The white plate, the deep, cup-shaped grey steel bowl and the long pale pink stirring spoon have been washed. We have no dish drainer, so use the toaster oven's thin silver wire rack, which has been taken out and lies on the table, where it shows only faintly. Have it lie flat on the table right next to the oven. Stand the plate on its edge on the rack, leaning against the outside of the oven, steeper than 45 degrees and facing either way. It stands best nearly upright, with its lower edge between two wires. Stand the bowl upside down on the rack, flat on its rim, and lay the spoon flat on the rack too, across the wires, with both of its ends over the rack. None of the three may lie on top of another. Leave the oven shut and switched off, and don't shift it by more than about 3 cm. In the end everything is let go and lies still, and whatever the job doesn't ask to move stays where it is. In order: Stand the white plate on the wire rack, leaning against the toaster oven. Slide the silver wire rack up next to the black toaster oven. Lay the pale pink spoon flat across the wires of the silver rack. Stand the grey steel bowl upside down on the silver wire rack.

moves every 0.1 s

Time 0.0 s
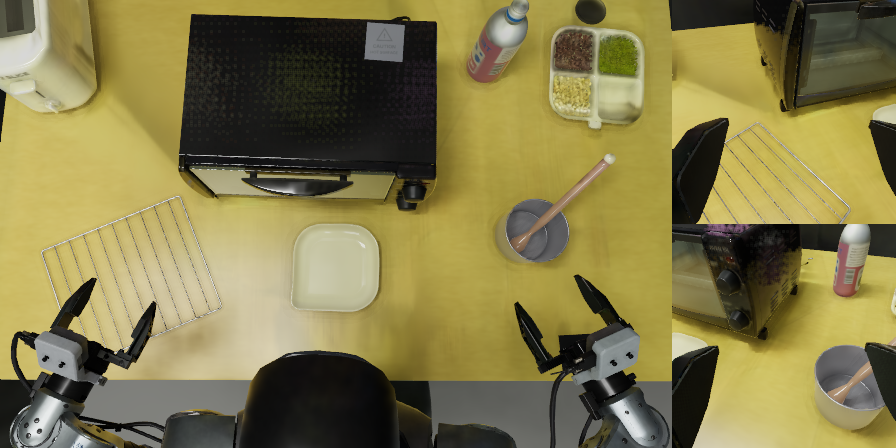C581 R569667256462525589592506538082e557669182 L432670257537525589593497462082e447679193

R495502502499498496460 L495503498498500499484
R491505505499496491460 L490505496497500499484
R488506507498494487460 L487507495495500499492
R487507507498494486476 L486508494494499499500e490486486
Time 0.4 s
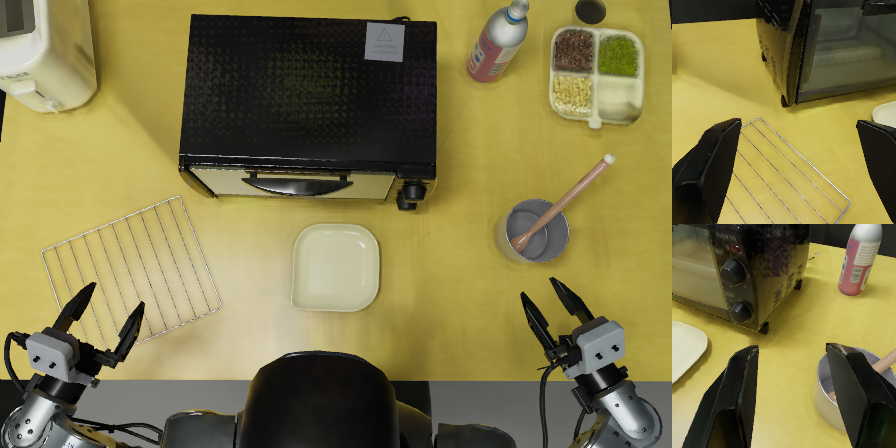C581 R566669257460529587591498543032e557669183 L429672256538527589593494463067e445678193

R486507507498494486488 L485509494494499499500e490484484
R487507507499494486500 L487508495496499498500
R487507507499493486500 L487507497497499498500
R487507507498493487500 L486507496495498499500
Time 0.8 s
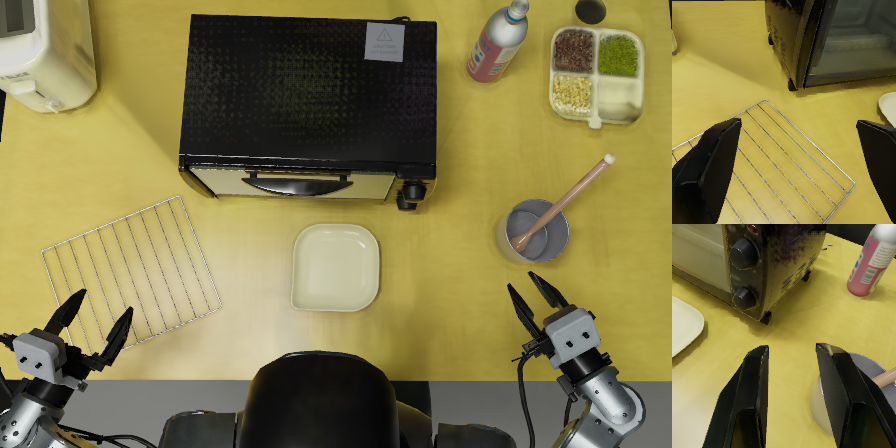C581 R561671260459537583586485549025e558668183 L424675255537531588593489465067e442674189

R487508507499493487500 L485508496494498500500e490485491
R487508507499493487500 L484510495494497500500e491484490
R487508507500492487500e509493500 L486509497495497499500
R487508507500491487500e511492501 L486508499496496499500
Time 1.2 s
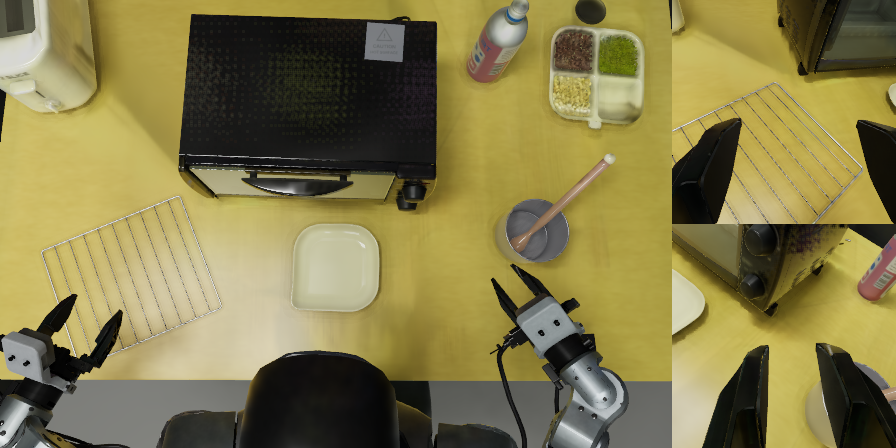C581 R557674262457544579578474557025e560667184 L420678254535537586594485468067e439670187

R487509506500491488500 L486509498494495501500
R487509506501492489500 L485510497493495501500
R487509506501491489500 L484511497493494501500e493490496
R487508506501491489500 L483512497493493501500e494490497
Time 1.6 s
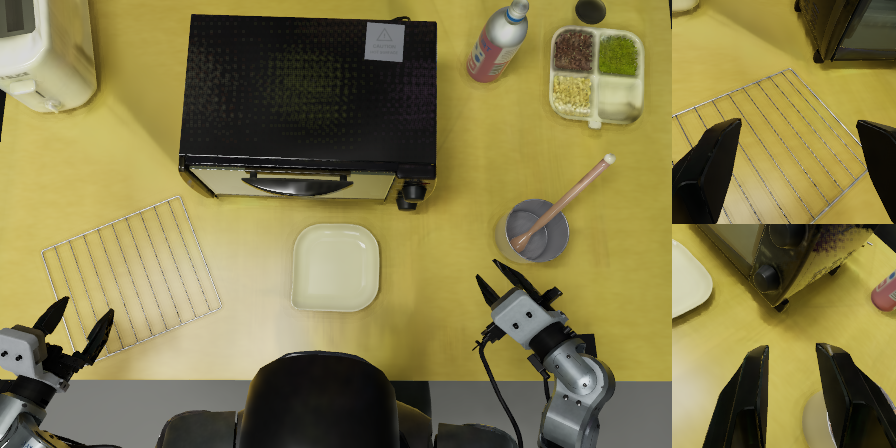C581 R552677264455550574568465564025e563666185 L415682253530543585595483475067e437668187

R488509506502490488500 L485511499494494502500
R488509506502490489500 L486510501495494502500
R488510506502490489500 L486511500494493502500
R488511505502490489500 L485512499493492502500
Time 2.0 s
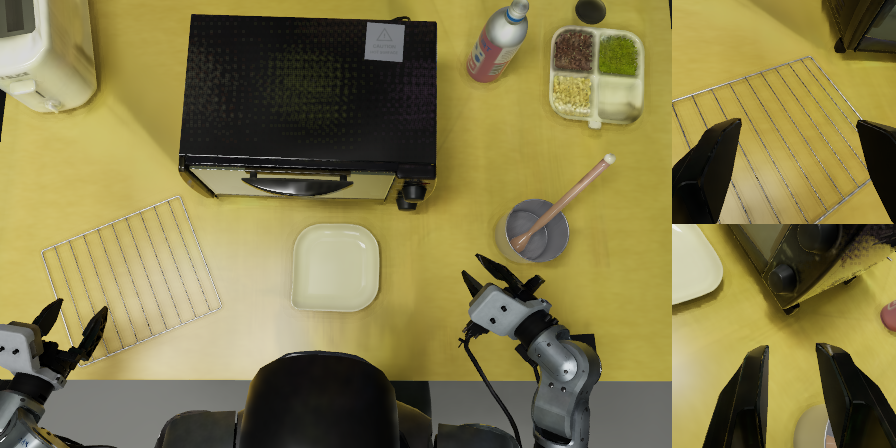C581 R548681266453554570555456571025e565665187 L411686254523548584597482483067e436667187

R489511505502490490500 L485512500493492502500
R489510505503489490500 L485512500493492503500
R489511505503489490500 L485512500493492503500
R488511504503488490500e509496509 L485512500494491503500
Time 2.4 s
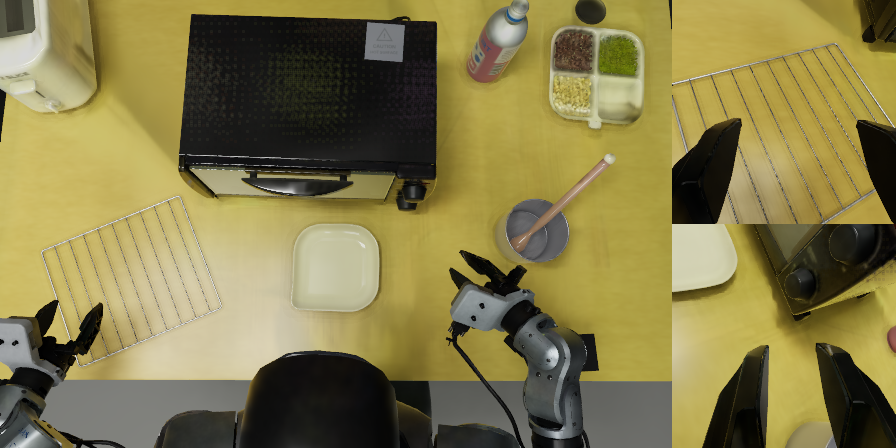C581 R544685267451558565540449576025e567665190 L407691254515555582598482494067e435667189

R488511504503488490500e509496510 L485512501494491503500
R488511504503488491500 L485512501494491503500
R489511504504488492500 L485513500493491503500
R489512504504487491500 L485512500494491504500
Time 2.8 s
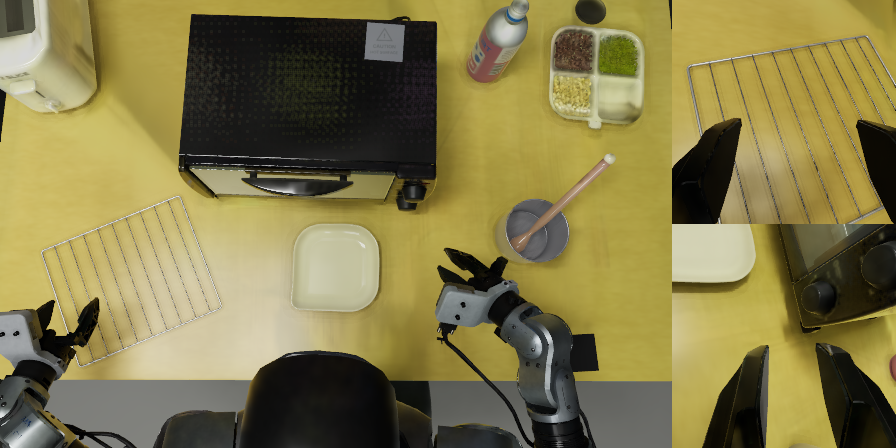C581 R539689268448561560524443579025e570664193 L403695255507560580599484504067e435668191

R489512503504486491500 L485512500494491504500
R489512503505486491500 L486512500494491504500
R490512503505485492500 L486513499494490504500
R489512503505485492500 L486513500494490504500
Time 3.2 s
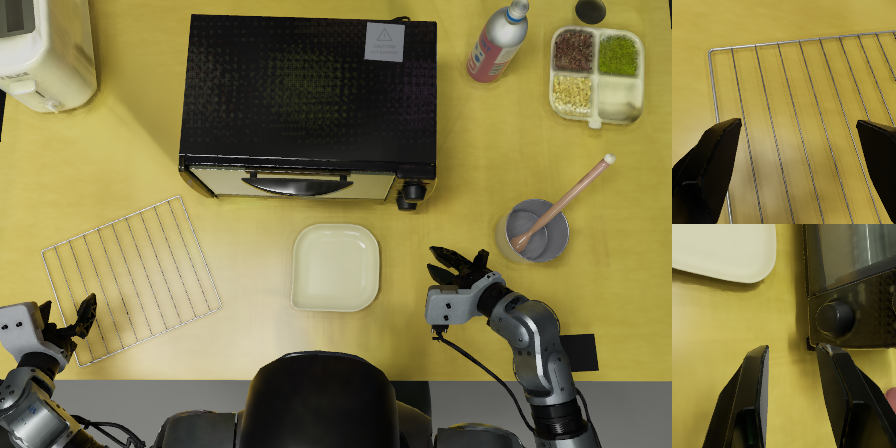C581 R536693269444563554505438578025e571665197 L399700256497565576598487516067e435670193

R489512502505484492500 L486513499495491504500
R489512502505484492500 L486513499495491504500
R490512502506483493500 L486513499495491505500
R490512501506482493500 L487512499495491504500
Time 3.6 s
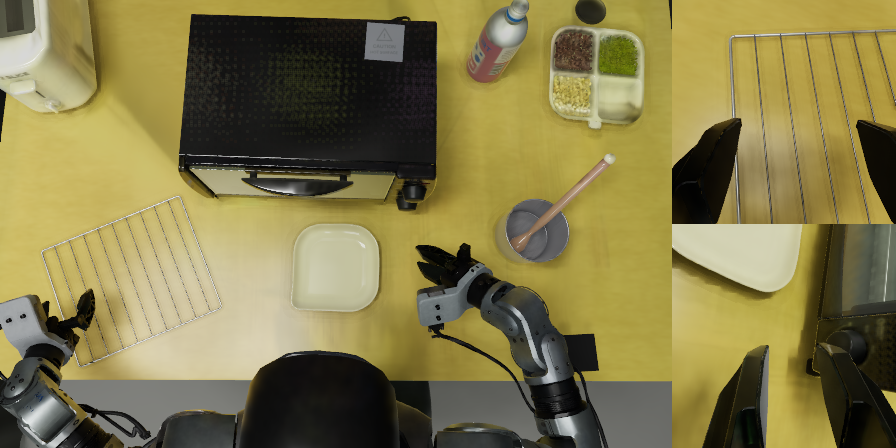C581 R532697270439565546485433573025e573665203 L396705257487568572596491526067e435672196

R490513500506481493500 L488511498495492504500
R490512500506481493500 L488510498496493504500
R494508500504487495500 L491507498497495503500
R494507500504487496500 L492505498497496503500
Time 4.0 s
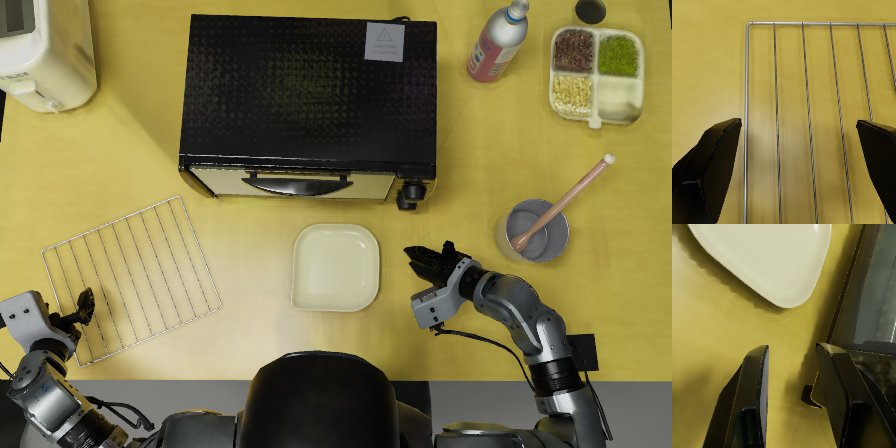C581 R528701270435566538467431564025e573665209 L394708257481570568594494533067e436674198

R494507501504486496500 L492503498498496503500
R494507501504486496500 L493504498498496503500
R495507500504487497500 L493503498498497503500
R496506500505486497500 L494503499498497503500
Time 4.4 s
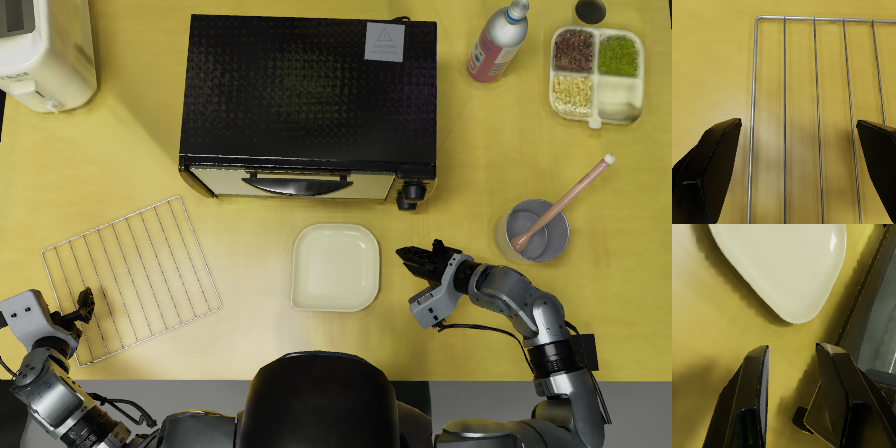C581 R526704270432567530455429554025e573665214 L392710257477571566593496536067e436675199

R496505501505486497500 L494502499498497502500
R497503500503490498500 L495500499499498502500
R498503500503491498500 L495500498
R497502501503490499500 L495498499
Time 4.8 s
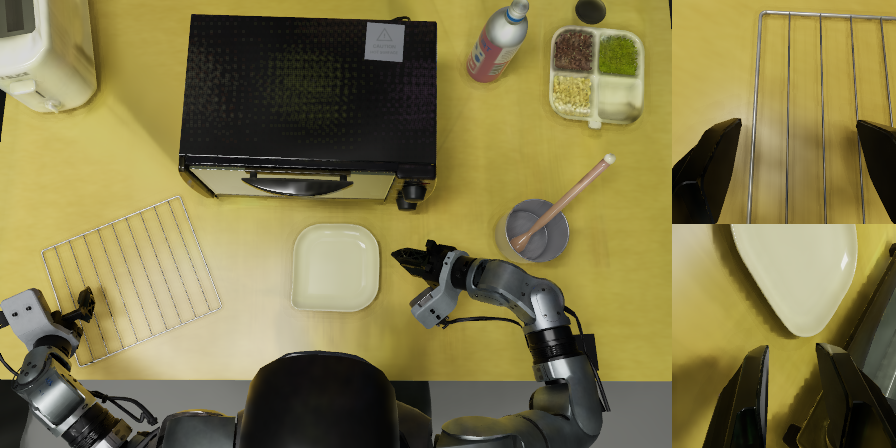C581 R525706269430568523446429545025e573665218 L392711256476572565592496538067e437675199

R496502502504488499500 L496498499
R496502501503490499500 L496497500
R496502501503489499500 L496497500
R496501501504488500500 L497497500
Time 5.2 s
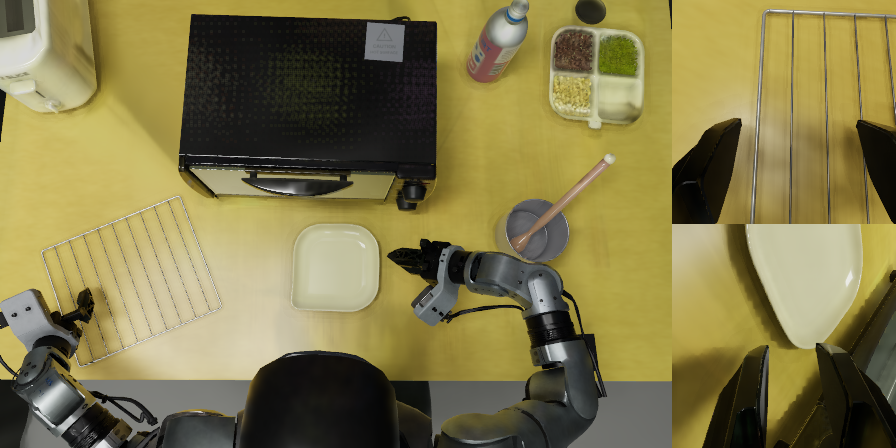C581 R523707269428568516440428535025e572665223 L391711256476572565592497538067e437675199

R496502501504487500500 L498497501
R497502500503490500500 L498498501
R497501500503488500500
R496501501503486500500
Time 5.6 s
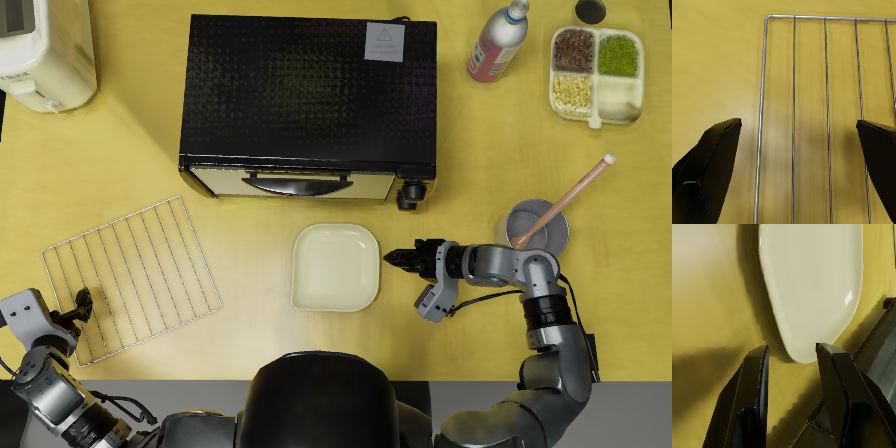C581 R522708269426567508436427524025e570664228 L391711256475572565592498538067e436675200

R497501501503485500500
R498503499503485499500
R498503499503485499500
R498502499503485499500
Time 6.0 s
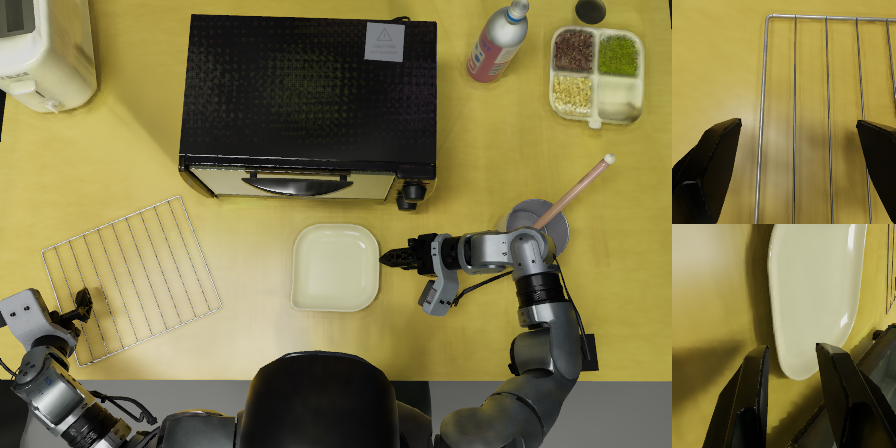C581 R520709268425566497434426509025e567663235 L391711256475572565592498538067e436675200

R499501500502491500500e498490513
R501500501501496499500e501492507
R500499503
R498495505
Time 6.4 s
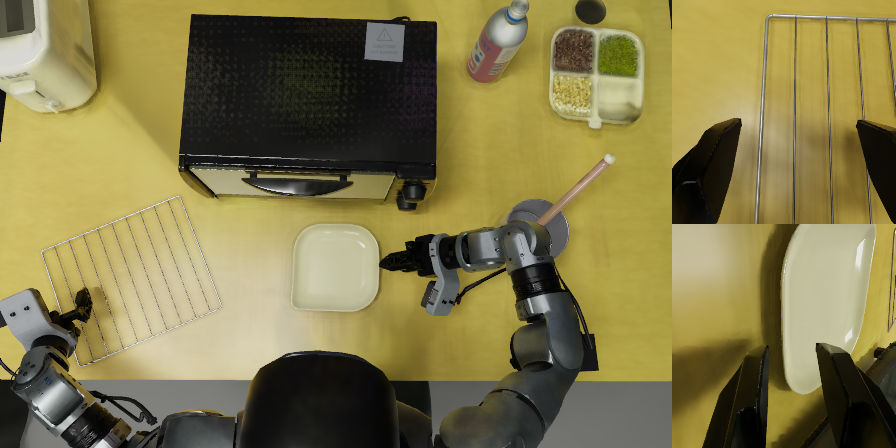C581 R521710266426567492432427505025e567661237 L391711256475572565592498539067e436675200

R499495506
R499495506
R500496505
R500497503
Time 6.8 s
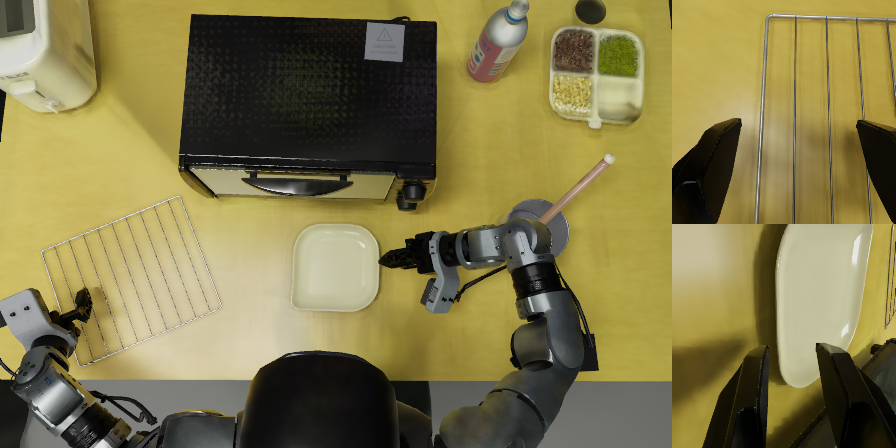C581 R520709268426567493433426504025e567661237 L391711256475572565592498539067e436675200

R500498502
hold
hold
hold
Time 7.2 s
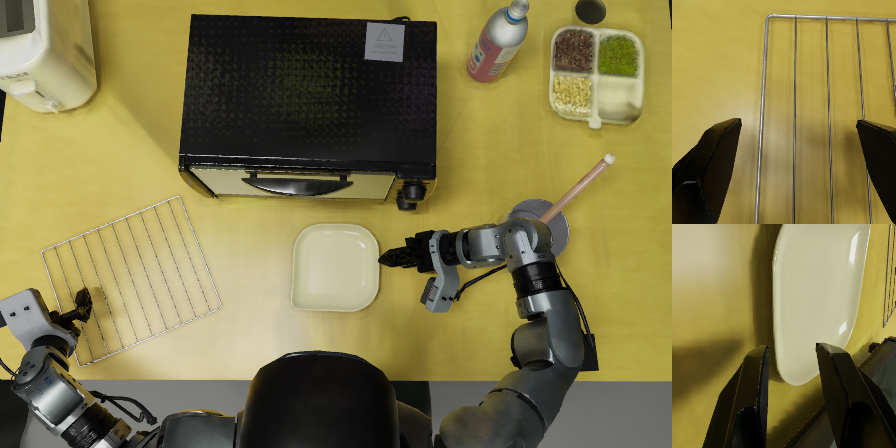C581 R520709268426567493433426504025e567661238 L391711256475572565592498539067e436675200

hold
R500506500 L500505501
R499512499 L499510502
R498517499 L499514502
R495517498500498500500 L499515501
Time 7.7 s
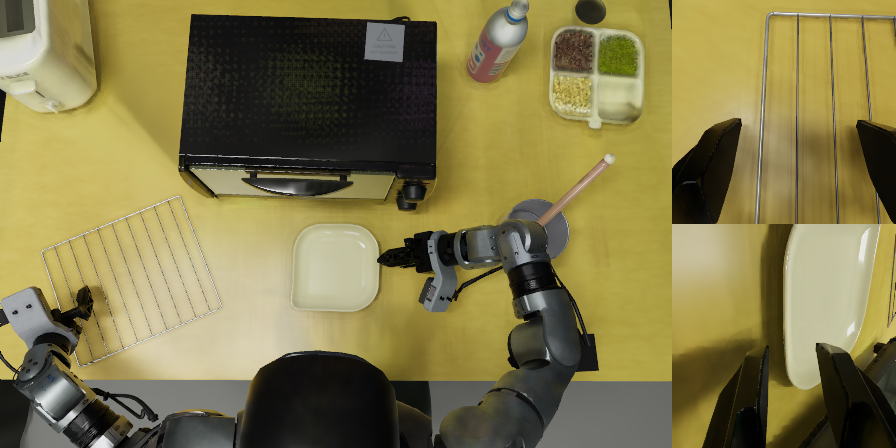C581 R520712268426566493433426504025e566662238 L390713257474571565592498538067e437675201

R497512498 L500511500
R494508499 L501509500
R490504499 L501508500
R489503499 L501508501
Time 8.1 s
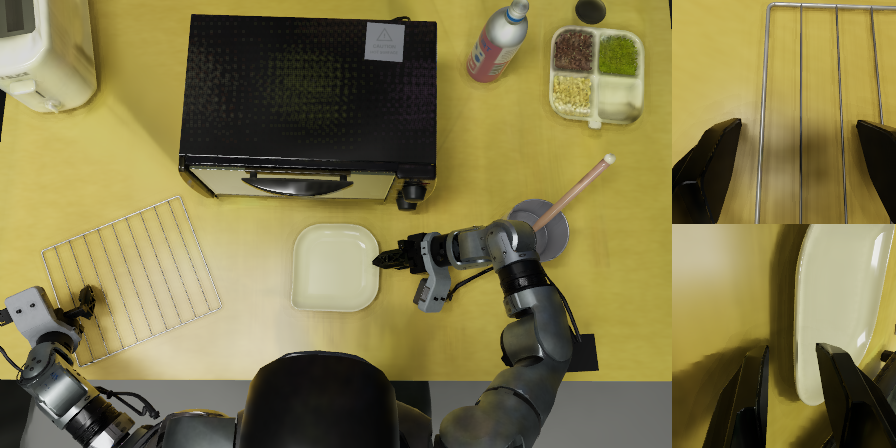C581 R518715268426567492432426504025e564663239 L390716258474571565592498539067e437676201

R489500500 L501508500
R489500499e500499501 L502509500
R492499499500500501476e501498501 L502507500500501500471
R495500498500500501476 L502505500499501500471
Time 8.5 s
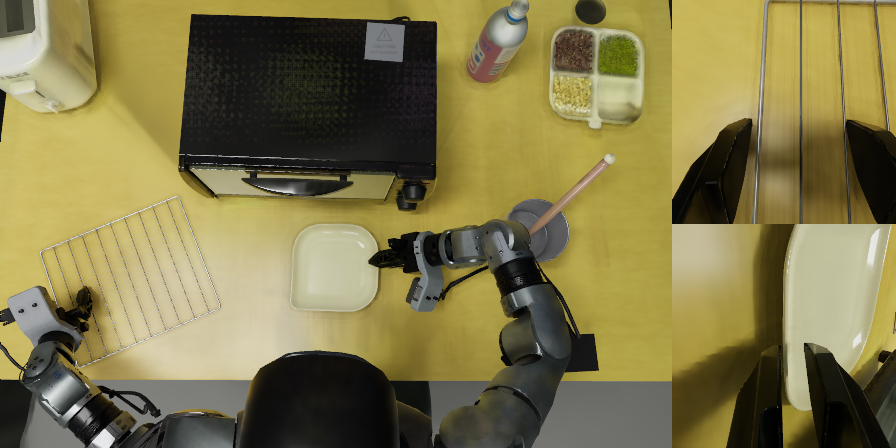C581 R515715268426567493433426504007e564663239 L389717258474571565592499538053e437676202

R497500498500500501490 L503504499499501499484
R498501499 L503504499499500499486
R499501499 L503504499499500499486
R499501498 L503504499499500499486
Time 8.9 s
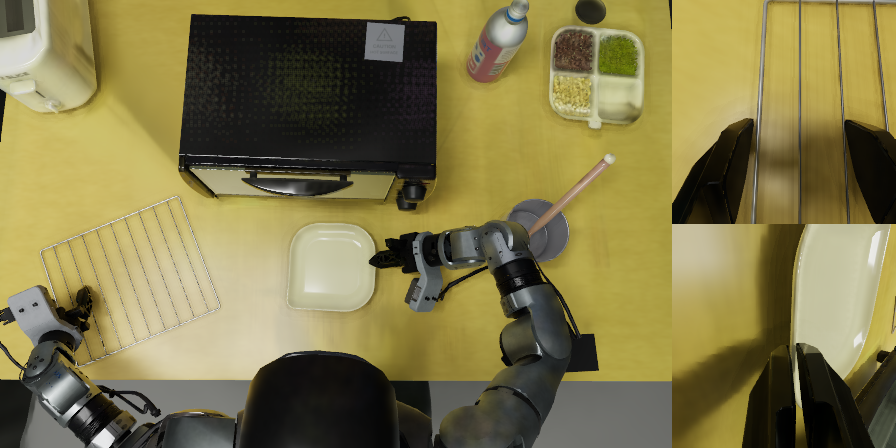C581 R515715268426567493433426504003e564663239 L389717258474571566593499538053e437676202

R500498499 L503504499
R502495499 L503503498
R503493499 L502503498
R502492499 L502503498
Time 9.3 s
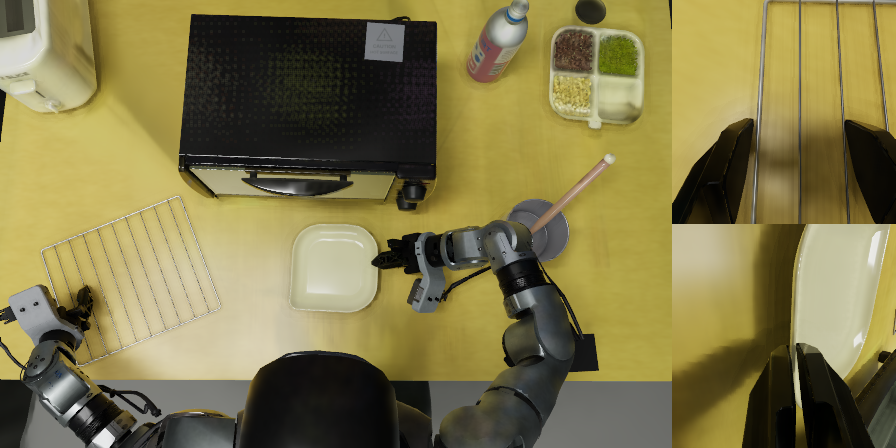C581 R516714268427568493432427504003e565662239 L390717258474571566593499538053e437676202

R500493500 L502503498
R499492501 L502503498
R500492501 L502503498
R500492501 L501503498
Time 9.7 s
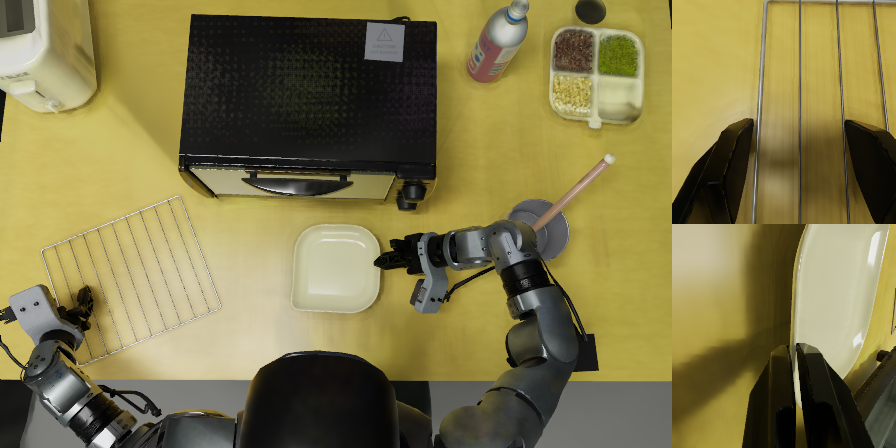C581 R517713267427568492432427504003e565662238 L390717258474571566593499538053e437676202

R500491501 L501502498
R500492501 L500502498
R500492501e504492502 L501502498
R499492501e504492502 L501502498
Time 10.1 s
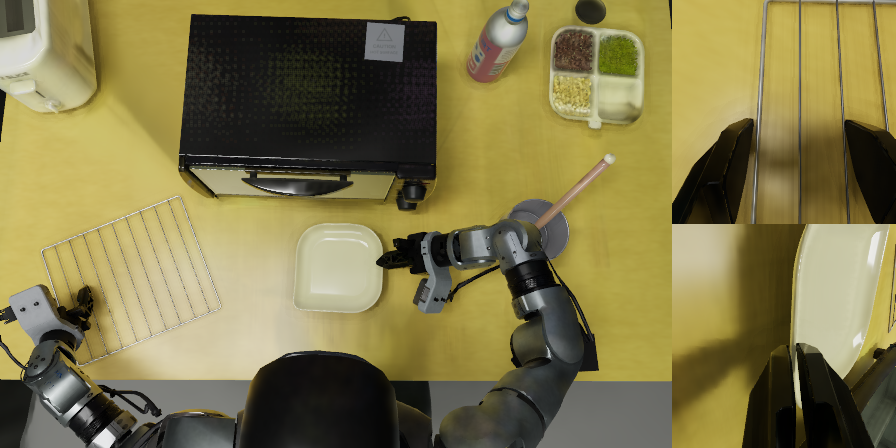C581 R518711268427568493431427504003e566660238 L390717258474571566593499538053e437676202

R499493500 L500502498
R497493500 L501502498
R499493501 L501502498
R500492501 L501502498
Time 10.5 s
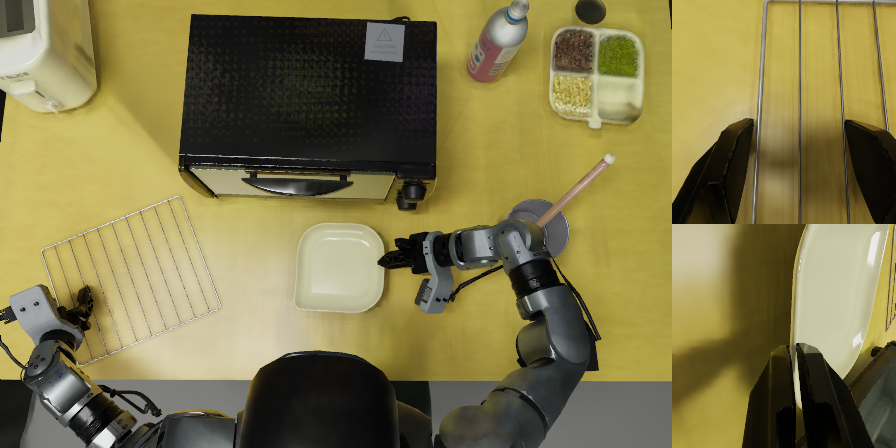C581 R518710267427568493432427504003e567659238 L390717258474571566593499538053e437676202

R500491501 L500502498
R499493502 L500502499
R498494502 L500502498
R498495503 L500502498
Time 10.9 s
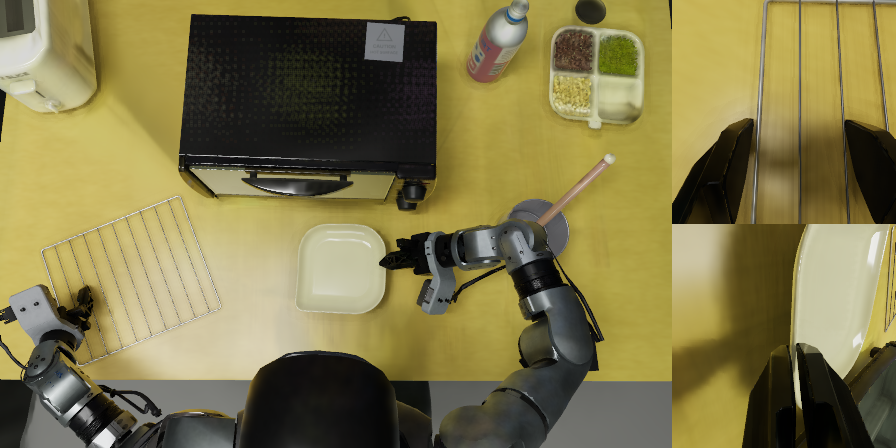C581 R519709267427568492432427504003e568658238 L390717258474571566593499538053e437676202

R497495503 L501502498
R498496502 L500502498
R498496502 L500502498
R498497501 L501502498
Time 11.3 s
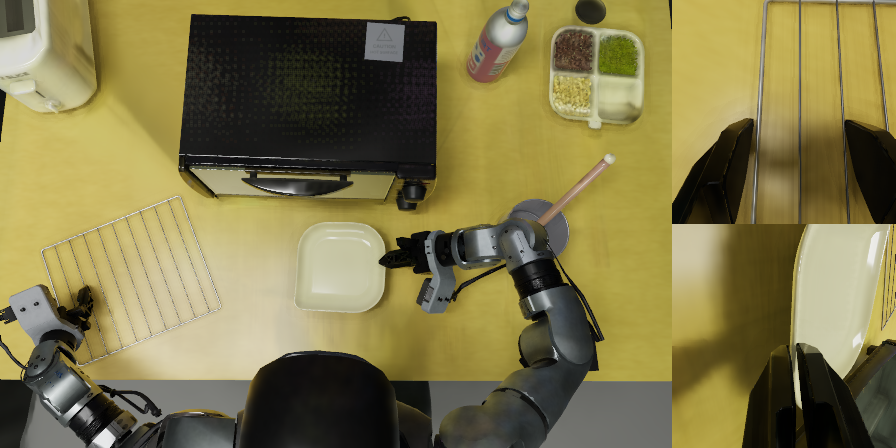C581 R519708268426567493433426504003e568658238 L390717258474571566593499538053e437676202

R499498501 L500502498
L500502498
L500502498
L500502498
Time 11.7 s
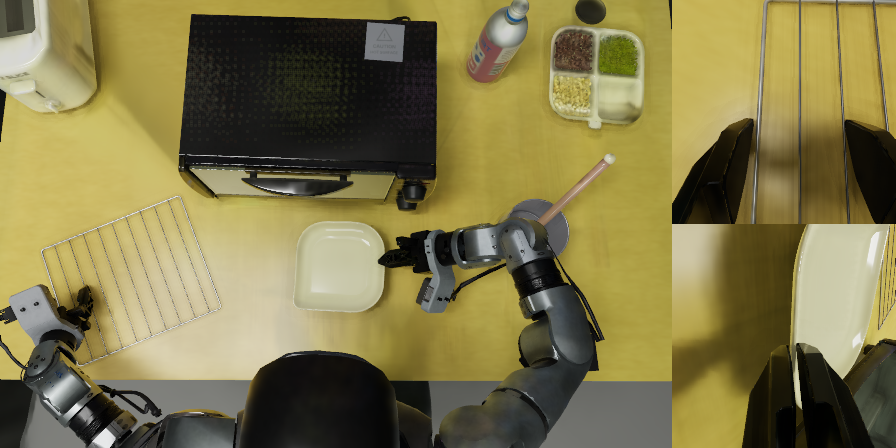C581 R518708268426567493433426504003e568658238 L390717258474571566593499538053e437676202

L501502498
L506502499499501499490
L512501500500502499490
L516500501500503499490
L517500501500503500490
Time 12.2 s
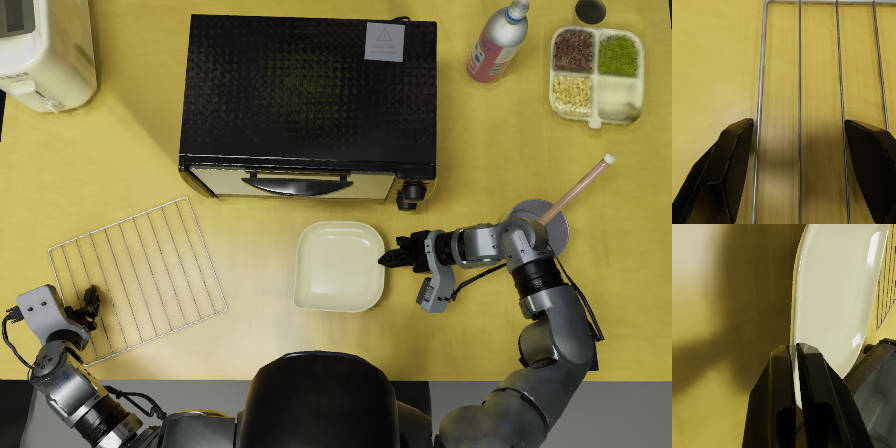C581 R518708268426567493433426504003e568658238 L393717258475571566593499536053e439677201

L518499502500503500490
L518499502500503500490
L518498502500504499490
L518499503500504499490
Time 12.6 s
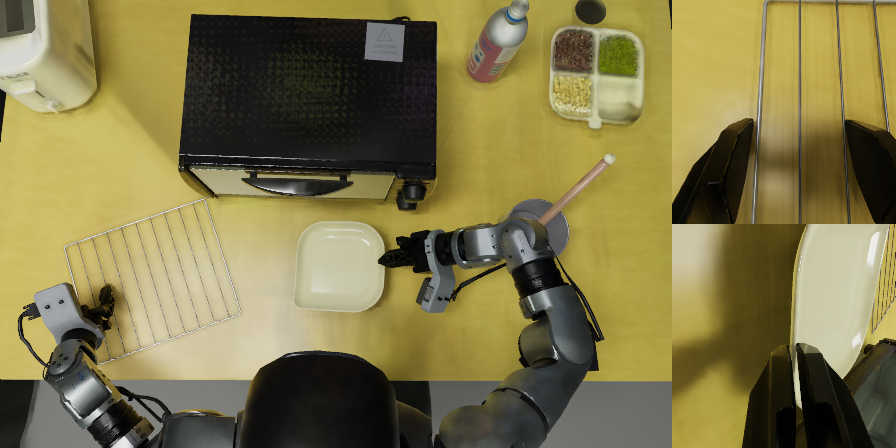C581 R518708268426567493433426504003e568658238 L399717259477571567595500532053e442678198

L518499503500504499490
L518498503500503500490
Re501495502 L518498503501503500490
Re502495502 L517498504501504500490
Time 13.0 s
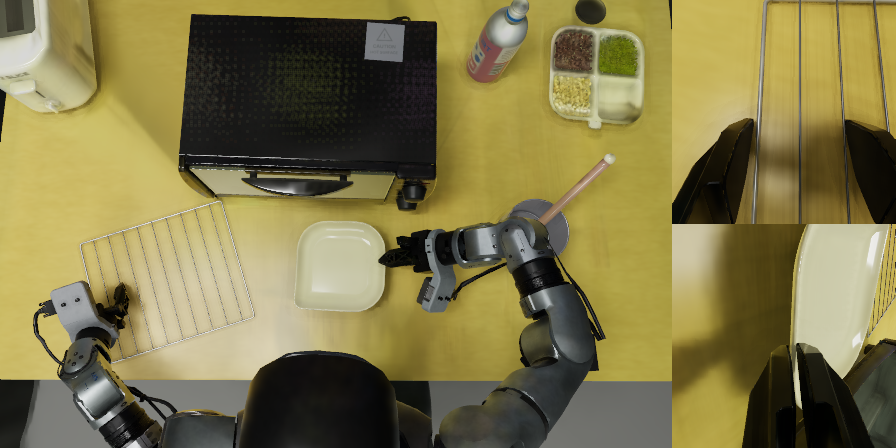C581 R519708268426567493432426503003e568658239 L405717260480571567596500529053e444679197

R499501498 L517498504501504499490
R498500498 L518498504500504499490
L518498504500504500490
L518498504501504500490
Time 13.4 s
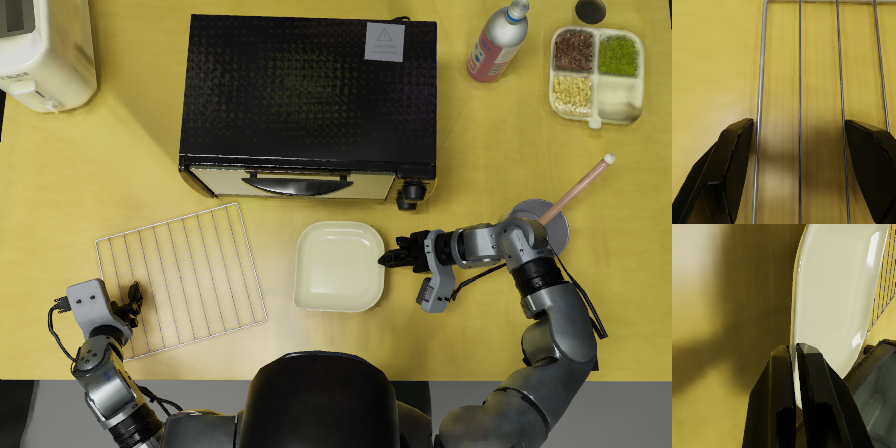C581 R518708268426567493433426503003e568657239 L411717261483571568597499525053e446680196

L518498504501504500490
L517497504501503500490
L518497504501503500490
L517497505501504500490
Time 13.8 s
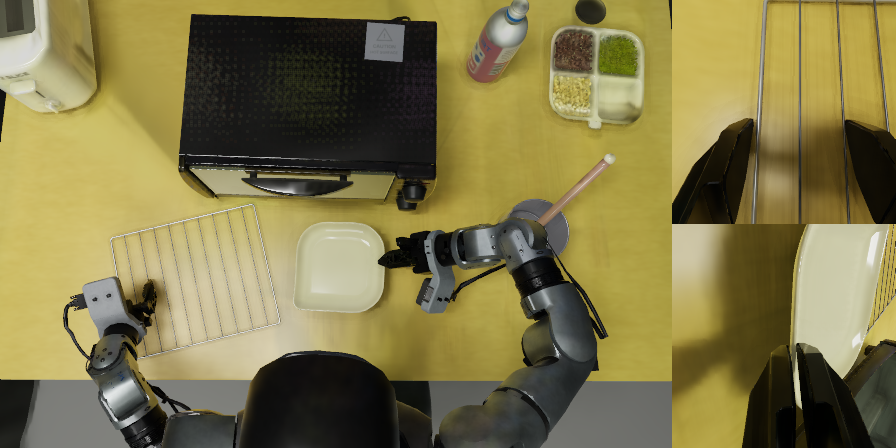C581 R518708268426567493433426504003e568657239 L417717261485571568597499523053e449680195

L517497505501504500490
L517497505501504500490
L518497505501504500490
L517497505501504500490
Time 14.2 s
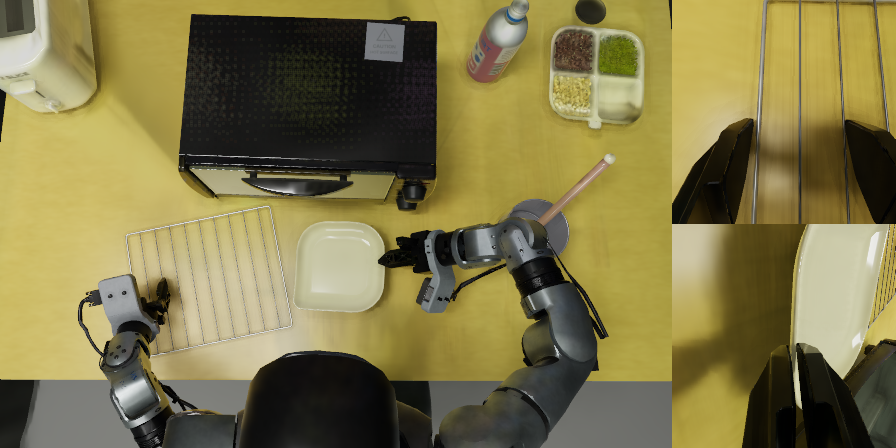C581 R518708268426567493433426504003e568657239 L423717262487572569598499519053e451681194

L517497506501504500490
L518497506501504501490
L518497506501504501490
L518497506501504500490
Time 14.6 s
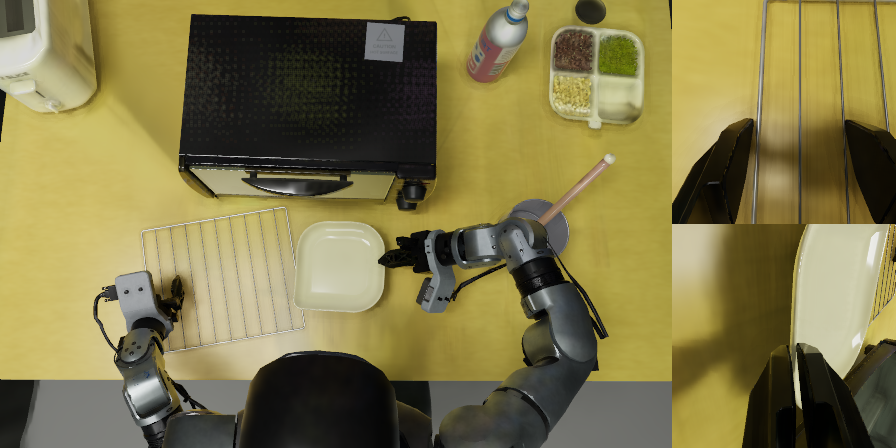C581 R518708268426567493433426504003e568657239 L428717263489572569599500516053e453681194

L517497506501504500490
L517497505501504500490
L518497506502504500490
L519497506502504500490
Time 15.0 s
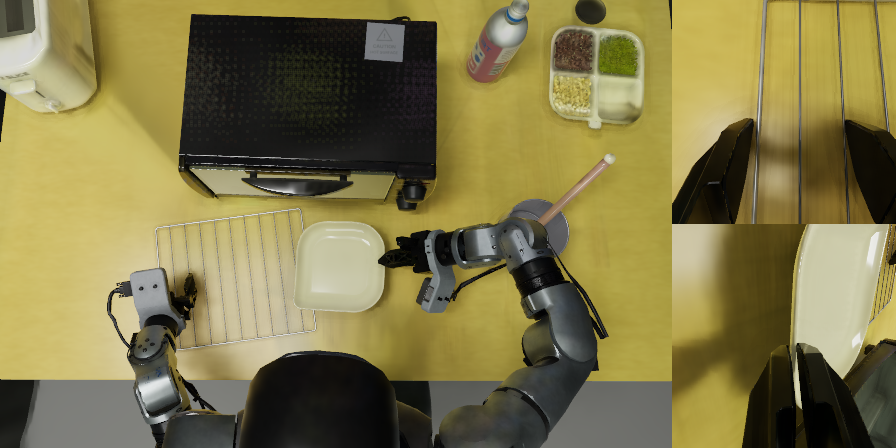C581 R518708268426567493433426504003e568657239 L434717265492572569599500512053e454682194

L519497506502504500490
L519497506501504500490
L519497506501504500490
L518497506501504500490
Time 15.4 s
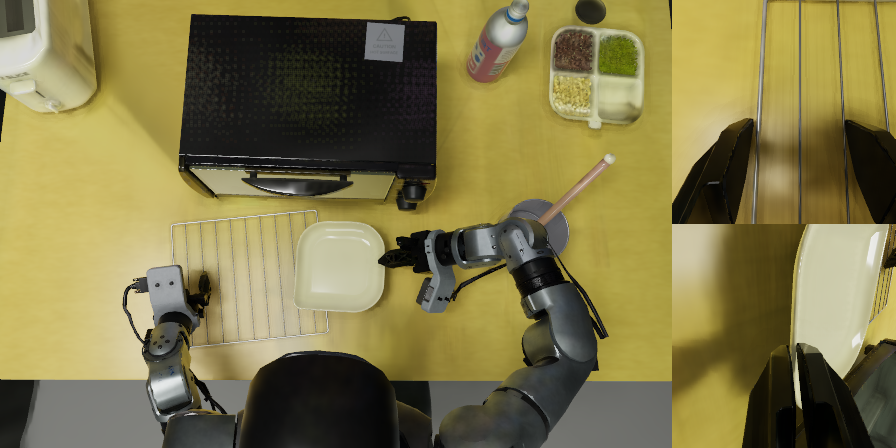C581 R518708268426567493433426504003e568657239 L440717266494572569600500509053e456682194

L518497506502504500490
L518496507502504500490
L518496507502503500490
R500497502505499501499 L519496507502503500490
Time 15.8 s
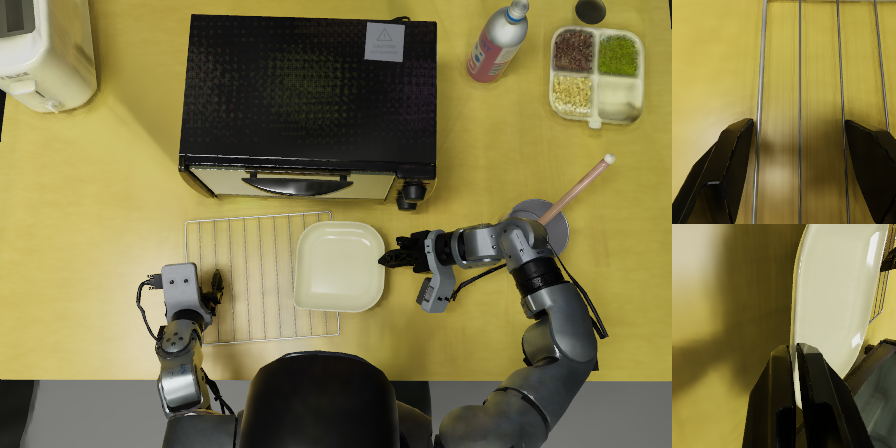C581 R518708268426567493433426503003e569657238 L445717266496572569600500506053e458682194

R499495504510498503499 L519497508502504500490
R499494505514497503499 L519497508502504500490
R499494506515498503499 L519497508501504500490
R499493507516498504499 L519497508501504500490
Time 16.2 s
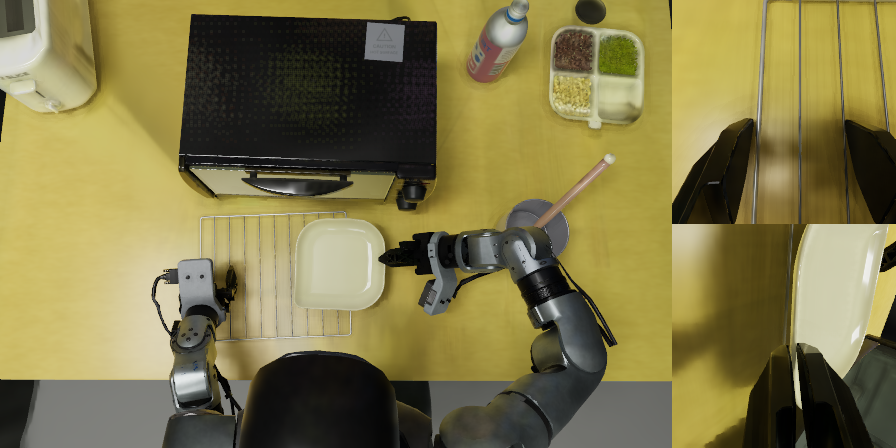C581 R518706269423564500436423491003e571657235 L451717268498572569600500503053e459683195

R498493508516498504499 L518497507501504500490
R498493508517498503499 L518497507502503499490
R498493508517499503499 L519497507502503499490
R498493508517499503499 L519497508501504500490
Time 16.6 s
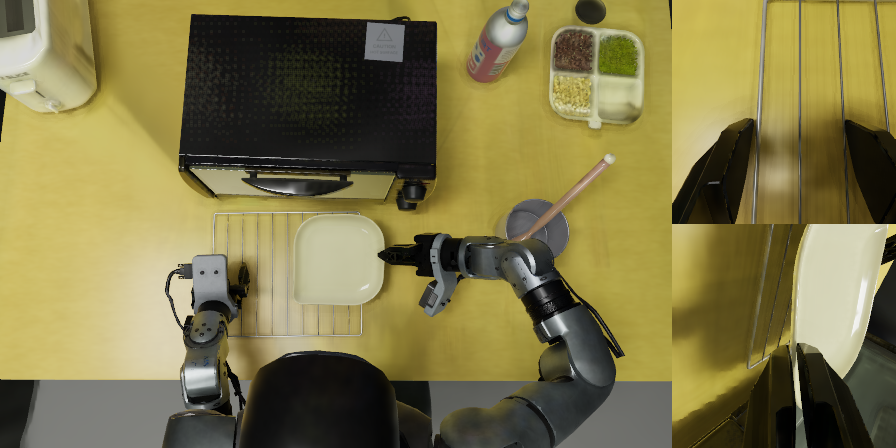C581 R518704271420559510440424476003e573657231 L456717270500572569600500500053e460684197

R498492508517499502499 L519497508501504500490
R499492508517499502499e506497491 L519497508501504500490
R499492508517499502499 L518497508502503500490
R498493507519500501499 L515498508502503500490
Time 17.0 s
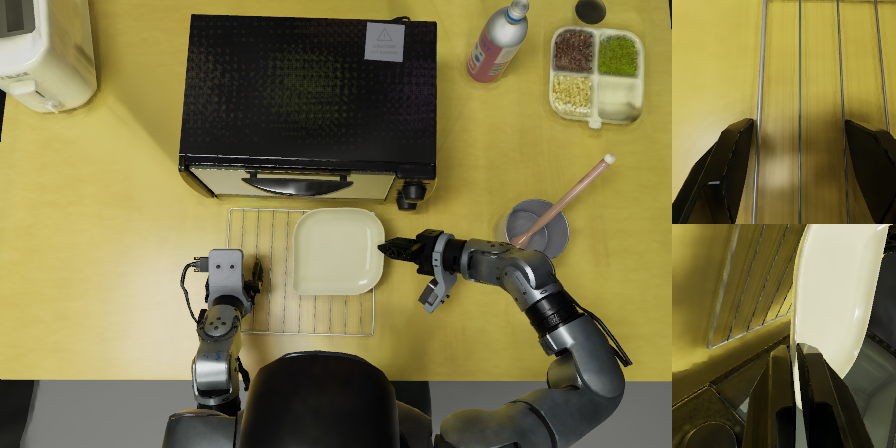C581 R517701274419554521442428462003e575656228 L462717271502572569600500496053e462685199

R497493506521500501499 L512500509
R498490509525500501499 L508500507
R498487512527500501499 L504499504
R498487511526501500499 L502499501500501500514
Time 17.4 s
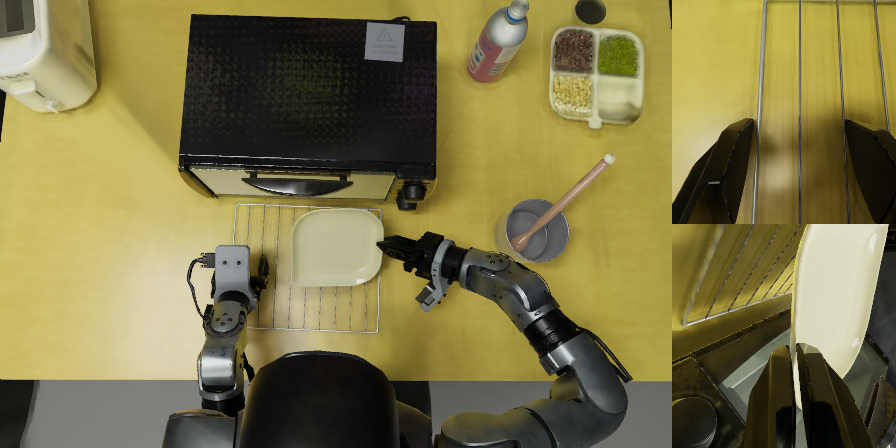C581 R517700275418547534442439445003e576658223 L464717273503571570600501495054e463685200

R498487511526501499499e502499493 L502499501500501500512
R497488511524502499499e502498497 L501494501500501499508
R498492508521502498499 L500488502
R497494504517502499499 L500485502
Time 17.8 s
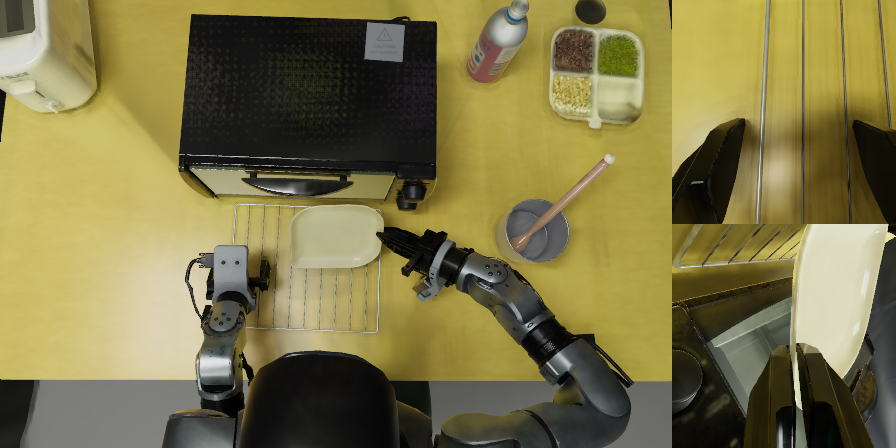C581 R517697279420538547440456433003e576657222 L463716272502573568600501496062e462685201

R499493505517502498499 L494484505503503499500
R498493505517502498499 L491488504503504499500
R499494505517502498499 L490490505503504499500
R500496503515502498499 L491490506503503498500
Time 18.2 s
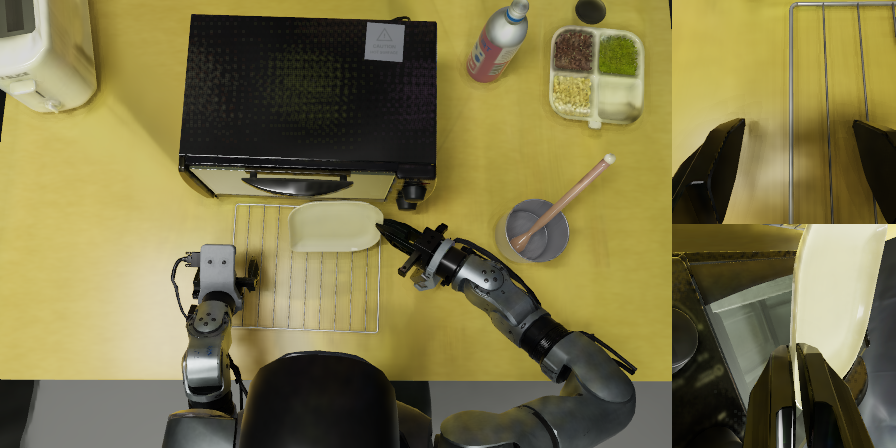C581 R517694282422530555438471427003e577655225 L458714272503573568600501493062e459685202

R501499502513502498499 L491491506503503498500
R501499501511503498499 L492491506503503498500
R501500500510503498499 L493492506503503499500
R501500499508502499499 L494493506503503499500
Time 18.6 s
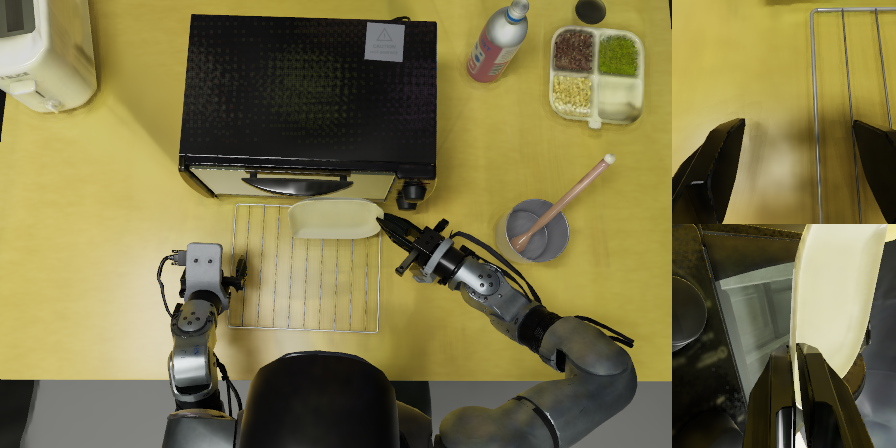C581 R517693284425525561435483426003e575652231 L454713273505573568600501492062e455685202

R502501499507501499499 L495493505503503499500
R500500498506501499499 L496493506503502499500
R499498499506500499499 L496493505503502499500
R499499498505500500499 L496493505503502499500
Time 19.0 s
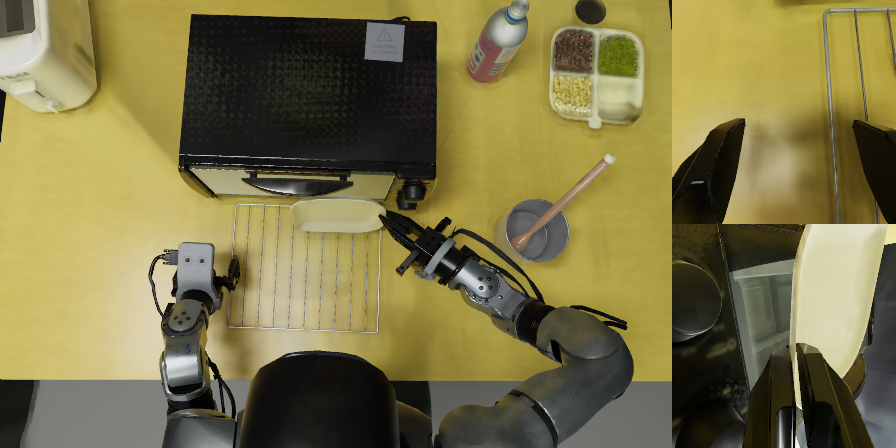C581 R518693285426522564433490426003e574650235 L451712273506573568600501491062e453684203

R499500498504500500499 L497493506503503499500
R498498499504500500499 L498494505503503499500
R498497499504500500499 L498494505503502499500
R498498498503500500499 L498493505503502499500
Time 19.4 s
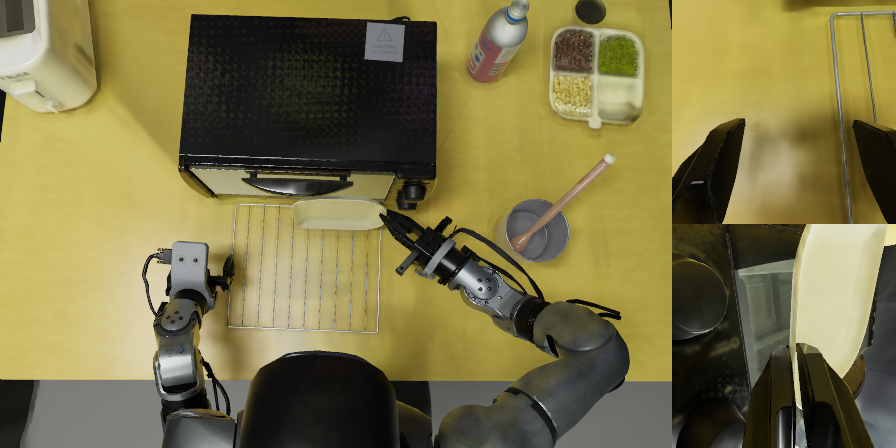C581 R518693286427521565433493426003e573650237 L450712273507573568599500490062e451684203

R498498498503500500499 L498494505503502499500e490497501
R498499498503500500499 L498494505502502499500e489496500
R498498499504500500499 L498494505503502499500
R499498499504500500499 L498494504502502499500
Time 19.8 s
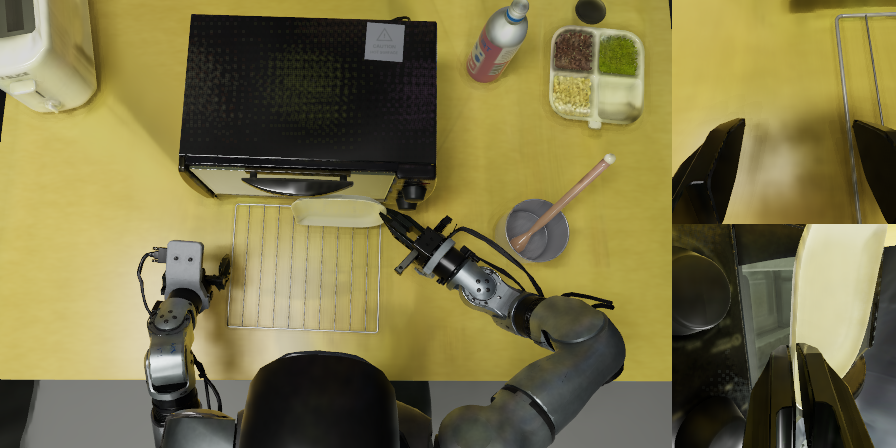C581 R518692286428519566432496427003e571649240 L448711273508573568599500489062e449683203

R499498498503500500499 L497494504503502499500
R499499498503500500499 L497494504503502499500
R498499498503499500499 L497494505503502499500
R498499498503499501499 L498494505503502500500
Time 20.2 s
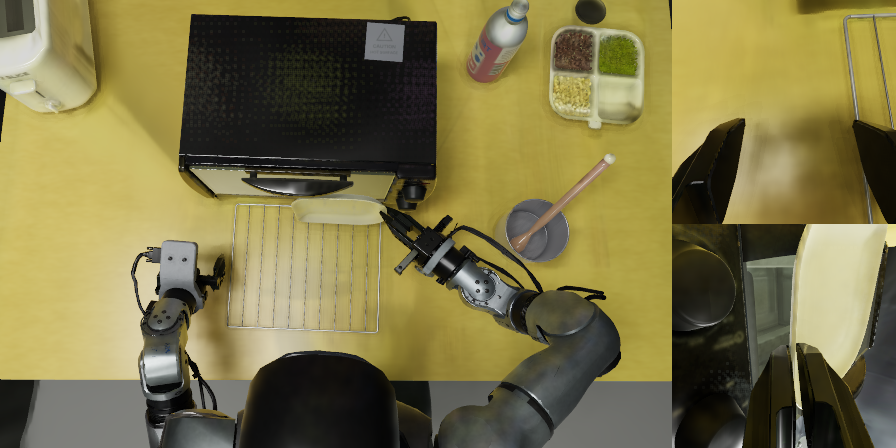C581 R518692287428518567431498427003e570649242 L446711274508573568599500488062e447682203

R499498498 L500494504
R498498498 L501494504503502500500
R499500498 L502495504
L502494504
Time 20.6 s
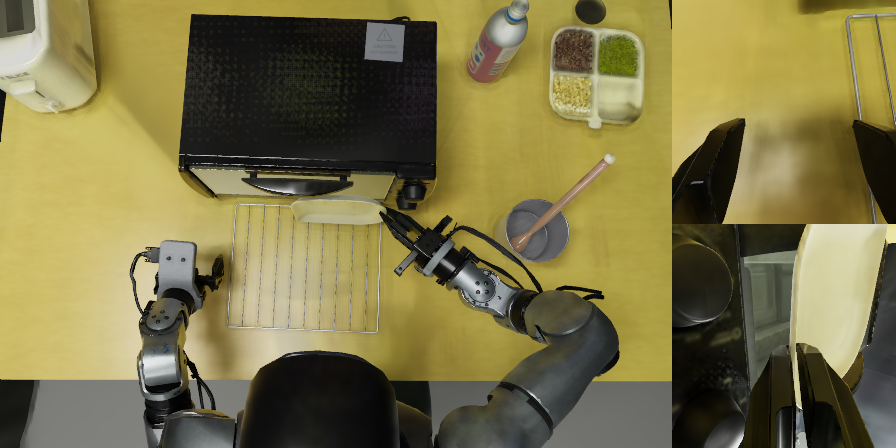C581 R518692286428517567432499427003e570650242 L446711274508572568599500488062e447682203

L502495505
L502496503
L501497502
L500498501
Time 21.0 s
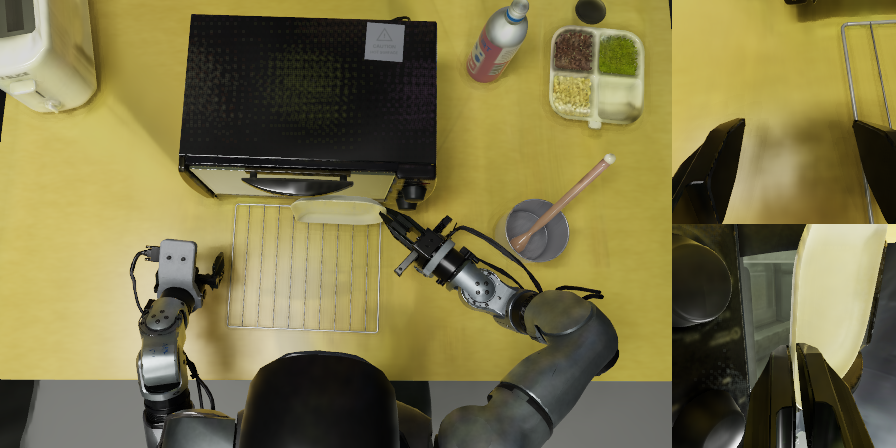C581 R518692286428516567432499427003e570650242 L446710274509571569599500487062e447682203

hold
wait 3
R498502503
R495504506
R495506509501500500499
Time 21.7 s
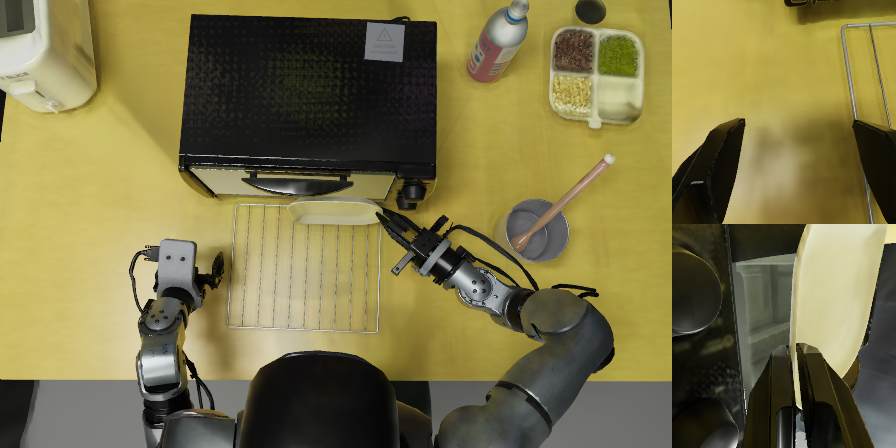C581 R516693287427516566433499426003e568651243 L446710274509571570599500486062e446682203

R496506512
R499503510e489503509
R499502509e489502510
R500503507500500501499
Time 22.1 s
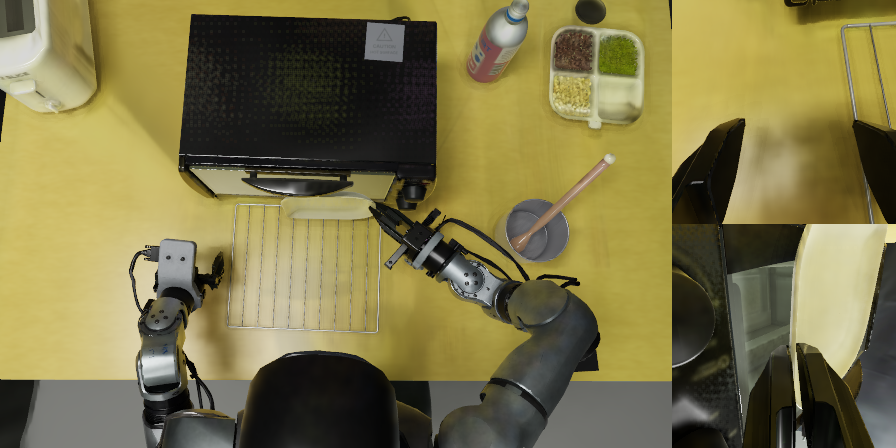C581 R514694289426515565434499425003e565652245 L446710274509571570599500486062e446682203

R502505507
R503503506
R502502505
R501501504
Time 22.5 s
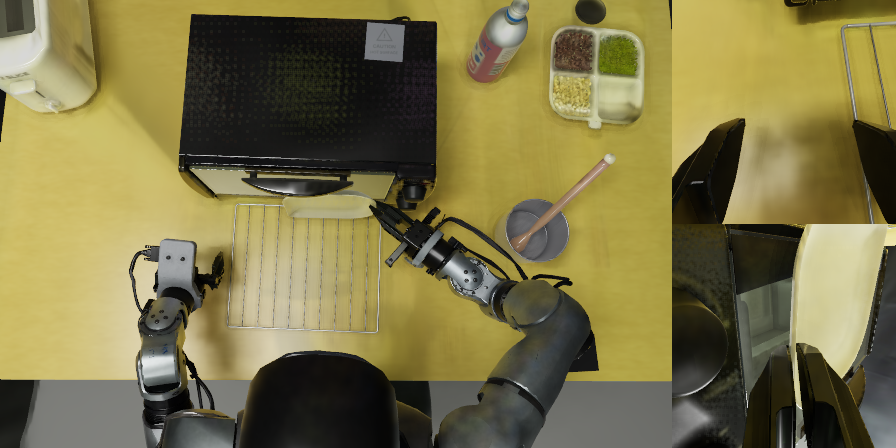C581 R514696290426515565434499425003e564654245 L446710274509571570599500486062e446682203

R501502504
R501503503
R502503503
R502503502
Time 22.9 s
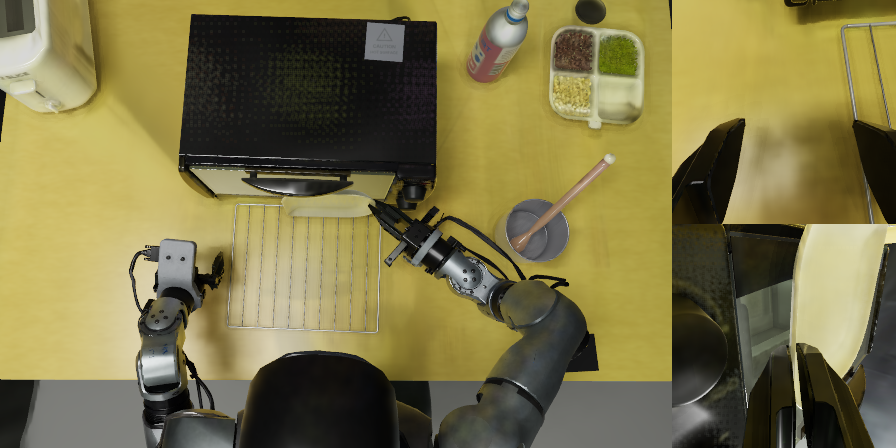C581 R514696290426514565434499425003e564655245 L446710274509571570599500486062e446682203

R502503502
R501503501500502499514
R501503501500501499512
R501503500500501499508
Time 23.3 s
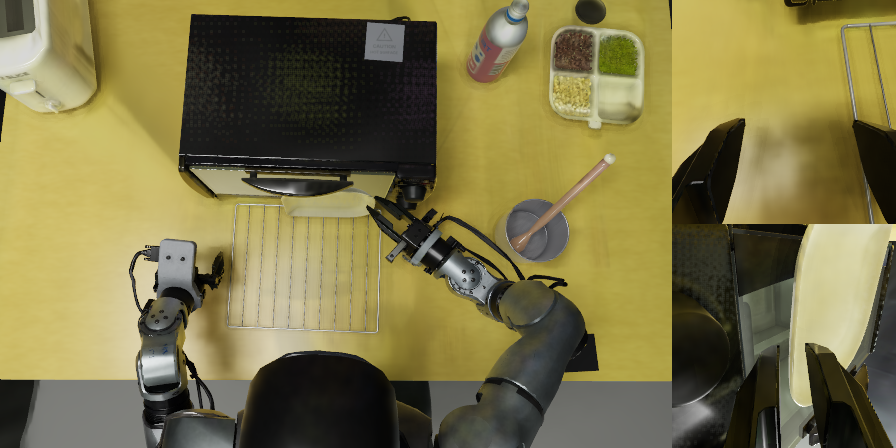C581 R514696291426513566433499426013e563656245 L446710274509571570599500486062e446682203

R501504499
R500503500
R501503500
R501503500
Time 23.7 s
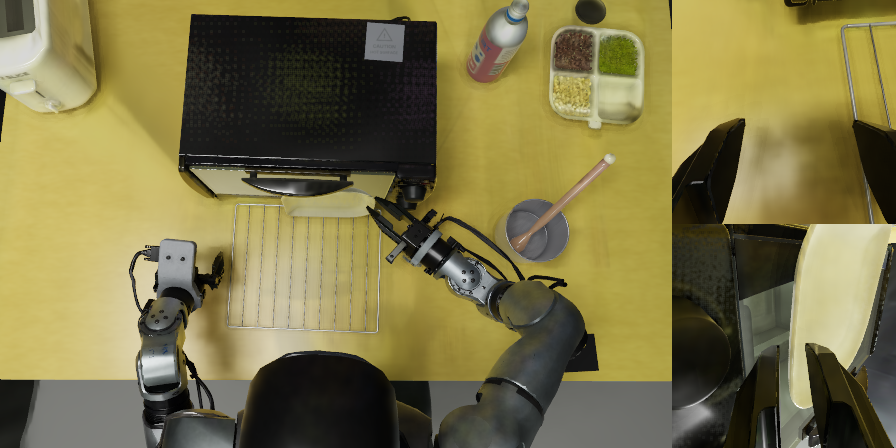C581 R514696291427514567433499426013e564656245 L446710274509571570599500486062e446682203

hold
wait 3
R509498492
R517496484
R526484475499500500500
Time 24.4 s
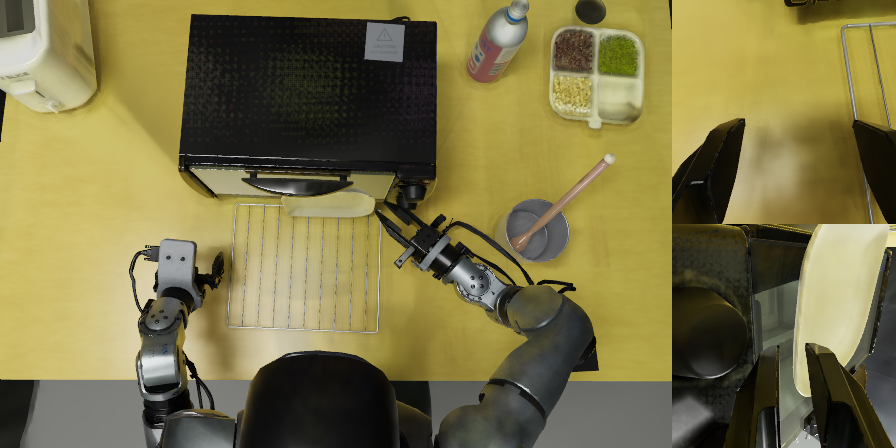C581 R519696288428515567432500427013e566654243 L446710274509571570599500486062e446682203

R530475471
R529481478494504499523
R525492485490508499523
R524503494486513498512
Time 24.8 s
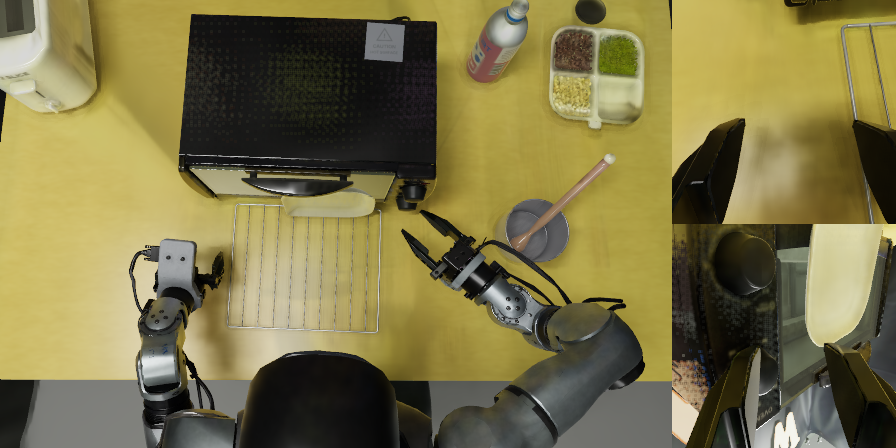C581 R530690282433521571427497432035e574644239 L446710274509571570599500486062e446682203

R526508499485516496500e513482484
R526510503485518496500e512483483
R524508504485518497500
R520507505486517498500
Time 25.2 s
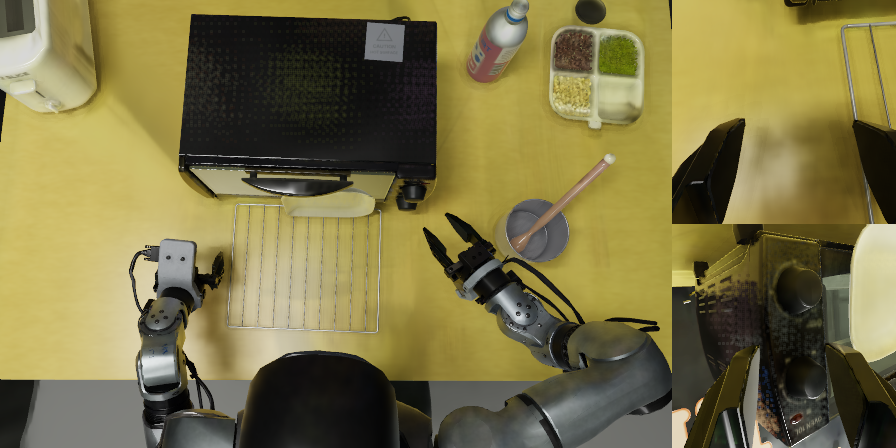C581 R539693283450537578414491450035e577638234 L446710274509571570599500486062e446682203

R522506505486518498500
R523508504486519497500
R524508503486520497500
R523507503487520498500e503490490
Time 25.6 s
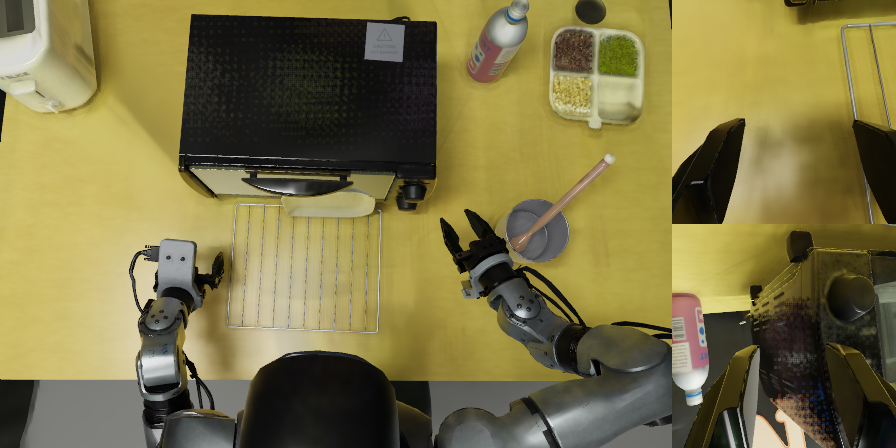C581 R547694285470550581405488472035e578633232 L446710274509571570599500486062e446682203

R523506503487521498500e503491491
R520502505489520498500
R519501506489520499500
R521501505489520499500
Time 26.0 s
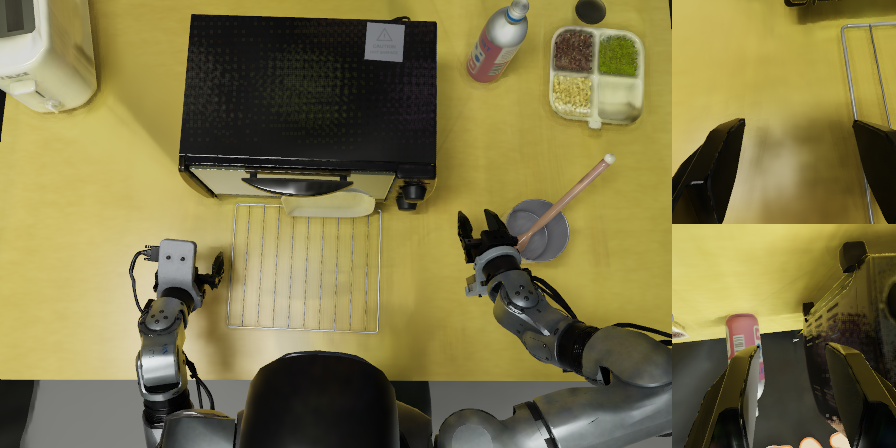C581 R555695287491562578401488497035e578630231 L446710274509571570599500486062e446682203

R521501505489521499500
R521500504489521499500
R521500504489521499500
R520499504490521499500
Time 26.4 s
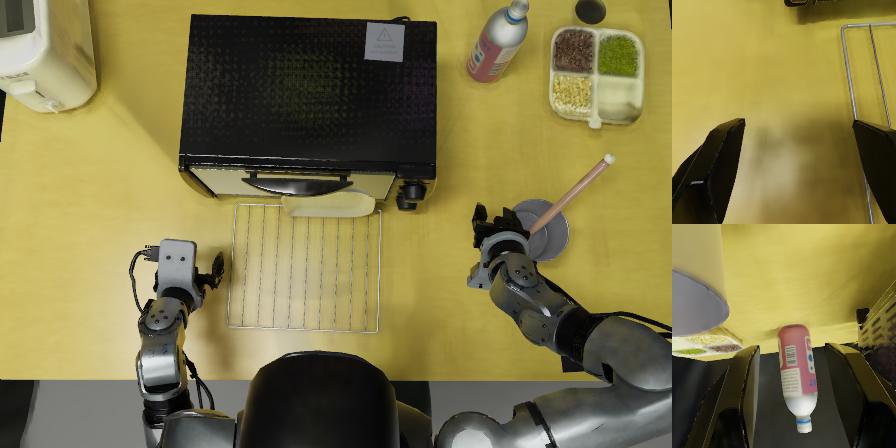C581 R562695288511571569403492523035e577627232 L446710274509571570599500486062e446682203

R521498505490521498500
R522496505490521498500
R522494505490521498500
R522493504490521498500
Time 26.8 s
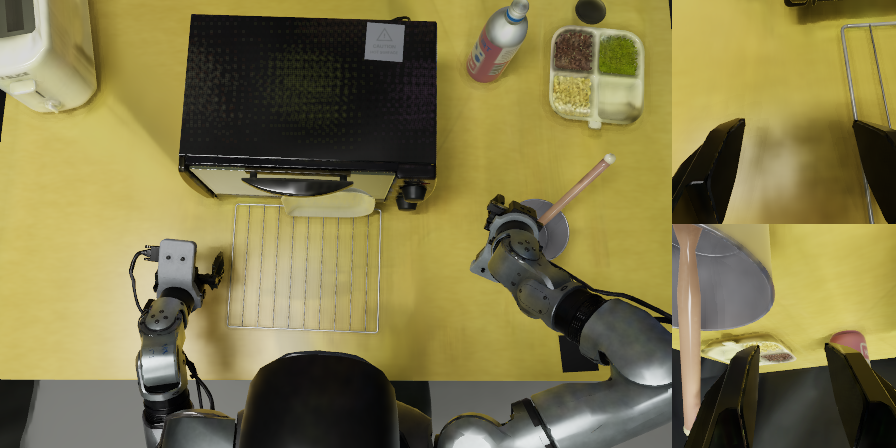C581 R570694290529578555412500547035e576626235 L446710274509571570599500486062e446682203

R522492504490520498500
R523491504490520498500e496500507
R524490504490520498500e495501509
R522487505491518498500
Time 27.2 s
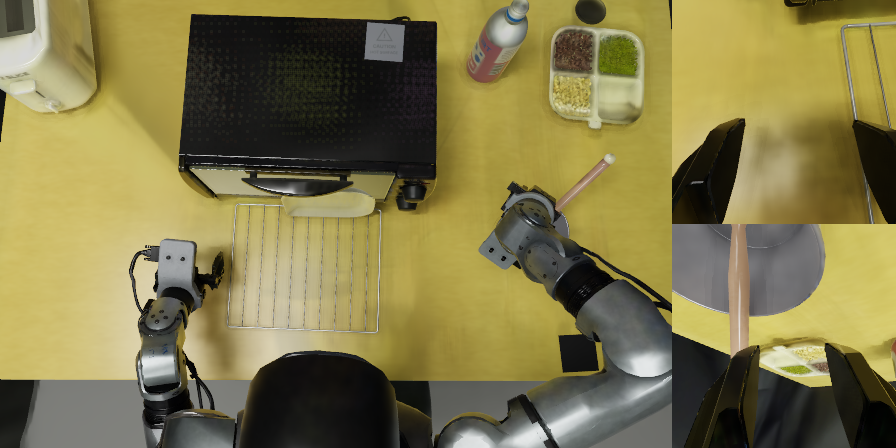C581 R579692290543583535426511566035e574626238 L446710274509571570599500486062e446682203

R520487504492515498500
R517488503493513498500
R514490503495510498500
R511491503496508499500
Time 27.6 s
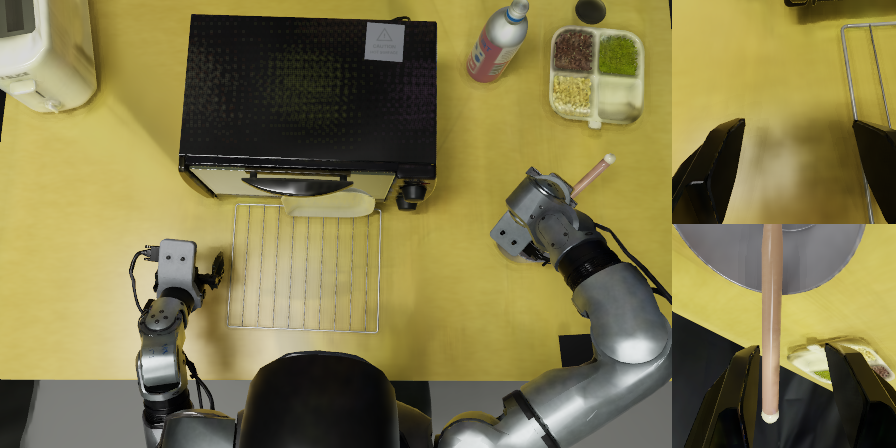C581 R585690290550584520436520574035e571625241 L446710274509571570599500486062e446682203

R509492503497507499500
R507492503498506499500
R507492503498505499500
R506492503499505499500
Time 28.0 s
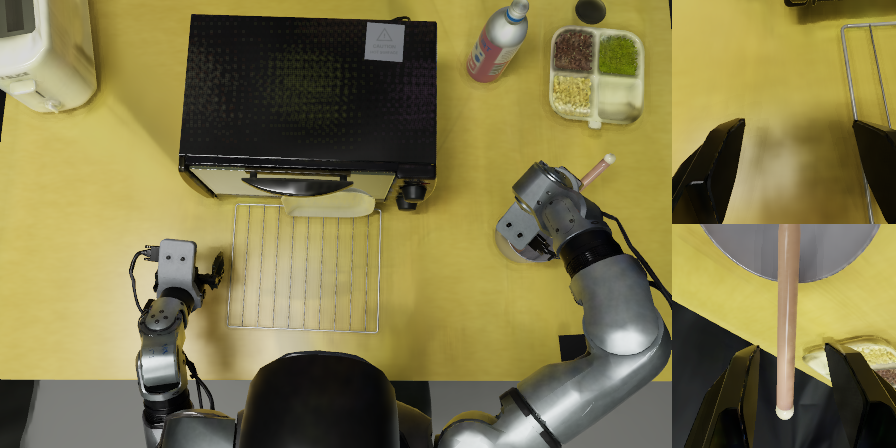C581 R588688290553584513442525577035e570626243 L446710274509571570599500486062e446682203

R506493503499505499500
R505494503499504500500
R503495503
R501495502
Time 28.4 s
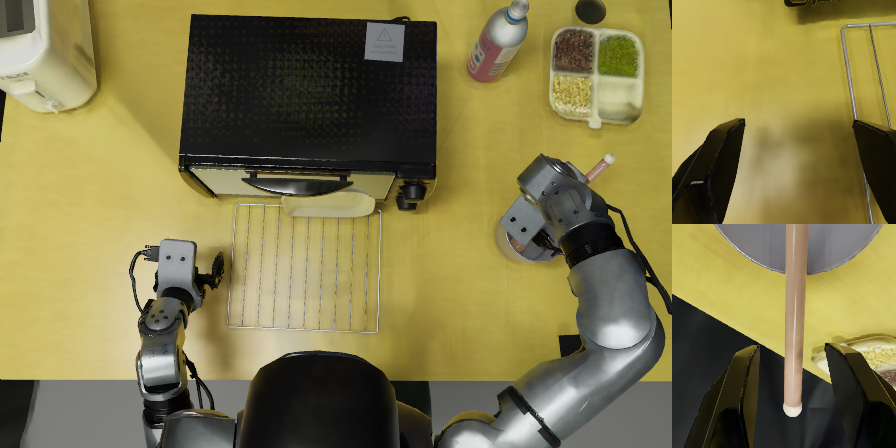C581 R589687290554584509445527579035e569626245 L446710274509571570599500486062e446682203

R500496502
R500496503
R500496503
R500497502
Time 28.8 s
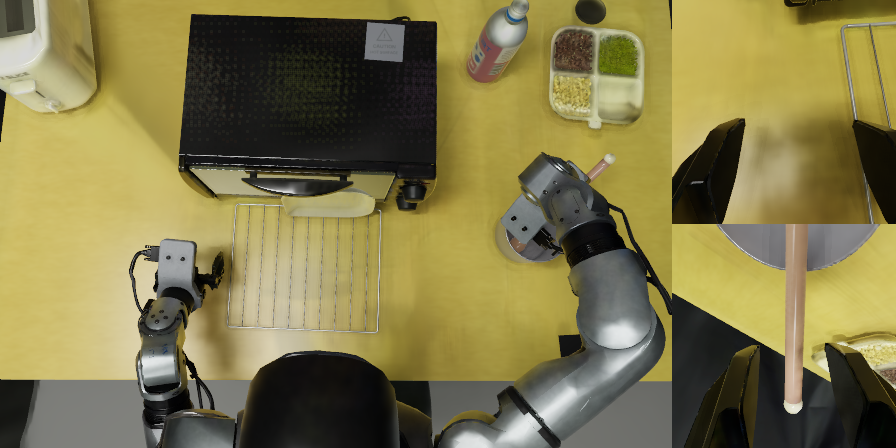C581 R589687291554584509445526579035e569626245 L446710274509571570599500486062e446682203

R499498501
hold
hold
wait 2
R506507503
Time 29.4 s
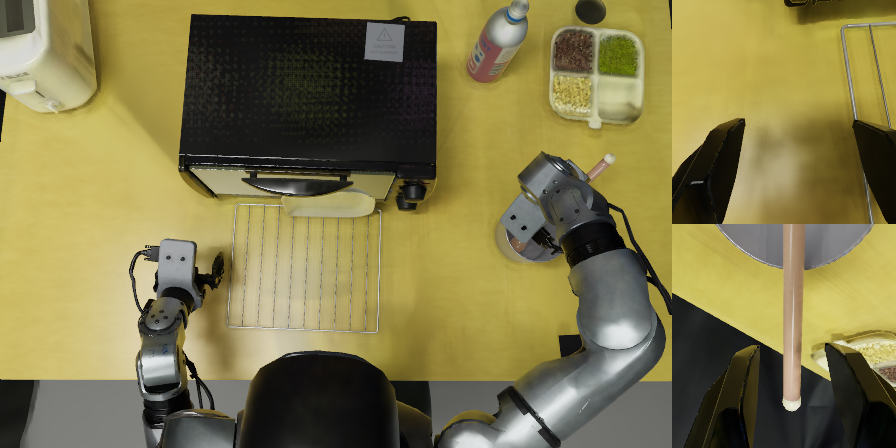C581 R589687291553584510445526579035e568626245 L446710274509571570599500486063e446682203

R512514505
R517518507501500500500
R519518506
R516513504
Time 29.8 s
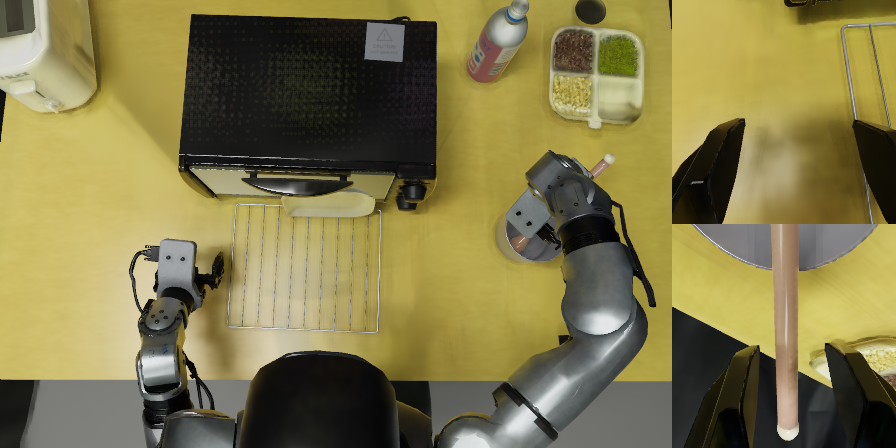C581 R593693294552585511445524580035e567630247 L446710274509571570599500486063e446682203

R512509502
R507504500500499498465
R505503498499499498465
R503502497499499498480
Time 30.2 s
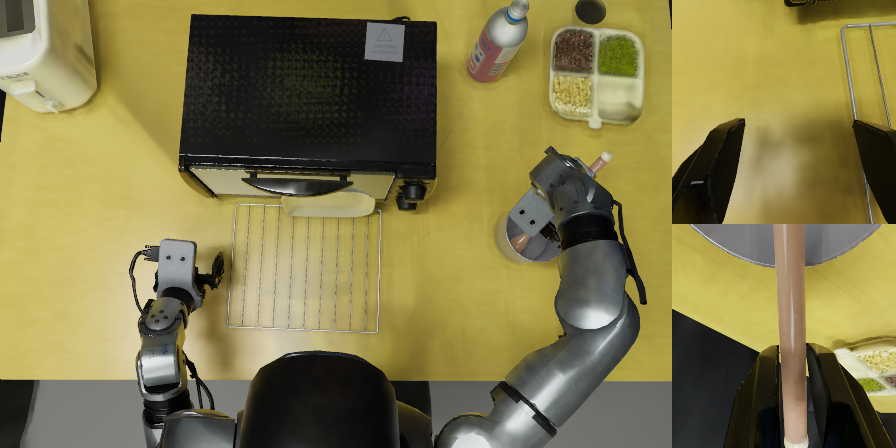C581 R595694294552585512445523580013e566632248 L446710274509571570599500486063e446682203

R503501498499500499488
R503501498499500499488
R503502498499500499488
R504479500
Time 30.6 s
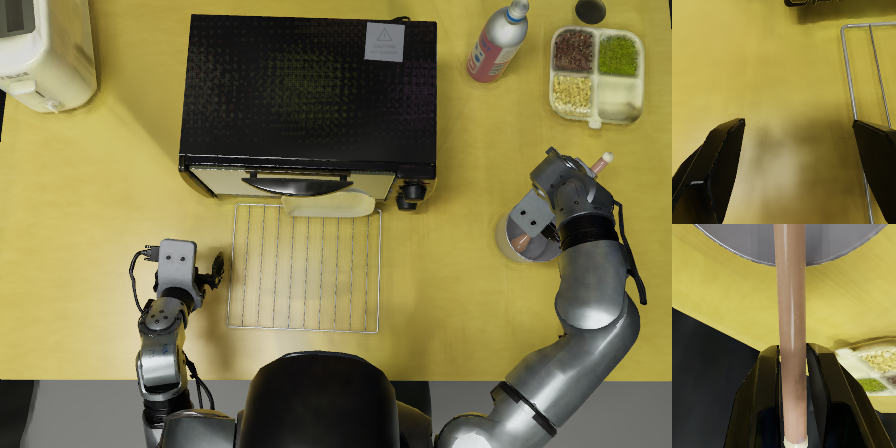C581 R595693294553584512445524580013e567631248 L446710274509571570599500486063e446682203

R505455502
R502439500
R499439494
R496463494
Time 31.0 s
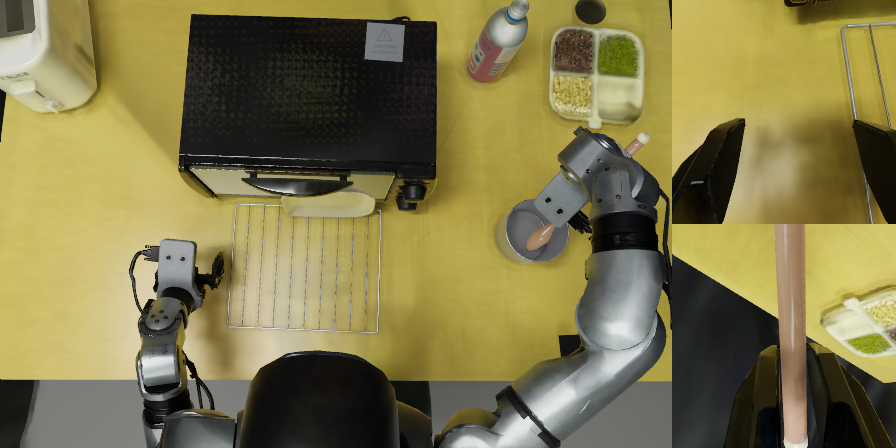C581 R597673295554583512445524580007e567623245 L446710274509571570599500486063e446682203

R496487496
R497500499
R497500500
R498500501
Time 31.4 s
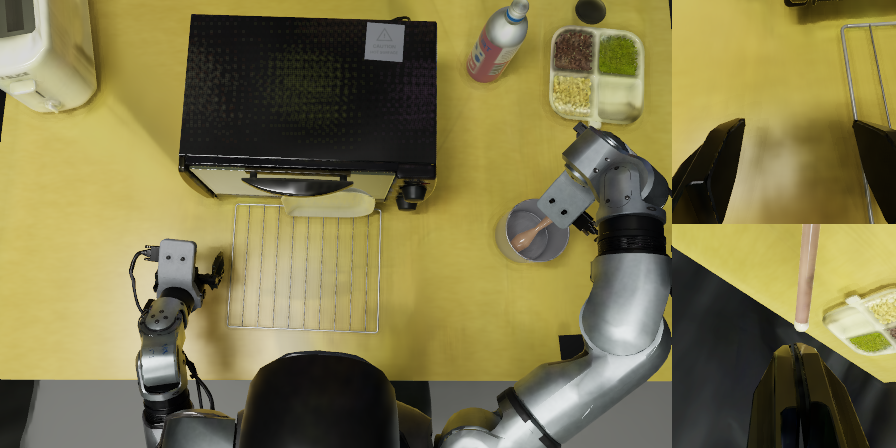C581 R596671294554584511445525580000e567621245 L446710274509571570599500486063e446682203

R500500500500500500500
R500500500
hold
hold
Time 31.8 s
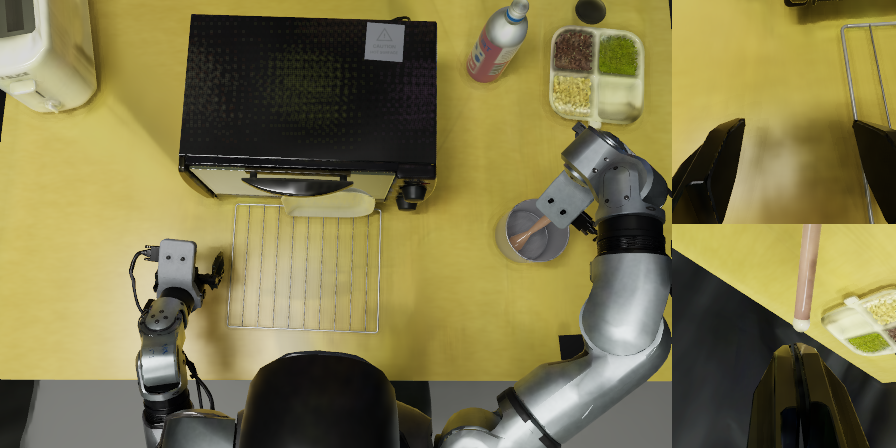C581 R596671294554584511445525579000e567621245 L446710274509571570599500486063e446682203

hold
hold
R499514501499503500536
R498528503499505499536
R496535501500507500526
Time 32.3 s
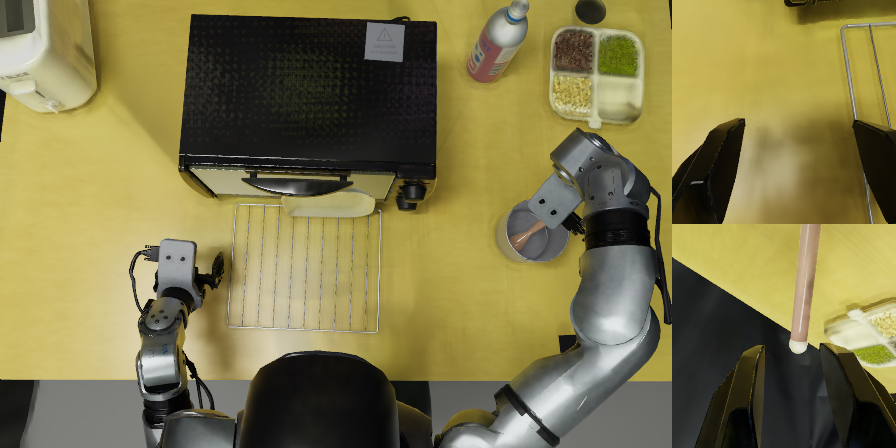C581 R596678294555583507448528581032e566624247 L446710274509571570599500486063e446682203

R494533500501507501507
R494521499501505501500
R495518498502503502500
R497518496502503502500
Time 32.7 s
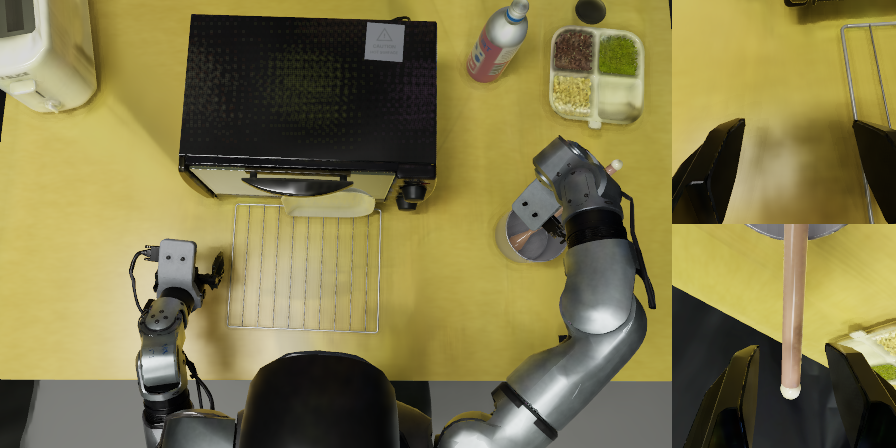C581 R594687293554584504453527584036e566628248 L446710274509571570599500486063e446682203

R498517495502502502500
R501513499
R503511501
R506509502
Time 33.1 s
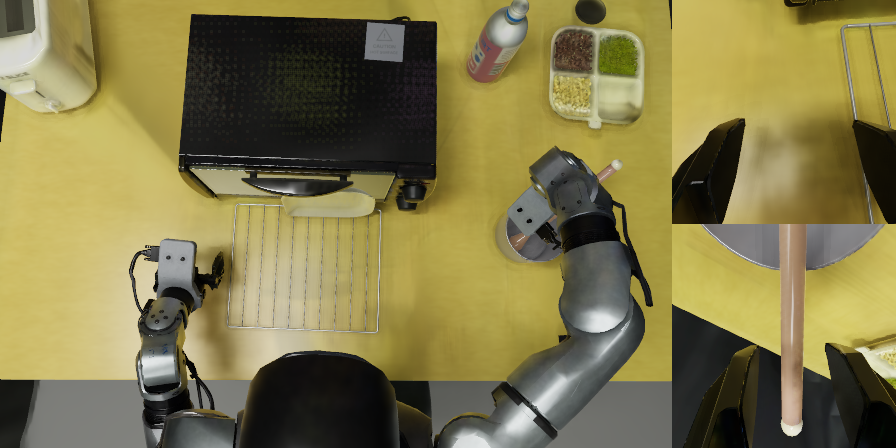C581 R594692292553585505454524585036e567631248 L446710274509571570599500486063e446682203

R506507502
R505507501
R505506500
R505506500
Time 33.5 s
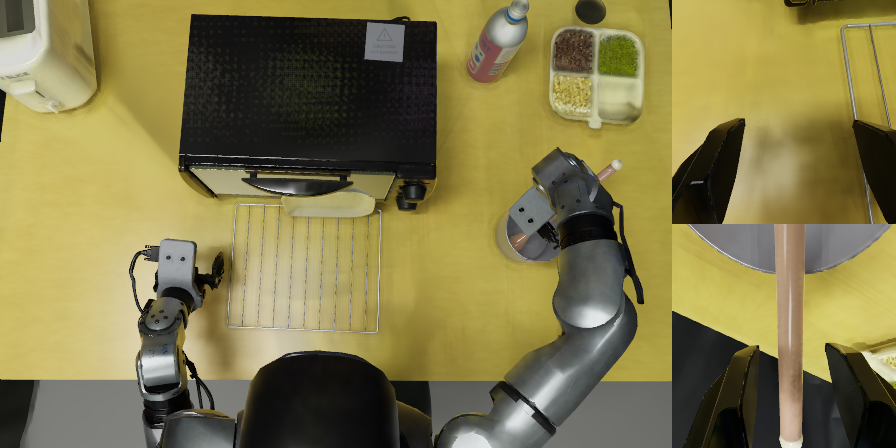C581 R596694292553585505454524585036e566633248 L446710274509571570599500486063e446682203

R505506500
R505504500
R504502500
R503501500
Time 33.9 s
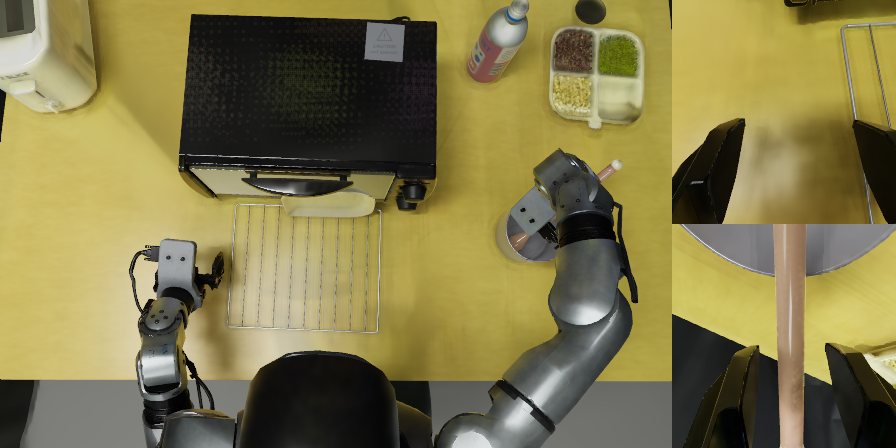C581 R597695292553585505454523586036e566634249 L446710274509571570599500486063e446682203

R502501500499500500465
R502500499499500500464
R501500499499500500479
R501500499500500500489
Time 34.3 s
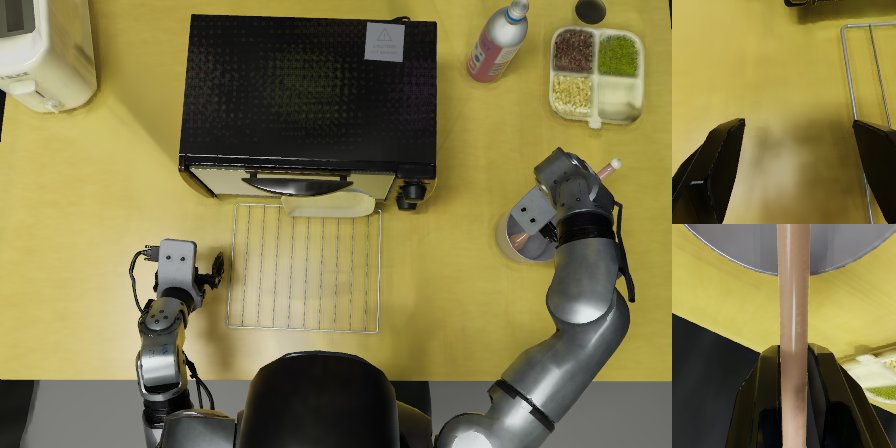C581 R597695292553585505454524585012e565634249 L446710274509571570599500486063e446682203

R501500499500500499489
R500500500500500500489
hold
hold
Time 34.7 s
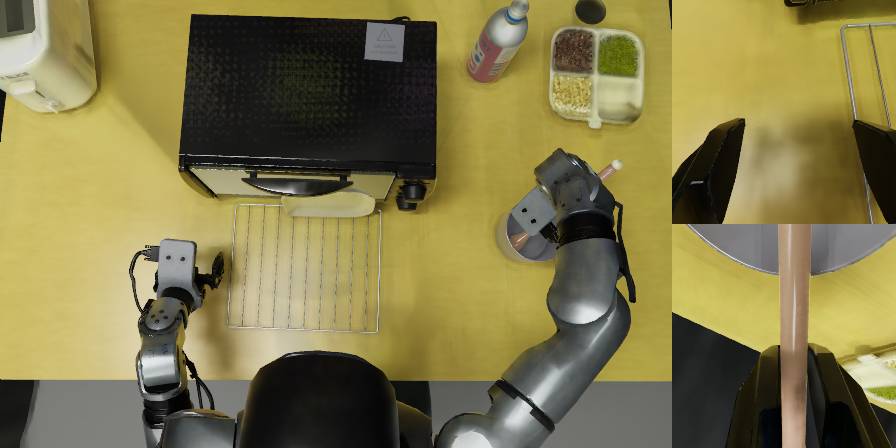C581 R597695292553585505454524585012e565634249 L446710274509571570599500486063e446682203

hold
hold
R501488501
R502475502
R502463501
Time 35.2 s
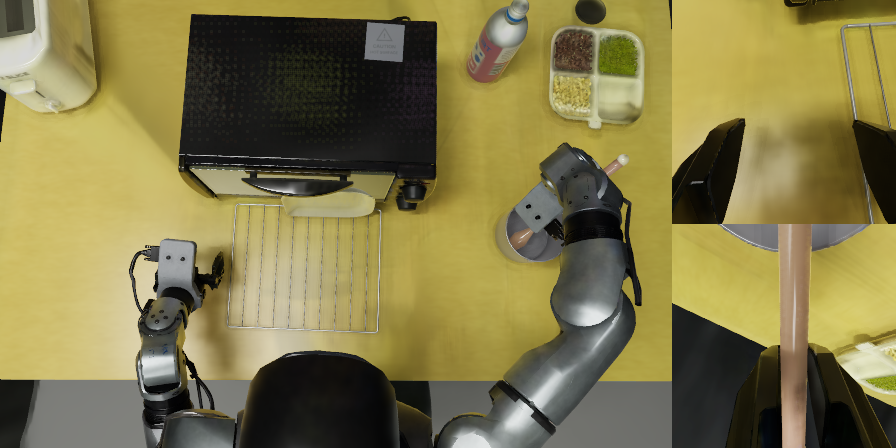C581 R597690293553585505454524585012e566631249 L446710274509571570599500486063e446682203

R502459499
R499455497
R496452497
R497469497
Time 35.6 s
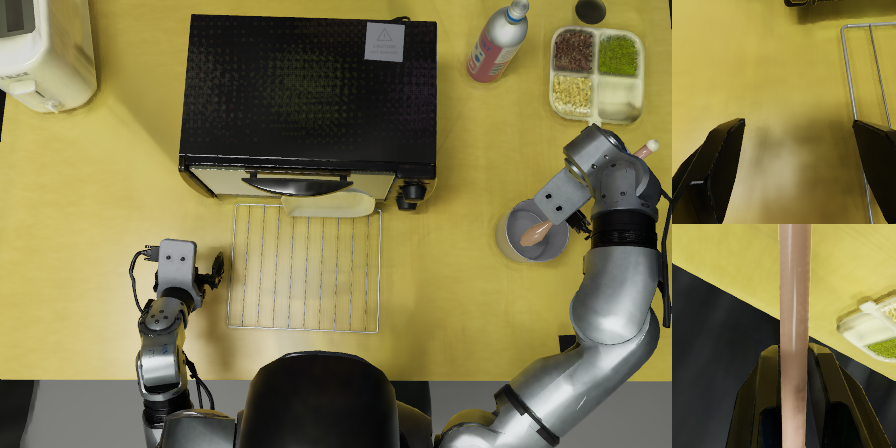C581 R598674293553584505454524585012e566624246 L446710274509571570599500486063e446682203

R498488498
R500498498
hold
hold
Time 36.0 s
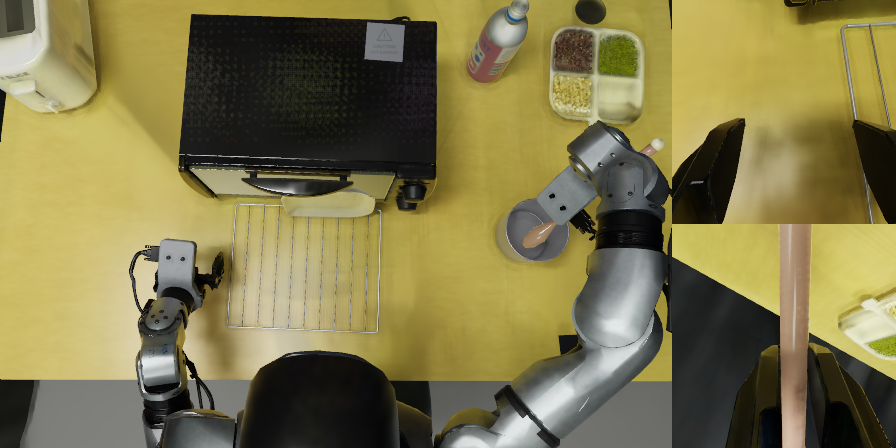C581 R598672292553585504454525585012e566623246 L446710274509571570599500486063e446682203

hold
hold
hold
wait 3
R489510496499503504490
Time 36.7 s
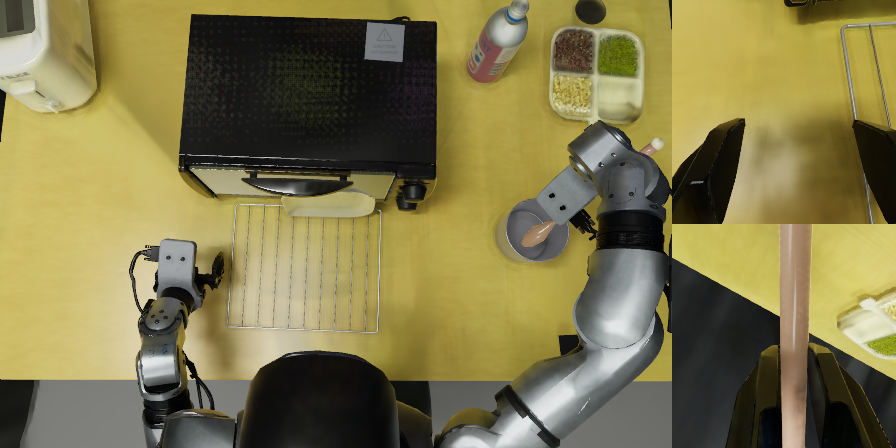C581 R597672292552585504454524585012e567623246 L446710274509571570599500486063e446682203

R479519492498506508490
R472525489498509511490
R470526488497510512490
R469526487498510512490
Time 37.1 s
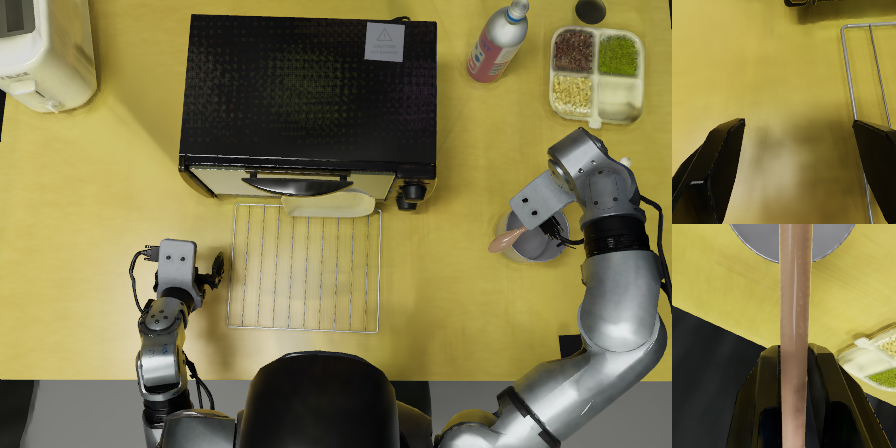C581 R588680288542591497460521589012e568624245 L446710274509571570599500486063e446682203

R468525486498510512490
R467523485498509512490
R467522485498510512490
R466520484499510511490
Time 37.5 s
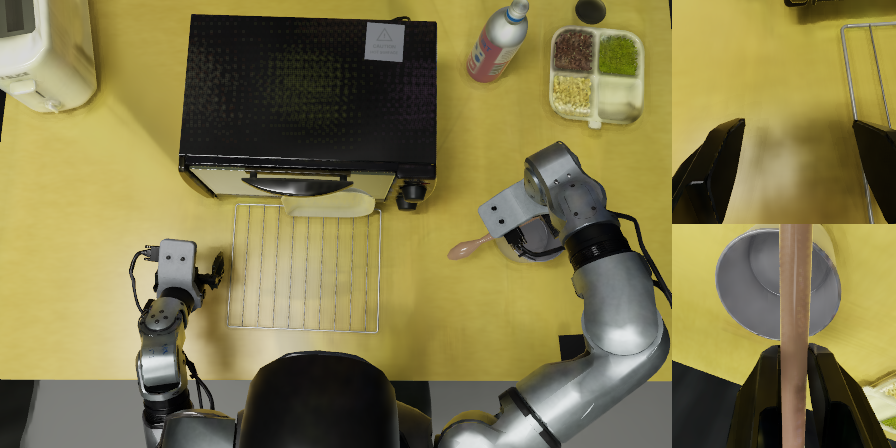C581 R577688283528595490467519593012e569625244 L446710274509571570599500486063e446682203

R466519484499510510490
R465518484499509510490
R465518484499509510490
R464516483500508509490
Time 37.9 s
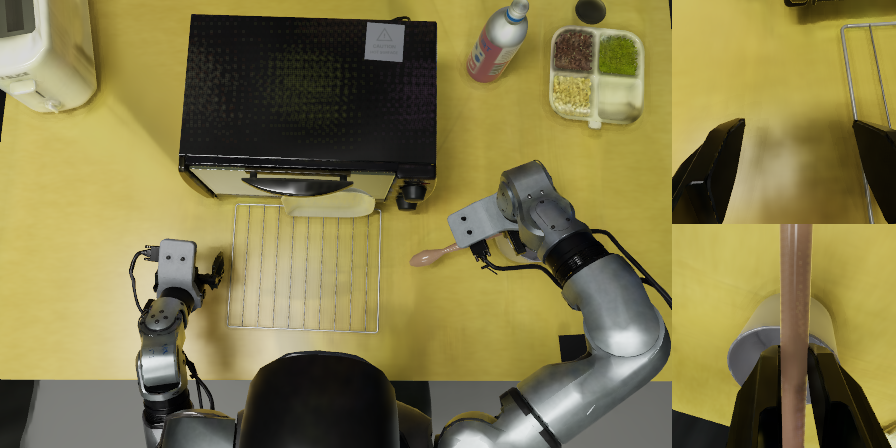C581 R565694277516598487476517596012e570626243 L446710274509571570599500486063e446682203

R464515482500508509490
R464514482500508508490
R465513482499508508490
R464512482499508507490
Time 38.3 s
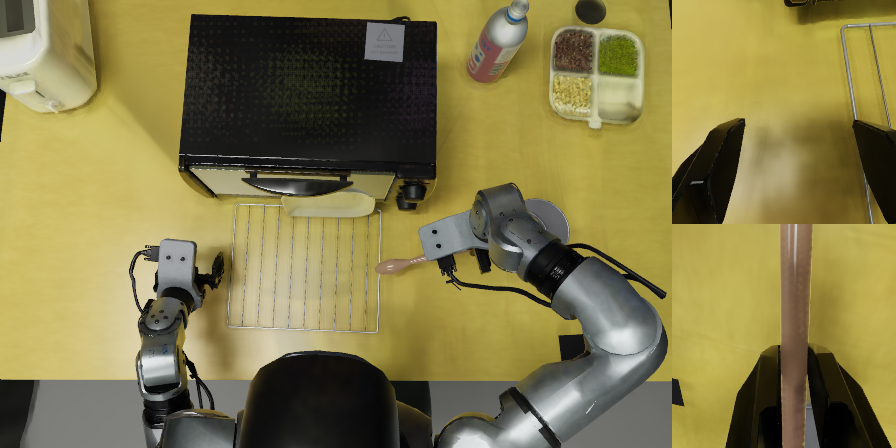C581 R553698271505599485484515598012e570627244 L446710274509571570599500486063e446682203

R463512482500507507490
R463511482500507507490
R463510481500506506490
R462509482499506506490
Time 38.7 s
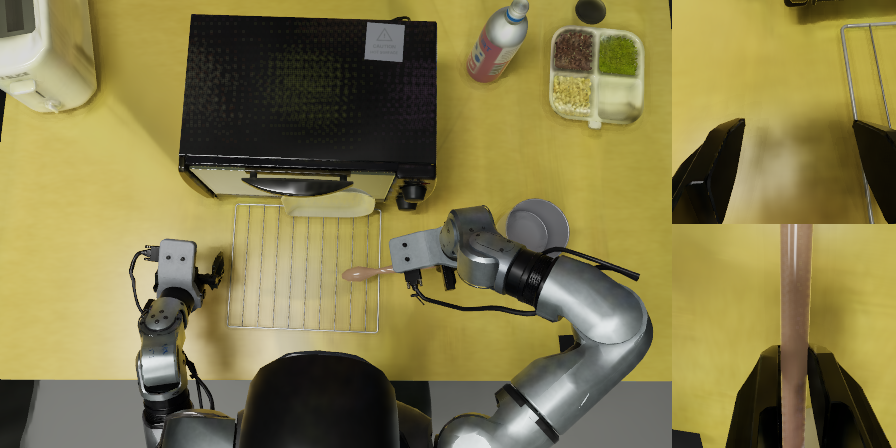C581 R540702265496599485492514599012e568630246 L446710274509571570599500486063e446682203

R462509481499506505490
R463508482500506505490
R463507482500505504490
R463506483500505504490
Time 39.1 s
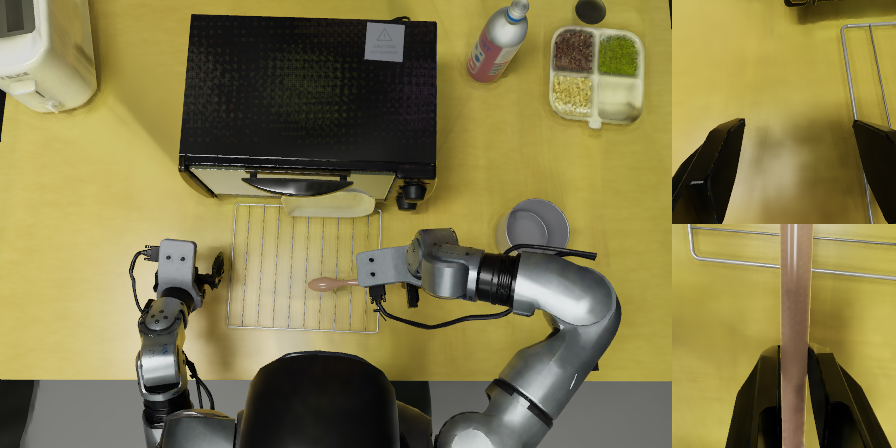C581 R527706260490598485498515599012e563636251 L446710274509571570599500486063e446682203

R463506484499504504490
R464505484499504503490
R463505486500504503490e476531507
R463505486500505502490e472531505
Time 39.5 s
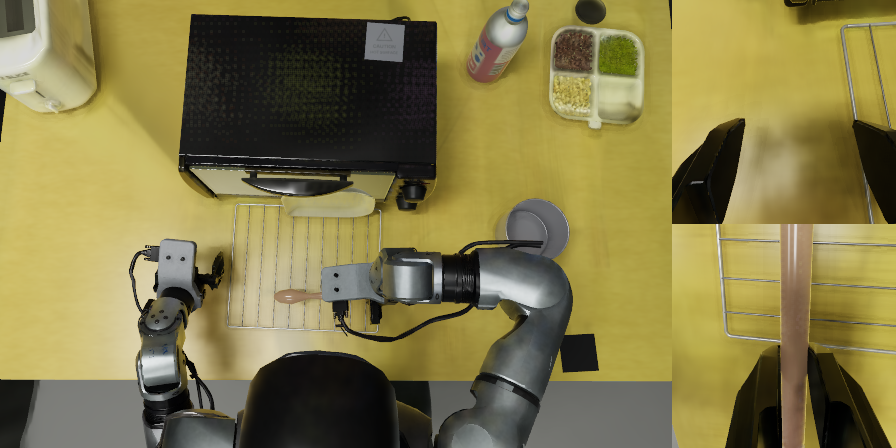C581 R513708254486598484502516599012e555645254 L446710274509571570599500486063e446682203

R465504489500504501490
R478501493500503501490
R482501494
R482502494500502501490
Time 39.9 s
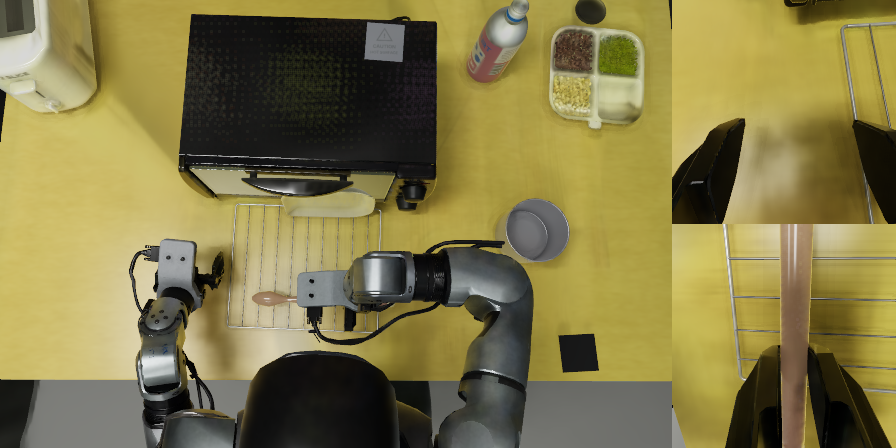C581 R505709252485598485505515599012e547652255 L446710274509571570599500486063e446682203

R478502491
R484502494e486498503
R489504495499501500490e491492505
R492508494
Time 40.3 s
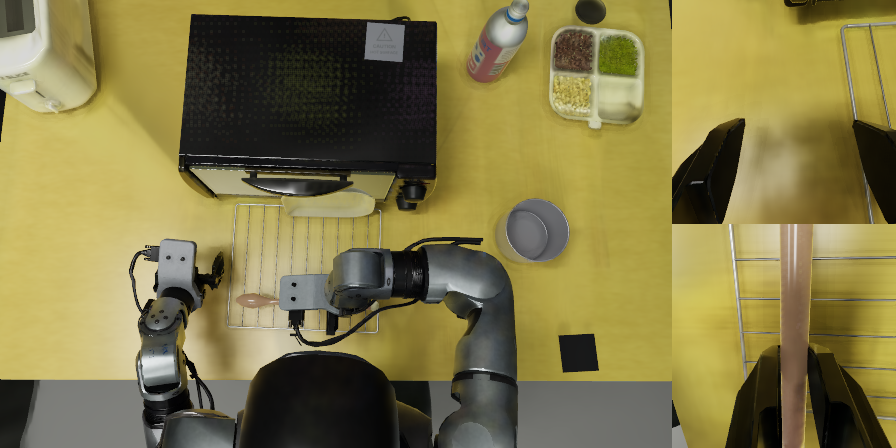C581 R500710251485598486507515599012e542652256 L446710274509571570599500486063e446682203

R494510492
R493508494
R494507496e496495502
R494507496e496494503
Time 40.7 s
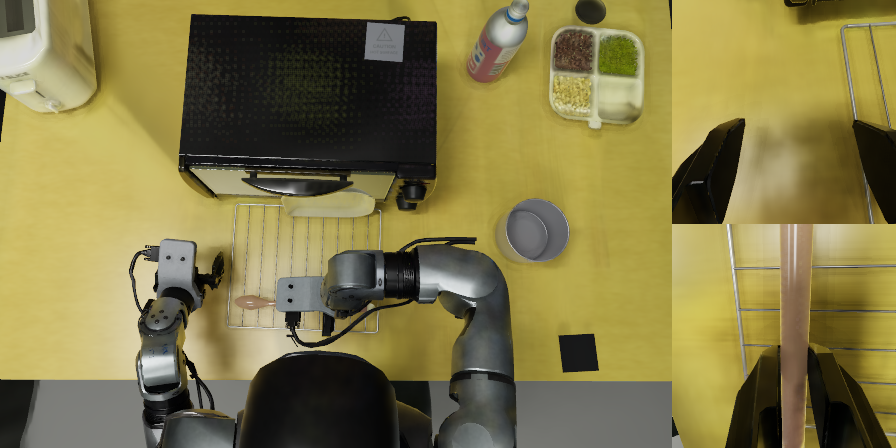C581 R498713250485598486507515599012e540652256 L446710274509571570599500486063e446682203

R494507494
R495506493
R495502495
R497501496
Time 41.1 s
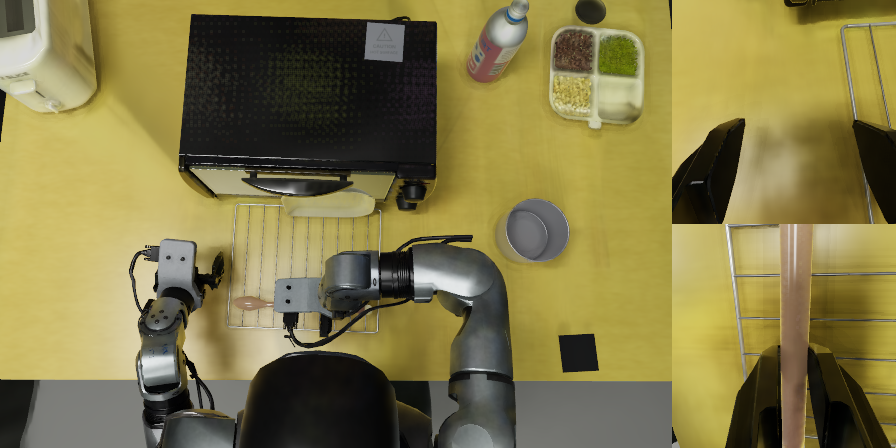C581 R498715250485598485508516598012e539651257 L446710274509571570599500486063e446682203

R497500496
R497500496
R497500496
R498500496
R498500498
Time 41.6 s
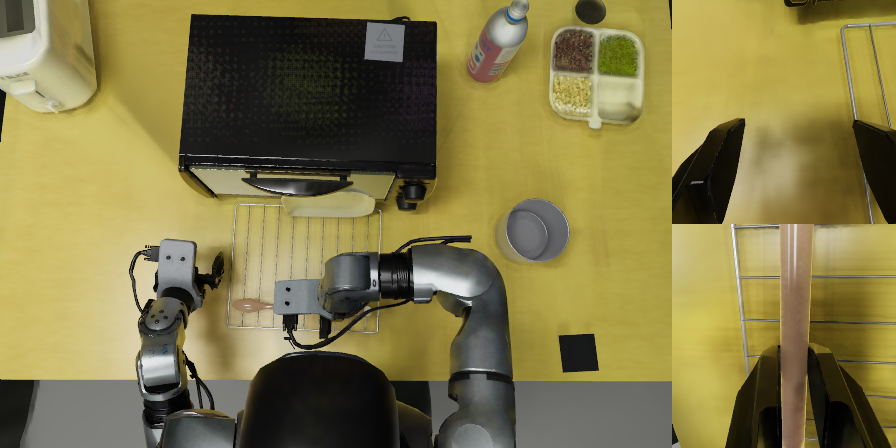C581 R497715249485598485507516598012e539652257 L446710274509571570599500486063e446682203

hold
hold
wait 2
R500503500
R501506499
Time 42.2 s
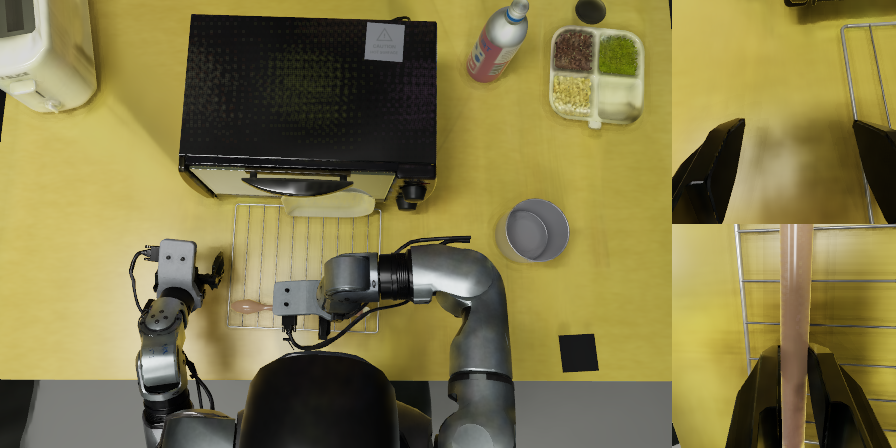C581 R497715249484598485507517598012e539652257 L446710274509571570599500486063e446682203

R502508499
R502509499
R503506500
R504504500
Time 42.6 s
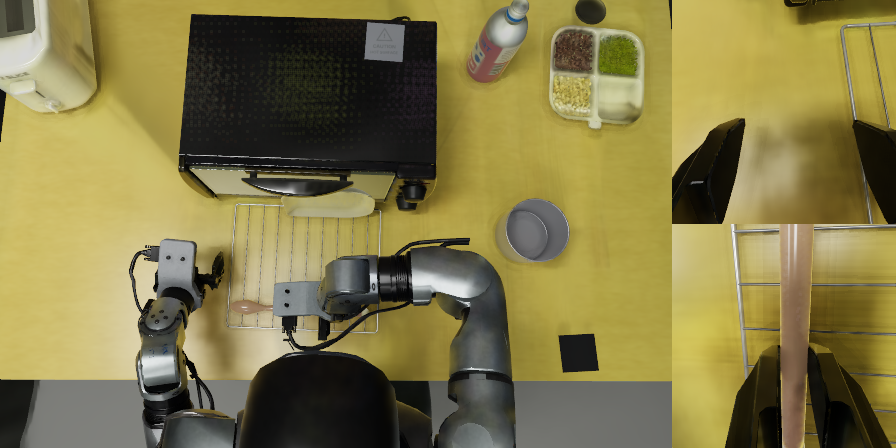C581 R496717248483597485506517598012e539653256 L446710274509571570599500486063e446682203

R503503500500500499514
R503502500500500499514
R503502500500501499511
R502501500
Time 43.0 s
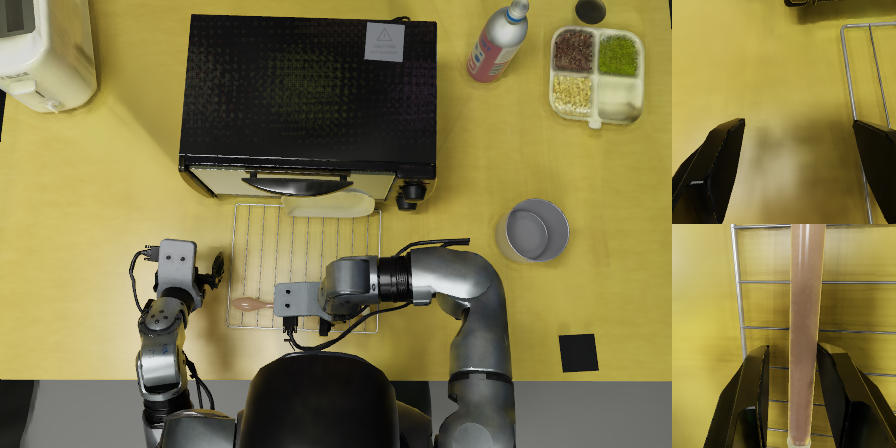C581 R497717248484597485507517598024e539653256 L446710274509571570599500486063e446682203

R502501500e500496502
hold
hold
R506484504500502500500
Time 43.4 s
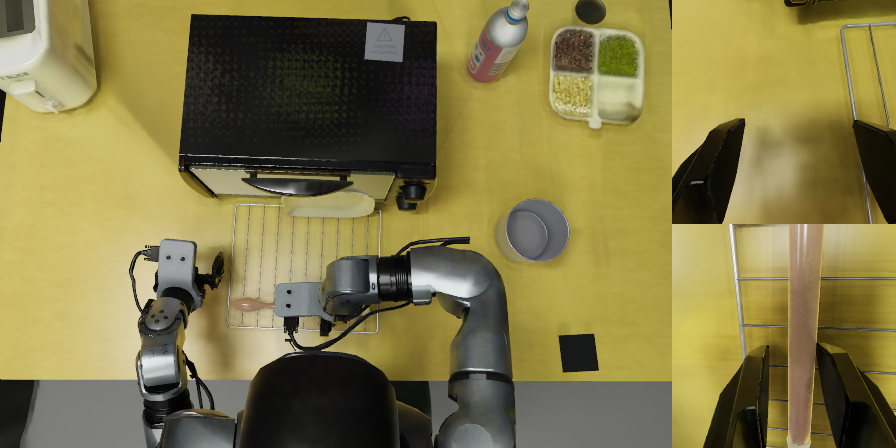C581 R497717248484598485508517598024e540652257 L446710274509571570599500486063e446682203

R512467508501504501500
R521467511502507502500
R525478511502510503500
R530487514503512503500
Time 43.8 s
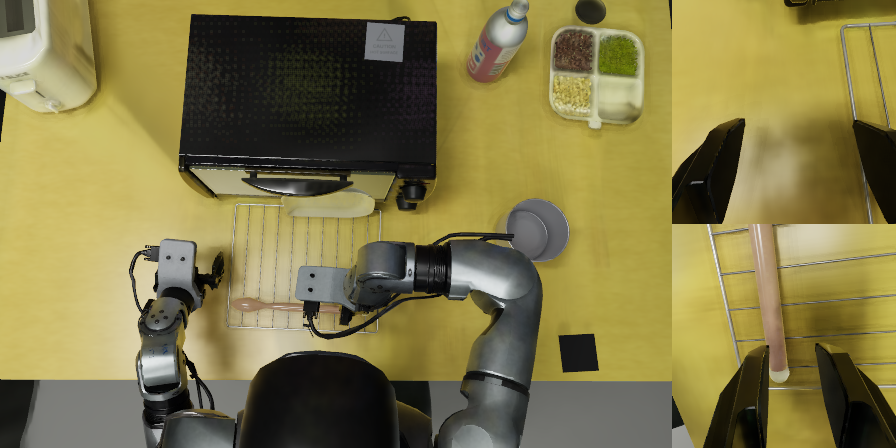C581 R507708254482598490519514597024e550646256 L446710274509571570599500486063e446682203

R530490514503513504500
R529490514503513504500
R528490517504512504500
R528490518505511504500
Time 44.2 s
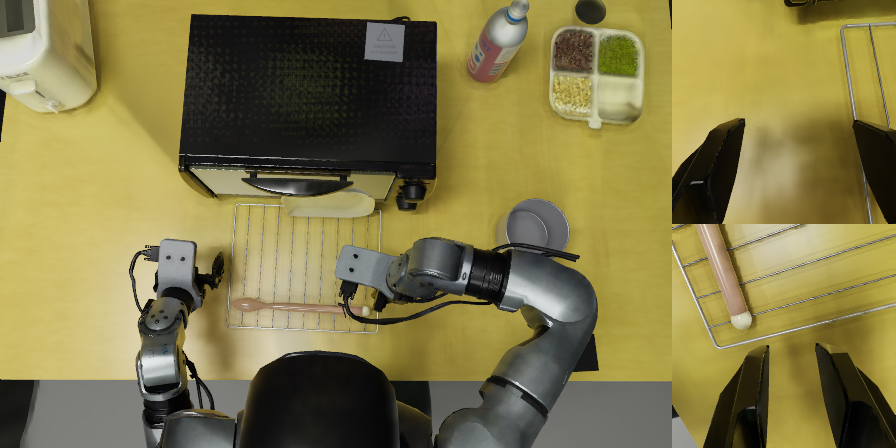C581 R519705259478598496536512593024e563642250 L446710274509571570599500486063e446682203

R529491518505511504500
R530491518505511504500
R530491519505511504500
R531491519505511504500
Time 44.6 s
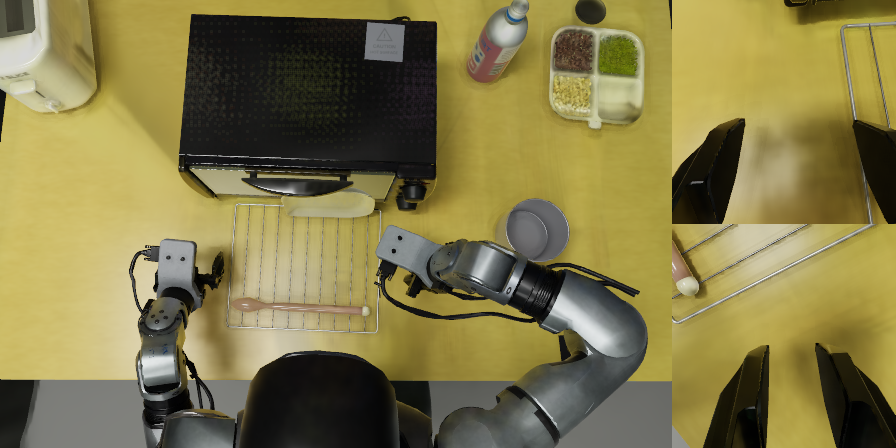C581 R532703264475597504549509587024e572637241 L446710274509571570599500486063e446682203

R531491519505511505500
R533491519506511504500
R533491519506511504500
R534492519506511504500
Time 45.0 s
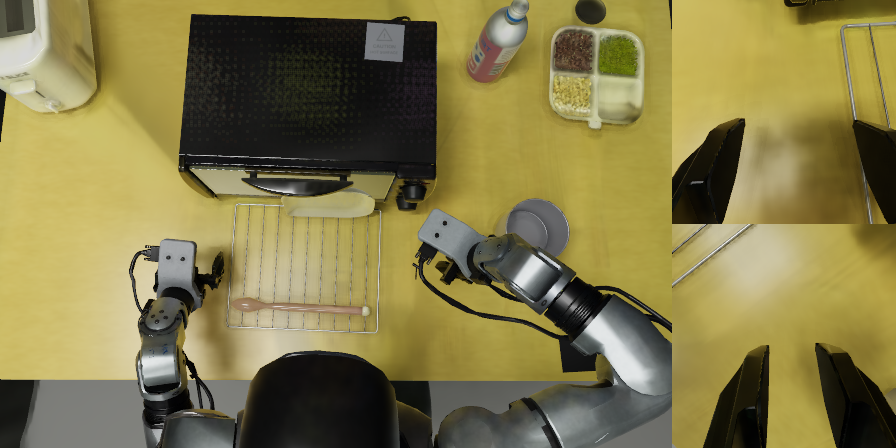C581 R544700269472595512561508579024e577633233 L446710274509571570599500486063e446682203

R535492519506511504500
R537492519506511503500
R538492518506512503500
R539493516506512503500
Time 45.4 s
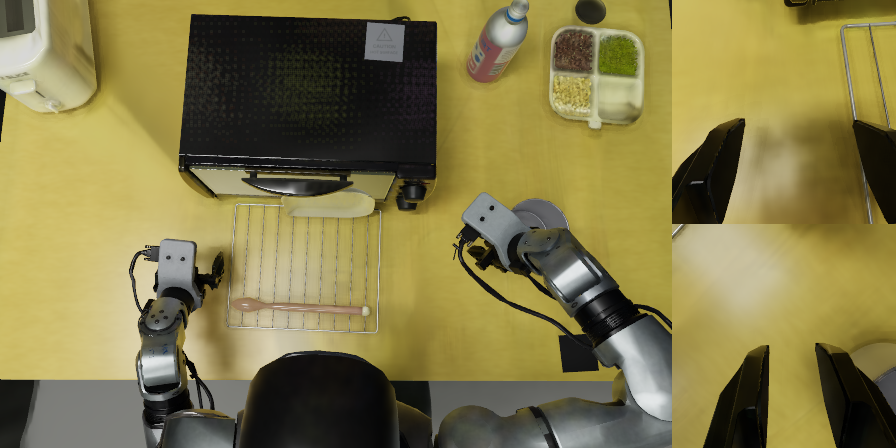C581 R557698275470593521571507570024e579630228 L446710274509571570599500486063e446682203

R540494515506512503500
R541494514506511503500
R542494514507511503500
R544495512507512503500
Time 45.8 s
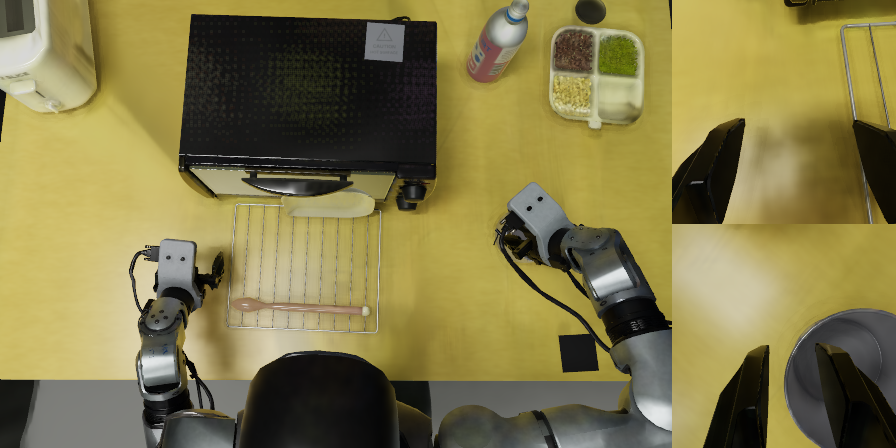C581 R570697279469590531580507560024e580630226 L446710274509571570599500486063e446682203

R545495511507512503500
R542495510507512502500
R536496509506510502500
R529497507505508502500e501511499
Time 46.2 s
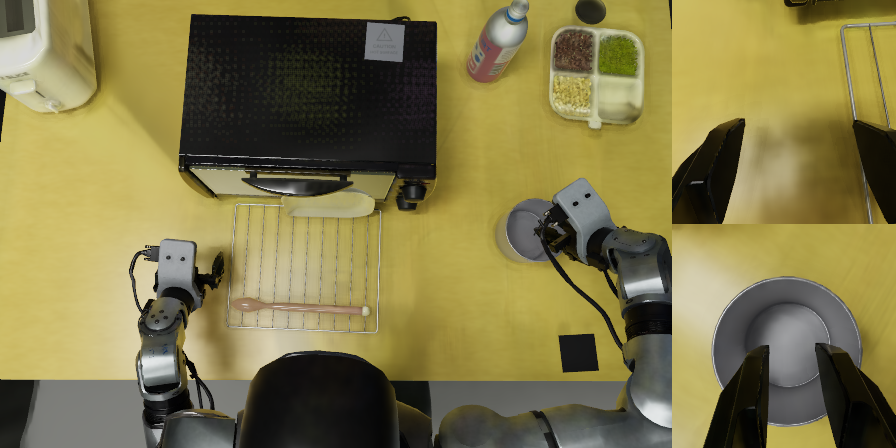C581 R583697281471587539586507550024e580632225 L446710274509571570599500486063e446682203

R520498504504505501500e501509499
R517494506505504500500
R515492508505504500500
R517496504504504500500
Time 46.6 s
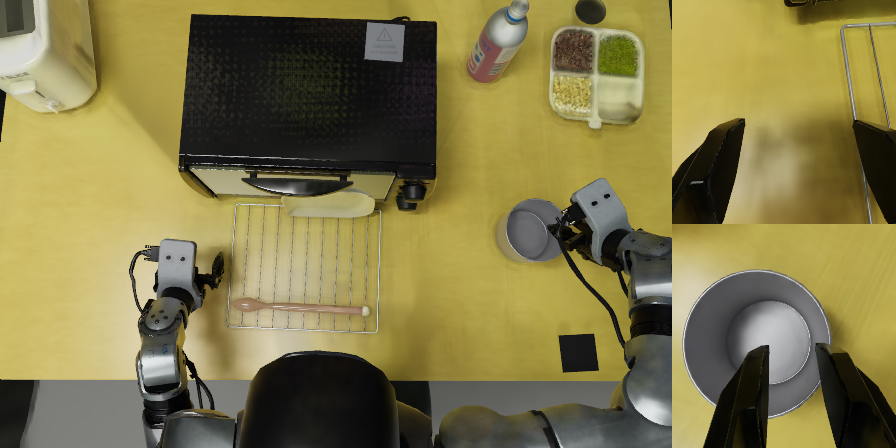C581 R587696282471585544589507546024e580635225 L446710274509571570599500486063e446682203

R515497503503504500500
R514497503503503500500
R512497502502503500500
R512497502502503500500
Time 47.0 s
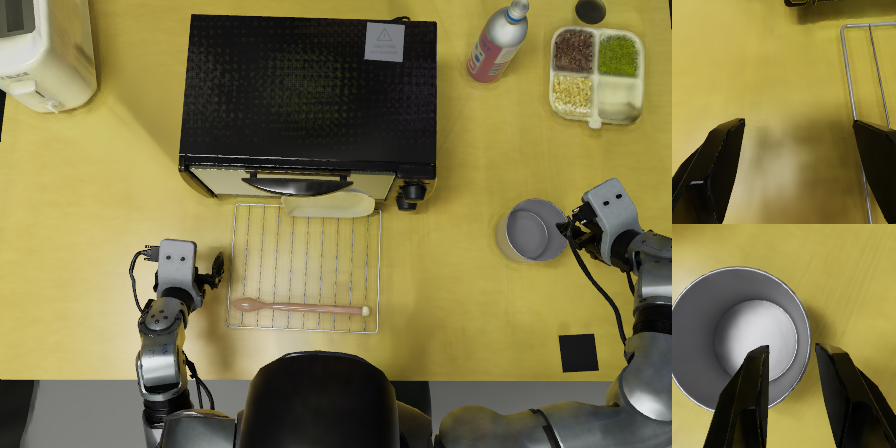C581 R591696283471584546590507543024e580636226 L446710274509571570599500486063e446682203

R512497501502503500500
R511497502502503499500
R509497501
R506498501
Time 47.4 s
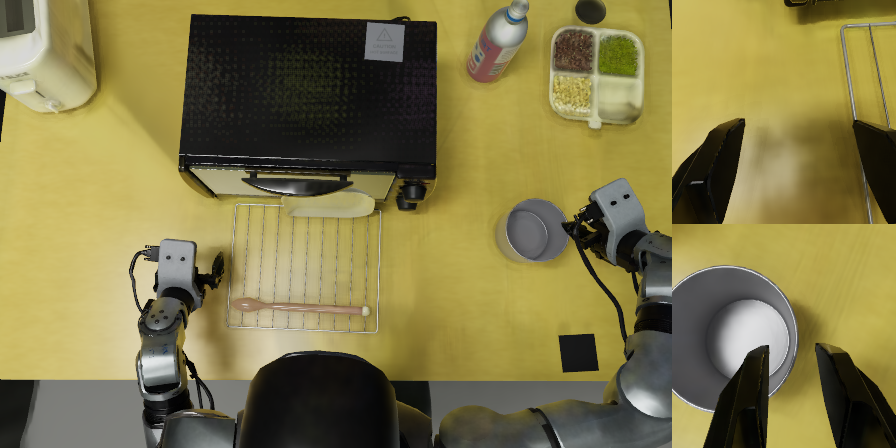C581 R593696283472584547591507542024e580637226 L446710274509571570599500486063e446682203

R505498501
R505497500
R504497500
R504497500
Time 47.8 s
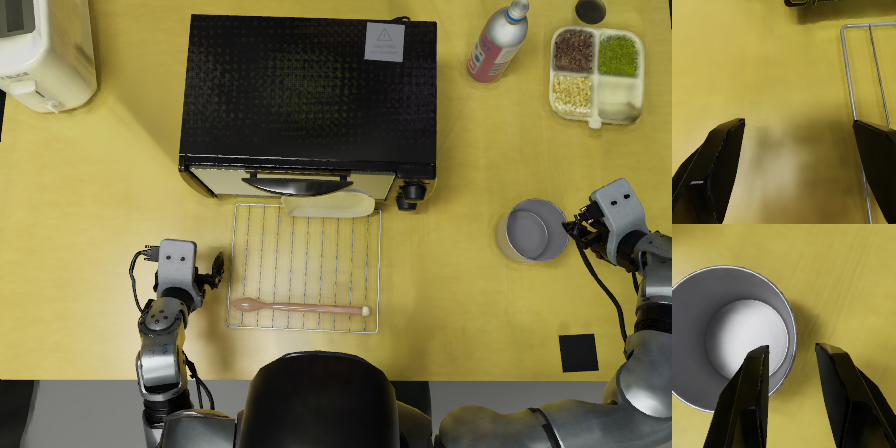C581 R593696283472584547591507542024e580637226 L446710274509571570599500486063e446682203

R504498500
R504498500
R503499500
hold
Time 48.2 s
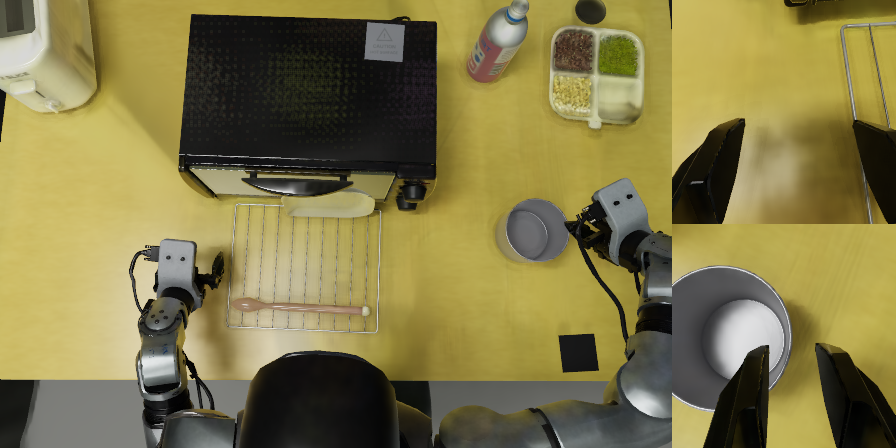C581 R593696283473583548591506541024e580637226 L446710274509571570599500486063e446682202

hold
hold
R499504502 L506498498501501496519
R498508504 L511495496502503493519
R496511505 L515492496503504491510
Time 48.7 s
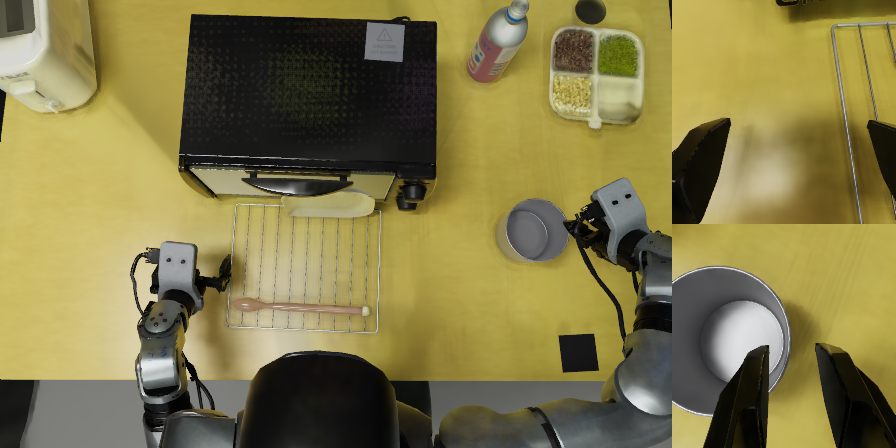C581 R593697284473583548591506540024e580638227 L448709273514570570599496485080e447682201

R495513506 L516491497503504491500
R496513506 L517491496503504490500
R497513506 L517492495503505490500
R497512505 L517492495503505490500
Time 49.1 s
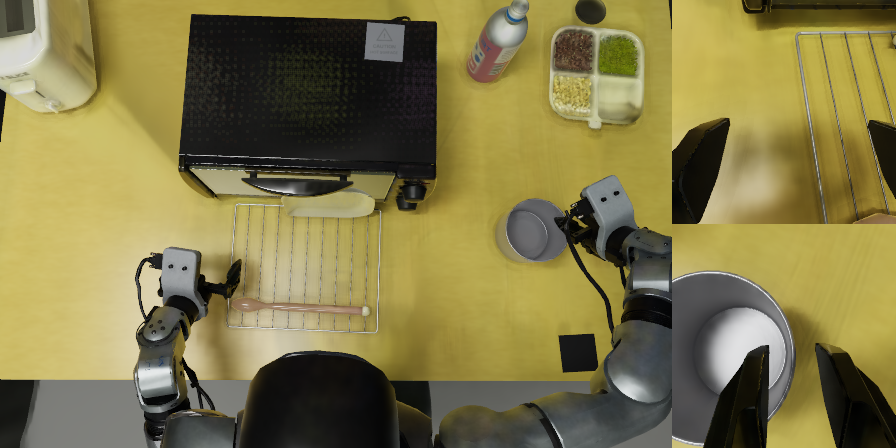C581 R592702286473583549591506540024e579641229 L453707272524566571597486480081e448682199

R497512505 L517491496503505490500
R497511505 L517491496503505490500
R497509504 L517491495503505490500
R498507503 L517491494503505490500
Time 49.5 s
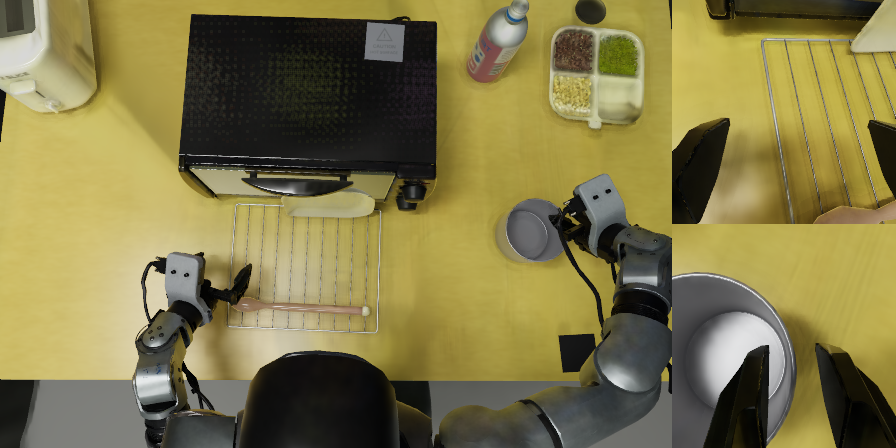C581 R591705287473583549591506540024e578644231 L459704270535561571594476474081e449681197

R497505502 L517491495503505490500e499496492
R498504502500498500476 L517491495503505490500e498496492
R497502501500498500476 L517491495503505490500
R498501500500499500489 L516491495502504490500
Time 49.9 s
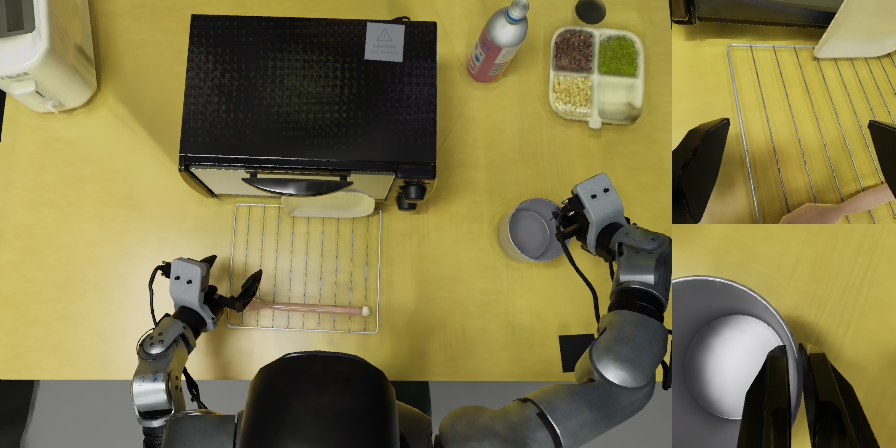C581 R591706288473583549591506541006e577645232 L464702268545554571589467469081e449680195

R497501500 L516491494502504489500
R499502499 L517491494502505490500
R499502499 L517491494502505490500
L517490494502505490500
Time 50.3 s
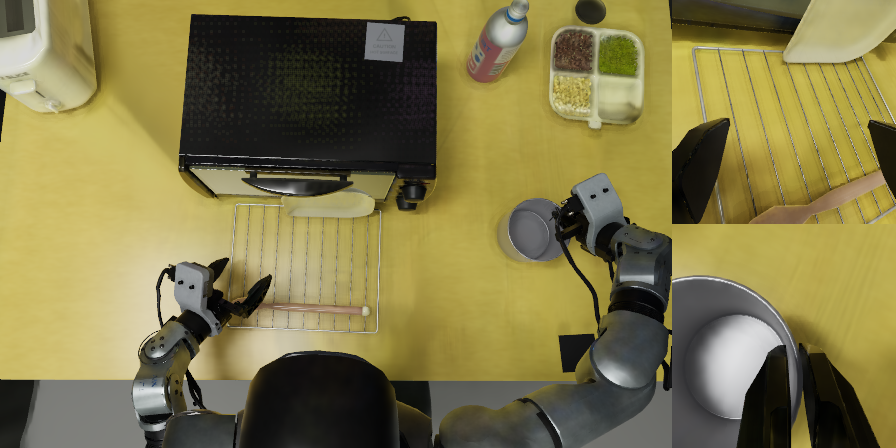C581 R591706288473583549591505541006e577645232 L469699266554548569583458464081e450680193

L518490493501505490500e498496494
L517490493501505490500e497496494
L512493496501504493500
R498498499 L511494496501503493500
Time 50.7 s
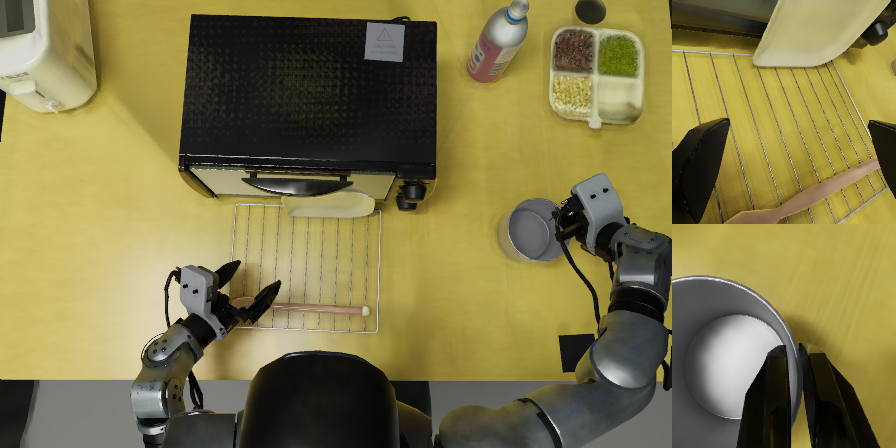C581 R591706288473583549591505541006e577645232 L473696264561542567578452460081e450679192

R498495498 L511494495501504493500
R499492498 L512494494501504492500
R502491499 L511494496501503493500
R503490500 L510495496500502494500
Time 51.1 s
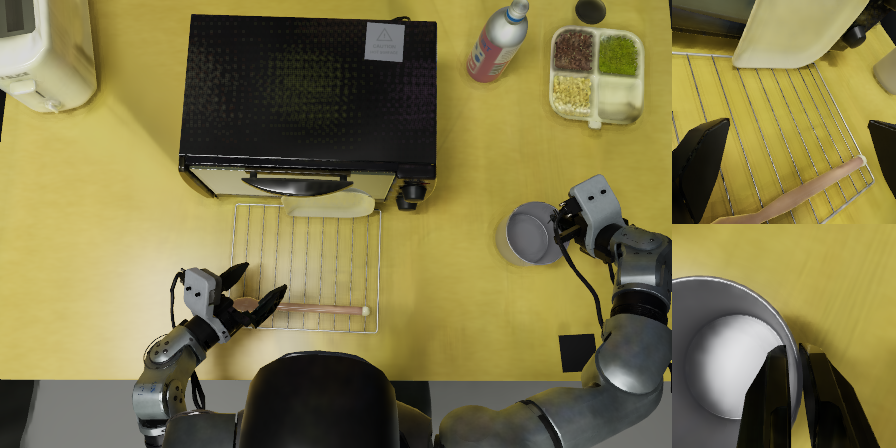C581 R590705286472584547590506542006e578643231 L476695263566537566573447457081e450679191

R502489501 L510495496500503494500e497496496
R503489501 L510494495500503494500e495496496
R502489502 L509495496501503495500
R502491502 L507496498500501496500
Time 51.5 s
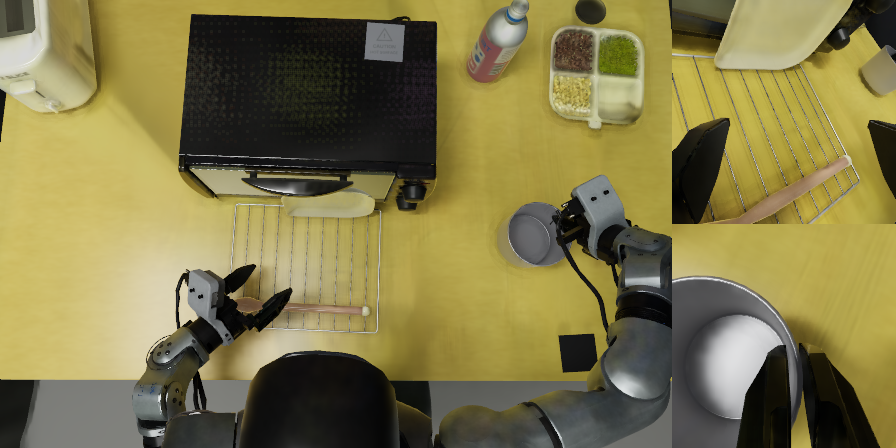C581 R590703286472584547590506542006e579642230 L478693262569534564570445454081e449678190

R502491502 L506497497500502496500
R503491502 L506496497500502496500
R503490502 L507496496500502496500
R503491502 L507496497500502496500
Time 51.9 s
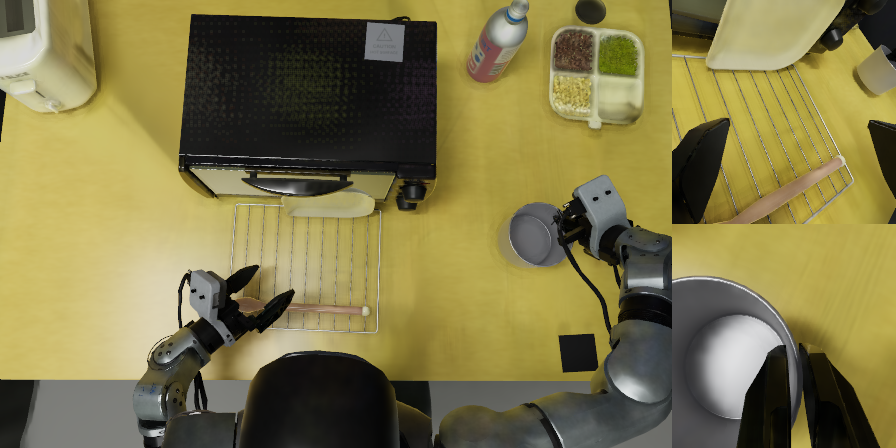C581 R590702285472584547590507542006e579641229 L480693262571532563568443453081e449678190

R503491502 L507496497500502496500
R503491502 L507496497500502495500e495496497
R503490502 L507495497500502495500e494495496
R502490502 L507496497500501495500
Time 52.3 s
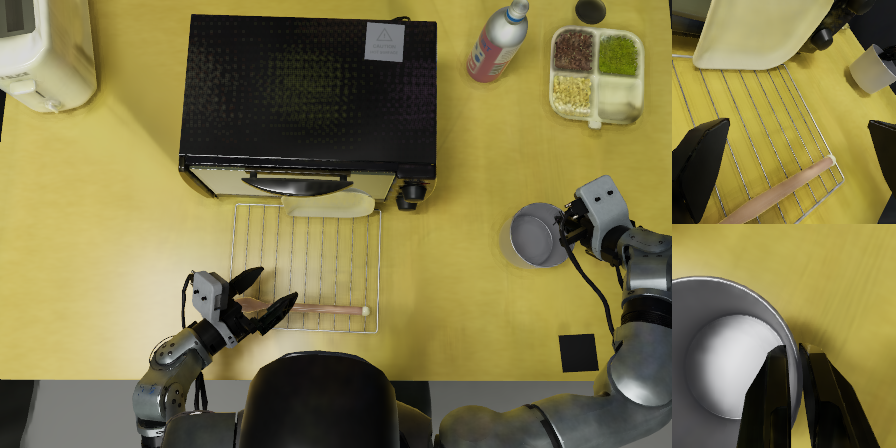C581 R590701285472584547590507542006e579640228 L481692261573530561565441452081e448677189

R502491502 L506496498500501496500
R502492503 L506497497500501496500
R503493503 L506496497500502496500
R503494503 L506496497500502496500
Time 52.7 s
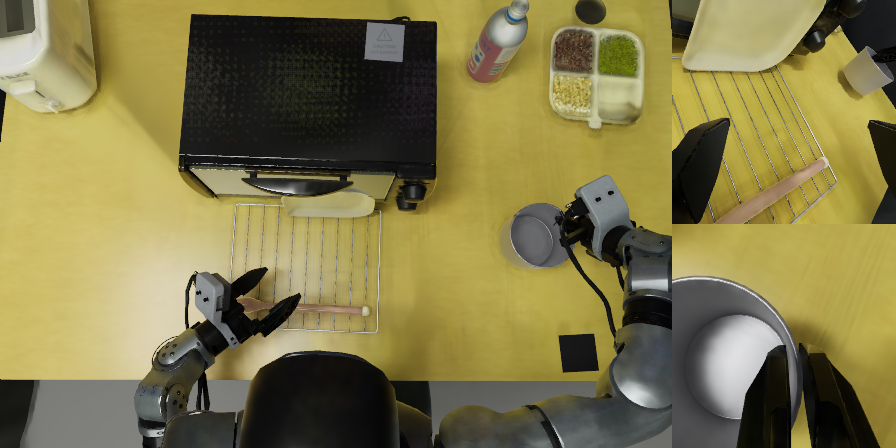C581 R590700285472584547590507542006e580639228 L483691260574528561563439451081e448677189

R503494503 L505497497500501497500
R503493503 L504498498
R502495503 L503498498e497497498
R501497502 L502498499e496497499
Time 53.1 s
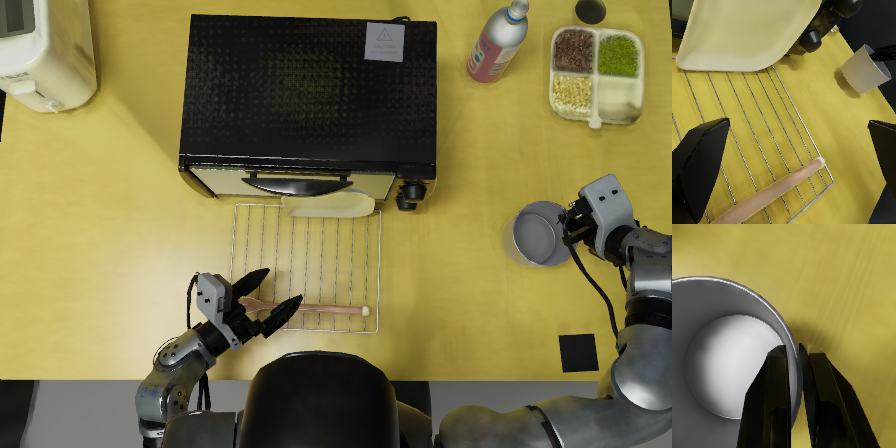C581 R591699285473583548591506541006e580639228 L483691260575527561562439450081e448676189

R501498501 L502498499
L502498500
hold
hold
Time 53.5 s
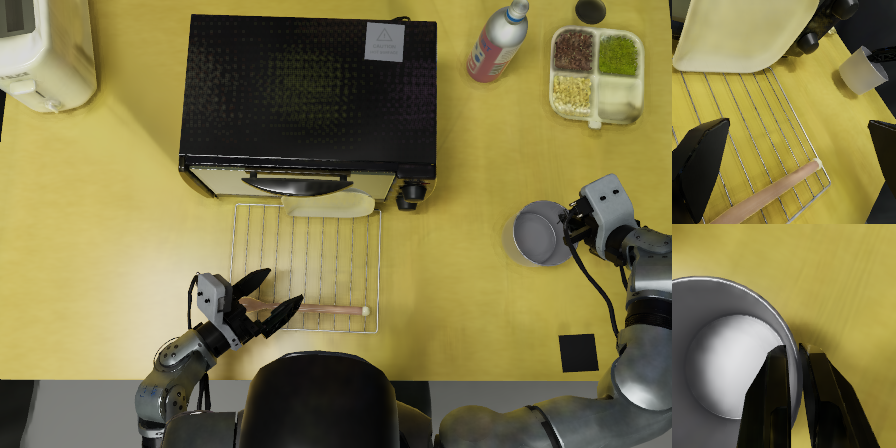C581 R591699285473583548591506541006e580639228 L484690260575526561561438451081e448676188

hold
hold
hold
R486500497502498503496
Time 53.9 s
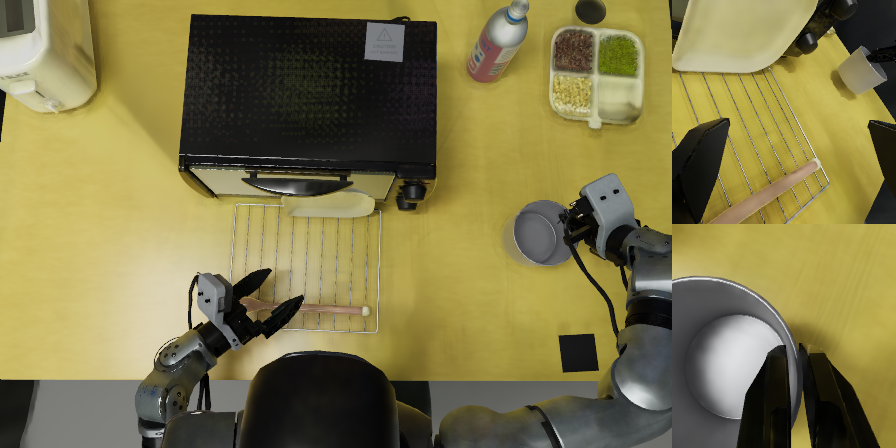C581 R590698285473583549591506541006e580638227 L484690260575526560561438451081e447676188

R472499495505495507496
R461499493507494510496
R456498495509493512496
R456497496509494511496
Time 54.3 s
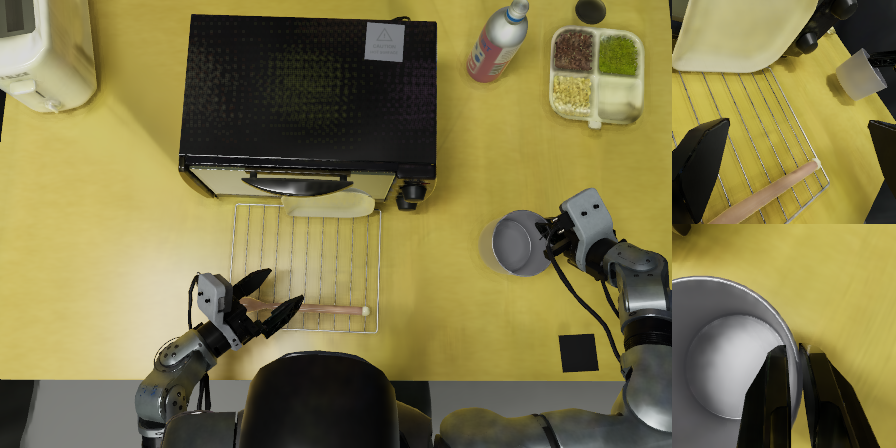C581 R579699282461576552587512547006e581636222 L484690260575526560561438451081e447676188

R456497496509494511496
R457496496509495511496
R457496495509496511496
R458496495509496511496
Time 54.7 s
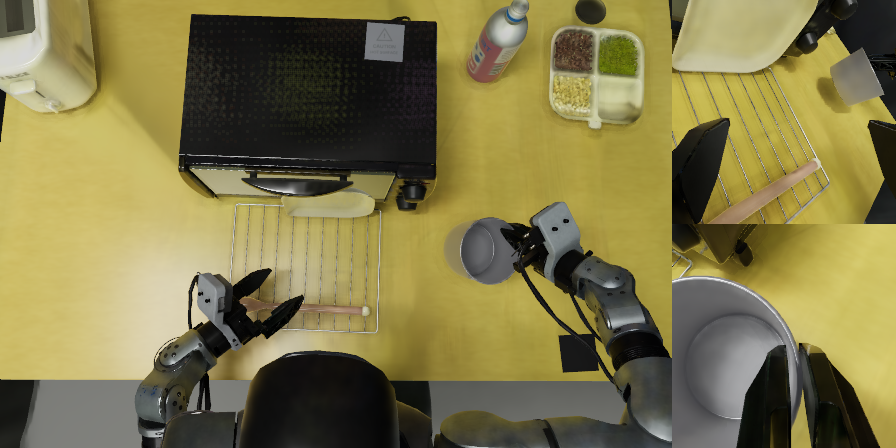C581 R565698280450565557583517553006e582635219 L484690260575526560561438451081e447676188

R458496494509496511496
R458496495509497511496
R456497494509497511496
R455498494508497511496
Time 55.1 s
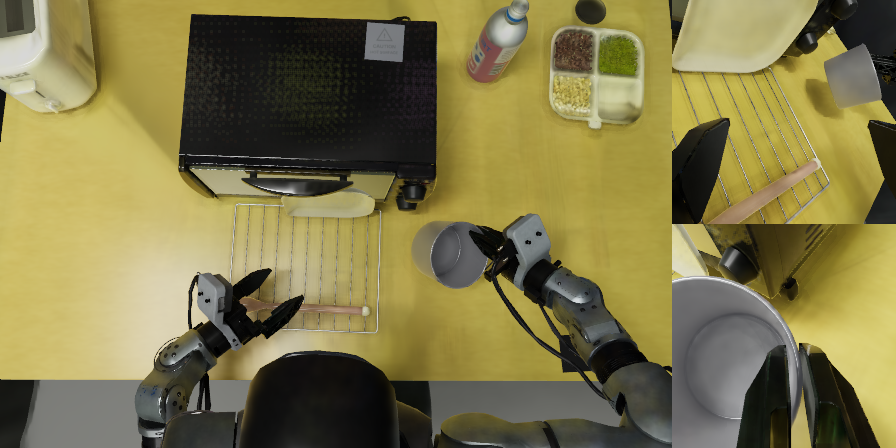C581 R552696280442552563580520557006e582638218 L484690260575526560561438451081e447676188

R455499492508497510496
R456498493508497510496e499523493
R456498493508497510496e498526492
R456493497510497509496
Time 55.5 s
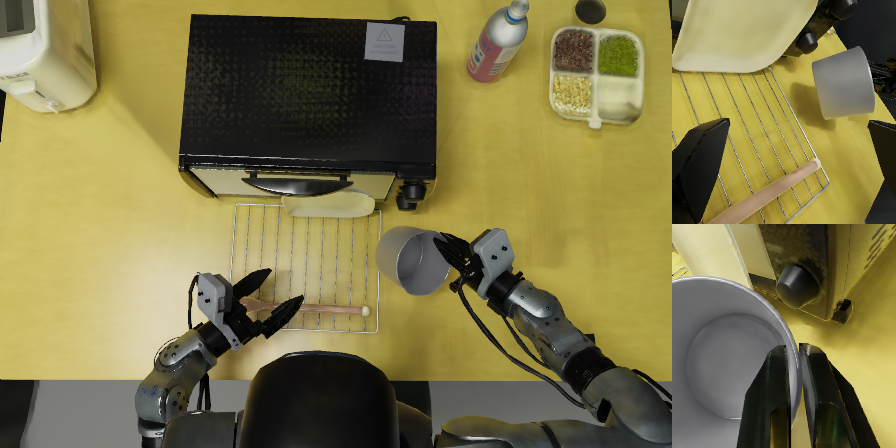C581 R538696278436540566576524560006e581645216 L484690260575526560561438451081e447676188

R456491499511498508496
R456493497510498509496
R455495496510498510496
R469497495506498506496
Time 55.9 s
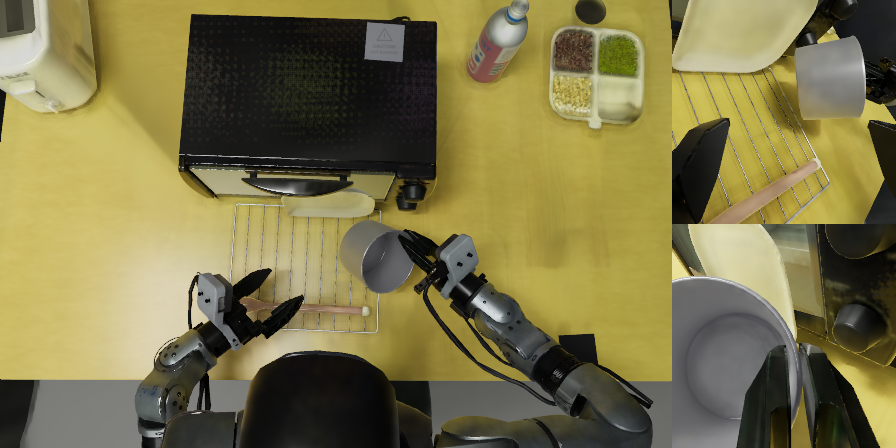C581 R525694279432526569574523563006e579654216 L484690260575526560561438451081e447676188

R473496497506498505496
R473496497506499505496
R469495497506498507496
R479496496504499505496
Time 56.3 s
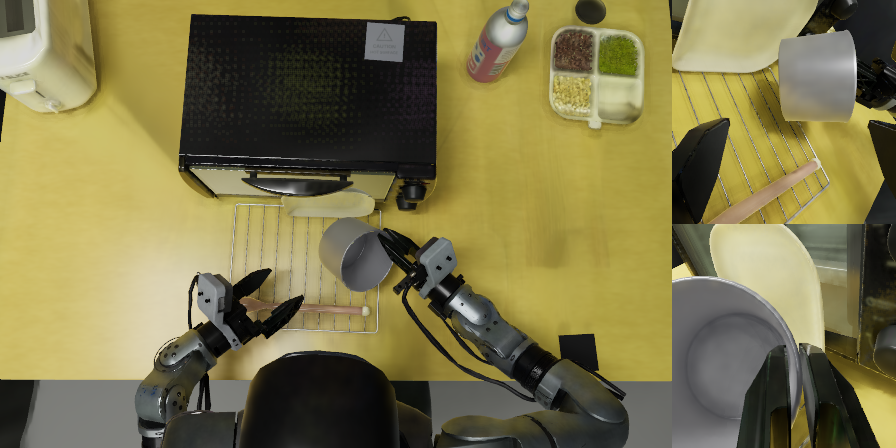C581 R518694279432518571573523565006e576660217 L484690260575526560561438451081e447676188

R482496496503499504496
R481496496503499504496
R480495496504498505496
R482495496503498504496
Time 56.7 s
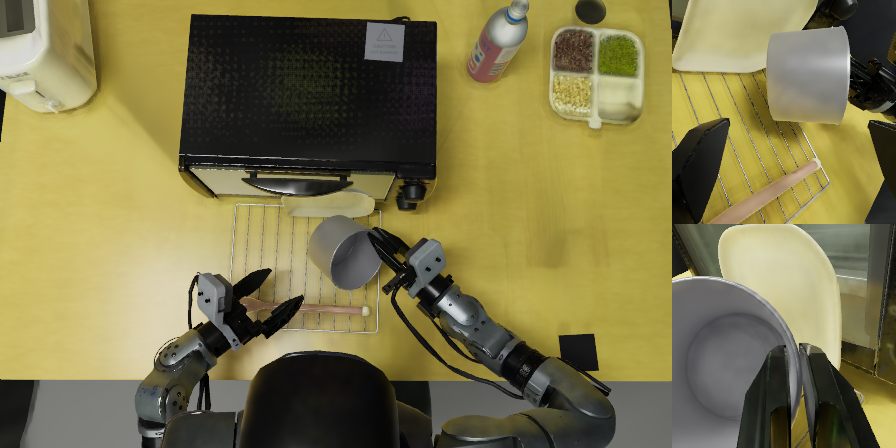C581 R514694280432515572573522565006e574663217 L484690260575526560561438451081e447676188

R484495496503498504496
R484495496503498504496e493511496
R484496495503498504496
R485494496503499504496
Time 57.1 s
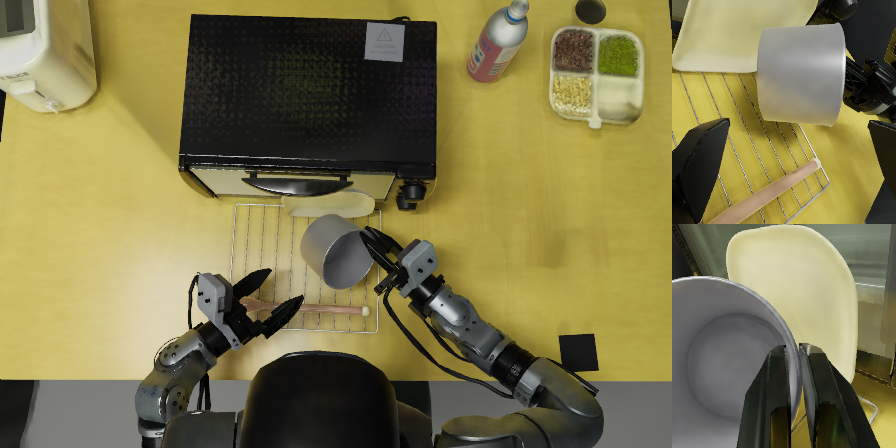C581 R511693280431511572572522566006e572666217 L484690260575526560561438451081e447676188

R487495496502498503496
R490495496501499503496
R492496496
R491495495501498503496
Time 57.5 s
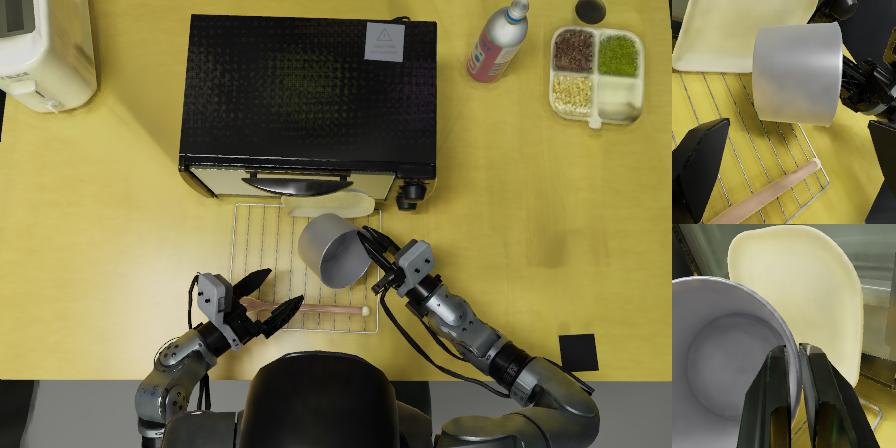C581 R511694280432511572573521565006e571667217 L484690260575526560561438451081e447676188

R491495495501498503496
R491494495501498503496
R493495495
R496497497
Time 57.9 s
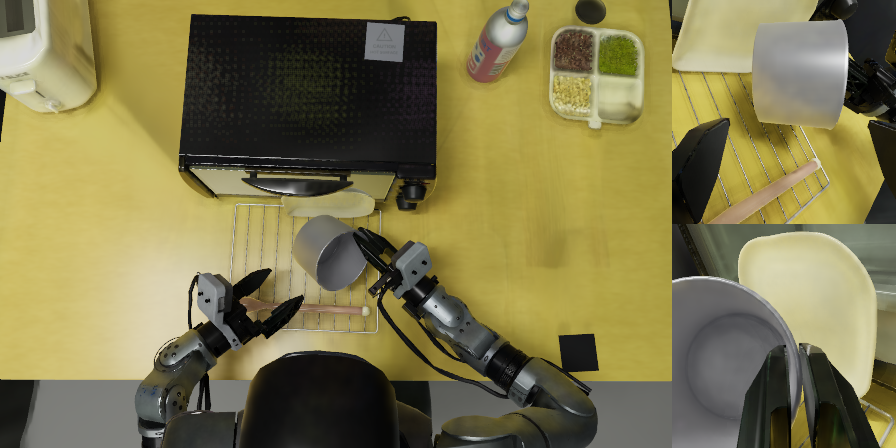C581 R509692279431509571571522567006e571667217 L484690260575526560561438451081e447676188

R498499498
R498500499
R499500499
hold
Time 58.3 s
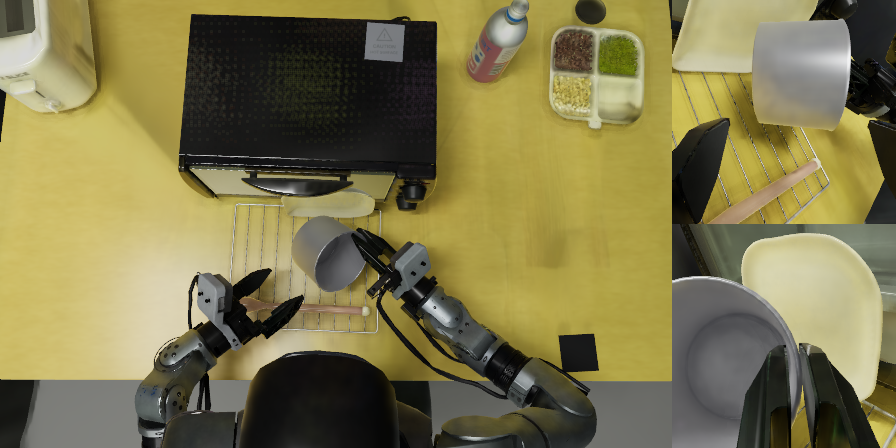C581 R508692279430508571571523567006e571667217 L484690260575526560561438451081e447676189

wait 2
L504502502
L507503505501501500500
L509503507
L508504507501501500500
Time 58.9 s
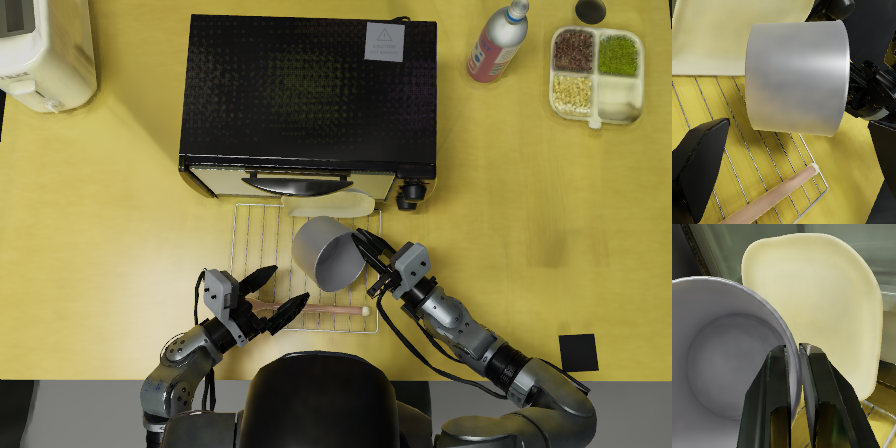C581 R508692279430508571571523567006e571667217 L486691261577524559559438449081e448677190

L508504506
L507504506
L504502504
L504502504e496501504
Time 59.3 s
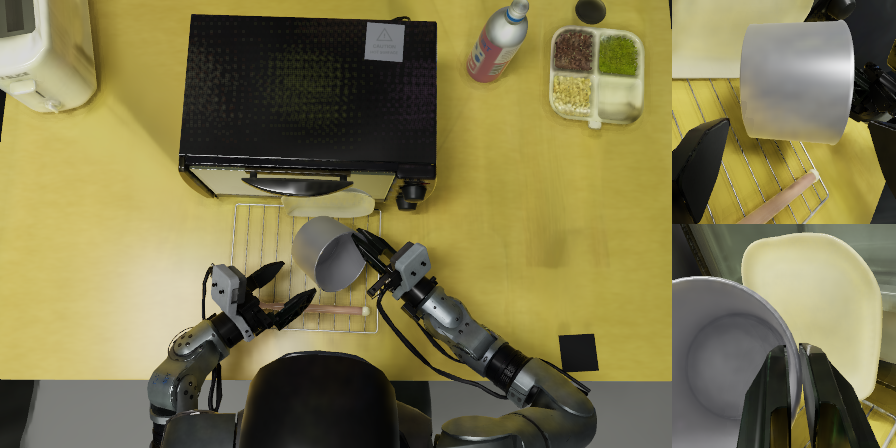C581 R508692279430508571571523567006e571667217 L488692262577525559559437449081e449679192

L504502505e496501505
L505501505
L506499505
L506500504
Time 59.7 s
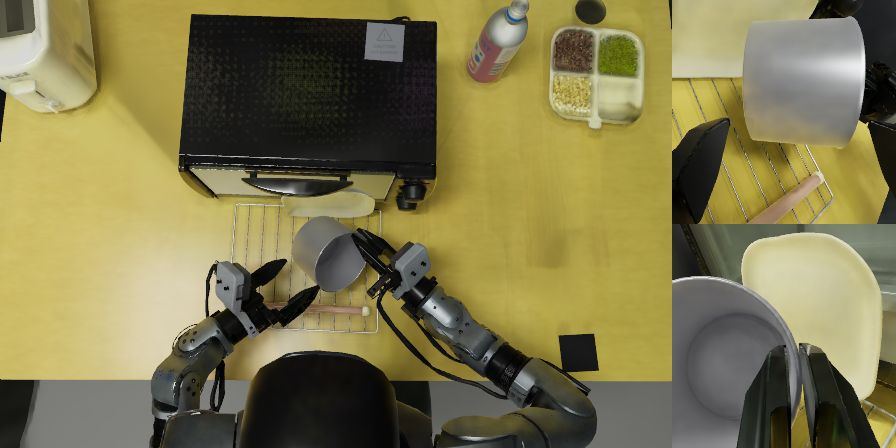C581 R508692279430508571571523567006e571667217 L490693264576525559560438449081e448679193

L506500504
L505501504
L504502504
L504502504
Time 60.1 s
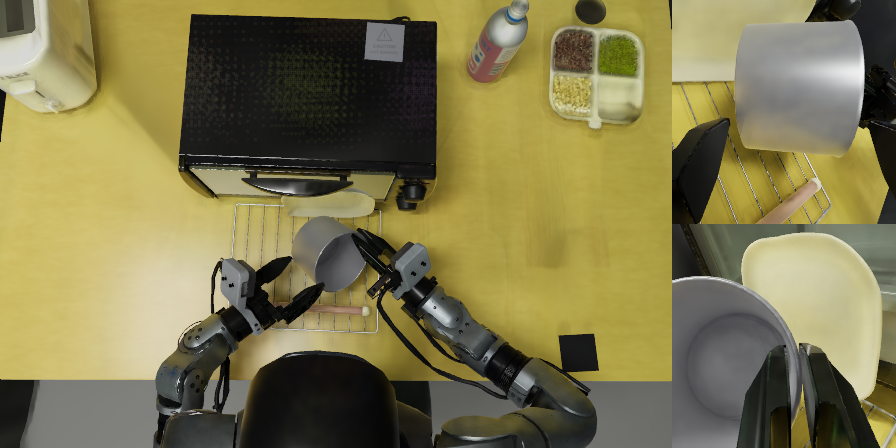C581 R508692279430508571571523567006e571667217 L491693264577524559559437449081e449680194

L504502505
L504501504
L504502504
L504502504e497501505
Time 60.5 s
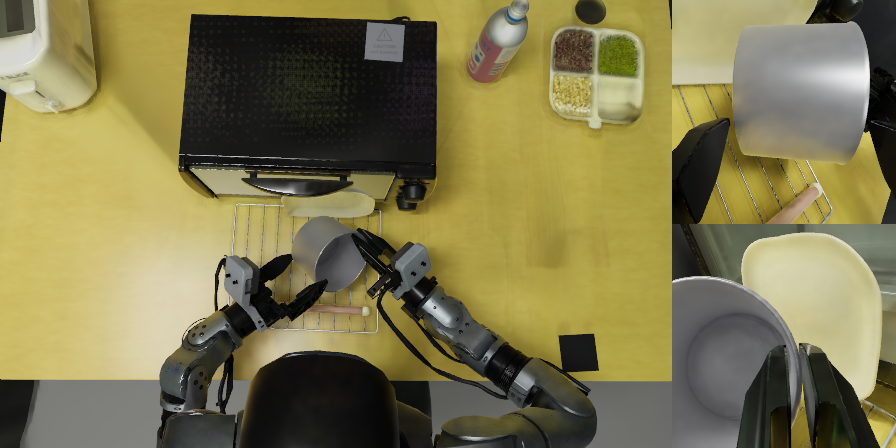C581 R508692279430508571571523567006e571667217 L493693266577525559559437449081e449680195

L504502504e497501505
L503500503501501501477
L503497502501501499477
L502498501501501499487
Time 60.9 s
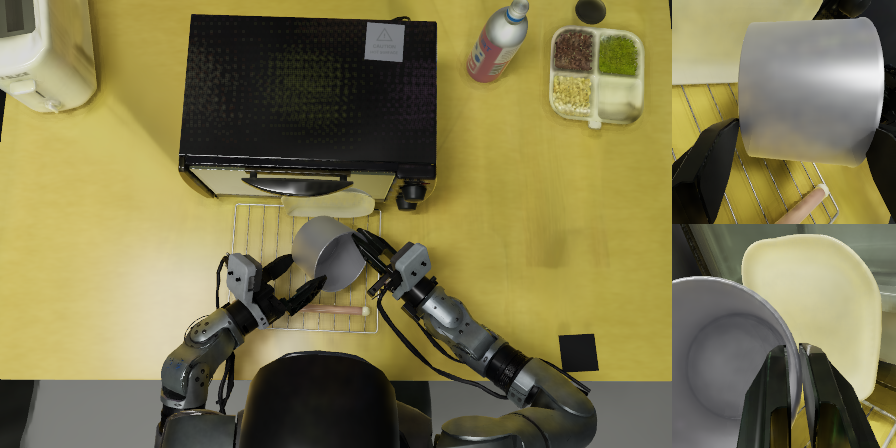C581 R508692279430508571571523567006e571667217 L493694266576526559560438449069e448680196

L502498500501501499490
L502498500501501499490
L502497500501501499490
L502497500
L501498500
L501498500
L501498500
L501498500
L501498500
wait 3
R500501500500500500518
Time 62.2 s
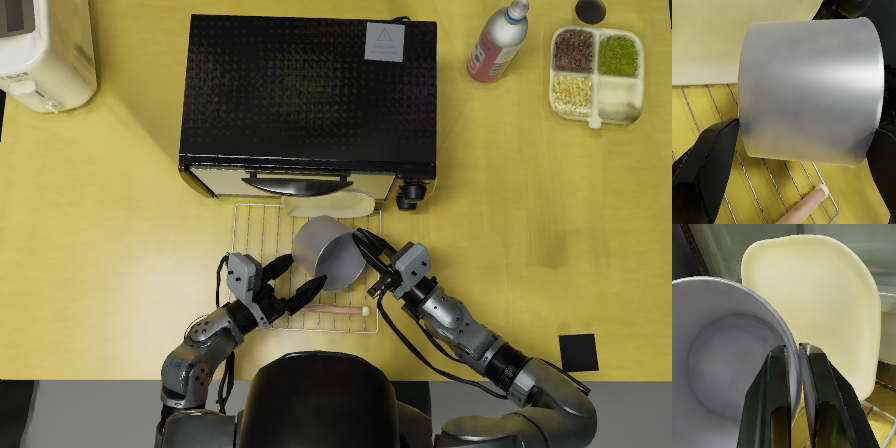C581 R508692279430508571571523567007e571667217 L493694266577525559559438449069e448681196

R500501500500500500518
R500501500499500499513
L497504502499498502490
L497503502
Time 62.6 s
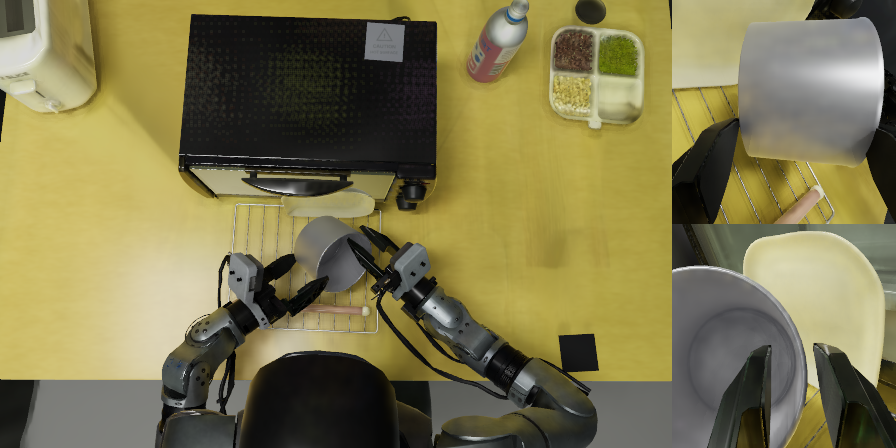C581 R508692279430509571571523567022e571667217 L494693266578524558559438448069e448681196

L498502501
hold
R505499497
R508499492
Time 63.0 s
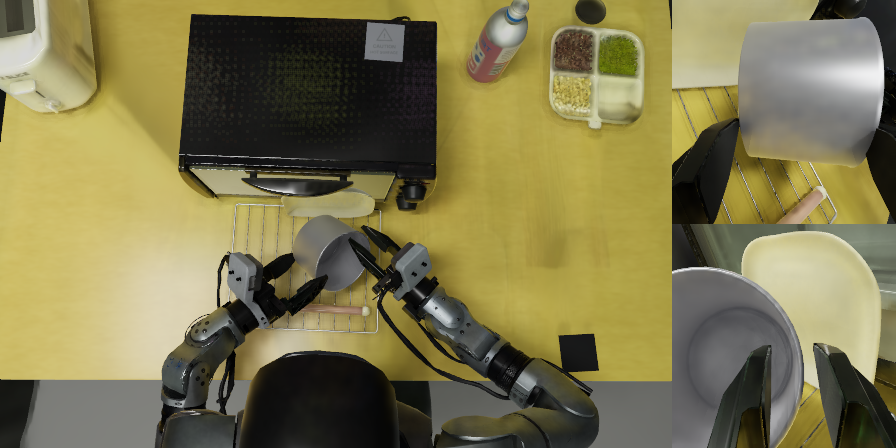C581 R509692278430509571571522567022e572666216 L493693266577525559559438448069e448681196

R511498489
R510496489
R511496490
R511496490
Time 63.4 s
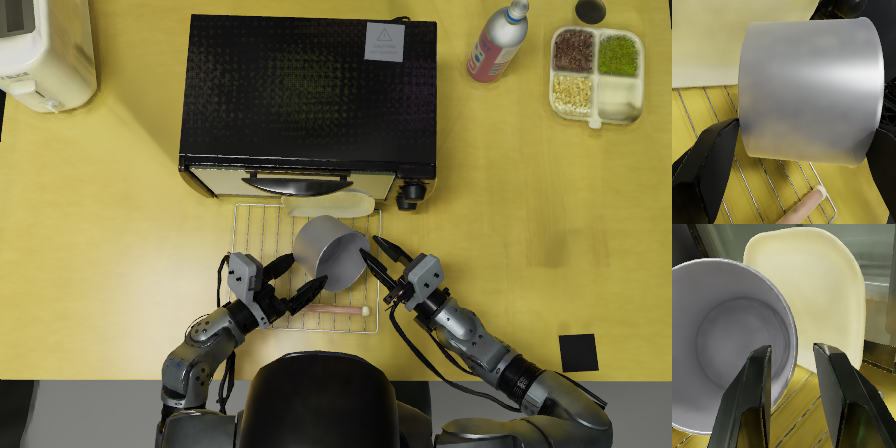C581 R513692274430510571571522567022e574664213 L493694266577525559559438448069e448681196

R512497490
R512497491
R513497492 L500500500518505513490
R514497492 L500500500535511527490
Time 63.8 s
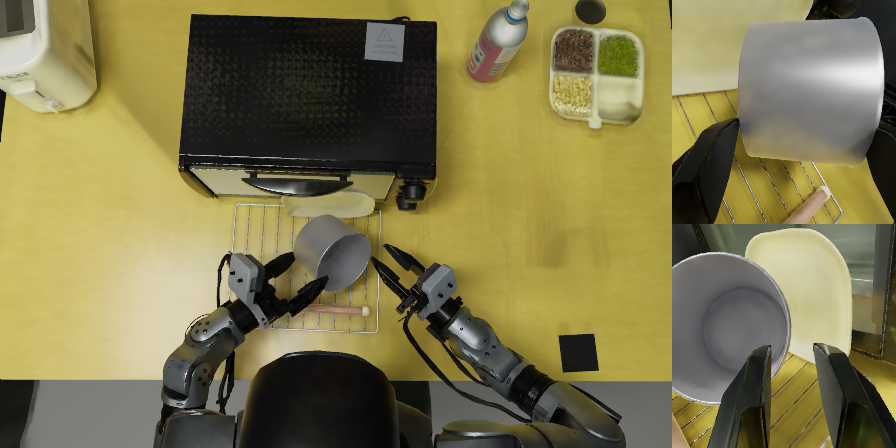C581 R518691271430509571571522567022e576661210 L493694266577525559562449440069e447680196

R515497493 L500501500548515537490
R515498493 L502498500552517538490
R516499494501501501518 L502499499552517538490
R516500495501501501518 L503499498552517539490
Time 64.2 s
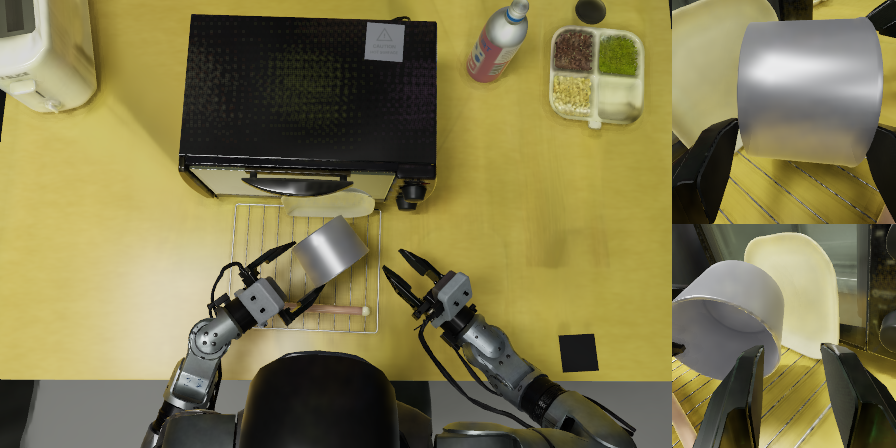C581 R522691269430508571571523567035e577658208 L493693267577524559555521419069e441677196

R515500496500501500510 L503500497551517539490
R514500496 L502500497551517539490
R513500496 L502500498551517539490
R512500497 L502500498551517539490
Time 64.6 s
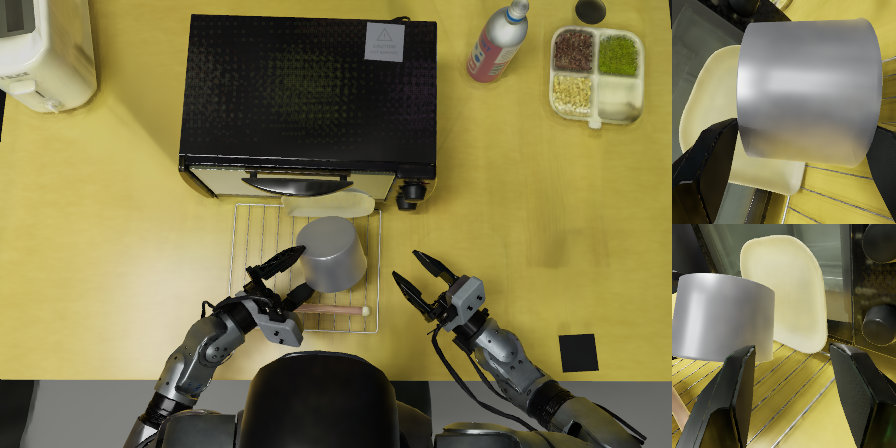C581 R526690267430508571571523567040e578656207 L493693267577524559516582445069e437675198

R511501497 L495502500534512528490
R510501497 L489502501517506518490
R507502498 L484501503506502510490e494495500
R505502499e499501495 L483500504504500508490
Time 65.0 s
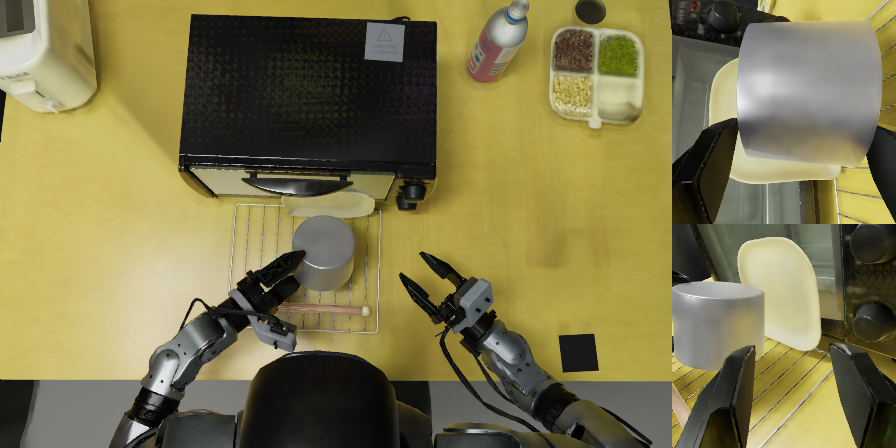C581 R529690267430507571571523567040e579655206 L490693268577528558492593465069e434673200

R503502499 L482501503503500508490
R502502499 L481503503502500508490
L481502503501500507490
R500502498 L482501503501500506490
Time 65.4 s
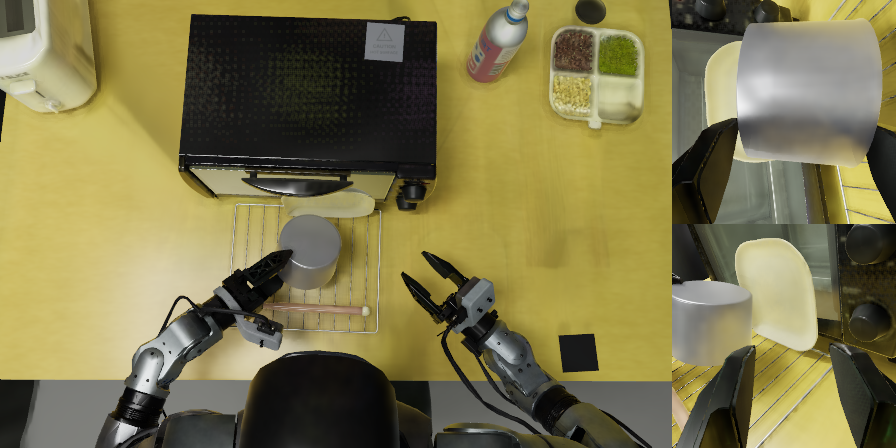C581 R529690267431508572571523566040e578655206 L484694268574535557482593467069e432670200

R501502498 L487500503501499504490
R501502499 L488500503501499504490
L488500503501499505490
L487501502501499505490
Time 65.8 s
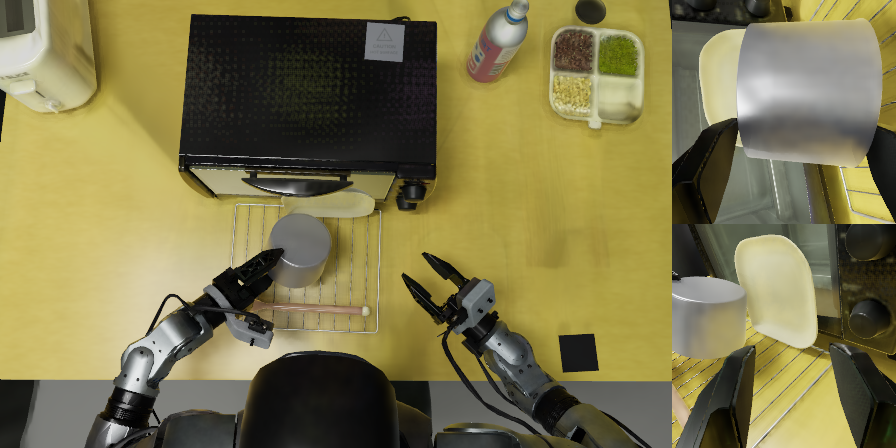C581 R530690267431508572571523566040e578655205 L480694269572538558477592468069e430668200

L487500503501499504490
L488500503501499504490
L488499503501499504490
L489500503501499504490
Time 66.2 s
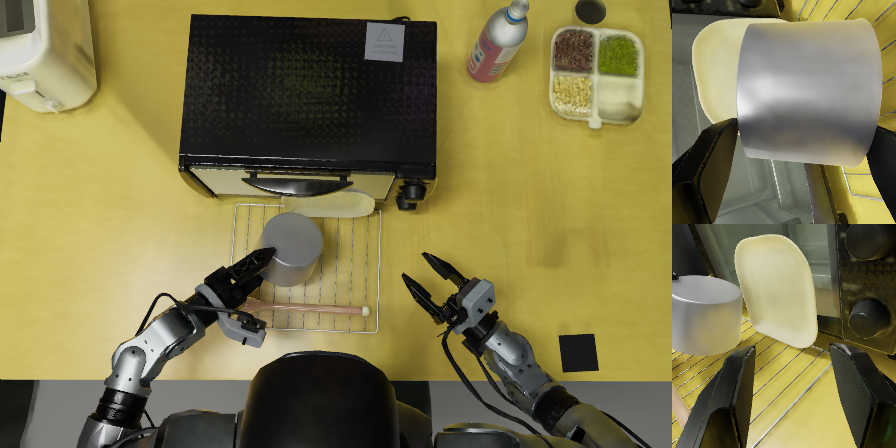C581 R530691267431508572571523566040e578655205 L477694269570541558472591469069e428666201

L490500503501499503490
L490501503501499503490
L491501502
L491501502501499503490
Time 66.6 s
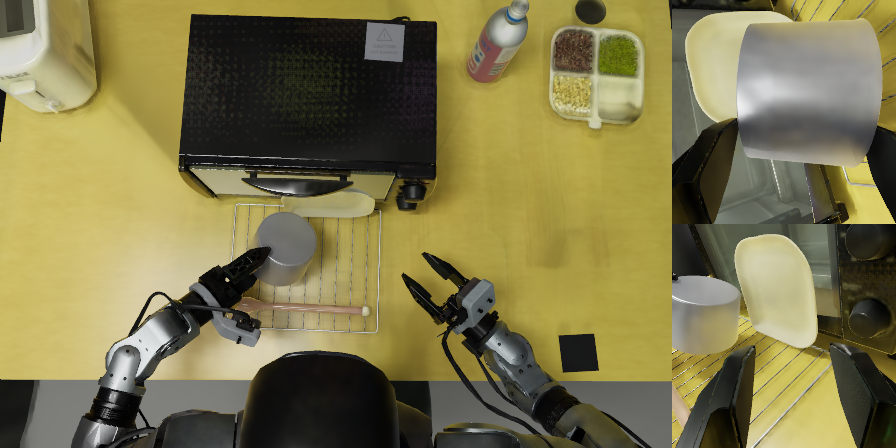C581 R530691267431508572571523566040e578655205 L475695270569543558469590469069e428665201

L491501502
L491501503501500503490
L493503502
L495504502
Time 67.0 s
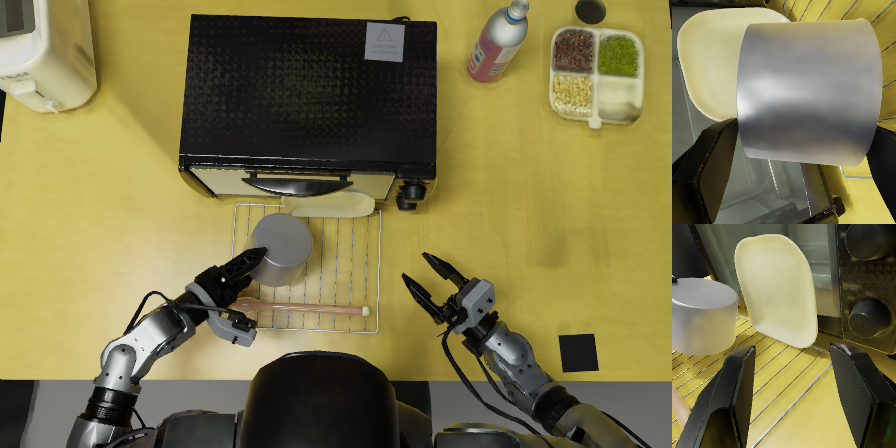C581 R530691267431508572571523566040e578656205 L473695270569545557467589469069e427665201

L496504503
L496505502
L497505502
L497505502
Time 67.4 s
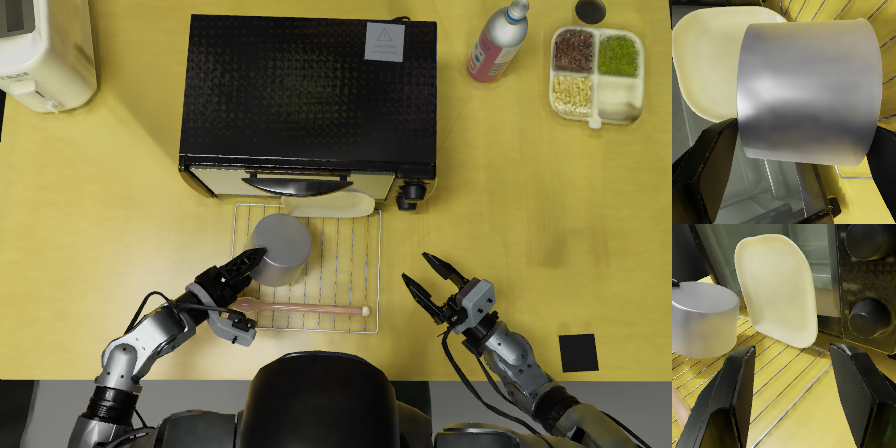C581 R530691267431508572571523566040e578656205 L473697270569545557467589469069e427665201

L497504502
L497502502
L497501502
L497500502
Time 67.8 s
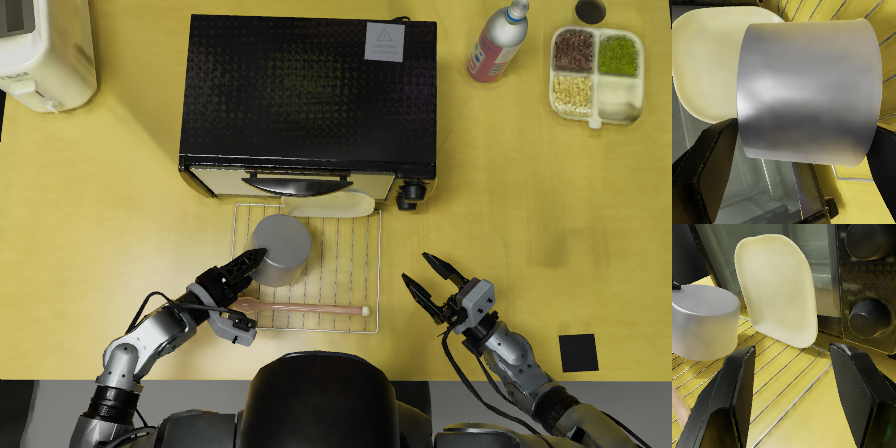C581 R530691267431508572571523566040e578656205 L473698270568545557467589468069e427665201

L497500503
L497500503
L497500502
hold
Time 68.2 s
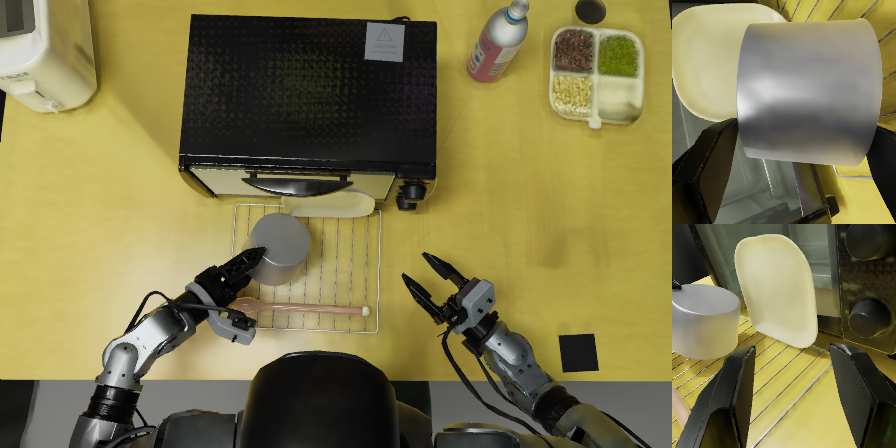C581 R530691267431508572571523566040e578656205 L472698270568545558467589469069e427665202

hold
hold
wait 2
L500503500
L500506500
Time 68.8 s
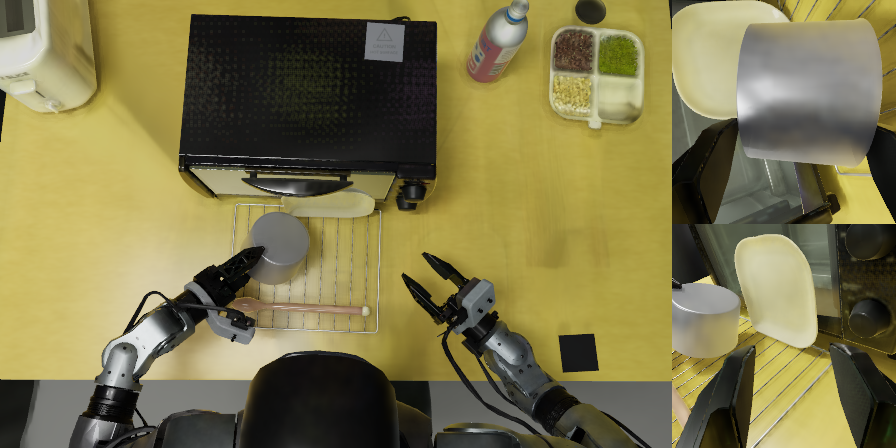C581 R530691267431508572571523566040e578656205 L472698270568545558467589469069e428666201

L501506499499500500514
L501503500500500500513
L501502499499500501509
hold
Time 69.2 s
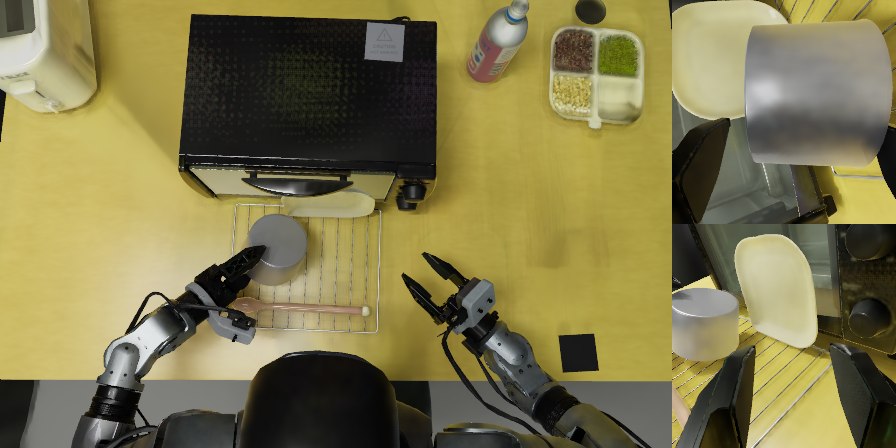C581 R530691267431508572571523566040e578656205 L472699270568545558467589469080e428666201

hold
hold
L497505497
L494508494
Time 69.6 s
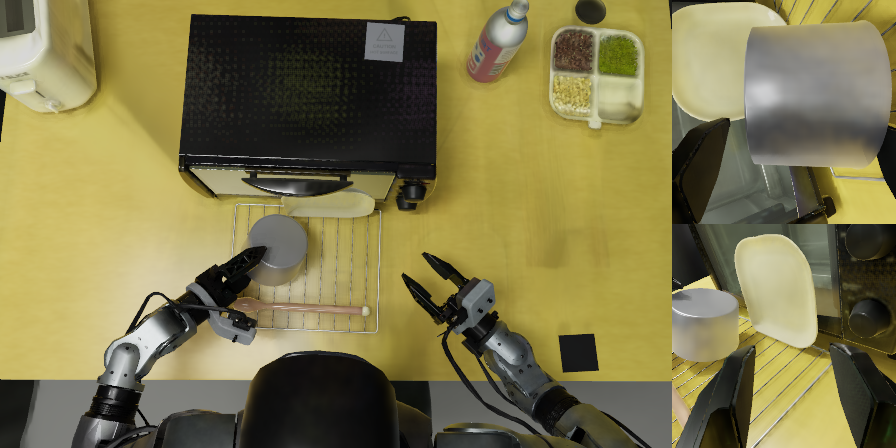C581 R530691267431508572571523566040e578656205 L472699270568545558468589469080e428666201

L493509494
L492510493
L491510493
L491510494
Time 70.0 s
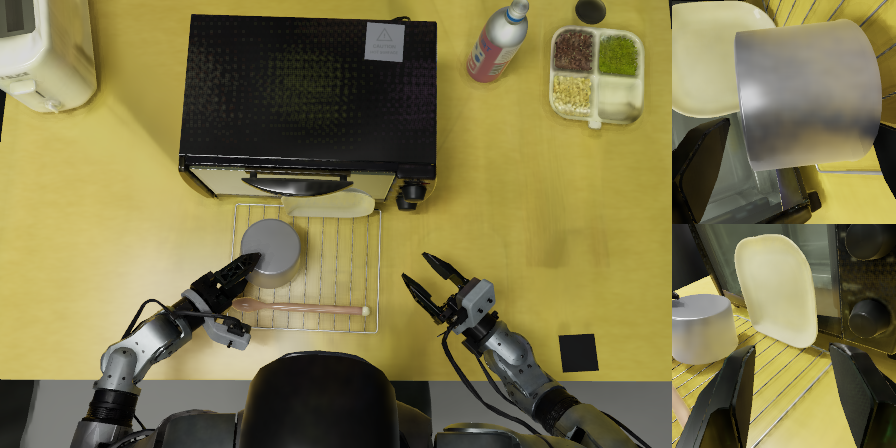C581 R530691267431508572571523566040e578656205 L470703268568545558467589469080e428665200

L490507492
L488504491
L487504489
L479491485
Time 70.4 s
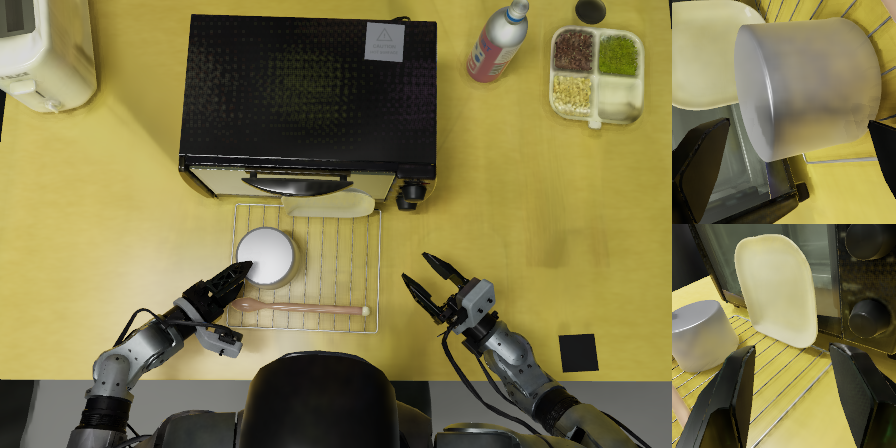C581 R530691267431508572571523566040e578656205 L465704264568545558467589469080e427662198

L471481479
L462470485
L458463496503500498500
L470474502
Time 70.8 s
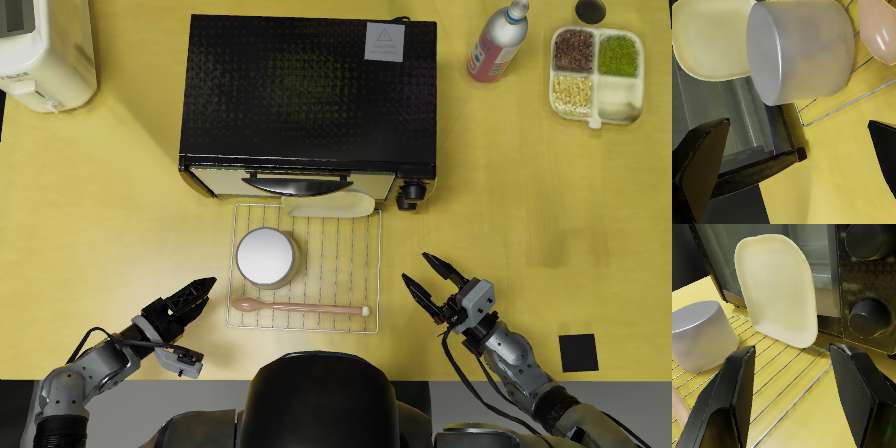C581 R530691267431508572571523566040e578656205 L453696259568546557465589469080e424652195

L485487502
L496495502
L497498500
L497499500
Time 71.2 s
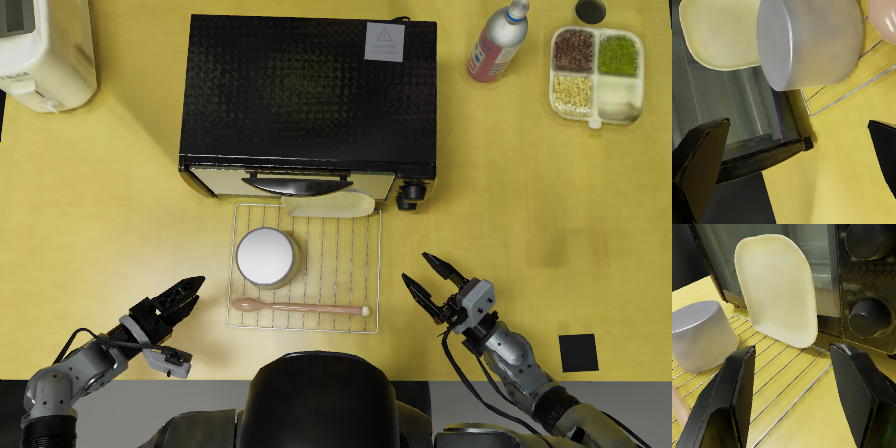C581 R530691267431508572571523566040e578656205 L451693259568545558466589470080e423651195

L497499500
hold
hold
hold
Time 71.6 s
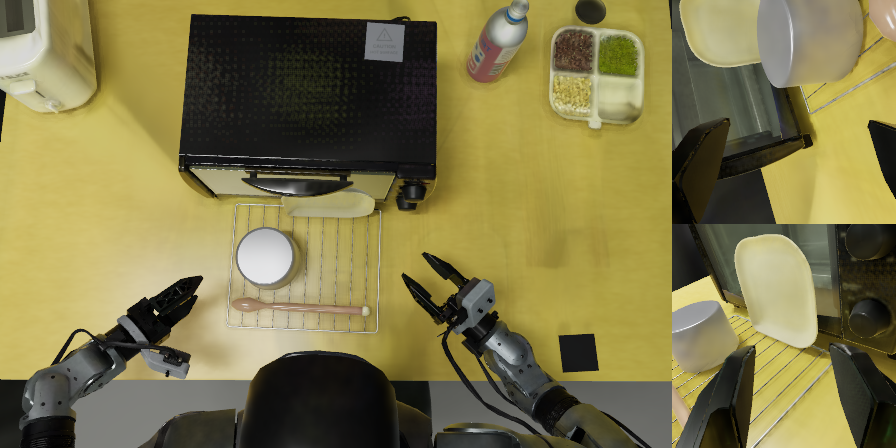C581 R530691267431508572571523566040e578656205 L451693259568545559467590470080e423650195

hold
hold
hold
hold
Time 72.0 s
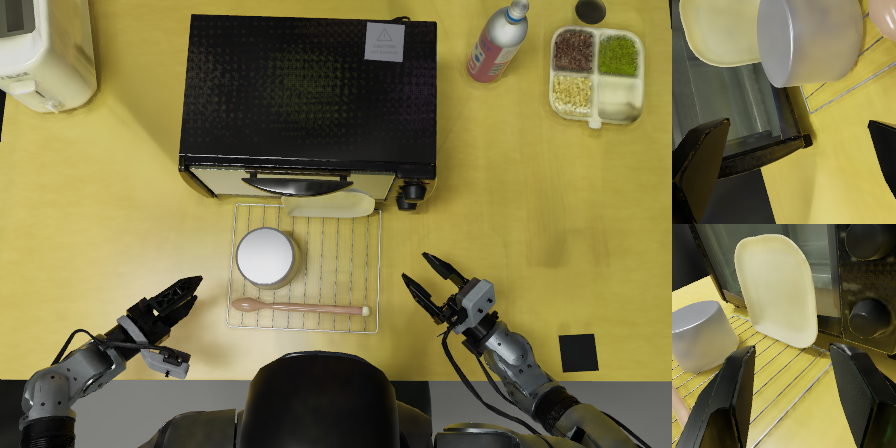C581 R530691267431508572571523566040e578656205 L450693259568545559467589470080e423650195

hold
hold
hold
hold
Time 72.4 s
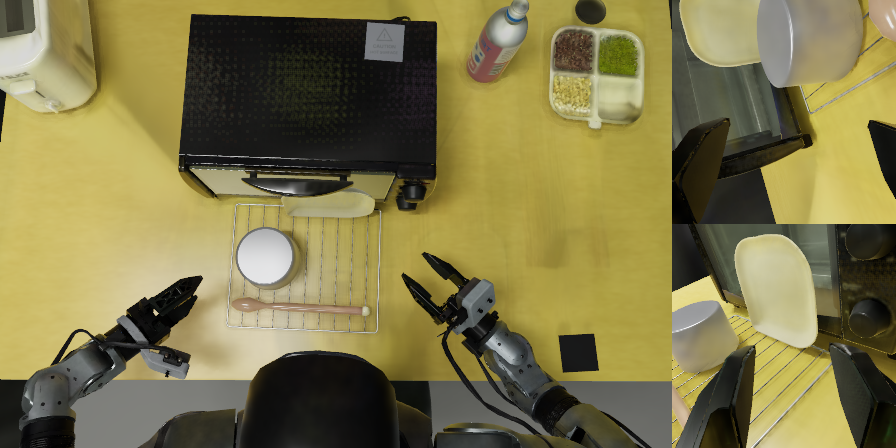C581 R530691267431508572571523566040e578656205 L450693259568545559467589470080e423650195

hold
hold
hold
hold
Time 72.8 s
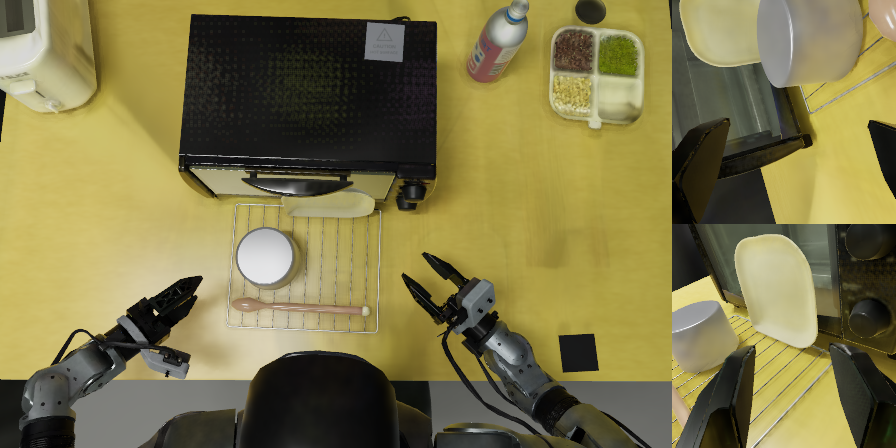C581 R530691267431508572571523566040e578656205 L450693259568545559467589470080e423650195

done
